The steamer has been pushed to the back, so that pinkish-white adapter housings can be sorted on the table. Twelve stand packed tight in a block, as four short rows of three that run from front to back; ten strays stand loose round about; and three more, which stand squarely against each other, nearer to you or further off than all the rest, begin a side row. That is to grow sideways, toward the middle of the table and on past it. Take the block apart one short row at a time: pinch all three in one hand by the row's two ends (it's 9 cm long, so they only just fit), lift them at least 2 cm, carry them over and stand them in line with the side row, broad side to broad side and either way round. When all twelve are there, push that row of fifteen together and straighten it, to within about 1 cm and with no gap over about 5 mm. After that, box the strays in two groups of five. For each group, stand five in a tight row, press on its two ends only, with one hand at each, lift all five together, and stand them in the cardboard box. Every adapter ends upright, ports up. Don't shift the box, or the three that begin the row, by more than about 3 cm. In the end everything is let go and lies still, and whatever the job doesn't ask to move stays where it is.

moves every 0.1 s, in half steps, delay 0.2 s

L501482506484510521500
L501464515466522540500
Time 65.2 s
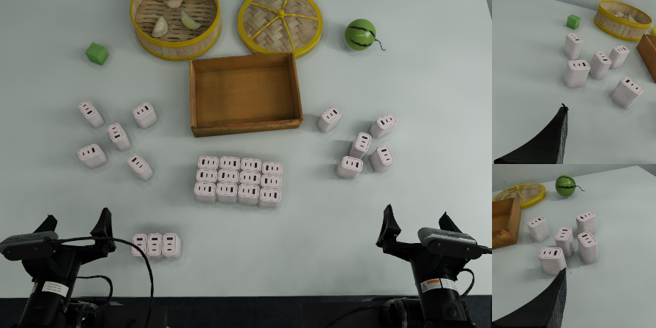C569 R579681295507540592599511488100 L426681294501540592598481508100

L521450531457542555500
L538448544454558558500
L558464556453570554500
L573476563451578552500
L592492569454586546500
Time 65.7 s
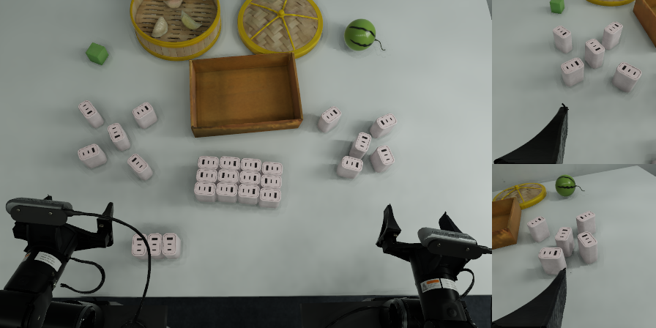C569 R579681295507540592599511488100 L432673301508569572595516474100

L605504569455590542500
L618526566458594539500
L629540560459598535500
L634558545462596529500
L636568533462594525500
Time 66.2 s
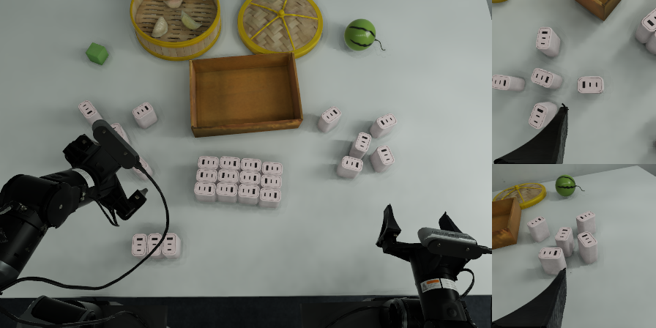C569 R579681295507540592599511488100 L454677316519592534552520417100

L625570516468584518500
L613568506473574515500
L591558495478560510500
L573548492480548506500
L543528490487528504500
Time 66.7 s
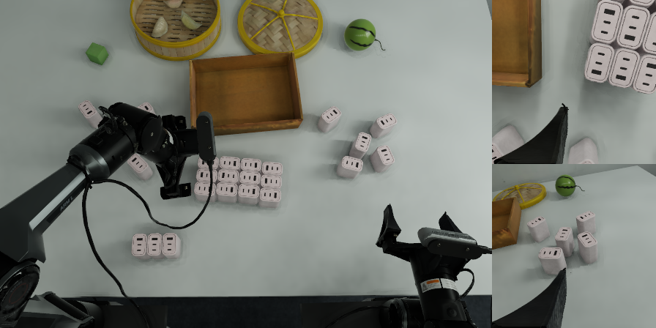C569 R579681295507540592599511488100 L475691320518598507503506400100

L522512492494514501500
L511502494496506499500
L509500496
L507500495
L507500495
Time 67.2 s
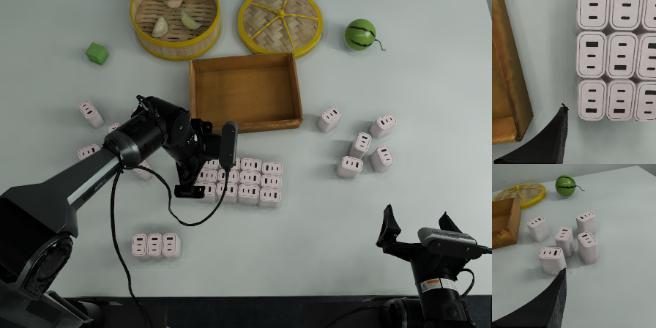C569 R579681295507540592599511488100 L480694319517599500491502400100

L507500497
L505500497
hold
hold
hold
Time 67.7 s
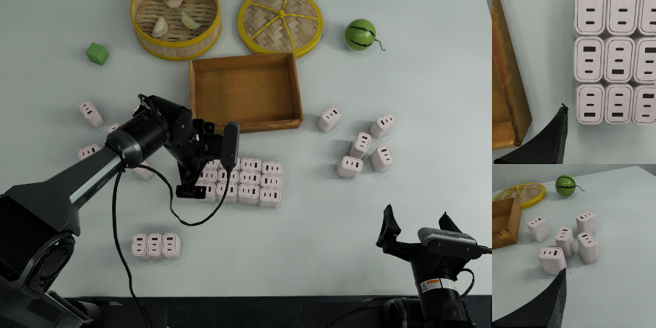C569 R579681295507540592599511488100 L481694319517599499490500400100

hold
L498534500
L498570500500498500500
L498578498
L498570502
L499544504
L499530504
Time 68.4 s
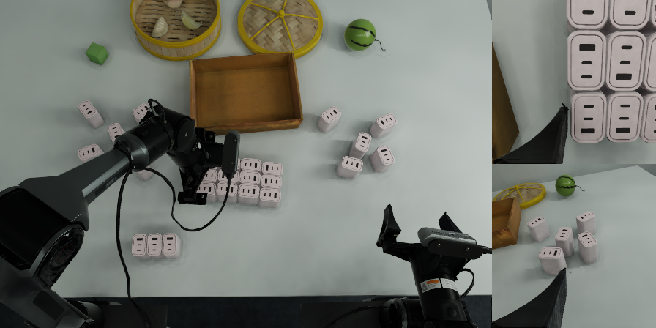C569 R579681295507540592599511488100 L481705318516599497490498400100

L499518504502498500460
L498510502502498500460
L496508499500498500460
L496508499500498500460
L496506499500498500460
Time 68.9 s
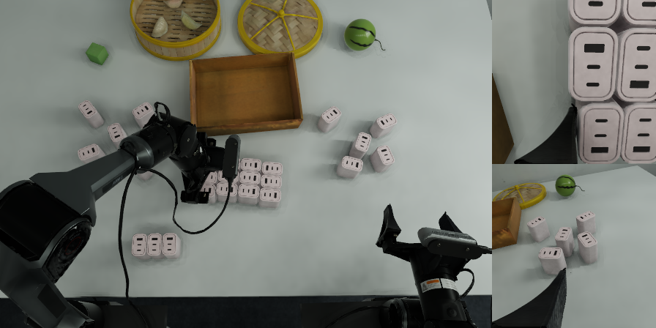C569 R579681295507540592599511488100 L481707318517599497490499400085

L496506499500498500460
L496506499
L496506499
R498484508481490484500 L489476504502500500490
R497468516464480466500 L480444508504500501490
R475456536454460456500 L485408495504478501490
R454456550450444454500 L493378482504454499490
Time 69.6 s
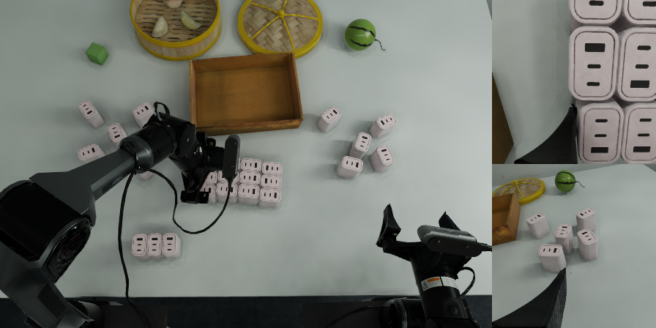C569 R578678297505551586600502493100 L480704318517599498492499400085

R427472563449430457500 L500394457502422498490
R409484568451422460500 L504420436500404498490
R385502569452414466500 L505454423498398498490
R369514566453410468500 L503474421498396498490
R361532554459412472500 L504486427498398498490
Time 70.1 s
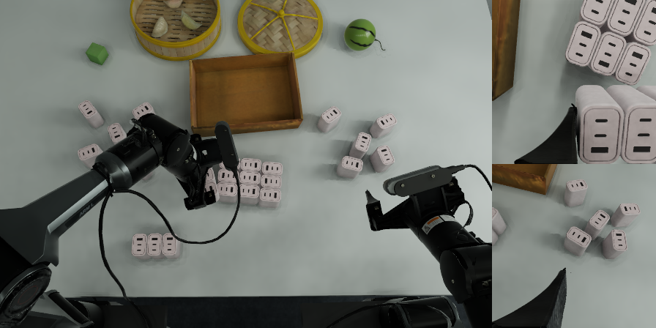C569 R561673310485579559586481547100 L481689307514599507545500411085

R355544543462414476500 L507488434501400496490
R354558527465416479500 L508494436503402496490
R354562516469418484500 L509498434505402497490
R367564501472428486500 L506518436504400499490
R382562491476436489500 L506534438504400499490
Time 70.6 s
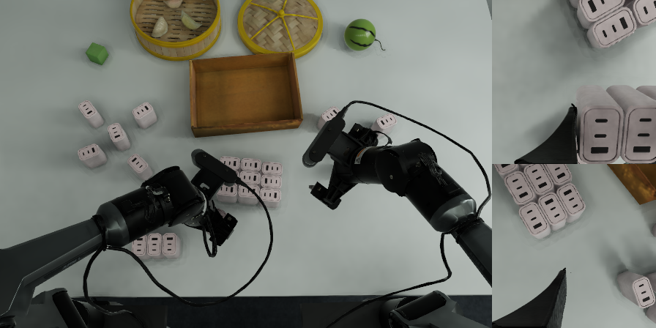C569 R534683318475593525546489588100 L482690292506599513589501454085

R407554484481450492500 L502556460502424498490
R426544481485458495500 L501574482502448498490
R456526485491474496500 L504566501504476499490
R479512492494486499500 L507548505504490499490
R493502495496494499500 L507528507
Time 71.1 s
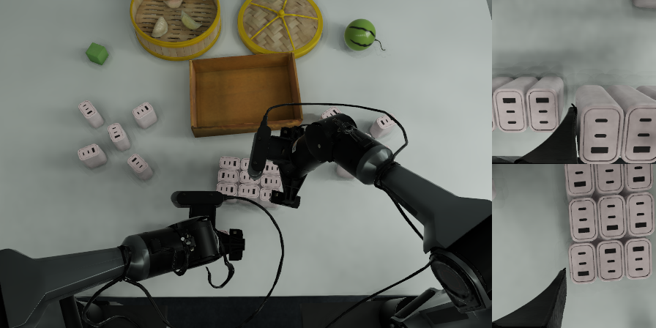C569 R515694317474597504512499599100 L482703283497599515600503502085

R496500497 L505518507
R496500497 L503508507
L503502507
L503498507
L501498506
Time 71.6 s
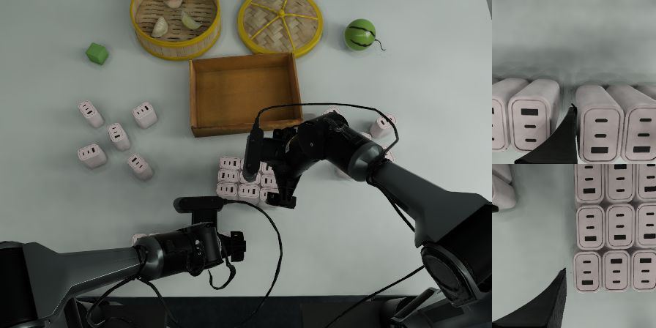C569 R515694317475597503511500599100 L483707283498599515600502503085

L501496506
L501496506
L501498504
L502498502
hold
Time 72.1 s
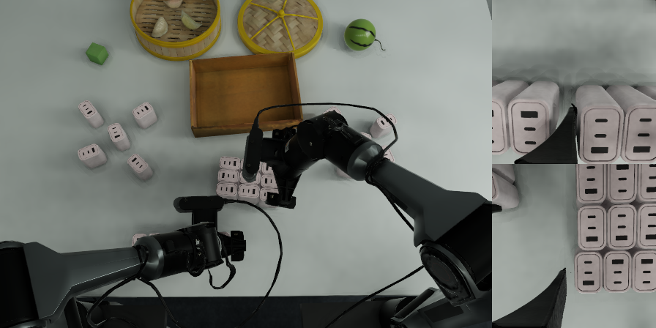C569 R515694316475597502510501599100 L483707283497599516600502503085

hold
hold
R500534500 L498506500500500500514
R498568498502498500500 L496514499500500502513
R500576498 L496512497500500502510
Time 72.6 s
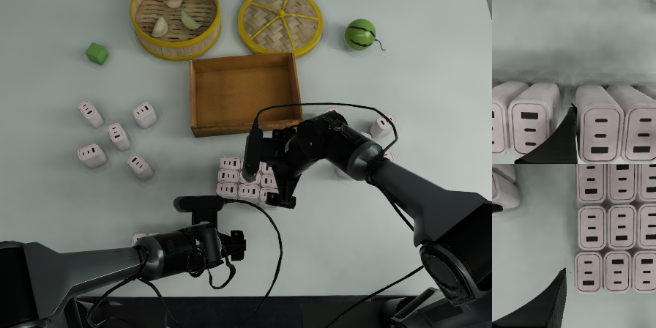C569 R515695316475597501510501599100 L483707284498599517600502503086

R500564500 L494510497
R500540502 L498476498498500500500
R499526504 L502444498
R502516502502500500460 L497404506500506498500
R502510500502500500460 L486378511500510498500
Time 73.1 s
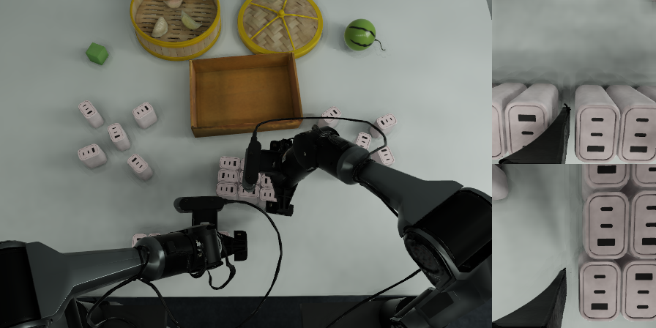C569 R514707316475597501509501600100 L483705284498598517600501503096

R502506500502502500460 L450408547500526500462
R502506500500502500460 L417446580502540502462
R512472502502502500460 L404476597504554503476
R519438506504504501490 L403490599506562503495
R512404490504528501490 L414496597506566499500
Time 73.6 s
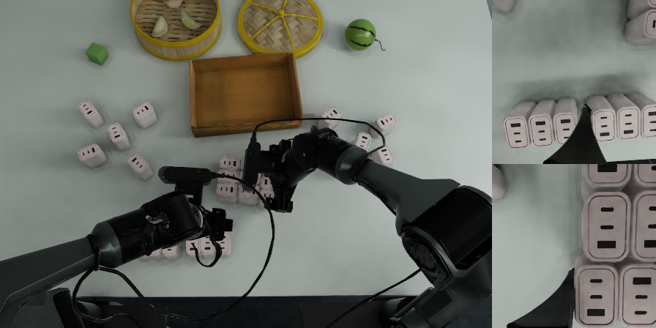C569 R514706316474597501509501600085 L471689298502598518598502481059

R507382475504552501490 L422496599507566497500
R499406453502578502490 L422496595507566497500
R496438436500590502490 L424496595507566497500
R495470430500596502490 L421494603507568495500
R495488432498596502490 L415492610507568495500
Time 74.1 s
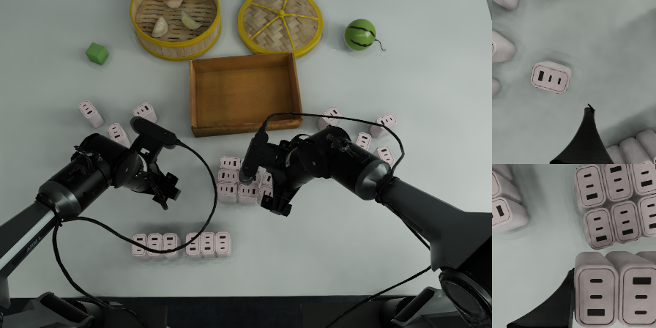C569 R514689309476597511542500591085 L454689315510598517583501445059

R495498434500596502490 L411492613505568497500
R497502434500596502490 L407494610503566496500
R497516430500598502490 L426508585501552496500
R496526428502600500490 L445520563501540496500
R496558448502586500490 L473528531499524496500
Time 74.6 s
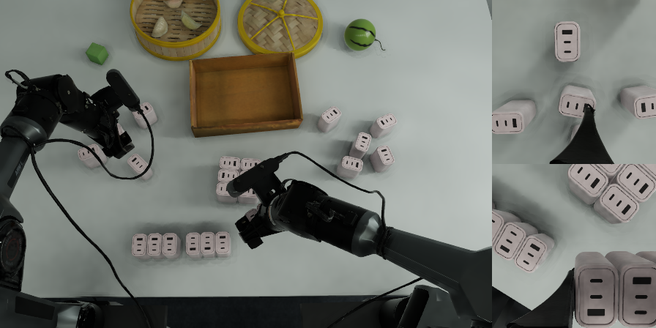C569 R511689291490597522592501539085 L433690341519597514550503414059

R500586467502572500490 L491532513499512496500
R504584491502542500490 L502520502499504496500
R500568500504520503490 L504508501
R497542506504506503490 L504504501
R497528506 L504502501
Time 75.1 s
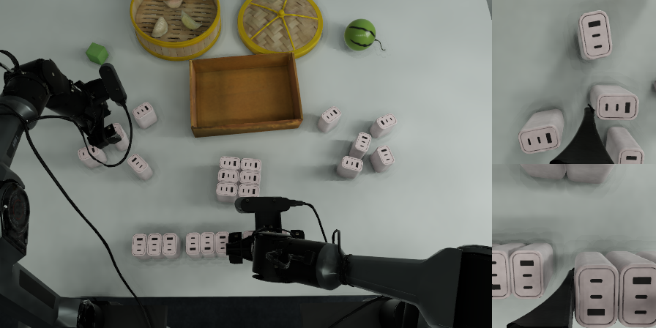C569 R511703284500597524600499502085 L431694343521597511544501410059

R499516504 L504502501
R501510504 L502502500
R502506502 L502502500
R504504503
R504504503
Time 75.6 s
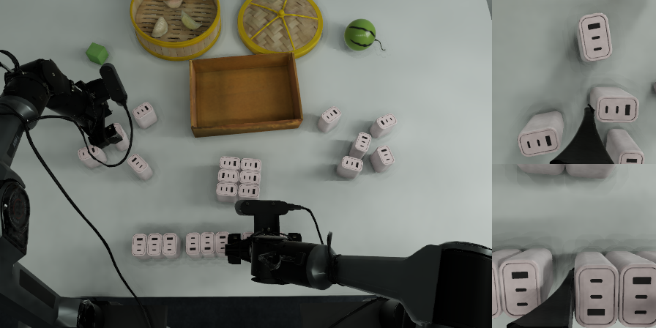C569 R510706284500597524600500501085 L432694343522597511544501410059

R504504503
hold
hold
hold
hold
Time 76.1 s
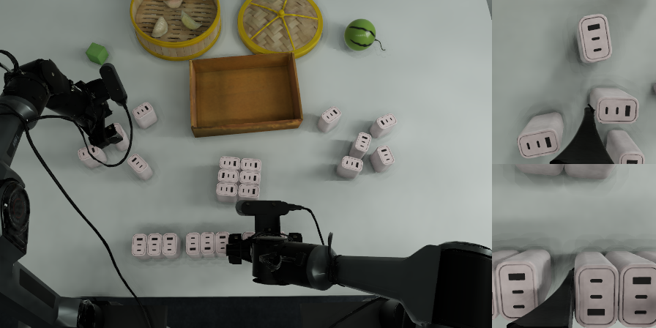C569 R511706285500597525600500501085 L432694343523597511544500410059

hold
R494504501
R487510502
R489510502
R489504504
R489502504502500502514
R489502504502500502513
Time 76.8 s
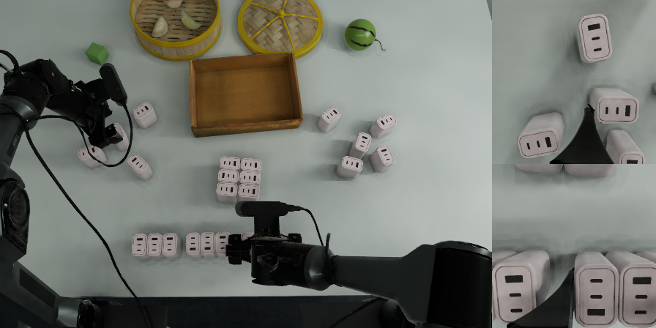C569 R511707285500597525600499501085 L432694343523597511544500410059

R489502502500500502510
R491500502
R496498501
hold
hold
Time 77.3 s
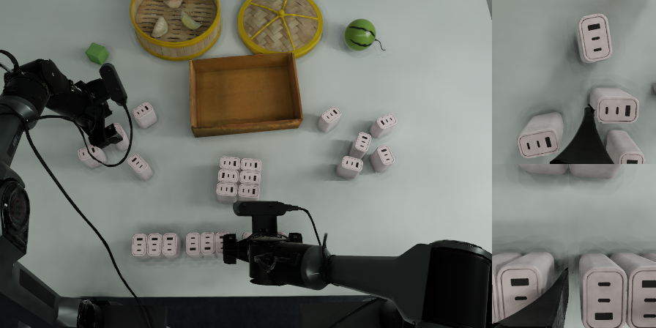C569 R509708285500597526600500501096 L432694343523597511544500410059

hold
R500470498
R503442496
R502414509500470502500
R506398522502442500500
R502414543504420499500
R495434558504412499500
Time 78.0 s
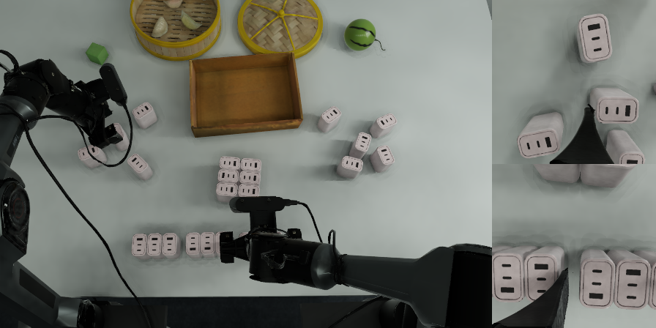C569 R508696286494597525599503515096 L432694343523597511544500410059

R493464568505410497500
R492482570503410494500
R490492569503410496500
R488498571502408498500
R485498577504406499500
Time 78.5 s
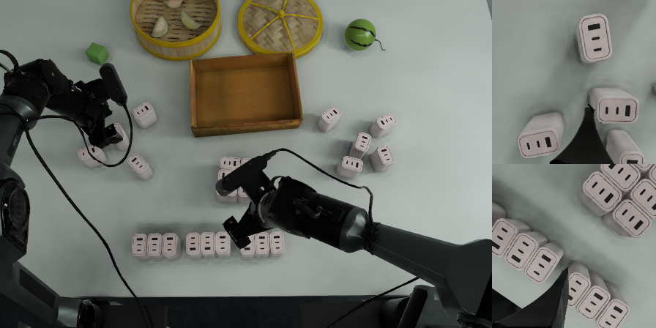C569 R506688302481597516567500574096 L432694343523597511544500410059

R484496582504404501500
R488508573502416498500
R492522562500430498500
R496532532498458498500
R500536510498480500500
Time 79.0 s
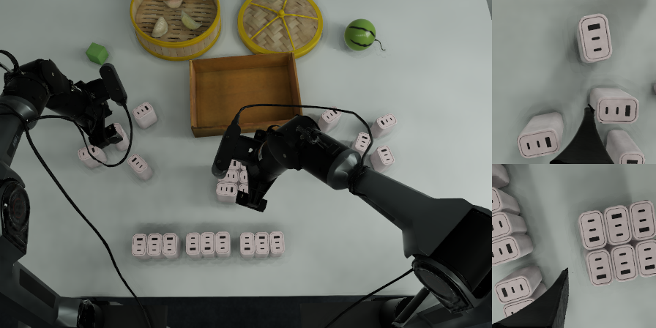C569 R503690318475597505515499599096 L432694343523597511544500410059

R502524498498494500500
R502512498
R504506501
R504504499
R504504499
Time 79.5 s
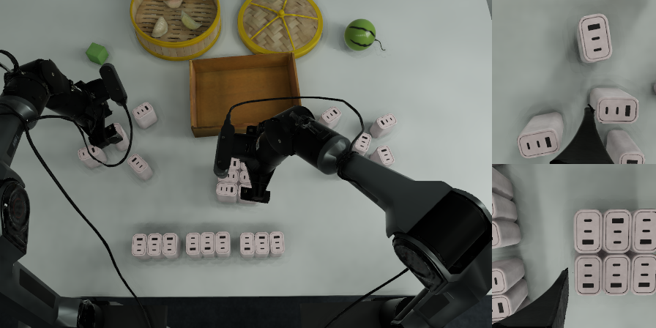C569 R502694319475597503509499600096 L432694343523597511544500410059

R504504499
hold
hold
hold
hold
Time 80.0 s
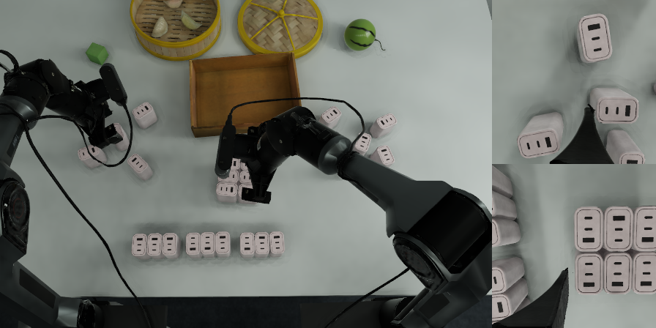C569 R503694318475597502509500600096 L432694343523597511544500410059

R500530500
R500562502
R500570502
R500562502
R497540504
R497524504
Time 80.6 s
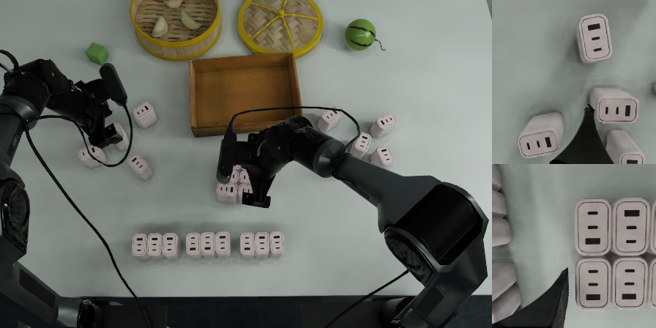C569 R503704318475597502509500600096 L432694343523597511544500410059

R498512502500500500460
R500506500500500500460
R500502500500500500460
R500502500500498500460
R500502500500500500460
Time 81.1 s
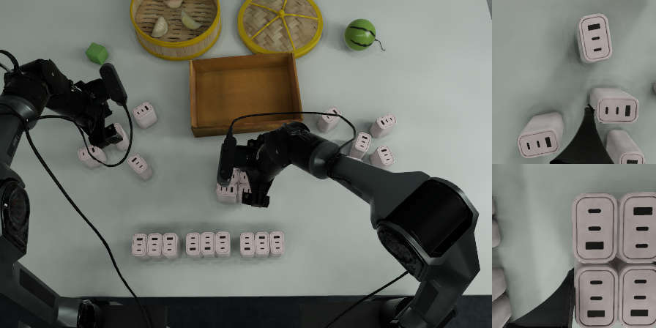C569 R503707319474597502509500600085 L432694343523597511544500410059

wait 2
R506470501
R514438503502500500490
R525400485500520500490
R532372470500540500490
R554392445500572502490
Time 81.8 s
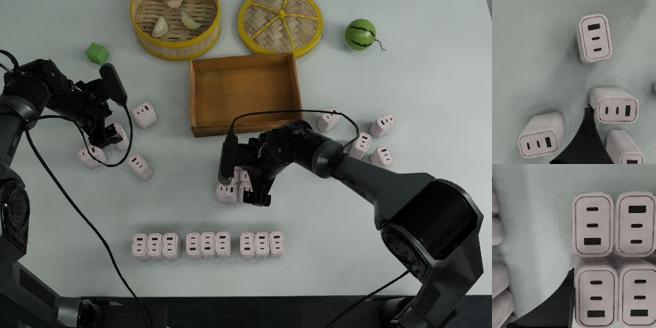C569 R504701318474597503512500599085 L432694343523597511544500410059

R574422423500596502490
R584464413498606502490
R586484417499608504490
R582496424501606504490
R580500426502604502490
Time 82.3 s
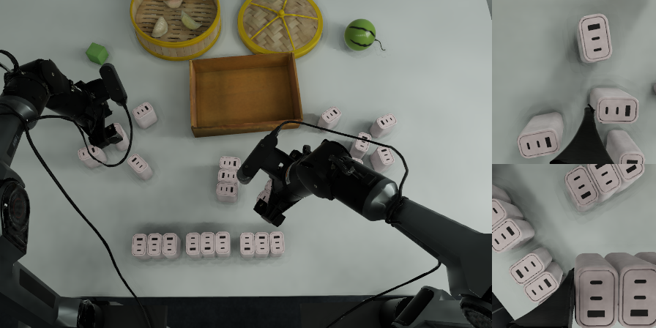C569 R519687303482597516568501574085 L432694343523597511544500410059

R577520427502602502490
R582540424500602502490
R559568450500578500490
R533584476502554500490
R509570496504526501490
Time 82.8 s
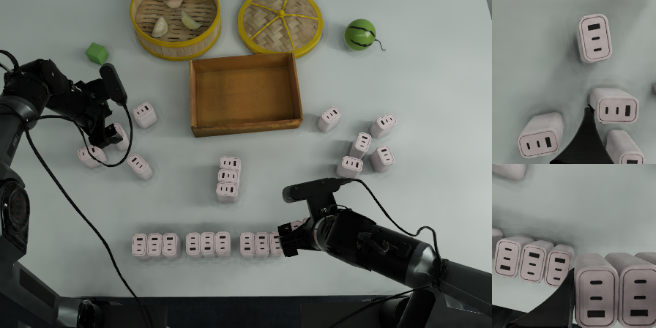C569 R535694286497597523599500512085 L432694343523597511544500410059

R497554504504510503490
R495532505
R495522505
R497510504
R499504504
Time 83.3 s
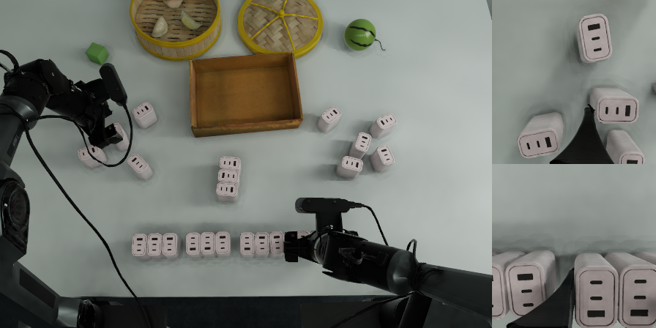C569 R536706285499597524600501501085 L432694343523597511544500410059

hold
hold
R504506501503498496514
R506514499501498496513
R506512499501500496510
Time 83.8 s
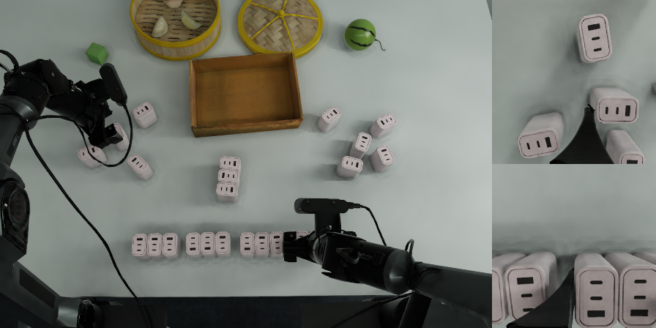C569 R536707285499597525600501501091 L432694343523597511544500410059

R504506501
R500470502
R496438501502498502500
R491396506502494502500
R491370506500488500500
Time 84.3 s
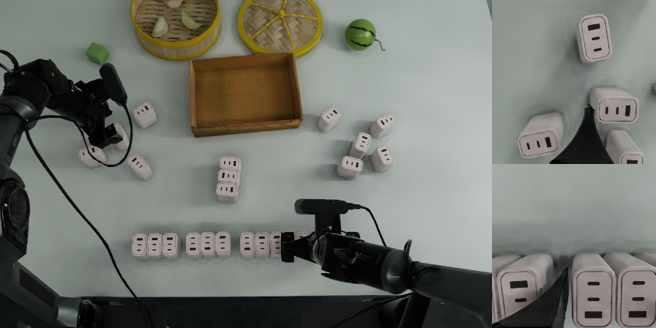C569 R536702286498597525600502501096 L432694343523597511544500410059

R452406536500454498500
R416450565501424496500
R394482581502400498500
R388490584504392501500
R391490580504388501500
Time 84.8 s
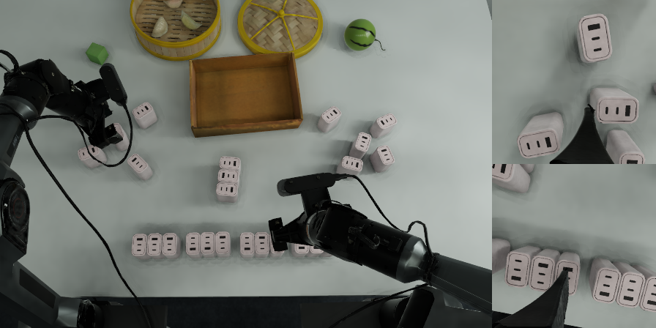C569 R523689296489597522591501542096 L432694343523597511544500410059

R393490577506386501500
R389488580506384501500
R384488583506384501500
R403500569504406501500
R425512551502428500500
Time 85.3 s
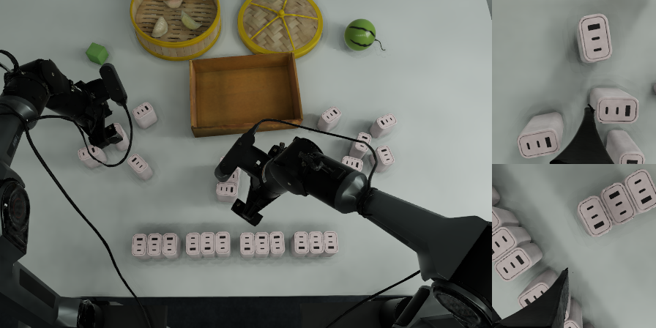C569 R499689314476597509533499594096 L432694343523597511544500410059

R458524526500460500500
R482528511498480500500
R496516501498492500500
R496502501
R495496503
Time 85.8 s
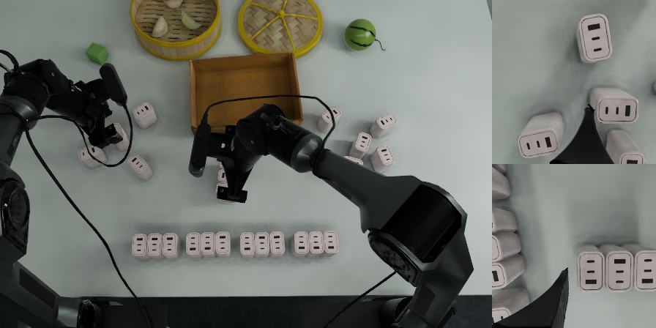C569 R492695319476597502510500600096 L432694343523597511544500410059

R497494504
R497494504
R495494503
R496494501
R498494502
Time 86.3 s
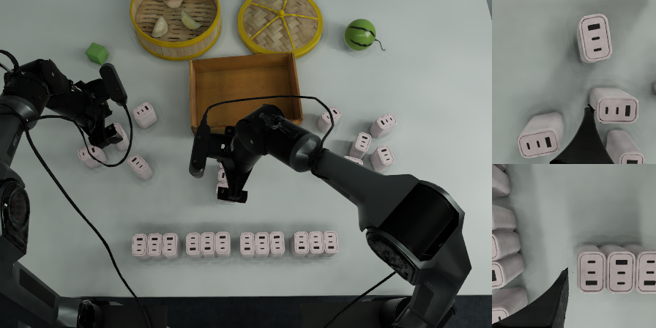C569 R492695319475597502509501600096 L432694343523597511544500410059

R498494502
R498496502
R500496502
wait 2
R499528504
R499560506
R500572502
R505572497
R505552495
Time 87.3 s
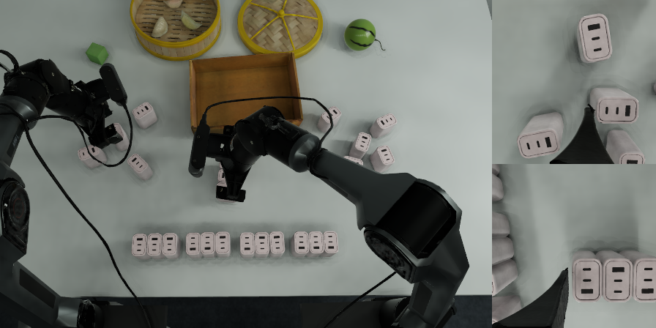C569 R491701320474596503509499600096 L432694343523597511544500410059

R505536497
R505522497498502498460
R505516495498502498460
R505514493498502498460
R505514493498500498460
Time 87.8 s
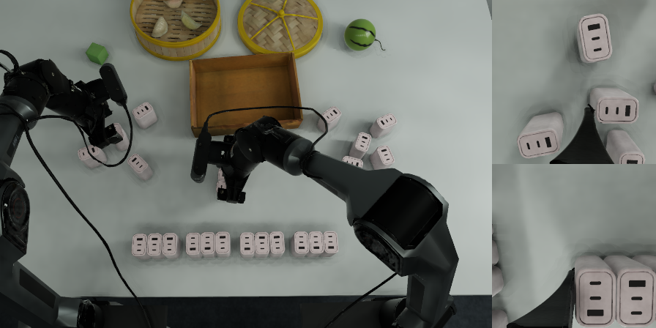C569 R491705320473596503509499600084 L432694343523597511544500410059

R505514493498500498460
R505514493
R505512493
R505476495
R506438499500502498490
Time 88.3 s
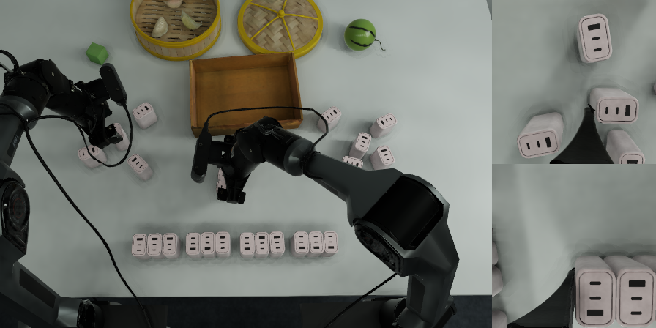C569 R491705320473596504510499600084 L432694343523597511544500410059

R527400485498520498490
R544366472498538500490
R586390458500560502490
R625430445500572502490
R647472435498580500490
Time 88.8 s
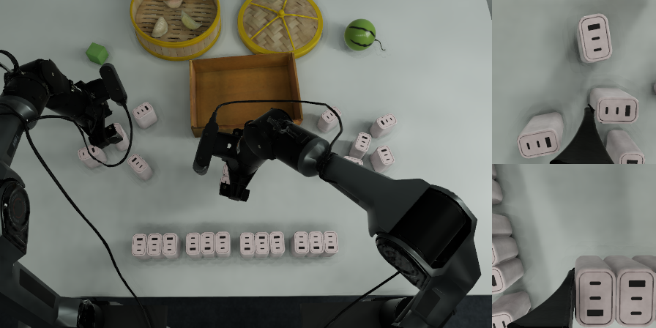C569 R497689317474596508528500596084 L432694343523597511544500410059

R651490438500586502490
R652494440500590502490
R655496439502592502490
R655496439502590500490
R655496439502588500490
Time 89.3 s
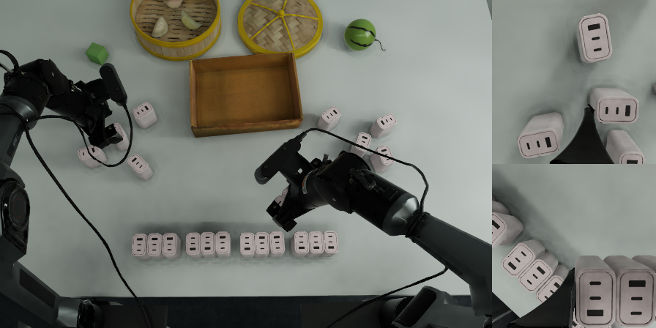C569 R529687301484597519578501563084 L432694343523597511544500410059

R653512438500582500490
R651528436498578498490
R609566454498558498490
R567594472498540498490
R528582493502520500490
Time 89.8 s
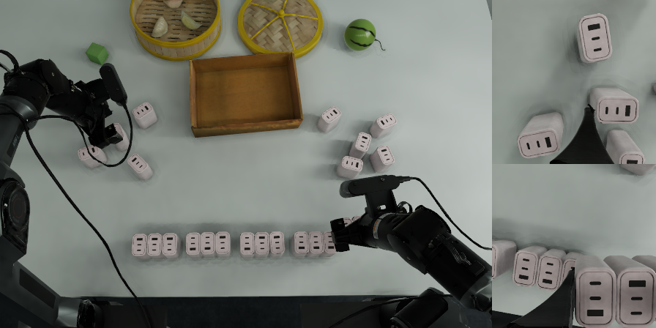C569 R559692288496597525599501511084 L432694343523597511544500410059

R509560506506510501490
R502534511
R500522510
R500510508
R501504506
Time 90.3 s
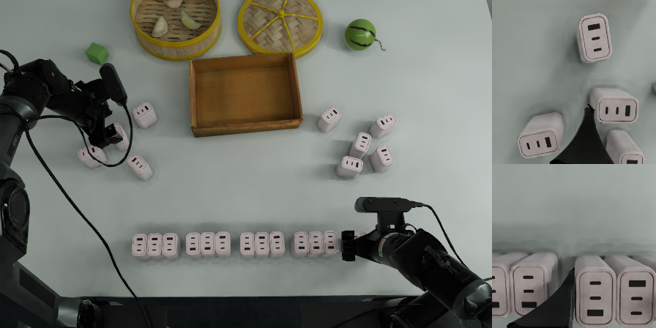C569 R563705286498596526600502501084 L432694343523597511544500410059

R501500504
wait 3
R502504502498496498490
R504506503497494495490
R504506503497494495490
R504506501497496495490
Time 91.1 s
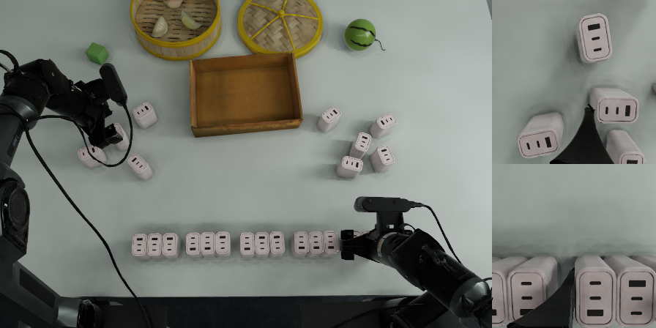C569 R563705287499596526600501501084 L432694343523597511544500410059

R504506501498496498514
R504506499498496498513
R504504499498498498510
hold
hold
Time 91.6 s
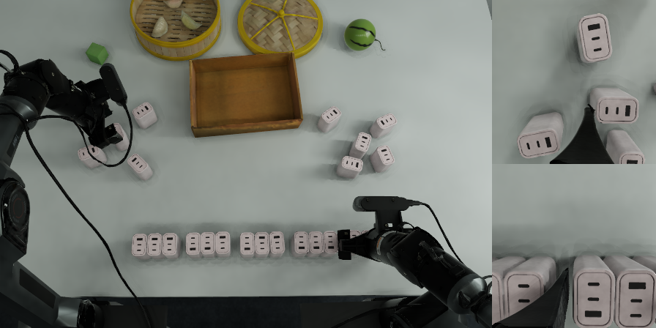C569 R563706287499597526600500503096 L432694343523597511544500410059

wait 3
R500470500
R498440502500500502500
R498438500499482504500
R499446496500466508500
R503462496500452510460
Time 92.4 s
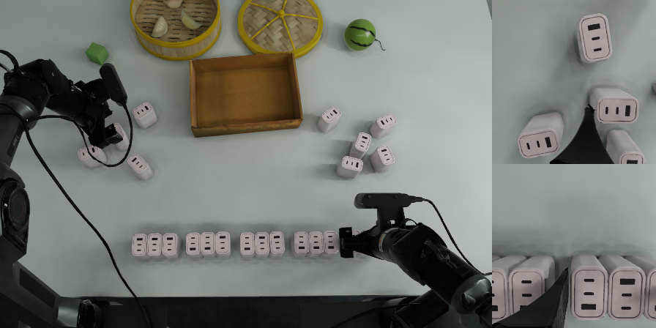C569 R564700287500597524600499504096 L432694343523597511544500410059

R506468499500446512460
R510476500498440512460
R512480500497436514460
R518484501497428514463
R524488501497420514480
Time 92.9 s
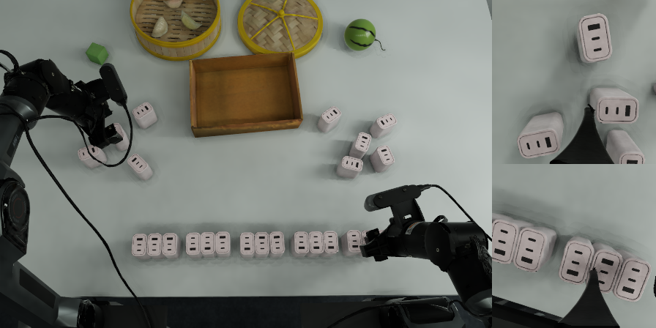C569 R568694287484597518590507543025 L432694343523597511544500410059

R533492500493404513494
R539496497489390512500
R545506499486382511500
R550516495484380509500
R538546493485400505500
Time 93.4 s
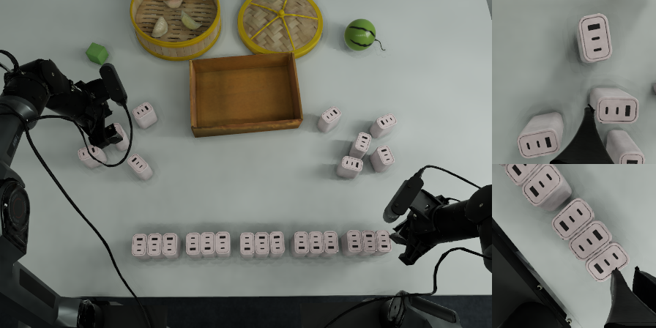C569 R576695287472596492540519590012 L432694343523597511544500410059

R524570494487420504500
R509574498494454501500
R502568502500478500500
R498542500502492500500
R496522499
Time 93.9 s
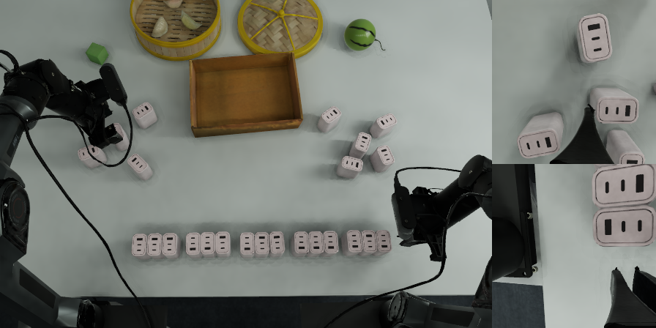C569 R581707286477594474500527596012 L432695343523597511544500410059

R496508499
R494504499
R494502497
R494502497
R494502497
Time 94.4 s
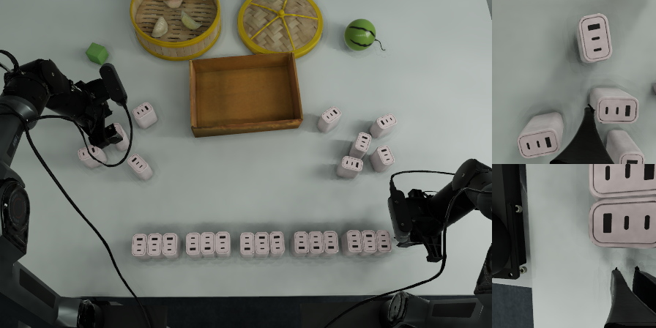C569 R581709287477594474499526597012 L432695343523597511544500410059

R496500499
hold
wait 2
R486496499
R472494499502502500500
R464494497
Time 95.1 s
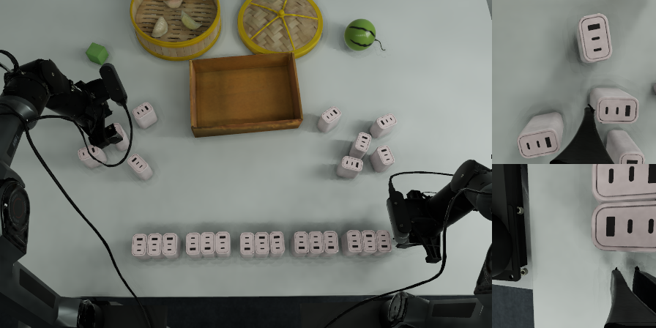C569 R580709286477594474498526596012 L432695343523597511544500410059

R463494501502506498500
R461496503
R459498502
R455498501
R455496503
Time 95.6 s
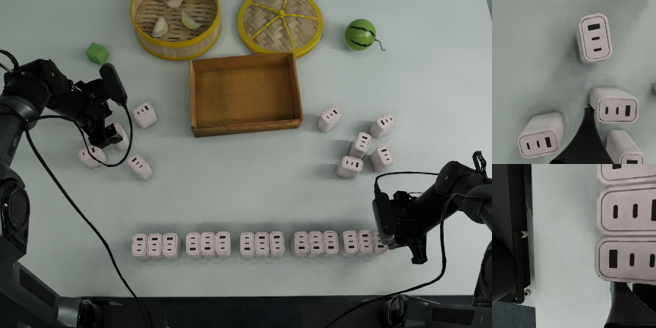C569 R571709286477594474497526596012 L432695343523597511544500410059

R455496503
R455496503
R455496501
R457496502
R461496503502504502500
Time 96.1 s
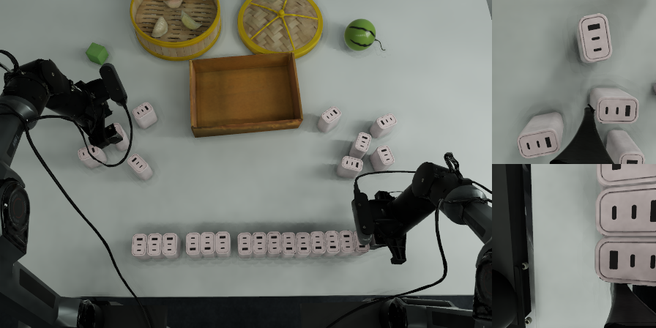C569 R562709286478594474497526596012 L432695343523597511544500410059

R465496501
R471498501
R474500499500502502500
R484500501
R489500502
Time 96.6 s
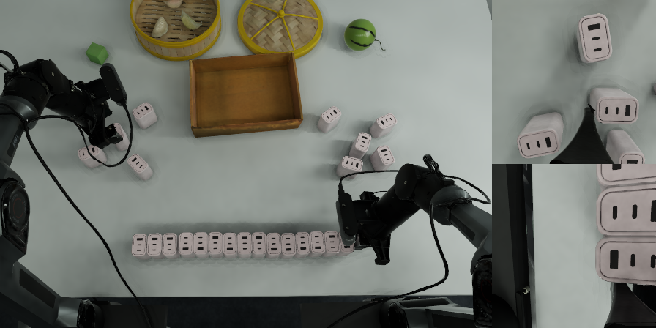C569 R556709285477594474497526597012 L432695343523597511544500410059

R496500501
R496500501
R496500501
R496500501
R496500501
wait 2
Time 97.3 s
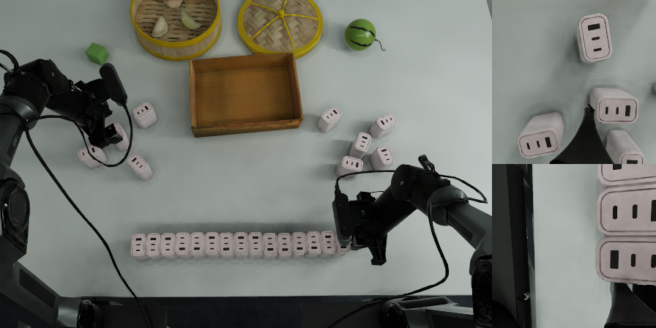C569 R555709285477594474497526597012 L432695343523597511544500410059

hold
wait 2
R514474501 L498532500
R528448501500502498500 L498564502
R522406521504516499500 L497572504
R515376540509528498500 L497562504
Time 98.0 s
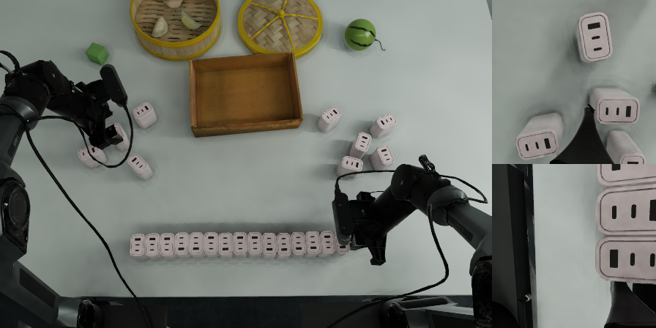C569 R555706285475593474499526596012 L432698343523597511544500410059

R499398587513544496540 L497538506
R486430626513554496540 L499524506
R484466654515562495531 L499514504502498500460
R484484666517566495512 L499508504502498500460
R483492670520566494500 L500504502500500500460
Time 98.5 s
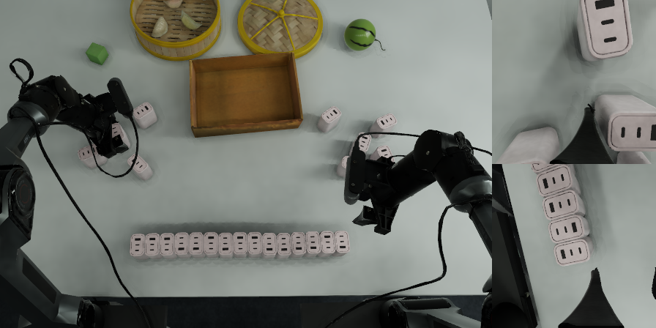C569 R554689308472595491532518593056 L431707343523597511544500410043

R482492674520568492500 L500502502500500500460
R482490676518564489500 L500466502502500500460
R486490677518562489500 L497432504504500501460
R491500651514550489500 L519390498504506501490
R495508627512540490500 L539360489504512501490
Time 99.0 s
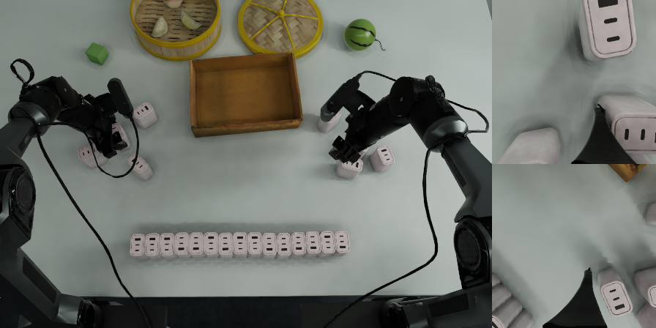C569 R549689339477597511568508573058 L431705343523597511544500410043

R503520578510522492500 L586388468502518502490
R508528540507510495500 L624428449498524502490
R511518518507502495500 L647466445498526500490
R510506512505500497500 L655484447500524500490
R511498508505500497500 L655494447500524500490
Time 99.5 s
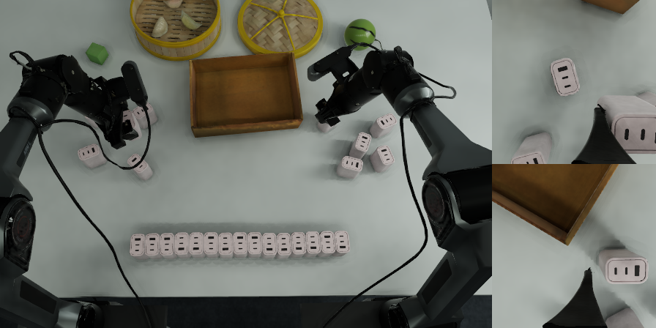C569 R547695354483597518580503560058 L449687339524597509532501405043

R509494508 L656496451500524500490
R509494508505500497500 L651512456502522498490
R511494508505500497500 L650530462504520499490
R509494506 L610566479504514499490
R505494505 L573590494504508499490
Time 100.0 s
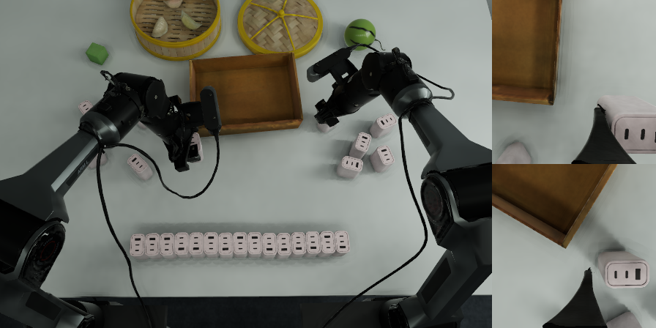C569 R547695355483597518580503560058 L482689327525597502513498401043

R504494503 L536582505
R502494502 L519564506
R500496502 L513538505
R500496502 L511522504
R500496500 L508512502
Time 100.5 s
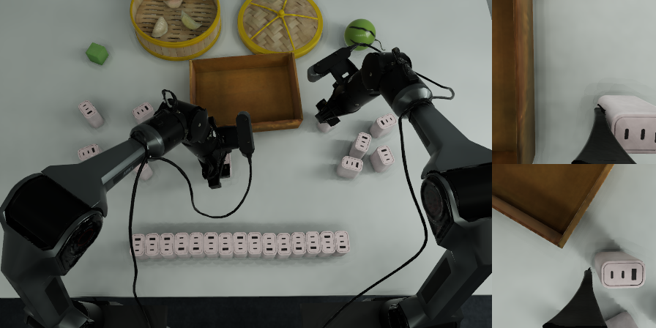C569 R548695355484597519580502560058 L491705326525597502511499401043

R500496500 L506504499
L506500499
L506500499
L506500499
L506500499
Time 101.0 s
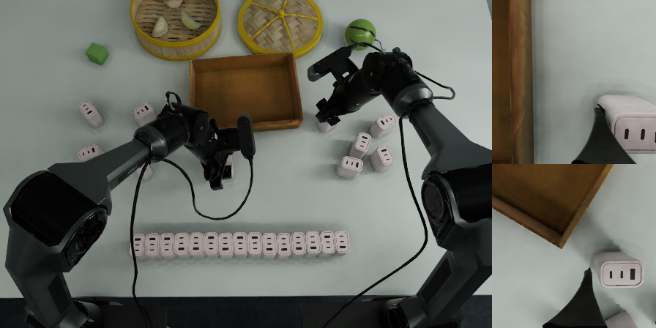C569 R548694355484597520580501560058 L491706326525597503510500401043

L504500501
hold
hold
hold
R504530503 L498508498498500502514
R507560507 L497516495498500502514
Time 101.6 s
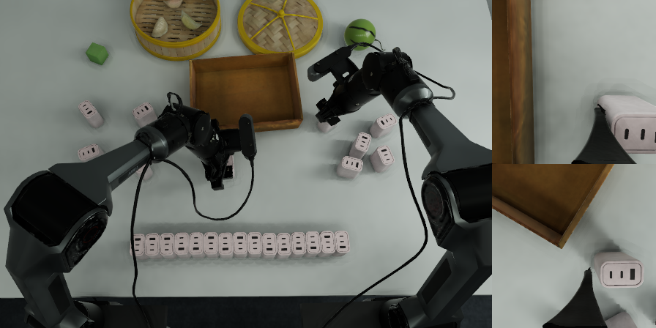C569 R548694355484597520580501560058 L492706326526597503510500400043

R507570505 L497514495498500502511
R506570503 L498508498
R502552500 L500472502500498500500
R502536500 L499438506502494500500
R502524498500500502460 L476402506502480500500
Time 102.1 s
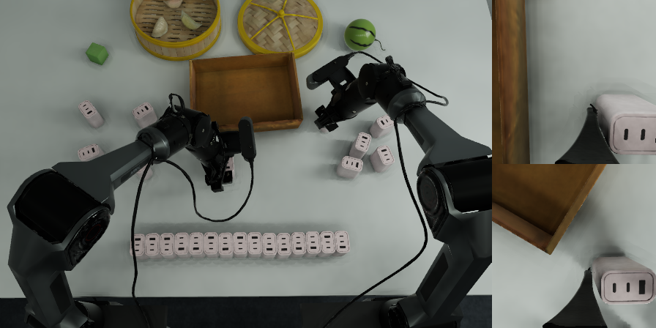C569 R549704356484597521580500560058 L491707326525597502510499401055

R500516498498500502460 L454376505502466500500
R500514498498500502460 L412400503502452500500
R500512498498500502460 L375434502500444500500
R502478498498500500460 L351470499498440502500
R504444501500502500460 L345488498498438502500
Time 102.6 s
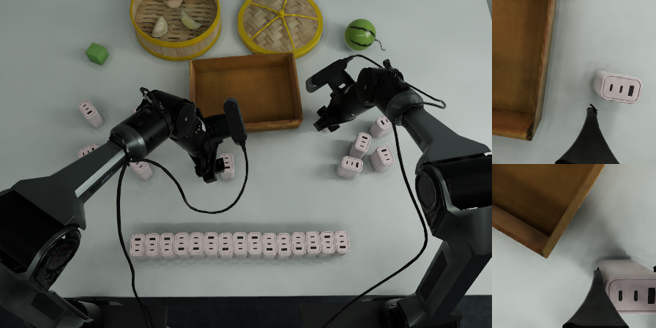C569 R549705356484596521580500561043 L478690326524597509536500407055

R486404489500484500490 L349494499500440500500
R468372477500466500490 L353492504504444501500
R429394447498446500490 L381504505504456501500
R397430421496434497490 L409516505504468501500
R371470408496426499490 L448524504504482501500
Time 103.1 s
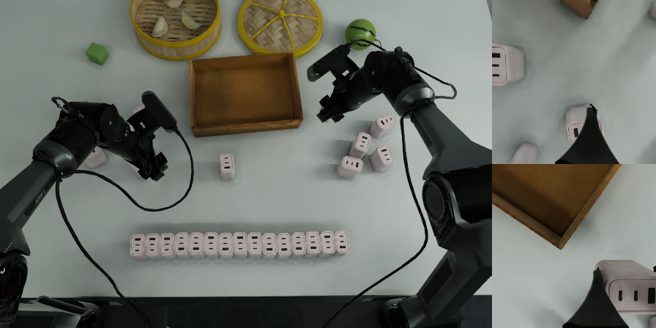C569 R543687353480596519567499574043 L449691325518597515568499426055

R363490406496422499490 L477524504504492499500
R363502408496422499490 L493512505
R363508408496424497490 L495506505
R368530415498428498490 L495502503
R375552422498434498490 L496500501
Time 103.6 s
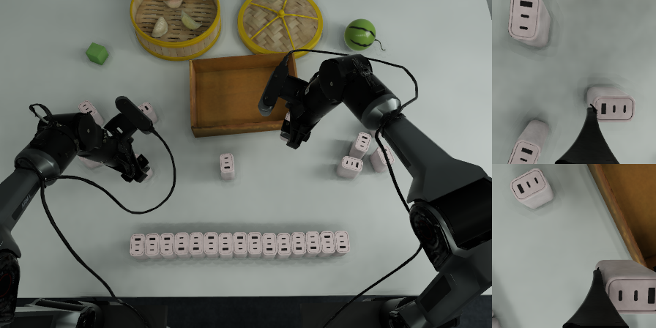C569 R515685336474596506519499598043 L445695325518597518571500430055

R410580450498452498490 L496502501
R444596475498470500490 L496502501
R471582492500486500490 L496500501
R486566497498494500490
R490542498
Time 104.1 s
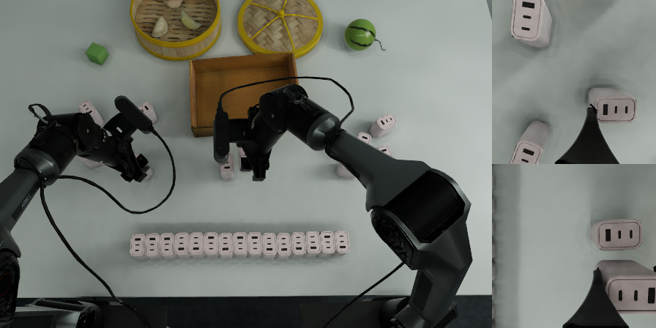C569 R500700327475597499492499600043 L445695325518597518571500430055

R491528496
R493518495
R495512493
R496508491
R496508491
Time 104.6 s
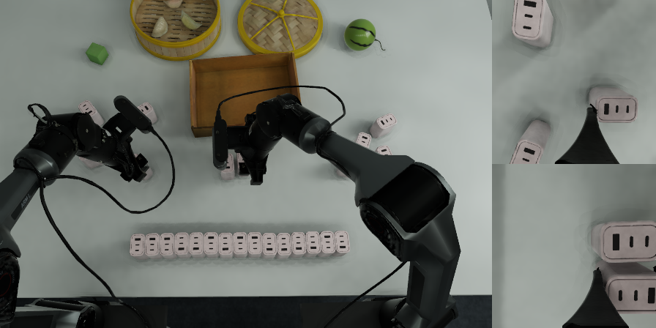C569 R500705328475597499492499600043 L445695325518597518572500430055

R496508491
R495508493
R497506493
R499504496
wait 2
R496502497 L500532502
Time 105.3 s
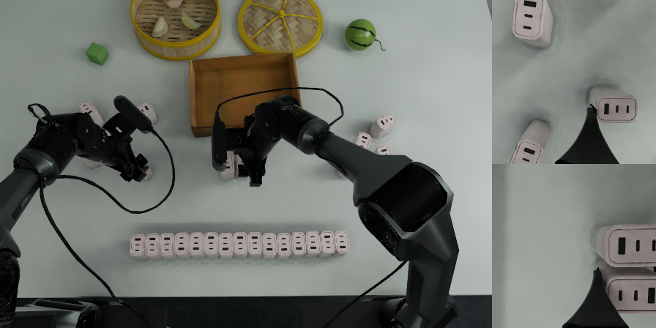C569 R499705327475597498492500600043 L445695325518597518572500430055

R492504498496502499490 L499562504500498500500
R492504498 L499570504
R494502497 L499560504
R494504497498502500514 L499538506
R494504497498502500513 L499524506
R494502497498502500511 L499512504502500500460
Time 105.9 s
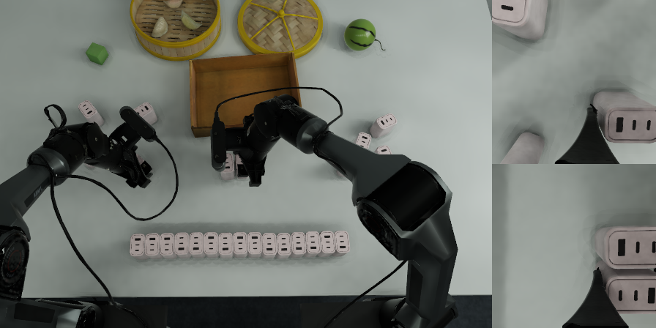C569 R499706327475597497491501600049 L445707325518597517572499431055

L502506502502500500460
R499496504 L500502500502500500460
R499496504 L500502500502500500460
R500496502 L500502500502500500460
R504468503
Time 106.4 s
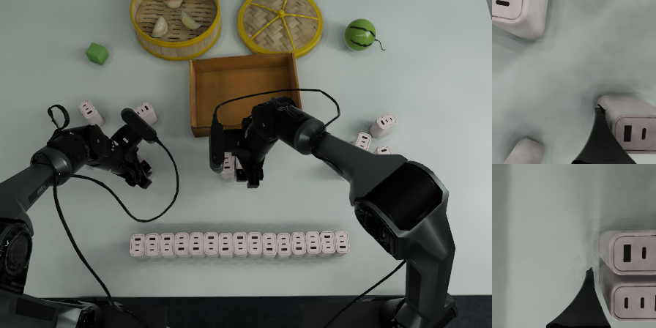C569 R498706327475597497492501600055 L445707326518597518572499431043

R505436505504502501500
R537406509504510499500 L499470504
R566388515504516499500 L499440506504500501490
R612418522502524498500 L514402503504516501490
R642454526500528500500 L529374499504534503490
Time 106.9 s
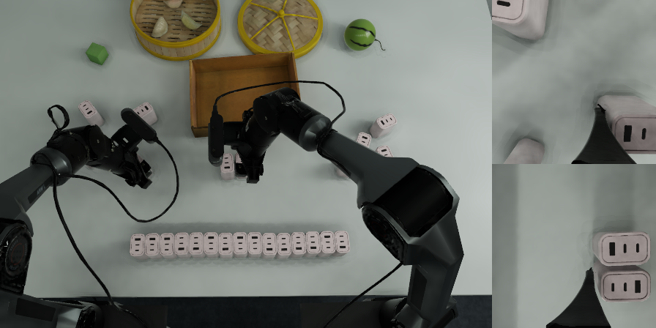C569 R503692328474597499498500600055 L445703327518597519572501430043

R658486525500530498500 L571394493502552502490
R661500523498530498500 L608422489497564504490
R658500527502528498500 L637460486498570502490
R655498530504528501500 L647484488498570502490
R655498530504526501500 L638524490498566502490
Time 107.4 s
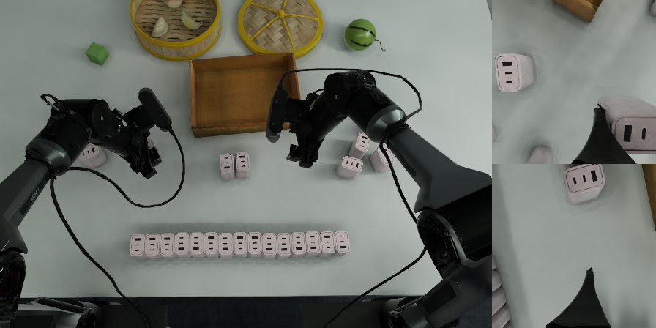C569 R532689333476597503519502598055 L460687327523596513546501411043

R655498528504526501500 L628552492500560500490
R628508521502520498500 L584572496500542500490
R603520514502514498500 L551578502500524498490
R558530507 L525560507502510498490
R524540501 L513544505
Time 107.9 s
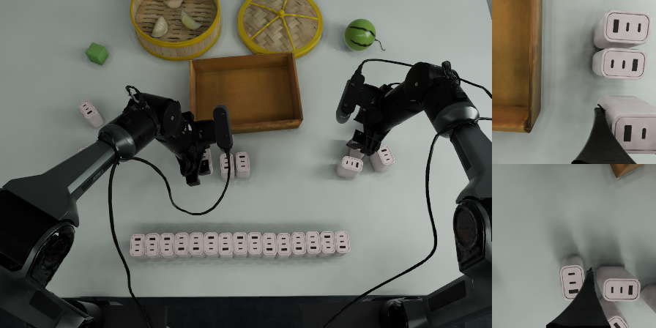C569 R562690339477597509538500593055 L482701325525597502510499401043

R508530500 L510528502
R504518499 L510518500
R504508499 L509508498
R505506497 L507502497
R505508497 L505500497
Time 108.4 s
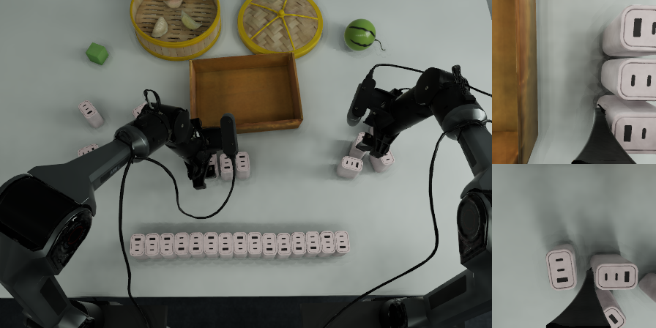C569 R563693340476597510538500593055 L483706326525597503510500401043

R504506499 L505498497
R504502499 L505498497
R502502500 L505498497
hold
hold
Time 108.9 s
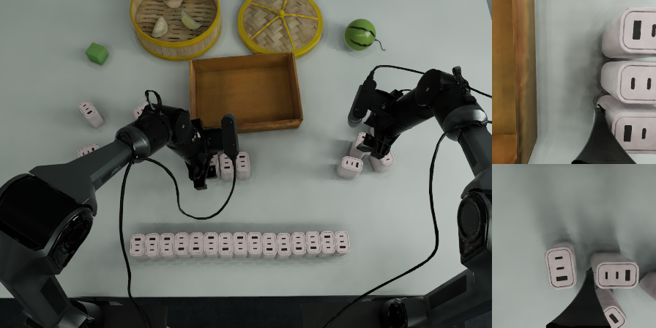C569 R564694339477597510538500593055 L484706326525597503510500400043

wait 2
R500528500 L501508496
R502556500 L502516492498500502490
R502562500 L501516494
R502552502 L500510498
R501532504 L500506500500500500514
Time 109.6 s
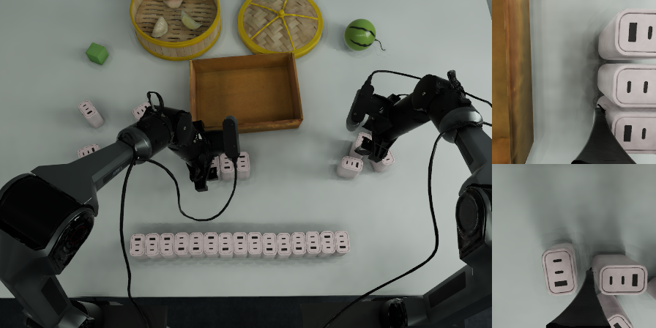C569 R564701339476597509538501593055 L484707325525597502509499400043

R501520504 L500506500500500500514
R502510502502500500460 L500506500500500500511
R500504500500500500460 L498504500
R500500500500500500460
R500500500500500500460
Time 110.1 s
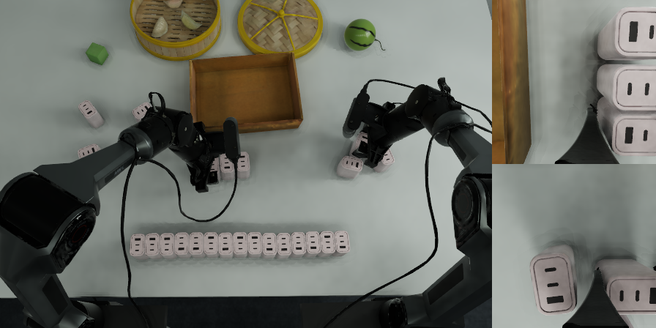C569 R564706339476597509538500593043 L484708325525597501509499400055

R500500500500500500460
L499468504
L499436506502498500500
R502468502 L479398514502490498500
R504434503502500498490 L457372524502482500500
R486392499502492498490 L415396540502476500500
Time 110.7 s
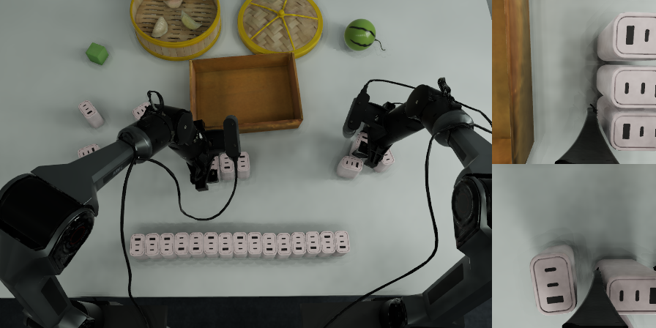C569 R564705340476597510538500593043 L483699326526597503510500401055

R467364492502484498490 L382428552502472500500
R421386478500476498490 L360466558500468502500
R378418466500470498490 L356486561498468502500
R353460461498466500490 L357488564500466500500
R346486464498466500490 L359490564500466500500
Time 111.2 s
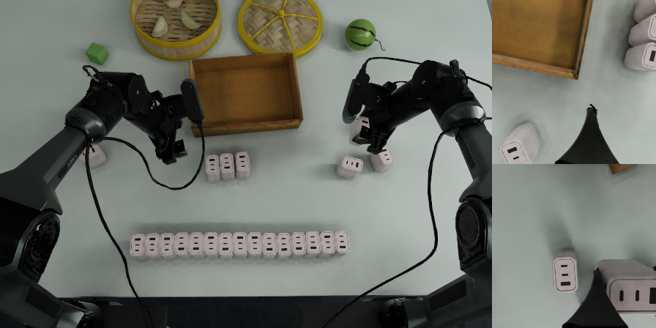C569 R554686339475597509527498596043 L462690336524597508530500405055

R346494464498466500490 L359492564500466500500
R346498464498466498490 L359492564500468500500
R352520467500468498490 L359490562500470500500
R359540470500472498490 L359490562500472500500
R402570481500480500490 L385502549500478500500
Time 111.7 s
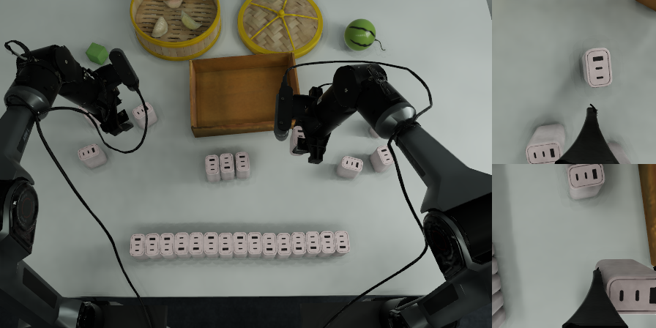C569 R518687330474597499499500600043 L429689352521597515555501416055

R438588494502488500490 L409514537500484500500
R469574504 L449524521498492500500
R483556503 L480528508
R487532502 L495516503
R488520500 L498504502
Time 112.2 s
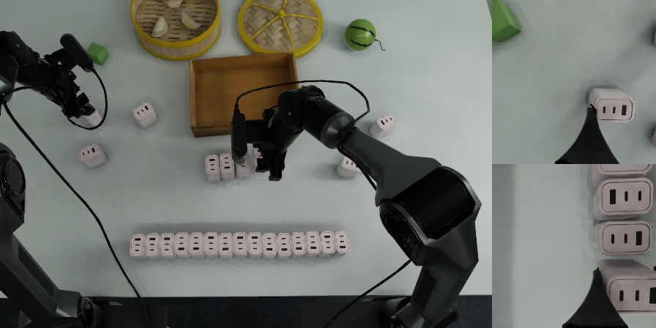C569 R508702328475597497493501600043 L415694358519597515562500422055

R490508498
R492502498
R494498497
R494498497
R494498497
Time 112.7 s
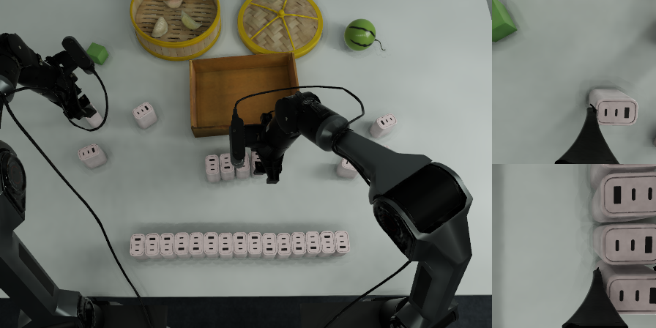C569 R507705328475597498492501600043 L415695358520597515562500422055

R494498497
R494498497
R496498499
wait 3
R500508498498500500514 L496530501
R503518496498500498513 L492562500
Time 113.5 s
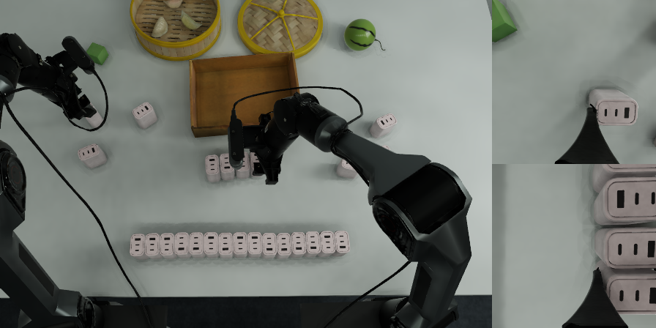C569 R507705328475597497492500600044 L415695358520597516562500422055

R503516496498500498510 L494572501
R503512496 L496566499
R518500501500500500500 L498542500
R533492507502502500500 L498526502
R544490506511500504500 L498514500500498500460
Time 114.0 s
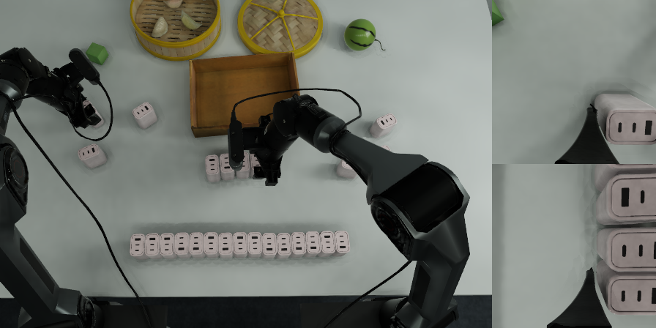C569 R508707327475597497491501600055 L414706358520597516562500422055

R547486511523502509500 L498510500500498500460
R540488512534500513500 L498506498500498500460
R534490513540500514500 L500504498500498500460
R526490513538500514500 L498470498500498500460
R522490514535500511500 L496436499502498502490
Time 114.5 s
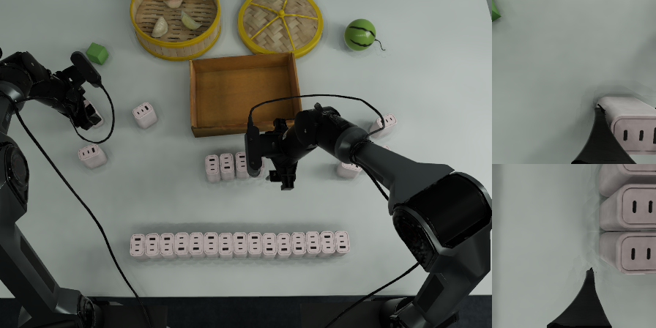C569 R515706328469594513491484598055 L414707358520597516562500422043

R518490512529500510500 L514396491502508502490
R516490511525502509500 L530364481502516502490
R510492510515502505460 L570388455500524502490
R502494509507500503460 L607422433498530502490
R501494506504500501472 L630462419498534502490
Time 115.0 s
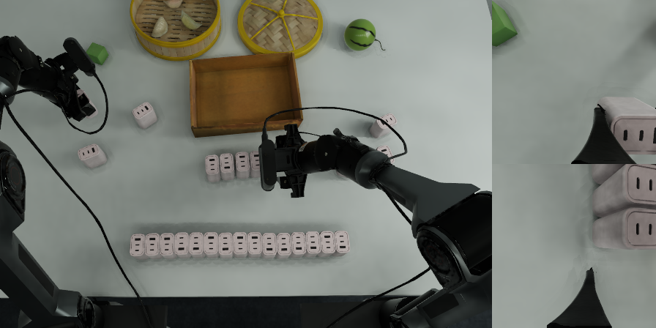C569 R518705328463589527491468594030 L420689356520596517556503417043

R501494504502500500491 L639488413496536501490
R503496505 L637498415498536502490
R503496505 L636498421500536502490
R503496505 L635496425502534500490
R503494505 L635498425502534500490
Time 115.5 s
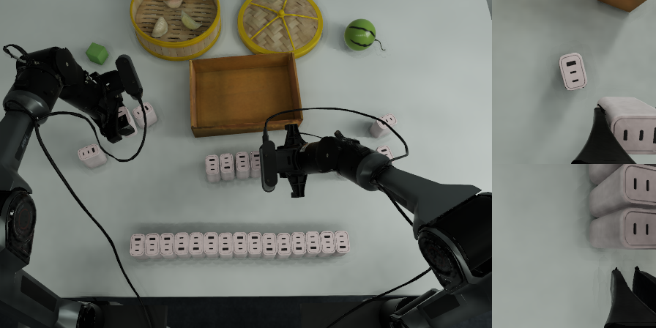C569 R517705329463589527491467594012 L447687339524597508533499406043

R503496505 L630522430502530500490
R503496505 L625544435500528500490
R501496504 L587570460502518500490
R500496502 L552590482502510500490
L525582497
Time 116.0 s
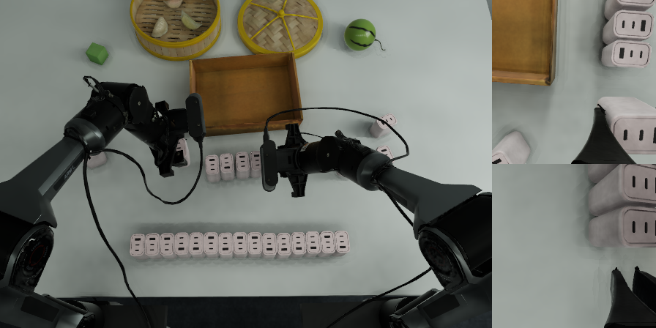C569 R518705329463589528491467594012 L473693325525597503510500401043

L514562503
L510536502
L508524500
L506514499
L505508497
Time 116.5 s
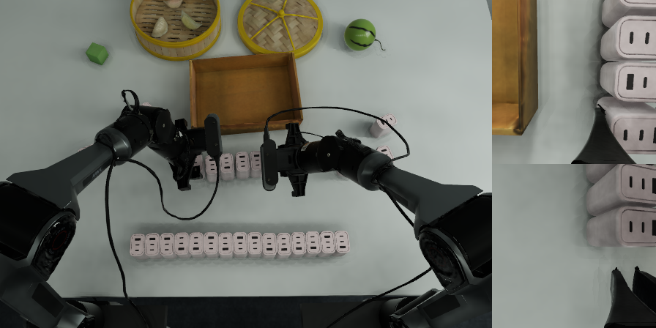C569 R518704329463589528491467594012 L476705325525597503510501401043

L503504496
L503502496
L503502496
L503502496
L503502496
L501502496
hold
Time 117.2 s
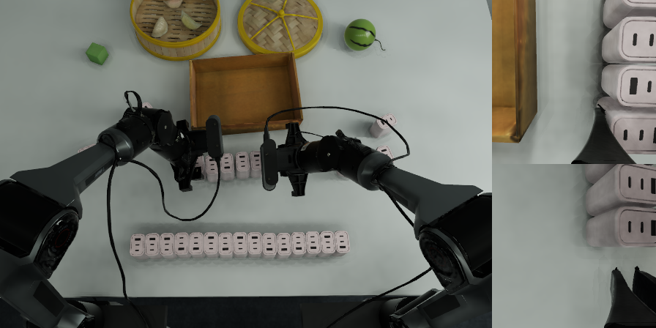C569 R518704329463589528491467594012 L476706325525597503510501400043

hold
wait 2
L502506498498502500490
L503510496
L502508498
L502504500
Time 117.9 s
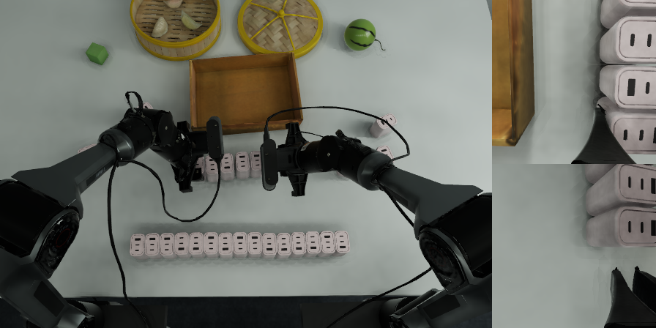C569 R518704329463589528491467594012 L477707325525597502509500400043

L502504500498500502514
L502504500498500502514
L502504498498500500511
hold
L500496502
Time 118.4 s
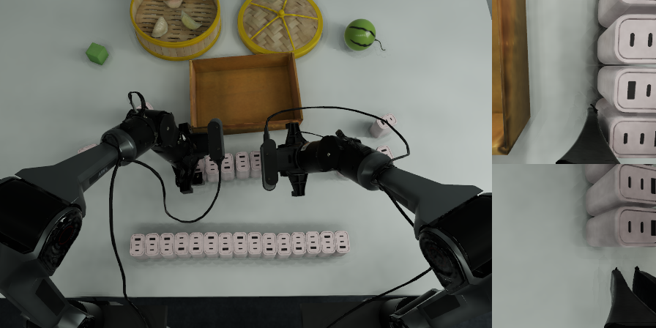C569 R518704329463589528491467594012 L477708324525597501508499400055

L499496504
L499496504
L500496502
L480492498
L460486494
L448484494515498499500
L446486496527498495500
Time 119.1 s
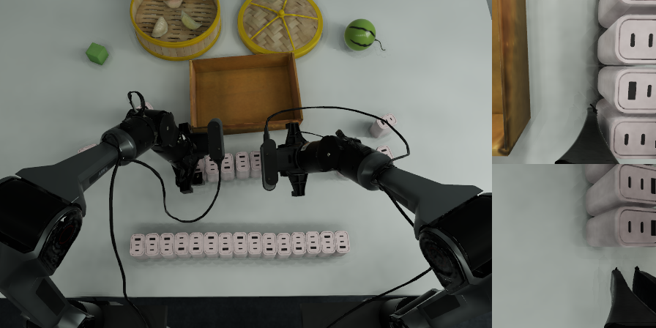C569 R518704329463589528491467594012 L474707324526597502509500400055

L454492497534500492500
L463492503538502491500
L471492502534500494500
L477492504527500495500
L487496504517500497460
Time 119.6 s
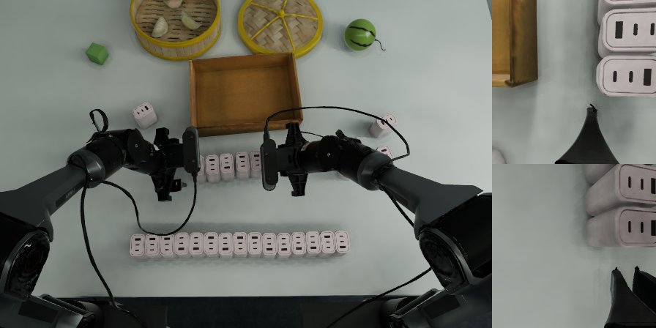C569 R518704329463589528491467594012 L466705323531593521508520402055

L495498503511500498460
L498498502504500499471
L498498500502500500490
L496498497
L496498497
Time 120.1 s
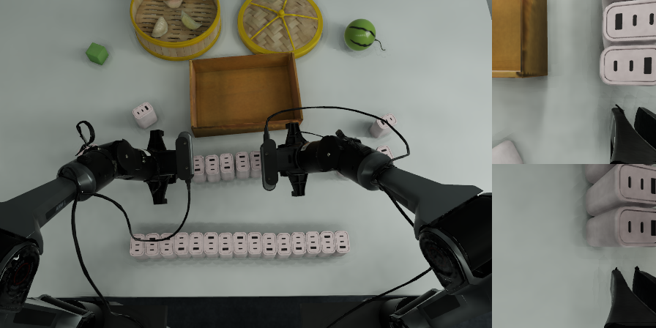C569 R518704329463589528491467594012 L466705324532591526508524403012

L496498497
L496498497
hold
hold
hold
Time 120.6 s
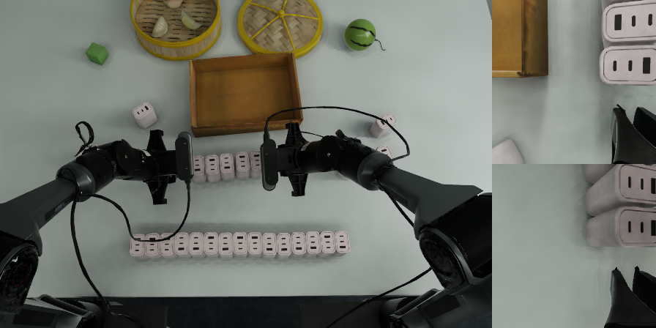C569 R518704329463589528491467594012 L465705323532591526507525403012

hold
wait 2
R493500503 L507500505500496500500
R481500504502502500500 L518500510
R471500502 L529500510
R466504497 L537500511
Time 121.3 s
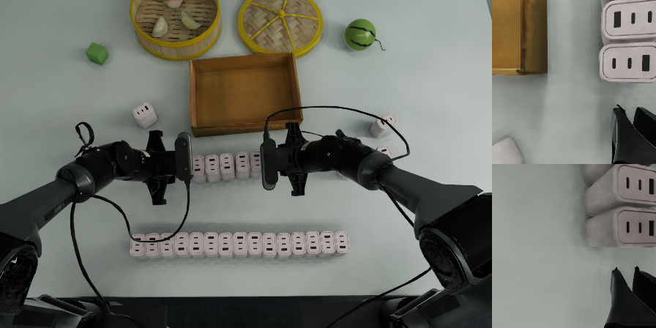C569 R516703330463588529492466594012 L466705324531591527509525404012

R464506499 L537500509502500498500
R464504499500500500500 L539498510
R468502498502498500500 L537496509502502498500
R472500497502498502500 L531494508503504496500
R470472496503498505500 L531466508505504495500
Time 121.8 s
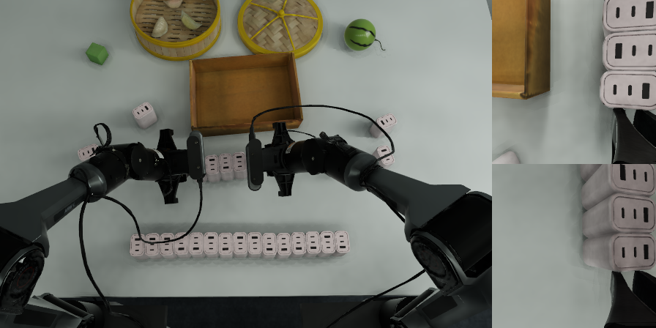C569 R511703329463588529491466594012 L471704324531591527509526404012

R468444496505496507500 L533440508505504493500
R472412499503498507500 L533406507505504493500
R476388499503498507500 L533382508503504493500
R479402524503498507500 L534394535503502493500
R481424547501498506500 L536416558502502492500
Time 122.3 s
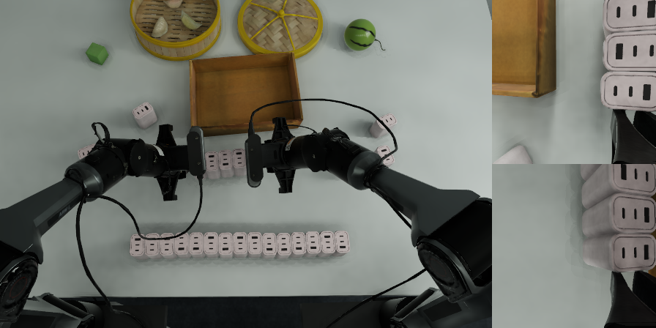C569 R511694330464589529491466594012 L471695325530591528508526404012

R479450547501498506500 L534442558502502492500
R479474555499496506500 L536466564501502494500
R479492563499494506500 L539480571501504494500
R478498561499494506500 L540486569501506494500
R478498563499496506500 L543488574501506494500
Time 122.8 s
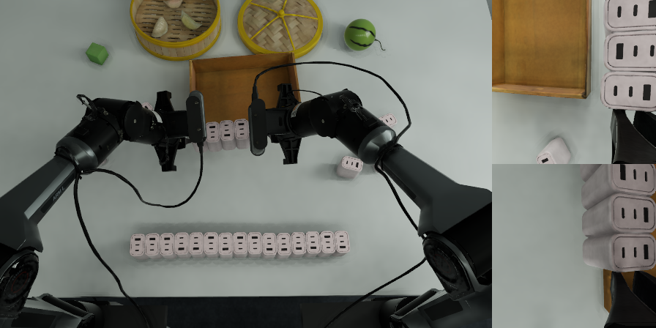C569 R513684344464588530491465593012 L473685339530591528509527404012

R475496566499496506500 L546488578501506494500
R474496560497496506500 L545488570501506494500
R472496560497494507500 L545488570501506494500
R469498563497494507500 L549486573500506492500
R468500547498494508500 L548488558500506492500
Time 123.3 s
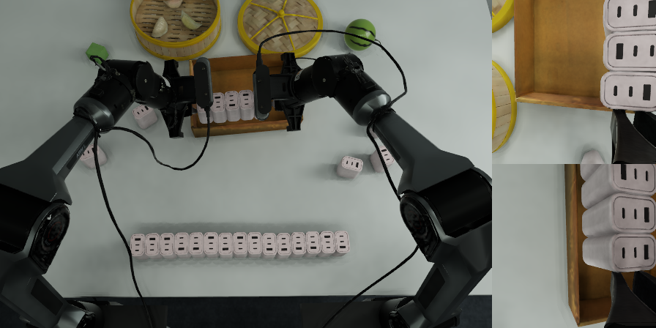C569 R515683360464588530491465593012 L475685355530591528509527404012

R468500547499494506500 L550488557500506492500
R467500553499492506500 L553490563500506492500
R466506561497492506500 L556496570502506492500
R464514560497490506500 L558502568502506492500
R460544539497492506500 L558530548500506492500
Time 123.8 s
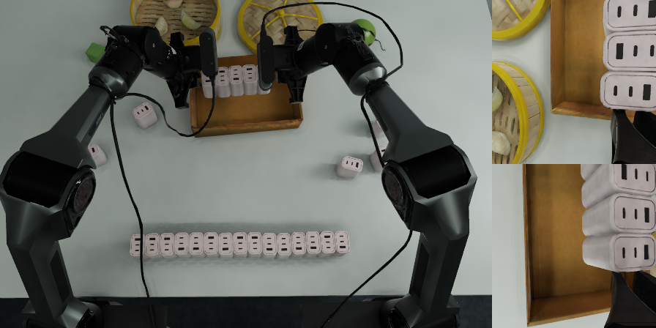C569 R517683376464588531492464593012 L477685371530591529509527404012

R456562518497492507500 L556548527500506492500
R452568505497492507500 L555554513500506490500
R451546501498492510500 L553530508502508490500
R452536495498494510500 L552522504504508489500
R451532490500494510500 L551518502504506489500
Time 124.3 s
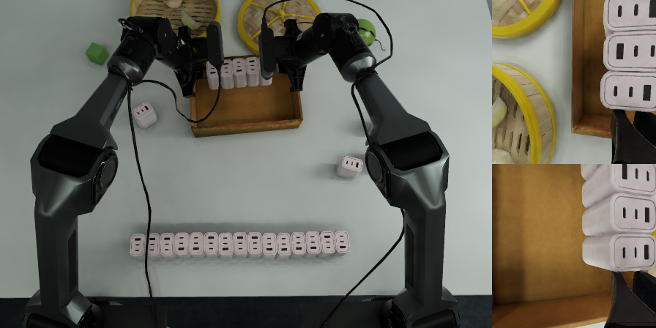C569 R518694382465589529491466594012 L478696377529592526509525403012

R449532488500494510500 L551516500506506489500
R450532486498494508500 L551518498504506491500
R450528484498494508500 L552514496504506491500
R450524484497494507500 L552512496502506490500
R449524482497494507500 L552510494502506490500
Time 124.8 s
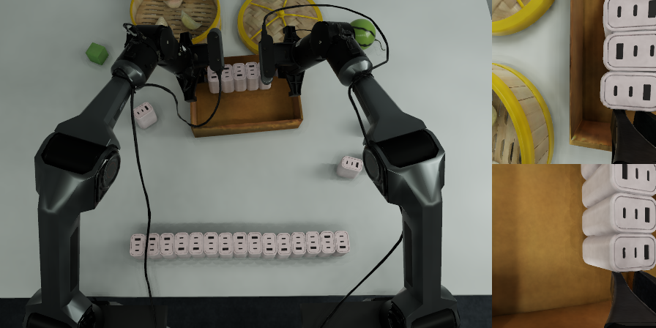C569 R518699382465589529491465593012 L478701378530592527509525404012

R451524480497494507500 L550510494502506490500
R449522480497494507500 L550510494502506492500
R449518482497494507500 L550506494502508492500
R449514482498494508500 L550500494502508490500
R449512482498494508500 L550500494502508492500
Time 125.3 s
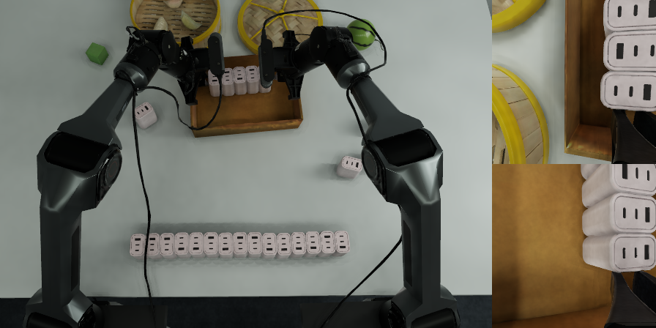C569 R518702382465589529491466594012 L478703377530592526509525404012

R447514481497494507500 L550500494502506492500
R447512479497494507500 L550500494502506492500
R447512479497494507500 L550500494502506492500
R449512480497492507500 L550500494502506492500
R447512479497492507500 L550500494502506492500
R447512479497494507500 L550500494502506492500
R447512479497494507500 L550500494502506492500
R447512479497494507500 L550500494502506492500
R447512479497492507500 L550500494502506492500
R449512480497492507500 L550500494502506492500
R479504492499498506500 L519500496503504494500
R511498504502502502500 L488500500502500498500
R512500502 L488498500
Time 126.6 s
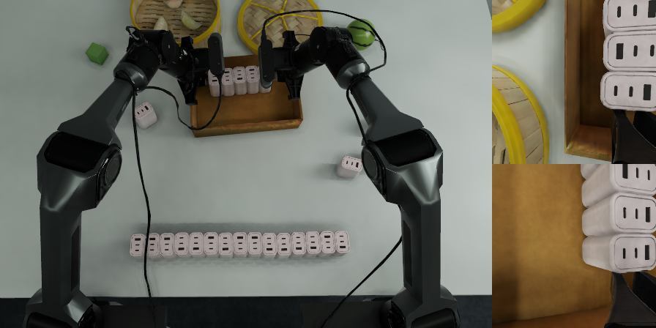C569 R518702382465589529491466594012 L478704377530592527509525404012

R514498503 L488492500
R524470505 L477464502
R535442507502504502500 L467442502504500499500
R552424482496502497500 L467420493500478500500
R565416458491498494500 L474408485494458499500
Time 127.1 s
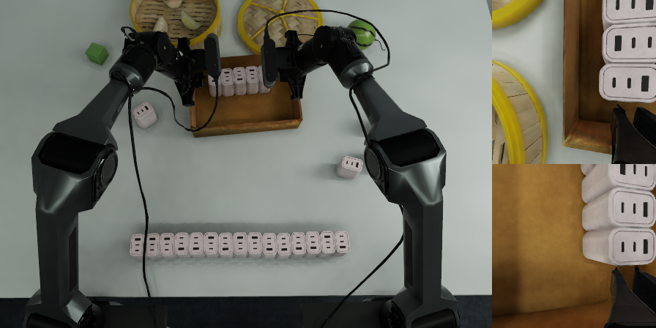C569 R522697383464589530492465593012 L473699377530591529511526404012

R591446420484494487540 L465434471487424495540
R613482394479494482540 L455464461483400493540
R623510381476490479531 L448488455482386490532
R625516380476490477512 L445500459483380491513
R625514380478488477500 L448500465488378487500
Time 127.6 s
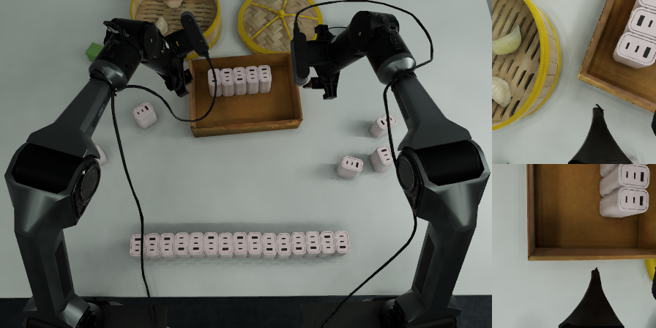C569 R541687365472594519486477596056 L464689371512594533564518426056

R623512379478488475500 L449498468491378486500
R623512379478486475500 L448498465491380484500
R623512379478486475500 L446500461491380482500
R608520395481488480500 L445500459493380482500
R593530410485490485500 L441502456496378481500
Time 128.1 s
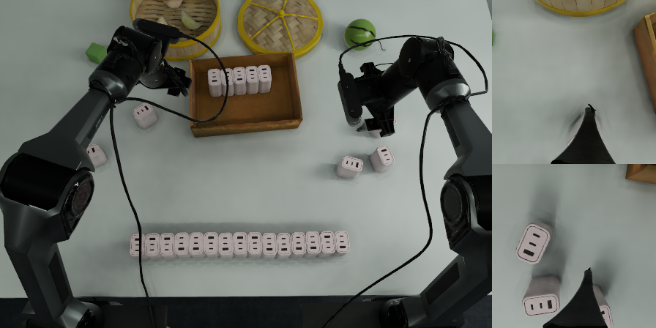C569 R566687341487599504477493597058 L453689364492595529600508501058

R556540444491492492500 L446512461497394483500
R526546472496494497500 L450522466498412487500
R507532493 L468530477497446493500
R504518501 L484534489498474498500
R502512500 L494522499500492500500
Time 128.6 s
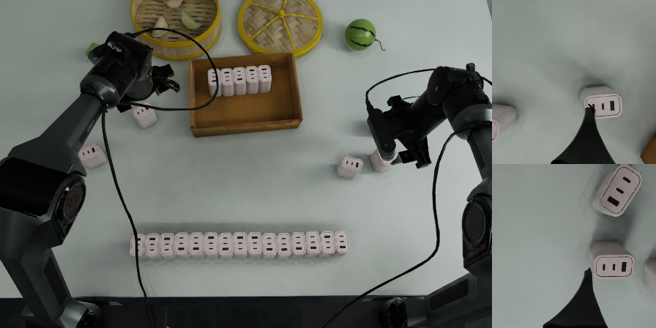C569 R575693332492600499473499596058 L445692357484597520580500560058

R503512496 L497512504
R503512496 L499508504
R503512496 L500508502
R501510496 L498506502
R500508498 L498508502
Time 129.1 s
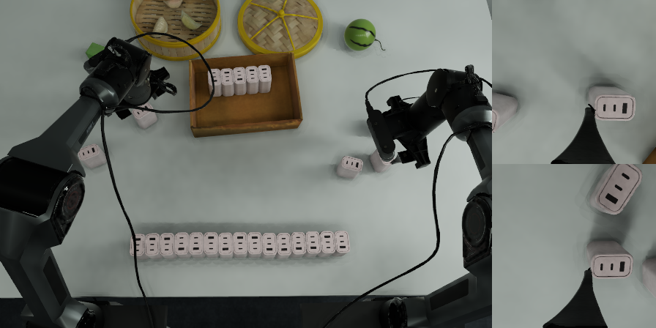C569 R576693332492600499472499596058 L444693357484597521579500562058

R500506500 L498508500
L500506500
hold
hold
hold
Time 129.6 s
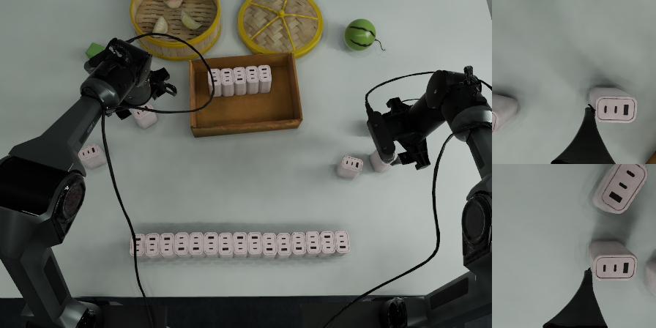C569 R576694332492600499472499596058 L444694357484597520579500562058

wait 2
R496532497498502502500
R494564497
R496570497
R498560502500502500500
R499538506
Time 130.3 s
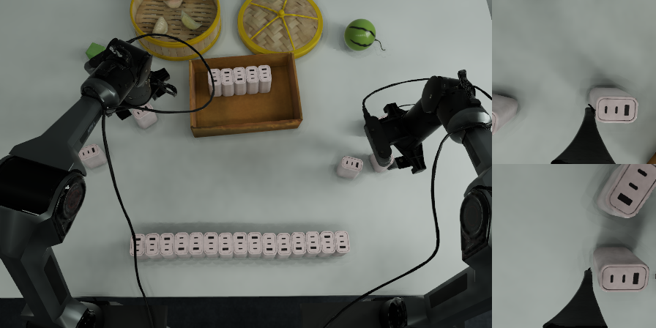C569 R576702331492600497473501596058 L444694357484597520579500562058

R497524504
R498512502500500500460
R498504500500500500460
R498502500500500500460
R498500500500500500460
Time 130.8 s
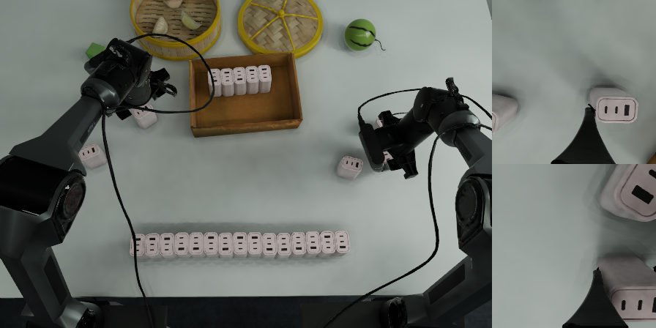C569 R576707332492600497474501597043 L444694357484597520579500562058

R498500500502500500460
hold
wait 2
R500466500
R502430502502500498490
R480388500502502498490
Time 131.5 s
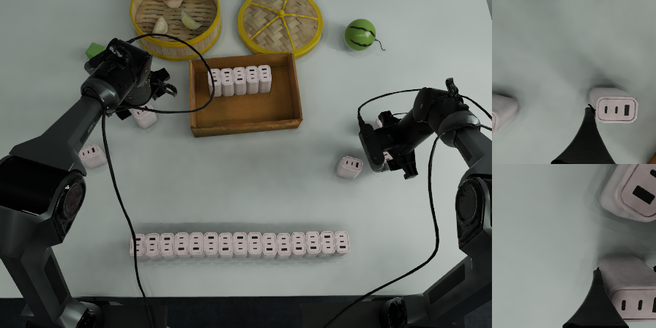C569 R576707331492600497474500597043 L444694357484597520579500562058

R458360496502506498490
R409388486500510500490
R372424477500512500490
R348466476498514500490
R341486481498516500490
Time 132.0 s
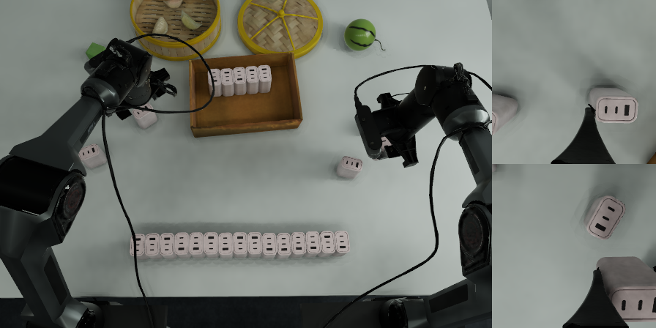C569 R562687330491600499477499597043 L444694357484597520579500562058

R340492483500516500490
R340494483500518500490
R344512486502518498490
R345528488502516498490
R387564494502512498490
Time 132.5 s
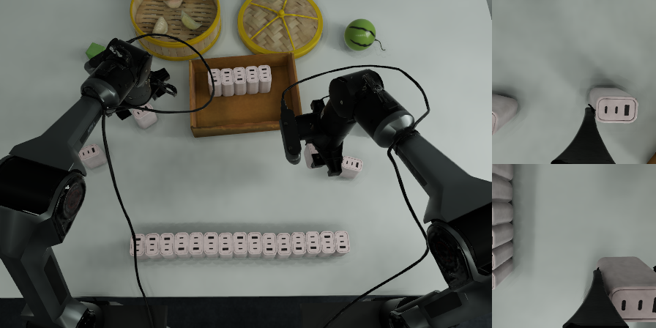C569 R525688324491600496487502599043 L444694357484597520579500562058

R426590504504510501490
R463582511504506501490
R482564511
R490538508
R490522508
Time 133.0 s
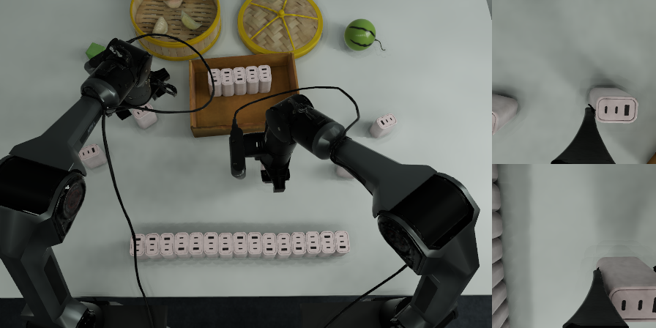C569 R513703323492600496491503600043 L444694357484597520579500562058

R493508507
R495502505
R495498505
R495498503
R495498503
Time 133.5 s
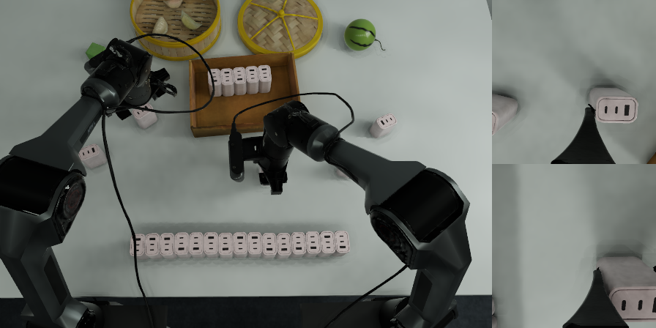C569 R512706323492600497491502600043 L444694357484597520579500562058

R495498505
R497498506
R497498504
R497496504
R497496504
R499498504
R499498504
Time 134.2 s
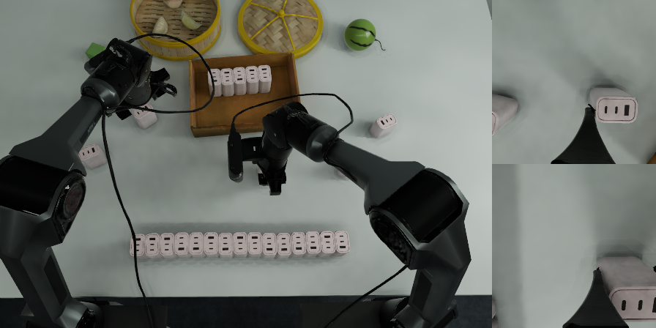C569 R512706323492600497492502600043 L444694357484597520579500562058

hold
hold
hold
hold
R502510498500500498514 L500532500
R505520497498500498514 L500564500500502500500
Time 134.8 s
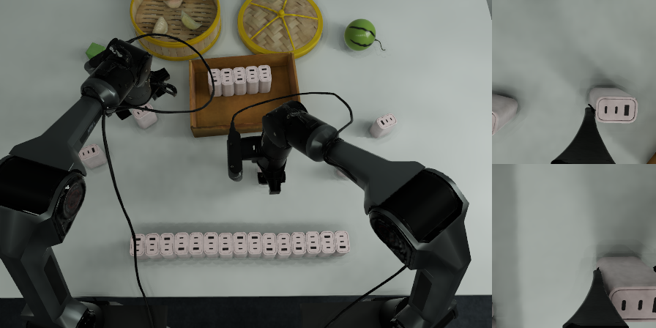C569 R512706324491600498492501600043 L444694357484597520579500562058

R503518494498500498511 L500574500
R503514493 L500570498
R505472497498506500500 L500546500
R506434501500512502500 L500530500
R533396510501530506500 L500516500502500498460
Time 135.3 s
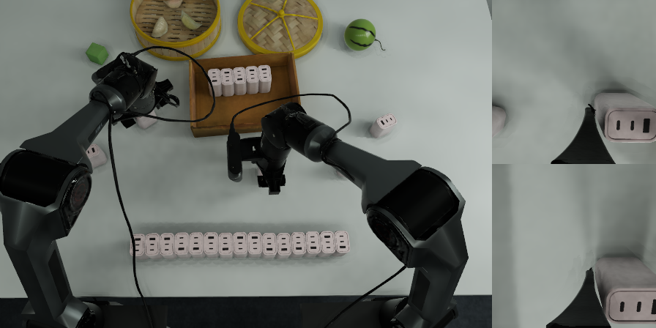C569 R512707324492600498492501600055 L444705357484597520580501561058

R560372518500546508500 L500510498500500498460
R607406535500564510500 L500508498500500498460
R637448547498574510500 L500508498500500500460
R655482553498580512500 L502472498502500498460
R657498553500584512500 L504436499503500496460
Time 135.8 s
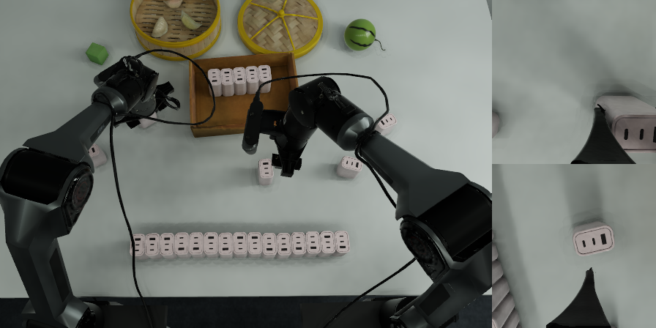C569 R529688332487599505530499595055 L444706357484597520580500560043

R652498558506584513500 L521396488502532498490
R649496562508584514500 L539362477502564498490
R649494564510580512500 L579386452502598500490
R651494564510576510500 L613424430502616502490
R630506556509562508500 L633466416502624502490
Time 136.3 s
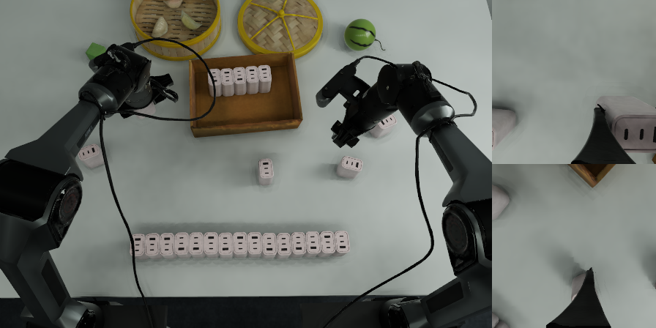C569 R559689343486598515574500567055 L448689355490596525593500537043

R611516548507550507500 L635490416502626502490
R564530529503530505500 L631496422504626501490
R528536516501514504500 L629494425504626499490
R505524507502506502500 L631494424504626499490
R498516500 L634496420502626498490
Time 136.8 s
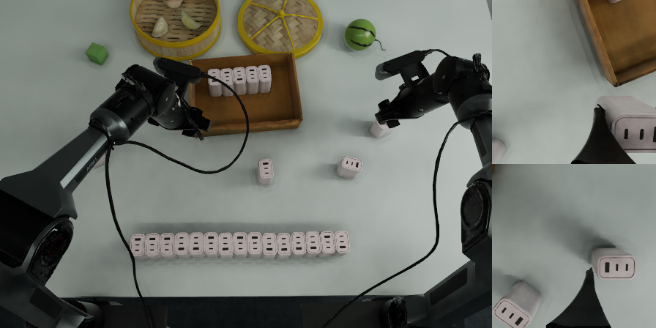C569 R579693352490597523592500540055 L477687337513597520582501443043

R496508497 L634516420502622498490
R497506495 L636538421502618500490
R497504495 L599570444500588500490
R497504495 L566592466500560500490
R496502497 L537580487500530498490
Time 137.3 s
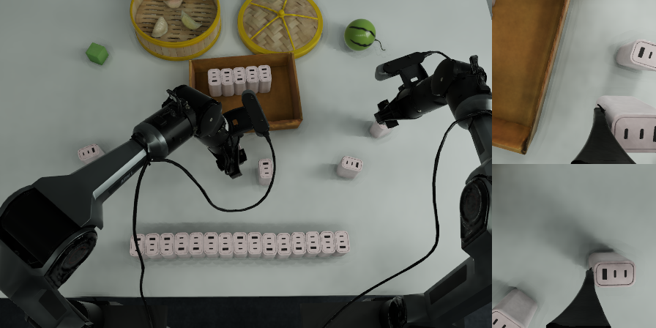C569 R579694352490597523592500540055 L500693324524597506521500402043

L521564498501512496490
L513540496
L513524496
L509512496
L507506493
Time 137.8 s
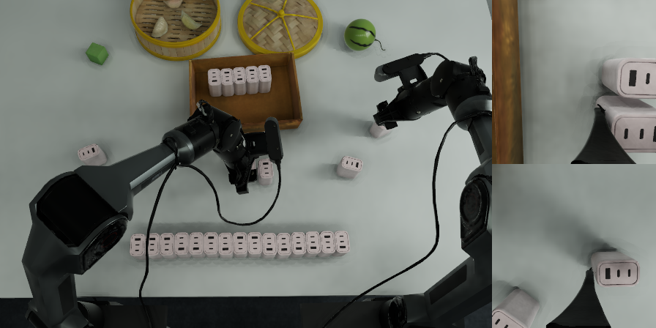C569 R579694352489597523592501539055 L504706324525597503510500400043

L505504493
L505502493
L505502493
L505502493
L505502493
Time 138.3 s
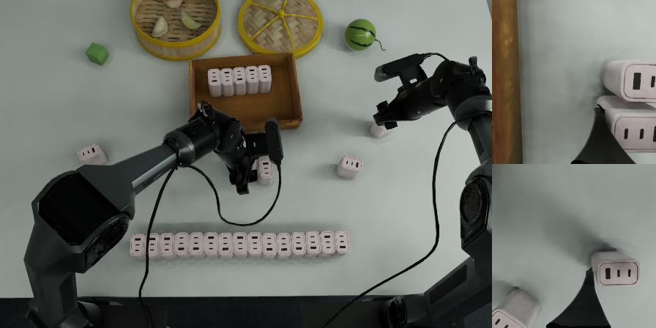C569 R579694352489597523592501539055 L504706324525597503510500400043

L505500495
hold
hold
hold
hold
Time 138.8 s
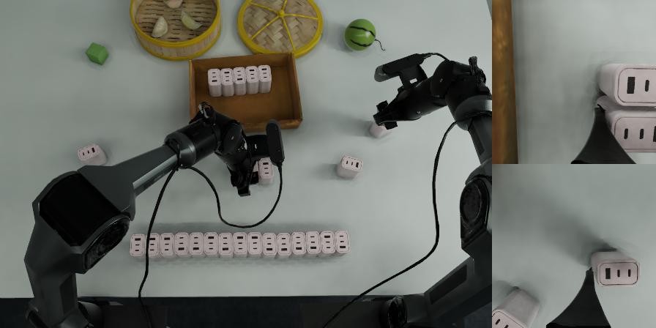C569 R579694352489597523592501539055 L505706323526597502509500400043

R502532500500498500500 L502502498500502502490
R502564502500496500500 L505504497497502504490
R502572502 L504502499
R502566500
R502542502 L502500500500502502514
R504528503 L502500500500502502513
R504516503500498500460 L502500500500502502511
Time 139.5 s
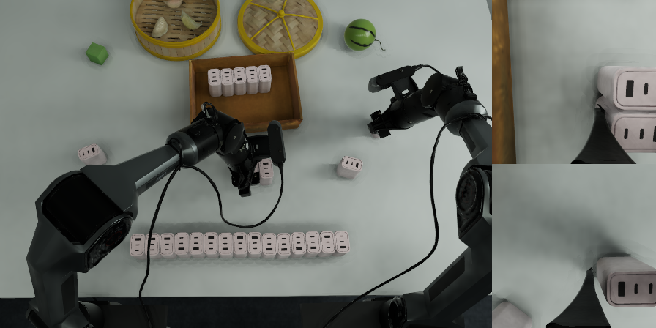C569 R578705352489597523592501540055 L505707323525597501509499400044

R502510500500498500460
R502508498500498500460
R502506498500498500460
R504506499500498498460
R504506499 L496466501500492498500
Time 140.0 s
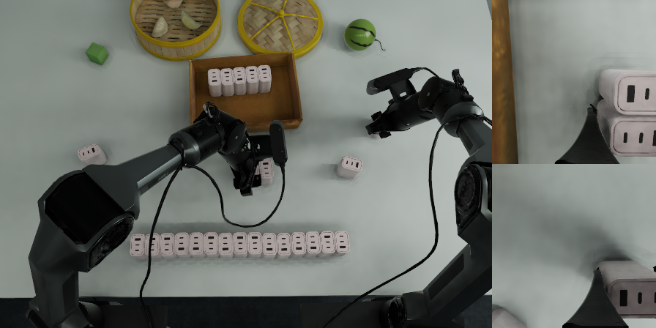C569 R578707352489597523592501540043 L506707323525597502508500400055

R502506498 L493432503502484498500
R504468499 L458404506502460498500
R506432501502498498490 L423386509502440498500
R480390490502476498490 L381418513500418498500
R457358479502456498490 L348458519500404498500
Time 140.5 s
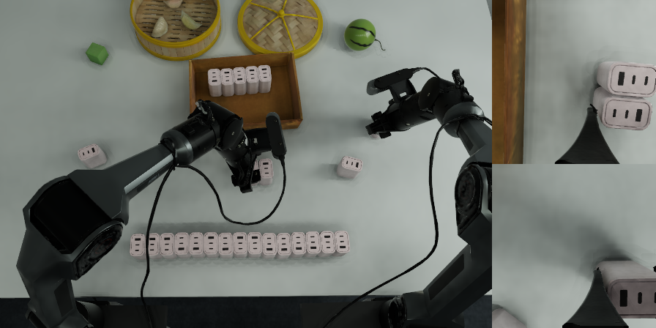C569 R578702352488596524591501542043 L499692324524597508530500404055

R412388450498434498490 L331490520498396500500
R374430426496422497490 L330498524502392498500
R351470416496414497490 L332496524505390497500
R345490415496410499490 L334496525505388495500
R345496417498410500490 L335496523505390495500
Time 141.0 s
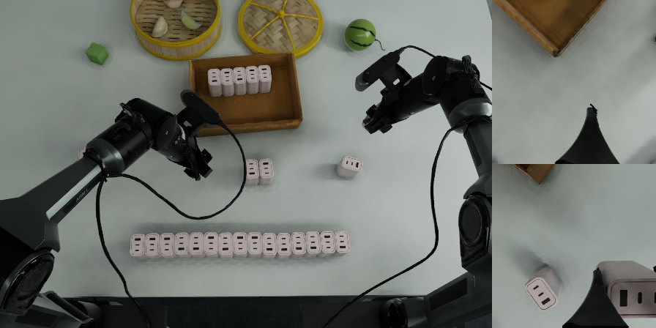C569 R561686344481596518566499575043 L468690326512597519582500443055

R347496417498410500490 L333496520505392497500
R351512420498416500490 L333496520504400499500
R354530423498422500490 L333496520506406499500
R391566444498440500490 L354506516504424499500
R428596463496458497490 L378516511504440499500
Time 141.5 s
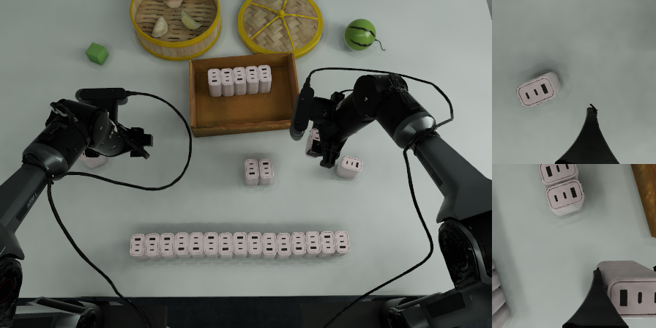C569 R527690327474597502505499600043 L430689331494597523598501521055

R464588487498478500490 L427530508502466498500
R480568496500490500490 L466540506502484500500
R488540500 L491532502
R490524500 L496518501
R493510497 L498508502
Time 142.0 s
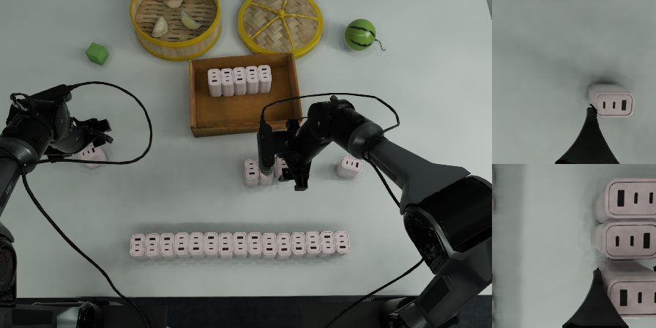C569 R520704325475597497492501600043 L418694331489597522591501540055

R494504497 L500506502
R495500495 L498506502
R495500495 L498506502
R495500495 L500506500
R495500495 L498504500
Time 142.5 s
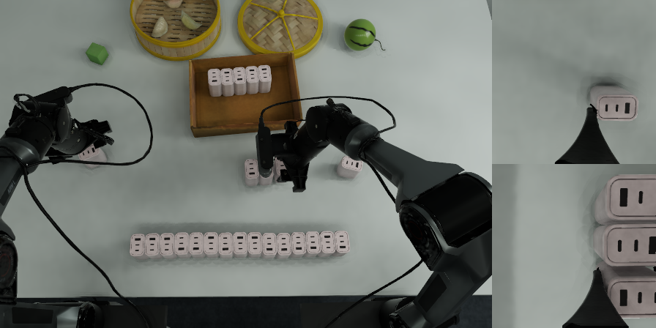C569 R520706325474597498491500600043 L418694332489597523591501541055

R497500495
hold
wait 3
R498504502498504500490 L500532500
R494510501498506500490 L500564502502498498500
R494508501 L500568502
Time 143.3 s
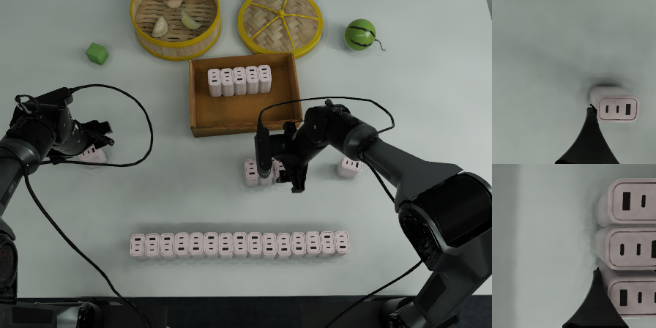C569 R519706324474597497491500600043 L418696332489597523591501540055

R496504501 L500556502
R496504499500502500514 L499534504
R496504499500502500513 L497522504
R496504499500502500511 L497512504502500500460
L497504504500500500460
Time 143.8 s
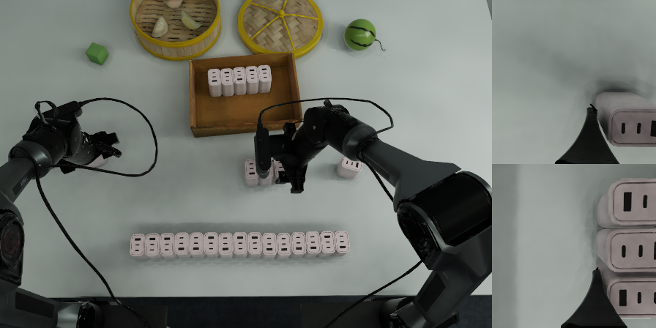C569 R519707324475597497492501600054 L418707332490597523591500541049

L500500502500500500460
L500500502500500500460
L500500500500498500460
R502470500500498500500 L500500502
R504438501502498500500 L500500502
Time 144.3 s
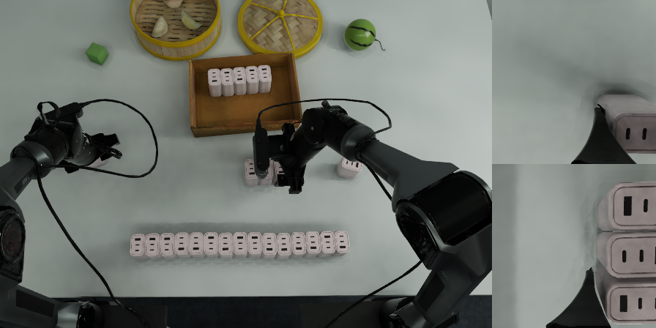C569 R518707324475597497493501600055 L418708332490597524591500541043

R520412502502534500500 L499468504
R536398501500572498500 L501436506502502500490
R560416506500602500500 L518396501504524501490
R580440507498616500500 L535370497504546501490
R592468508498620502500 L580386487502568500490
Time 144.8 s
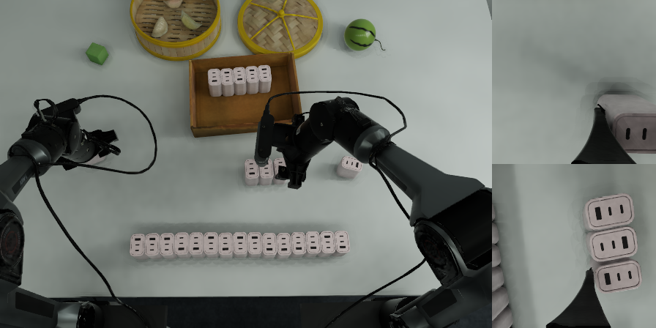C569 R521693325474596506524500597055 L418701333489596524592500539043

R593482512500622500500 L620414479500584500490
R593488514504622501500 L648454472498594500490
R593490514504620501500 L656480471498600500490
R599490515504620501500 L658490472500604500490
R603492514504620501500 L658488474502608498490
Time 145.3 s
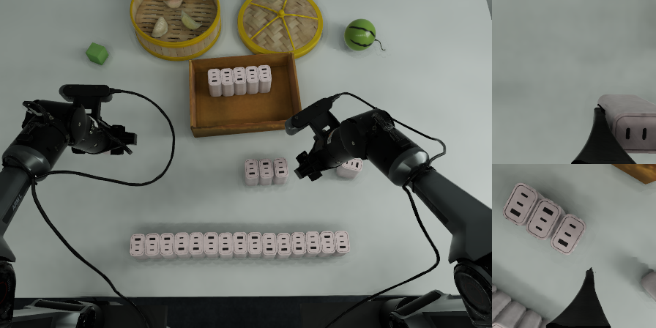C569 R539690324488597520590502544055 L440687329504597525599501483043

R593502512504604501500 L658492474502608498490
R584514508502586500500 L658494472500608500490
R556524505502552498500 L658496472500604500490
R529530506502524498500 L657498470500600500490
R513520507503506496500 L646522473500592500490
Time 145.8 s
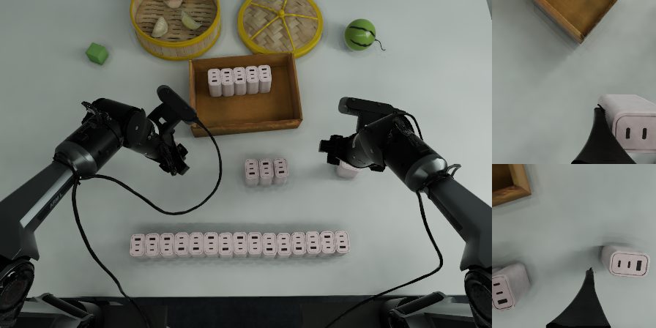C569 R556692326504597524597502476055 L472687326520597516560501420043

R509510506 L635548475500584500490
R509502506 L593572482500558500490
R507500505 L555582488500536498490
R507500503 L529564498501516496490
R507500503 L518548500501508496490
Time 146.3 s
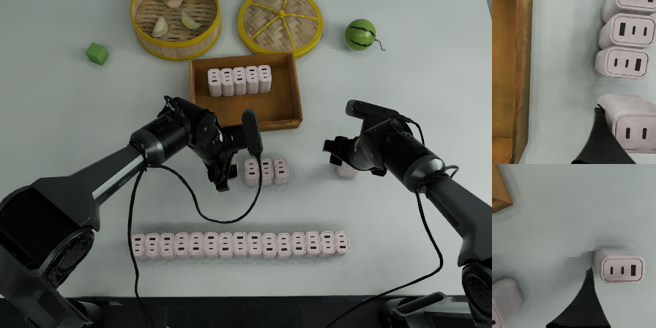C569 R557694326505597524596502474055 L495700322524597503512500401043

R506500503 L515528499
R504500503 L513518496
L509508494
L507502493
L507498493
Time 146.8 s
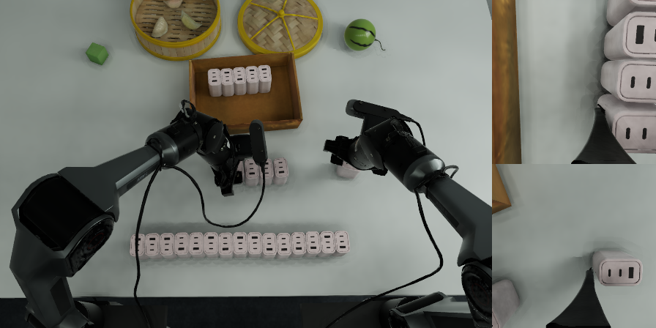C569 R557695326506597525597501474055 L496706323525597503510500401043

L507496493
L505496493
L505496493
L505498495
L505496497
L502496498
hold
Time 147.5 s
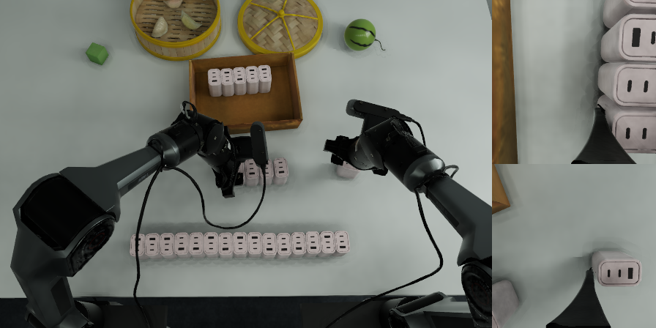C569 R557695327506597525597501474055 L497707322525597502509499400043

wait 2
R502530500 L498508498500500500514
R504562501 L497518495498500502514
R504568501 L496516497498500502511
R502560500 L498512500
R500538500 L478500500500498500500
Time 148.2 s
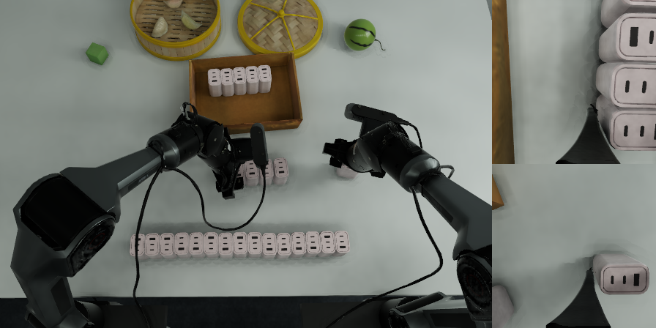C569 R558703327506597524597500474055 L497707322526597502509499400055

R500524500 L457490500
R500512500502500500460 L445486499509498496500
R500506498500500500460 L442480503516500489500
R500504498500500500460 L455484503519500487500
R500502498500500500460 L465488503517500487500
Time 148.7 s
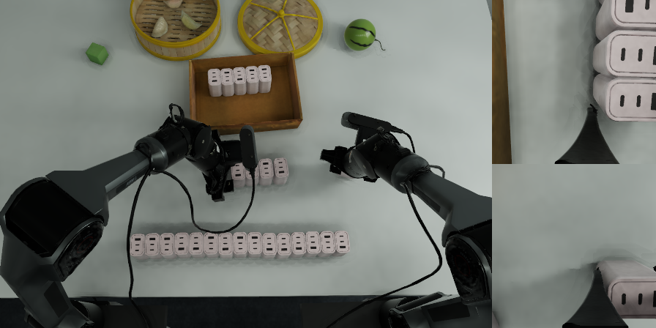C569 R558707327506597525597501474043 L490706320527596504509502400055

R498468500500498500460 L480492506510500492460
R498436502502498502490 L495496505505500495460
R490410500502464500490 L501496506502500498471
R482398497502430500490 L499496504502500498490
R461410492500398498490 L497498504
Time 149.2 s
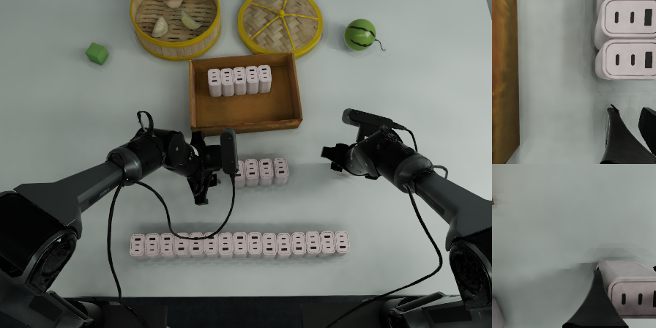C569 R558700328505596527598501478043 L486705320533594510508507401014

R443422491502380498490 L497498504
R425450489500372498490 L497498504
R415470487498370498490 L497496504
R411488487500370498490 L497498504
R409500486500370498490 L500498502
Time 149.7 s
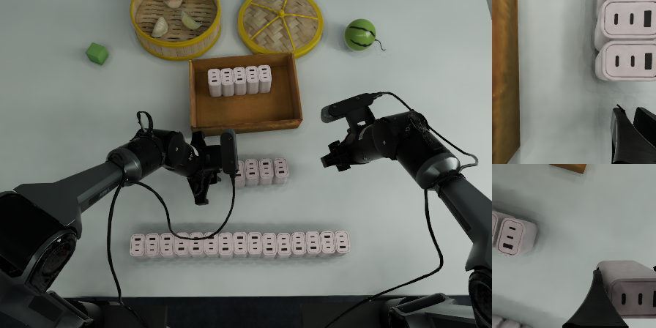C569 R548687327486596522584500554043 L486705320533594510508508401012

R409518486500370500490
R409530486500370500490
R429556488498394500490
R447578488498418500490
R467572490498454502490
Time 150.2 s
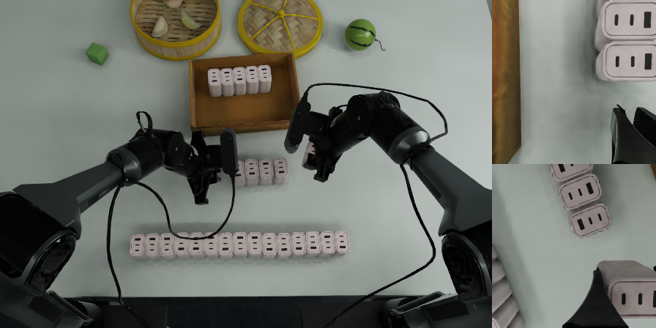C569 R531696326476597502506500600043 L486705320533594510508508401012

R476556495501478504490
R482534499501492504490
R484520497
R487508495
R487502493
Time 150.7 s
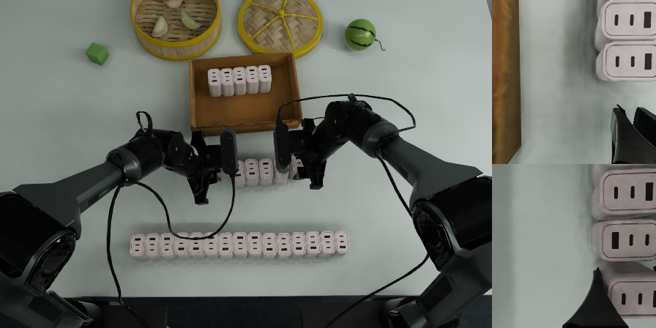C569 R528706326476597498493500600043 L486705320533594510508508401012

R489500492
R489498492
R489498492
R489498494
R493498495
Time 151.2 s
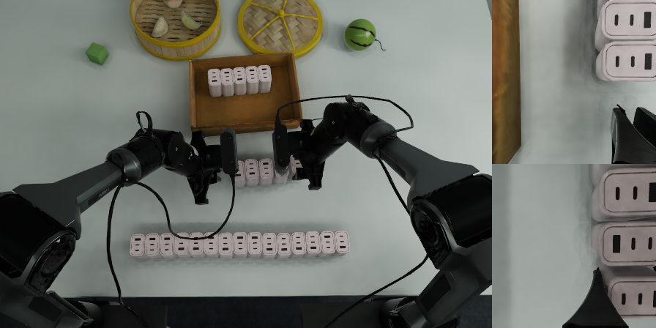C569 R528706326476597498492500600043 L486705320533594510508508401012

R495498495
hold
hold
hold
hold
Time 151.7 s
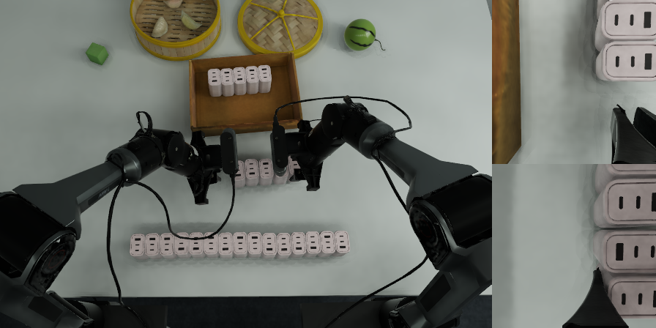C569 R527706325475597497492501600043 L486705320533594510508508401012

R502508498500500500514
R503516496498500500513
R503514496498500500510
R502508500
R518498503
R532488504
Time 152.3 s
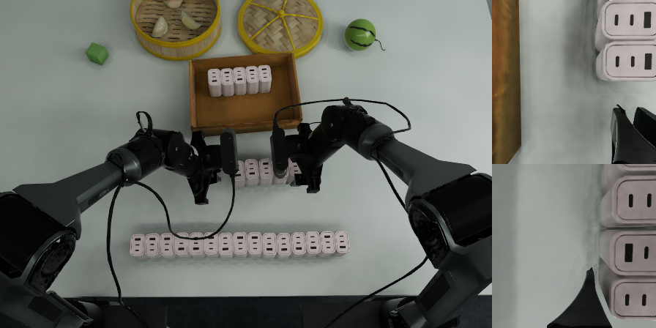C569 R527708324475597496491502600054 L486705320533594510508508401012

R547486507509502504500
R555482511518502510500
R549486512524500513500
R540486516526500513500
R530488514522500512500
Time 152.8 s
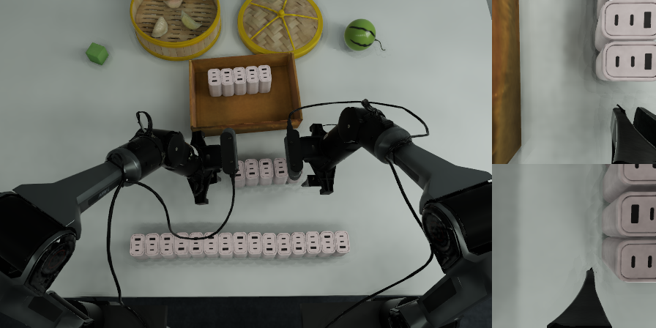C569 R535706324470595503491494599054 L486705320533594510508508401012

R524488511520500510500
R512492511513500507460
R504494509507500503460
R502494509504502501472
R503496507504502501491
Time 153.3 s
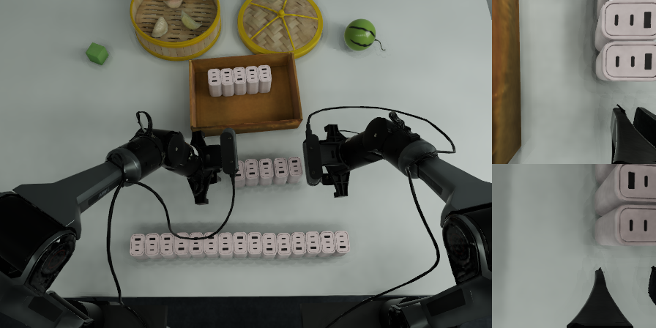C569 R538705325465593511490485598017 L486705320533594510508508401012

R503496507
R503496507
R503496505
R503496505
R504496503
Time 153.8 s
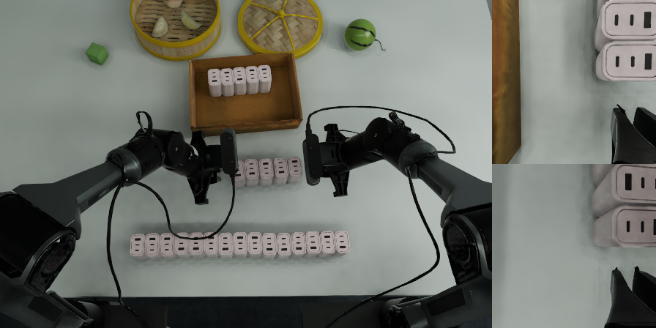C569 R538705326464593512491484598012 L486705320533594510508508401012

hold
hold
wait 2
R491498502 L509500504500498500500
R479496504502502498500 L521500508500496502500
R469498502 L527502507
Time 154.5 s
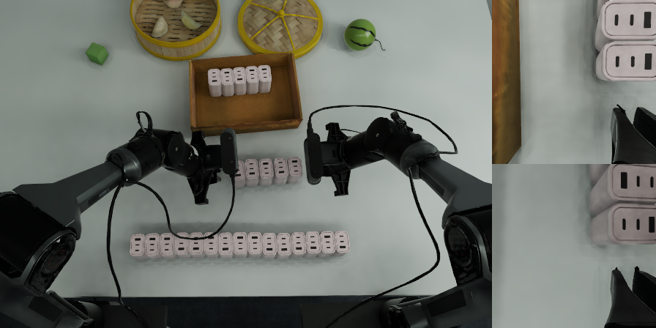C569 R538705326464593513491483598012 L487704321534593511509509401012

R463500501500500498500 L531508498
R463500501 L530510494496500501500
R465498499500498500500 L530508494
R470500498498496502500 L527504495498502500500
R474500497 L525502495498502498500
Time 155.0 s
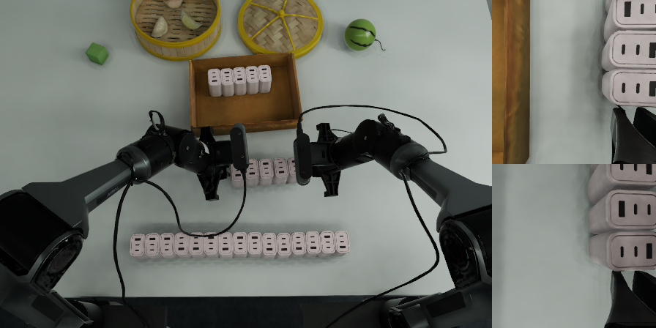C569 R532704326465593513492483598012 L492703323534593513510510401012

R470474496499496504500 L529472496501502494500
R468448496501496504500 L533444496503502493500
R466414495501496506500 L529414499503502493500
R466390495499496506500 L524390501503500493500
R460402517497496506500 L518404522502500492500
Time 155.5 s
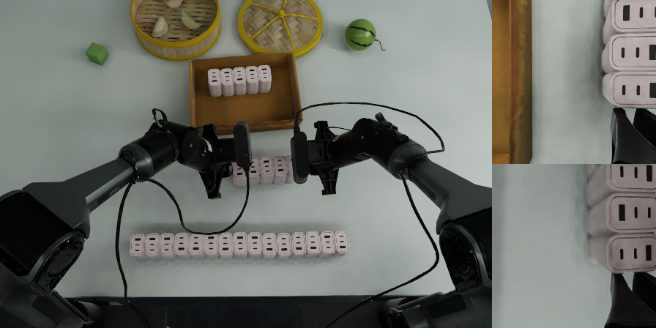C569 R532699327465593515492481598012 L492698323533594513509510401012

R452422539495496505500 L510426545499502494500
R452448537495496505500 L510452543499504494500
R450472545495498505500 L512474551499504494500
R448486555493498505500 L513490558497504493500
R448490557495498505500 L515496558498504491500
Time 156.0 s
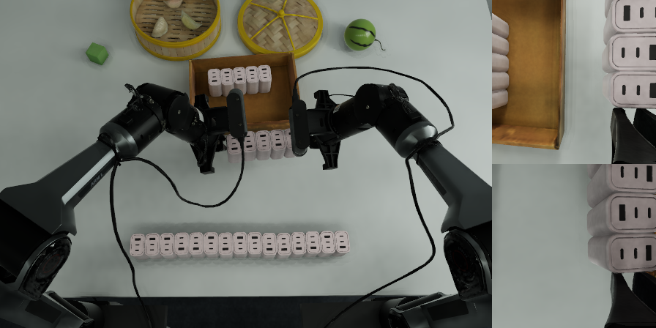C569 R529685337465593515491481598012 L488684333532594514510511401012

R445490561495498505500 L515496560498504491500
R443490564497498506500 L516496564498506491500
R444490556497496506500 L518498556498506491500
R440498556497496506500 L519504559498506491500
R437504559497496506500 L521512561498506491500
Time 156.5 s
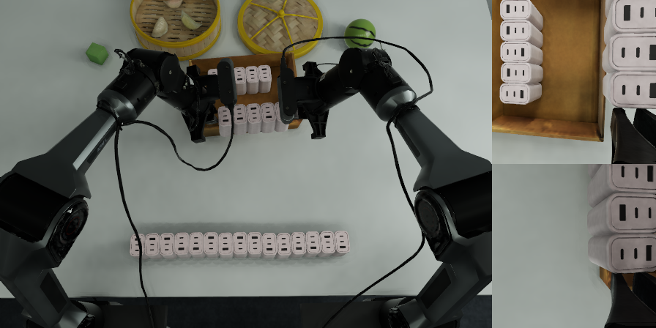C569 R524685352465593514491481598012 L484684349532594514510511401012

R439506551497496506500 L522512553498506491500
R443530532497496507500 L528536534498506491500
R448546514495496507500 L533554517498506491500
R450554506497496507500 L537562509498506491500
R450536505498496508500 L538548505498504491500
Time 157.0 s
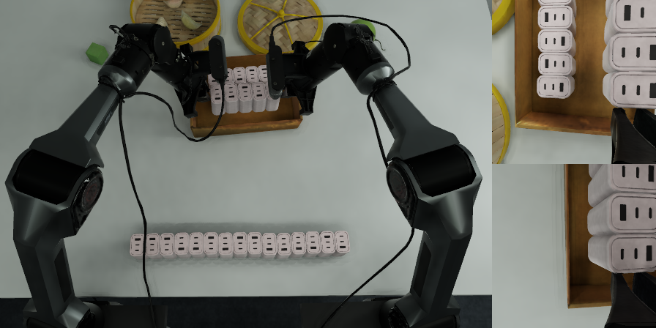C569 R521692362466593512491484598012 L480690359532594512509510401012

R451526501502494509500 L538542501500502490500
R454522495502494509500 L542538494500502490500
R454522493500494508500 L542536494500502492500
R455522491500496508500 L542534492498502491500
R453512489498496508500 L543524490498502491500
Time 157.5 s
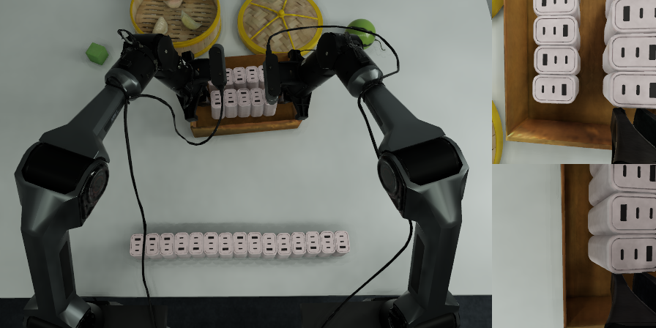C569 R520699364466593513491483598012 L480698361532594513509511401012

R454510487498496508500 L541520488498504491500
R454510487498496508500 L541520488498504491500
R454512485498496508500 L541522488498504491500
R456514485499494506500 L541524488498502491500
R454512485499494506500 L539522487498502491500
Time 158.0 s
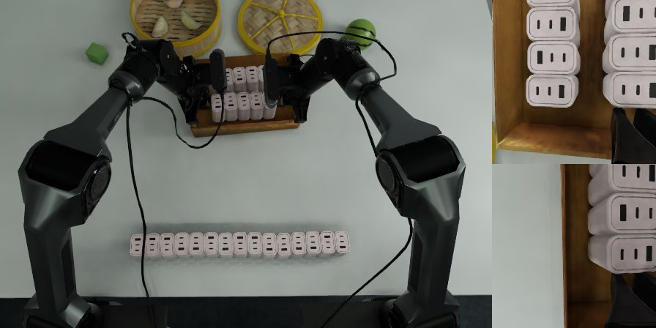C569 R520702364466593513491483598012 L480700361532594512509510401012

R454506487499494506500 L541516488498502491500
R454506485497496506500 L541512488497504493500
R454504485497496506500 L541512488497504493500
R454504485497496506500 L541510488497502493500
R454504485497494506500 L541510488497502493500
R454504485497494506500 L541510488498504491500
R454504485497494506500 L541510488497504493500
R454504485497496506500 L541512488497504493500
R454504485497496506500 L541510488497502493500
R454504485497494506500 L541510488497504493500
R454504485497494506500 L541510488497504493500
R454504485497494506500 L541510488497504493500
R479502494499498504500 L516506493497502495500
R506500501500502502500 L490502500496498497500
R506498501 L488502500
R508498502 L487502495
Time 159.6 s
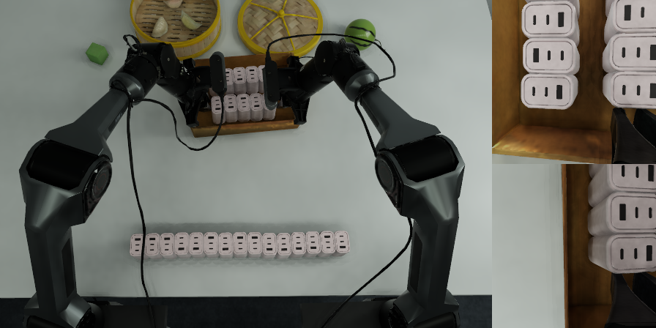C569 R520703364465593513491483598012 L480702361532594513509510401012

R520472502 L479478494498500500500
R530446502502502498500 L469454492
R539414489498514500500 L462424476494488501500
R541394476494526499500 L456406465492478500500
R565414451493550503540 L433428444493456497540
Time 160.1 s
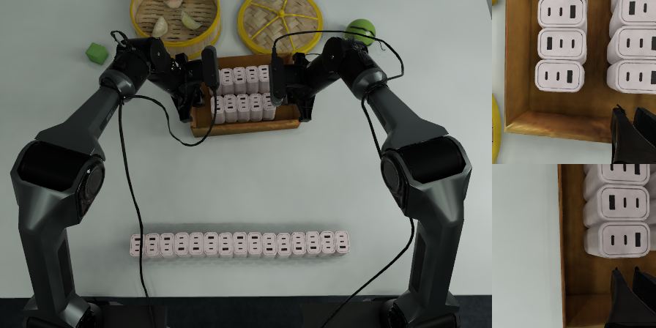C569 R525694364465592515496483598012 L474693361533593515514511402012

R587446431493568505540 L412460428493440493540
R606484417490588508540 L393496414492422490540
R614500416492598511540 L386510415496412489540
R619504413493608513540 L383512412498402487540
R621502414497612514523 L379510411500398488524
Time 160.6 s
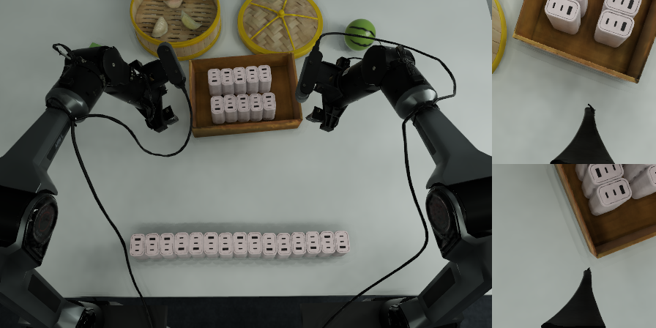C569 R541685349471593524541490591076 L457685346528593524552506415075

R621502412499612514507 L377508409502398488508
R623500412501612515500 L375508408502398488500
R621500414504602513500 L379508411504408491500
R618500415504592511500 L380508413504416491500
R597498433505568507500 L404508428503438494500
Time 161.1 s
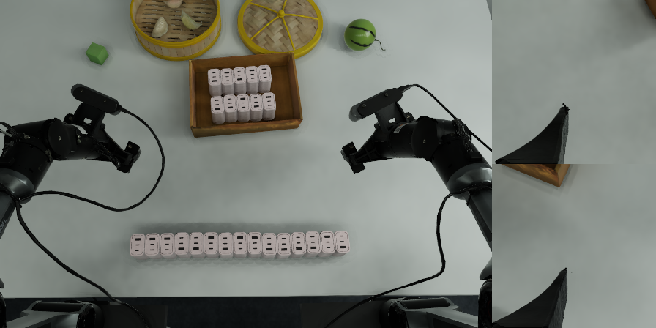C569 R566685328488591539594498534099 L432685326511591540595502470099

R575498449505548505500 L427506445503456496500
R541498476504526501500 L461506468500476498500
R520498492502512498500 L483506484500488498500
R508498502 L493508493
R507498503 L499508496
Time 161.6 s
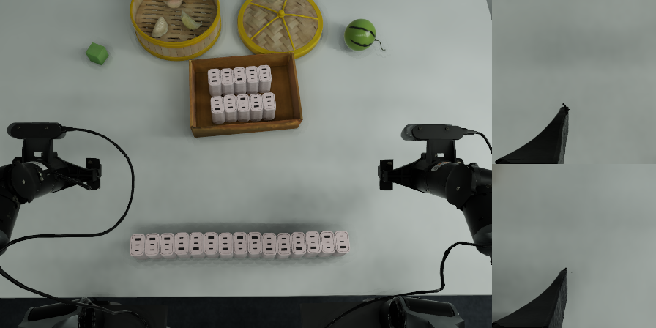C569 R580685317498590543600502501099 L418684316500590544600500500099

R506498503 L501508496
R506498503 L500508498
R504498503 L500506498
hold
hold
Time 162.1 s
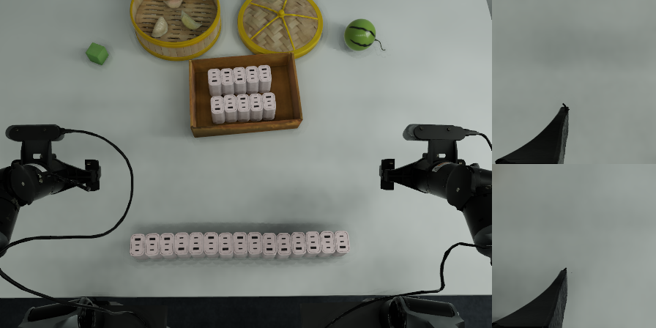C569 R580685317499590543600501500099 L417685316499590544600500501099

hold
hold
hold
hold
hold
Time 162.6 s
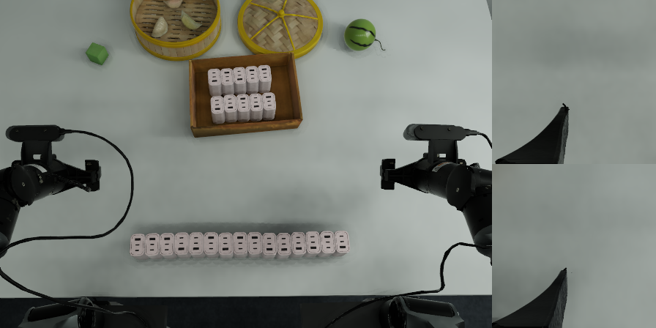C569 R581685317500590543600501500099 L417685316499590544600500501099

hold
hold
hold
hold
hold
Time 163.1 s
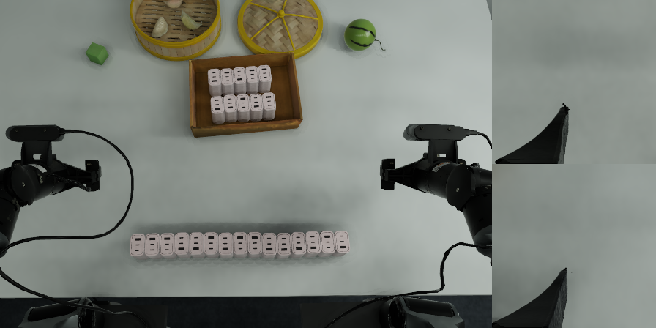C569 R581685317500590543600501500099 L417685316500590544600500501099

hold
hold
hold
hold
hold
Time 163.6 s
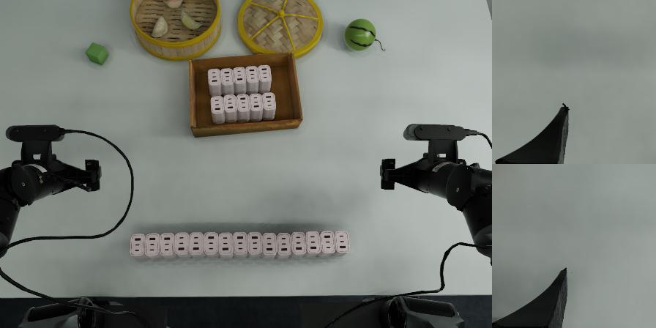C569 R581685317500590543600501500099 L417685316500590544600500501099

done
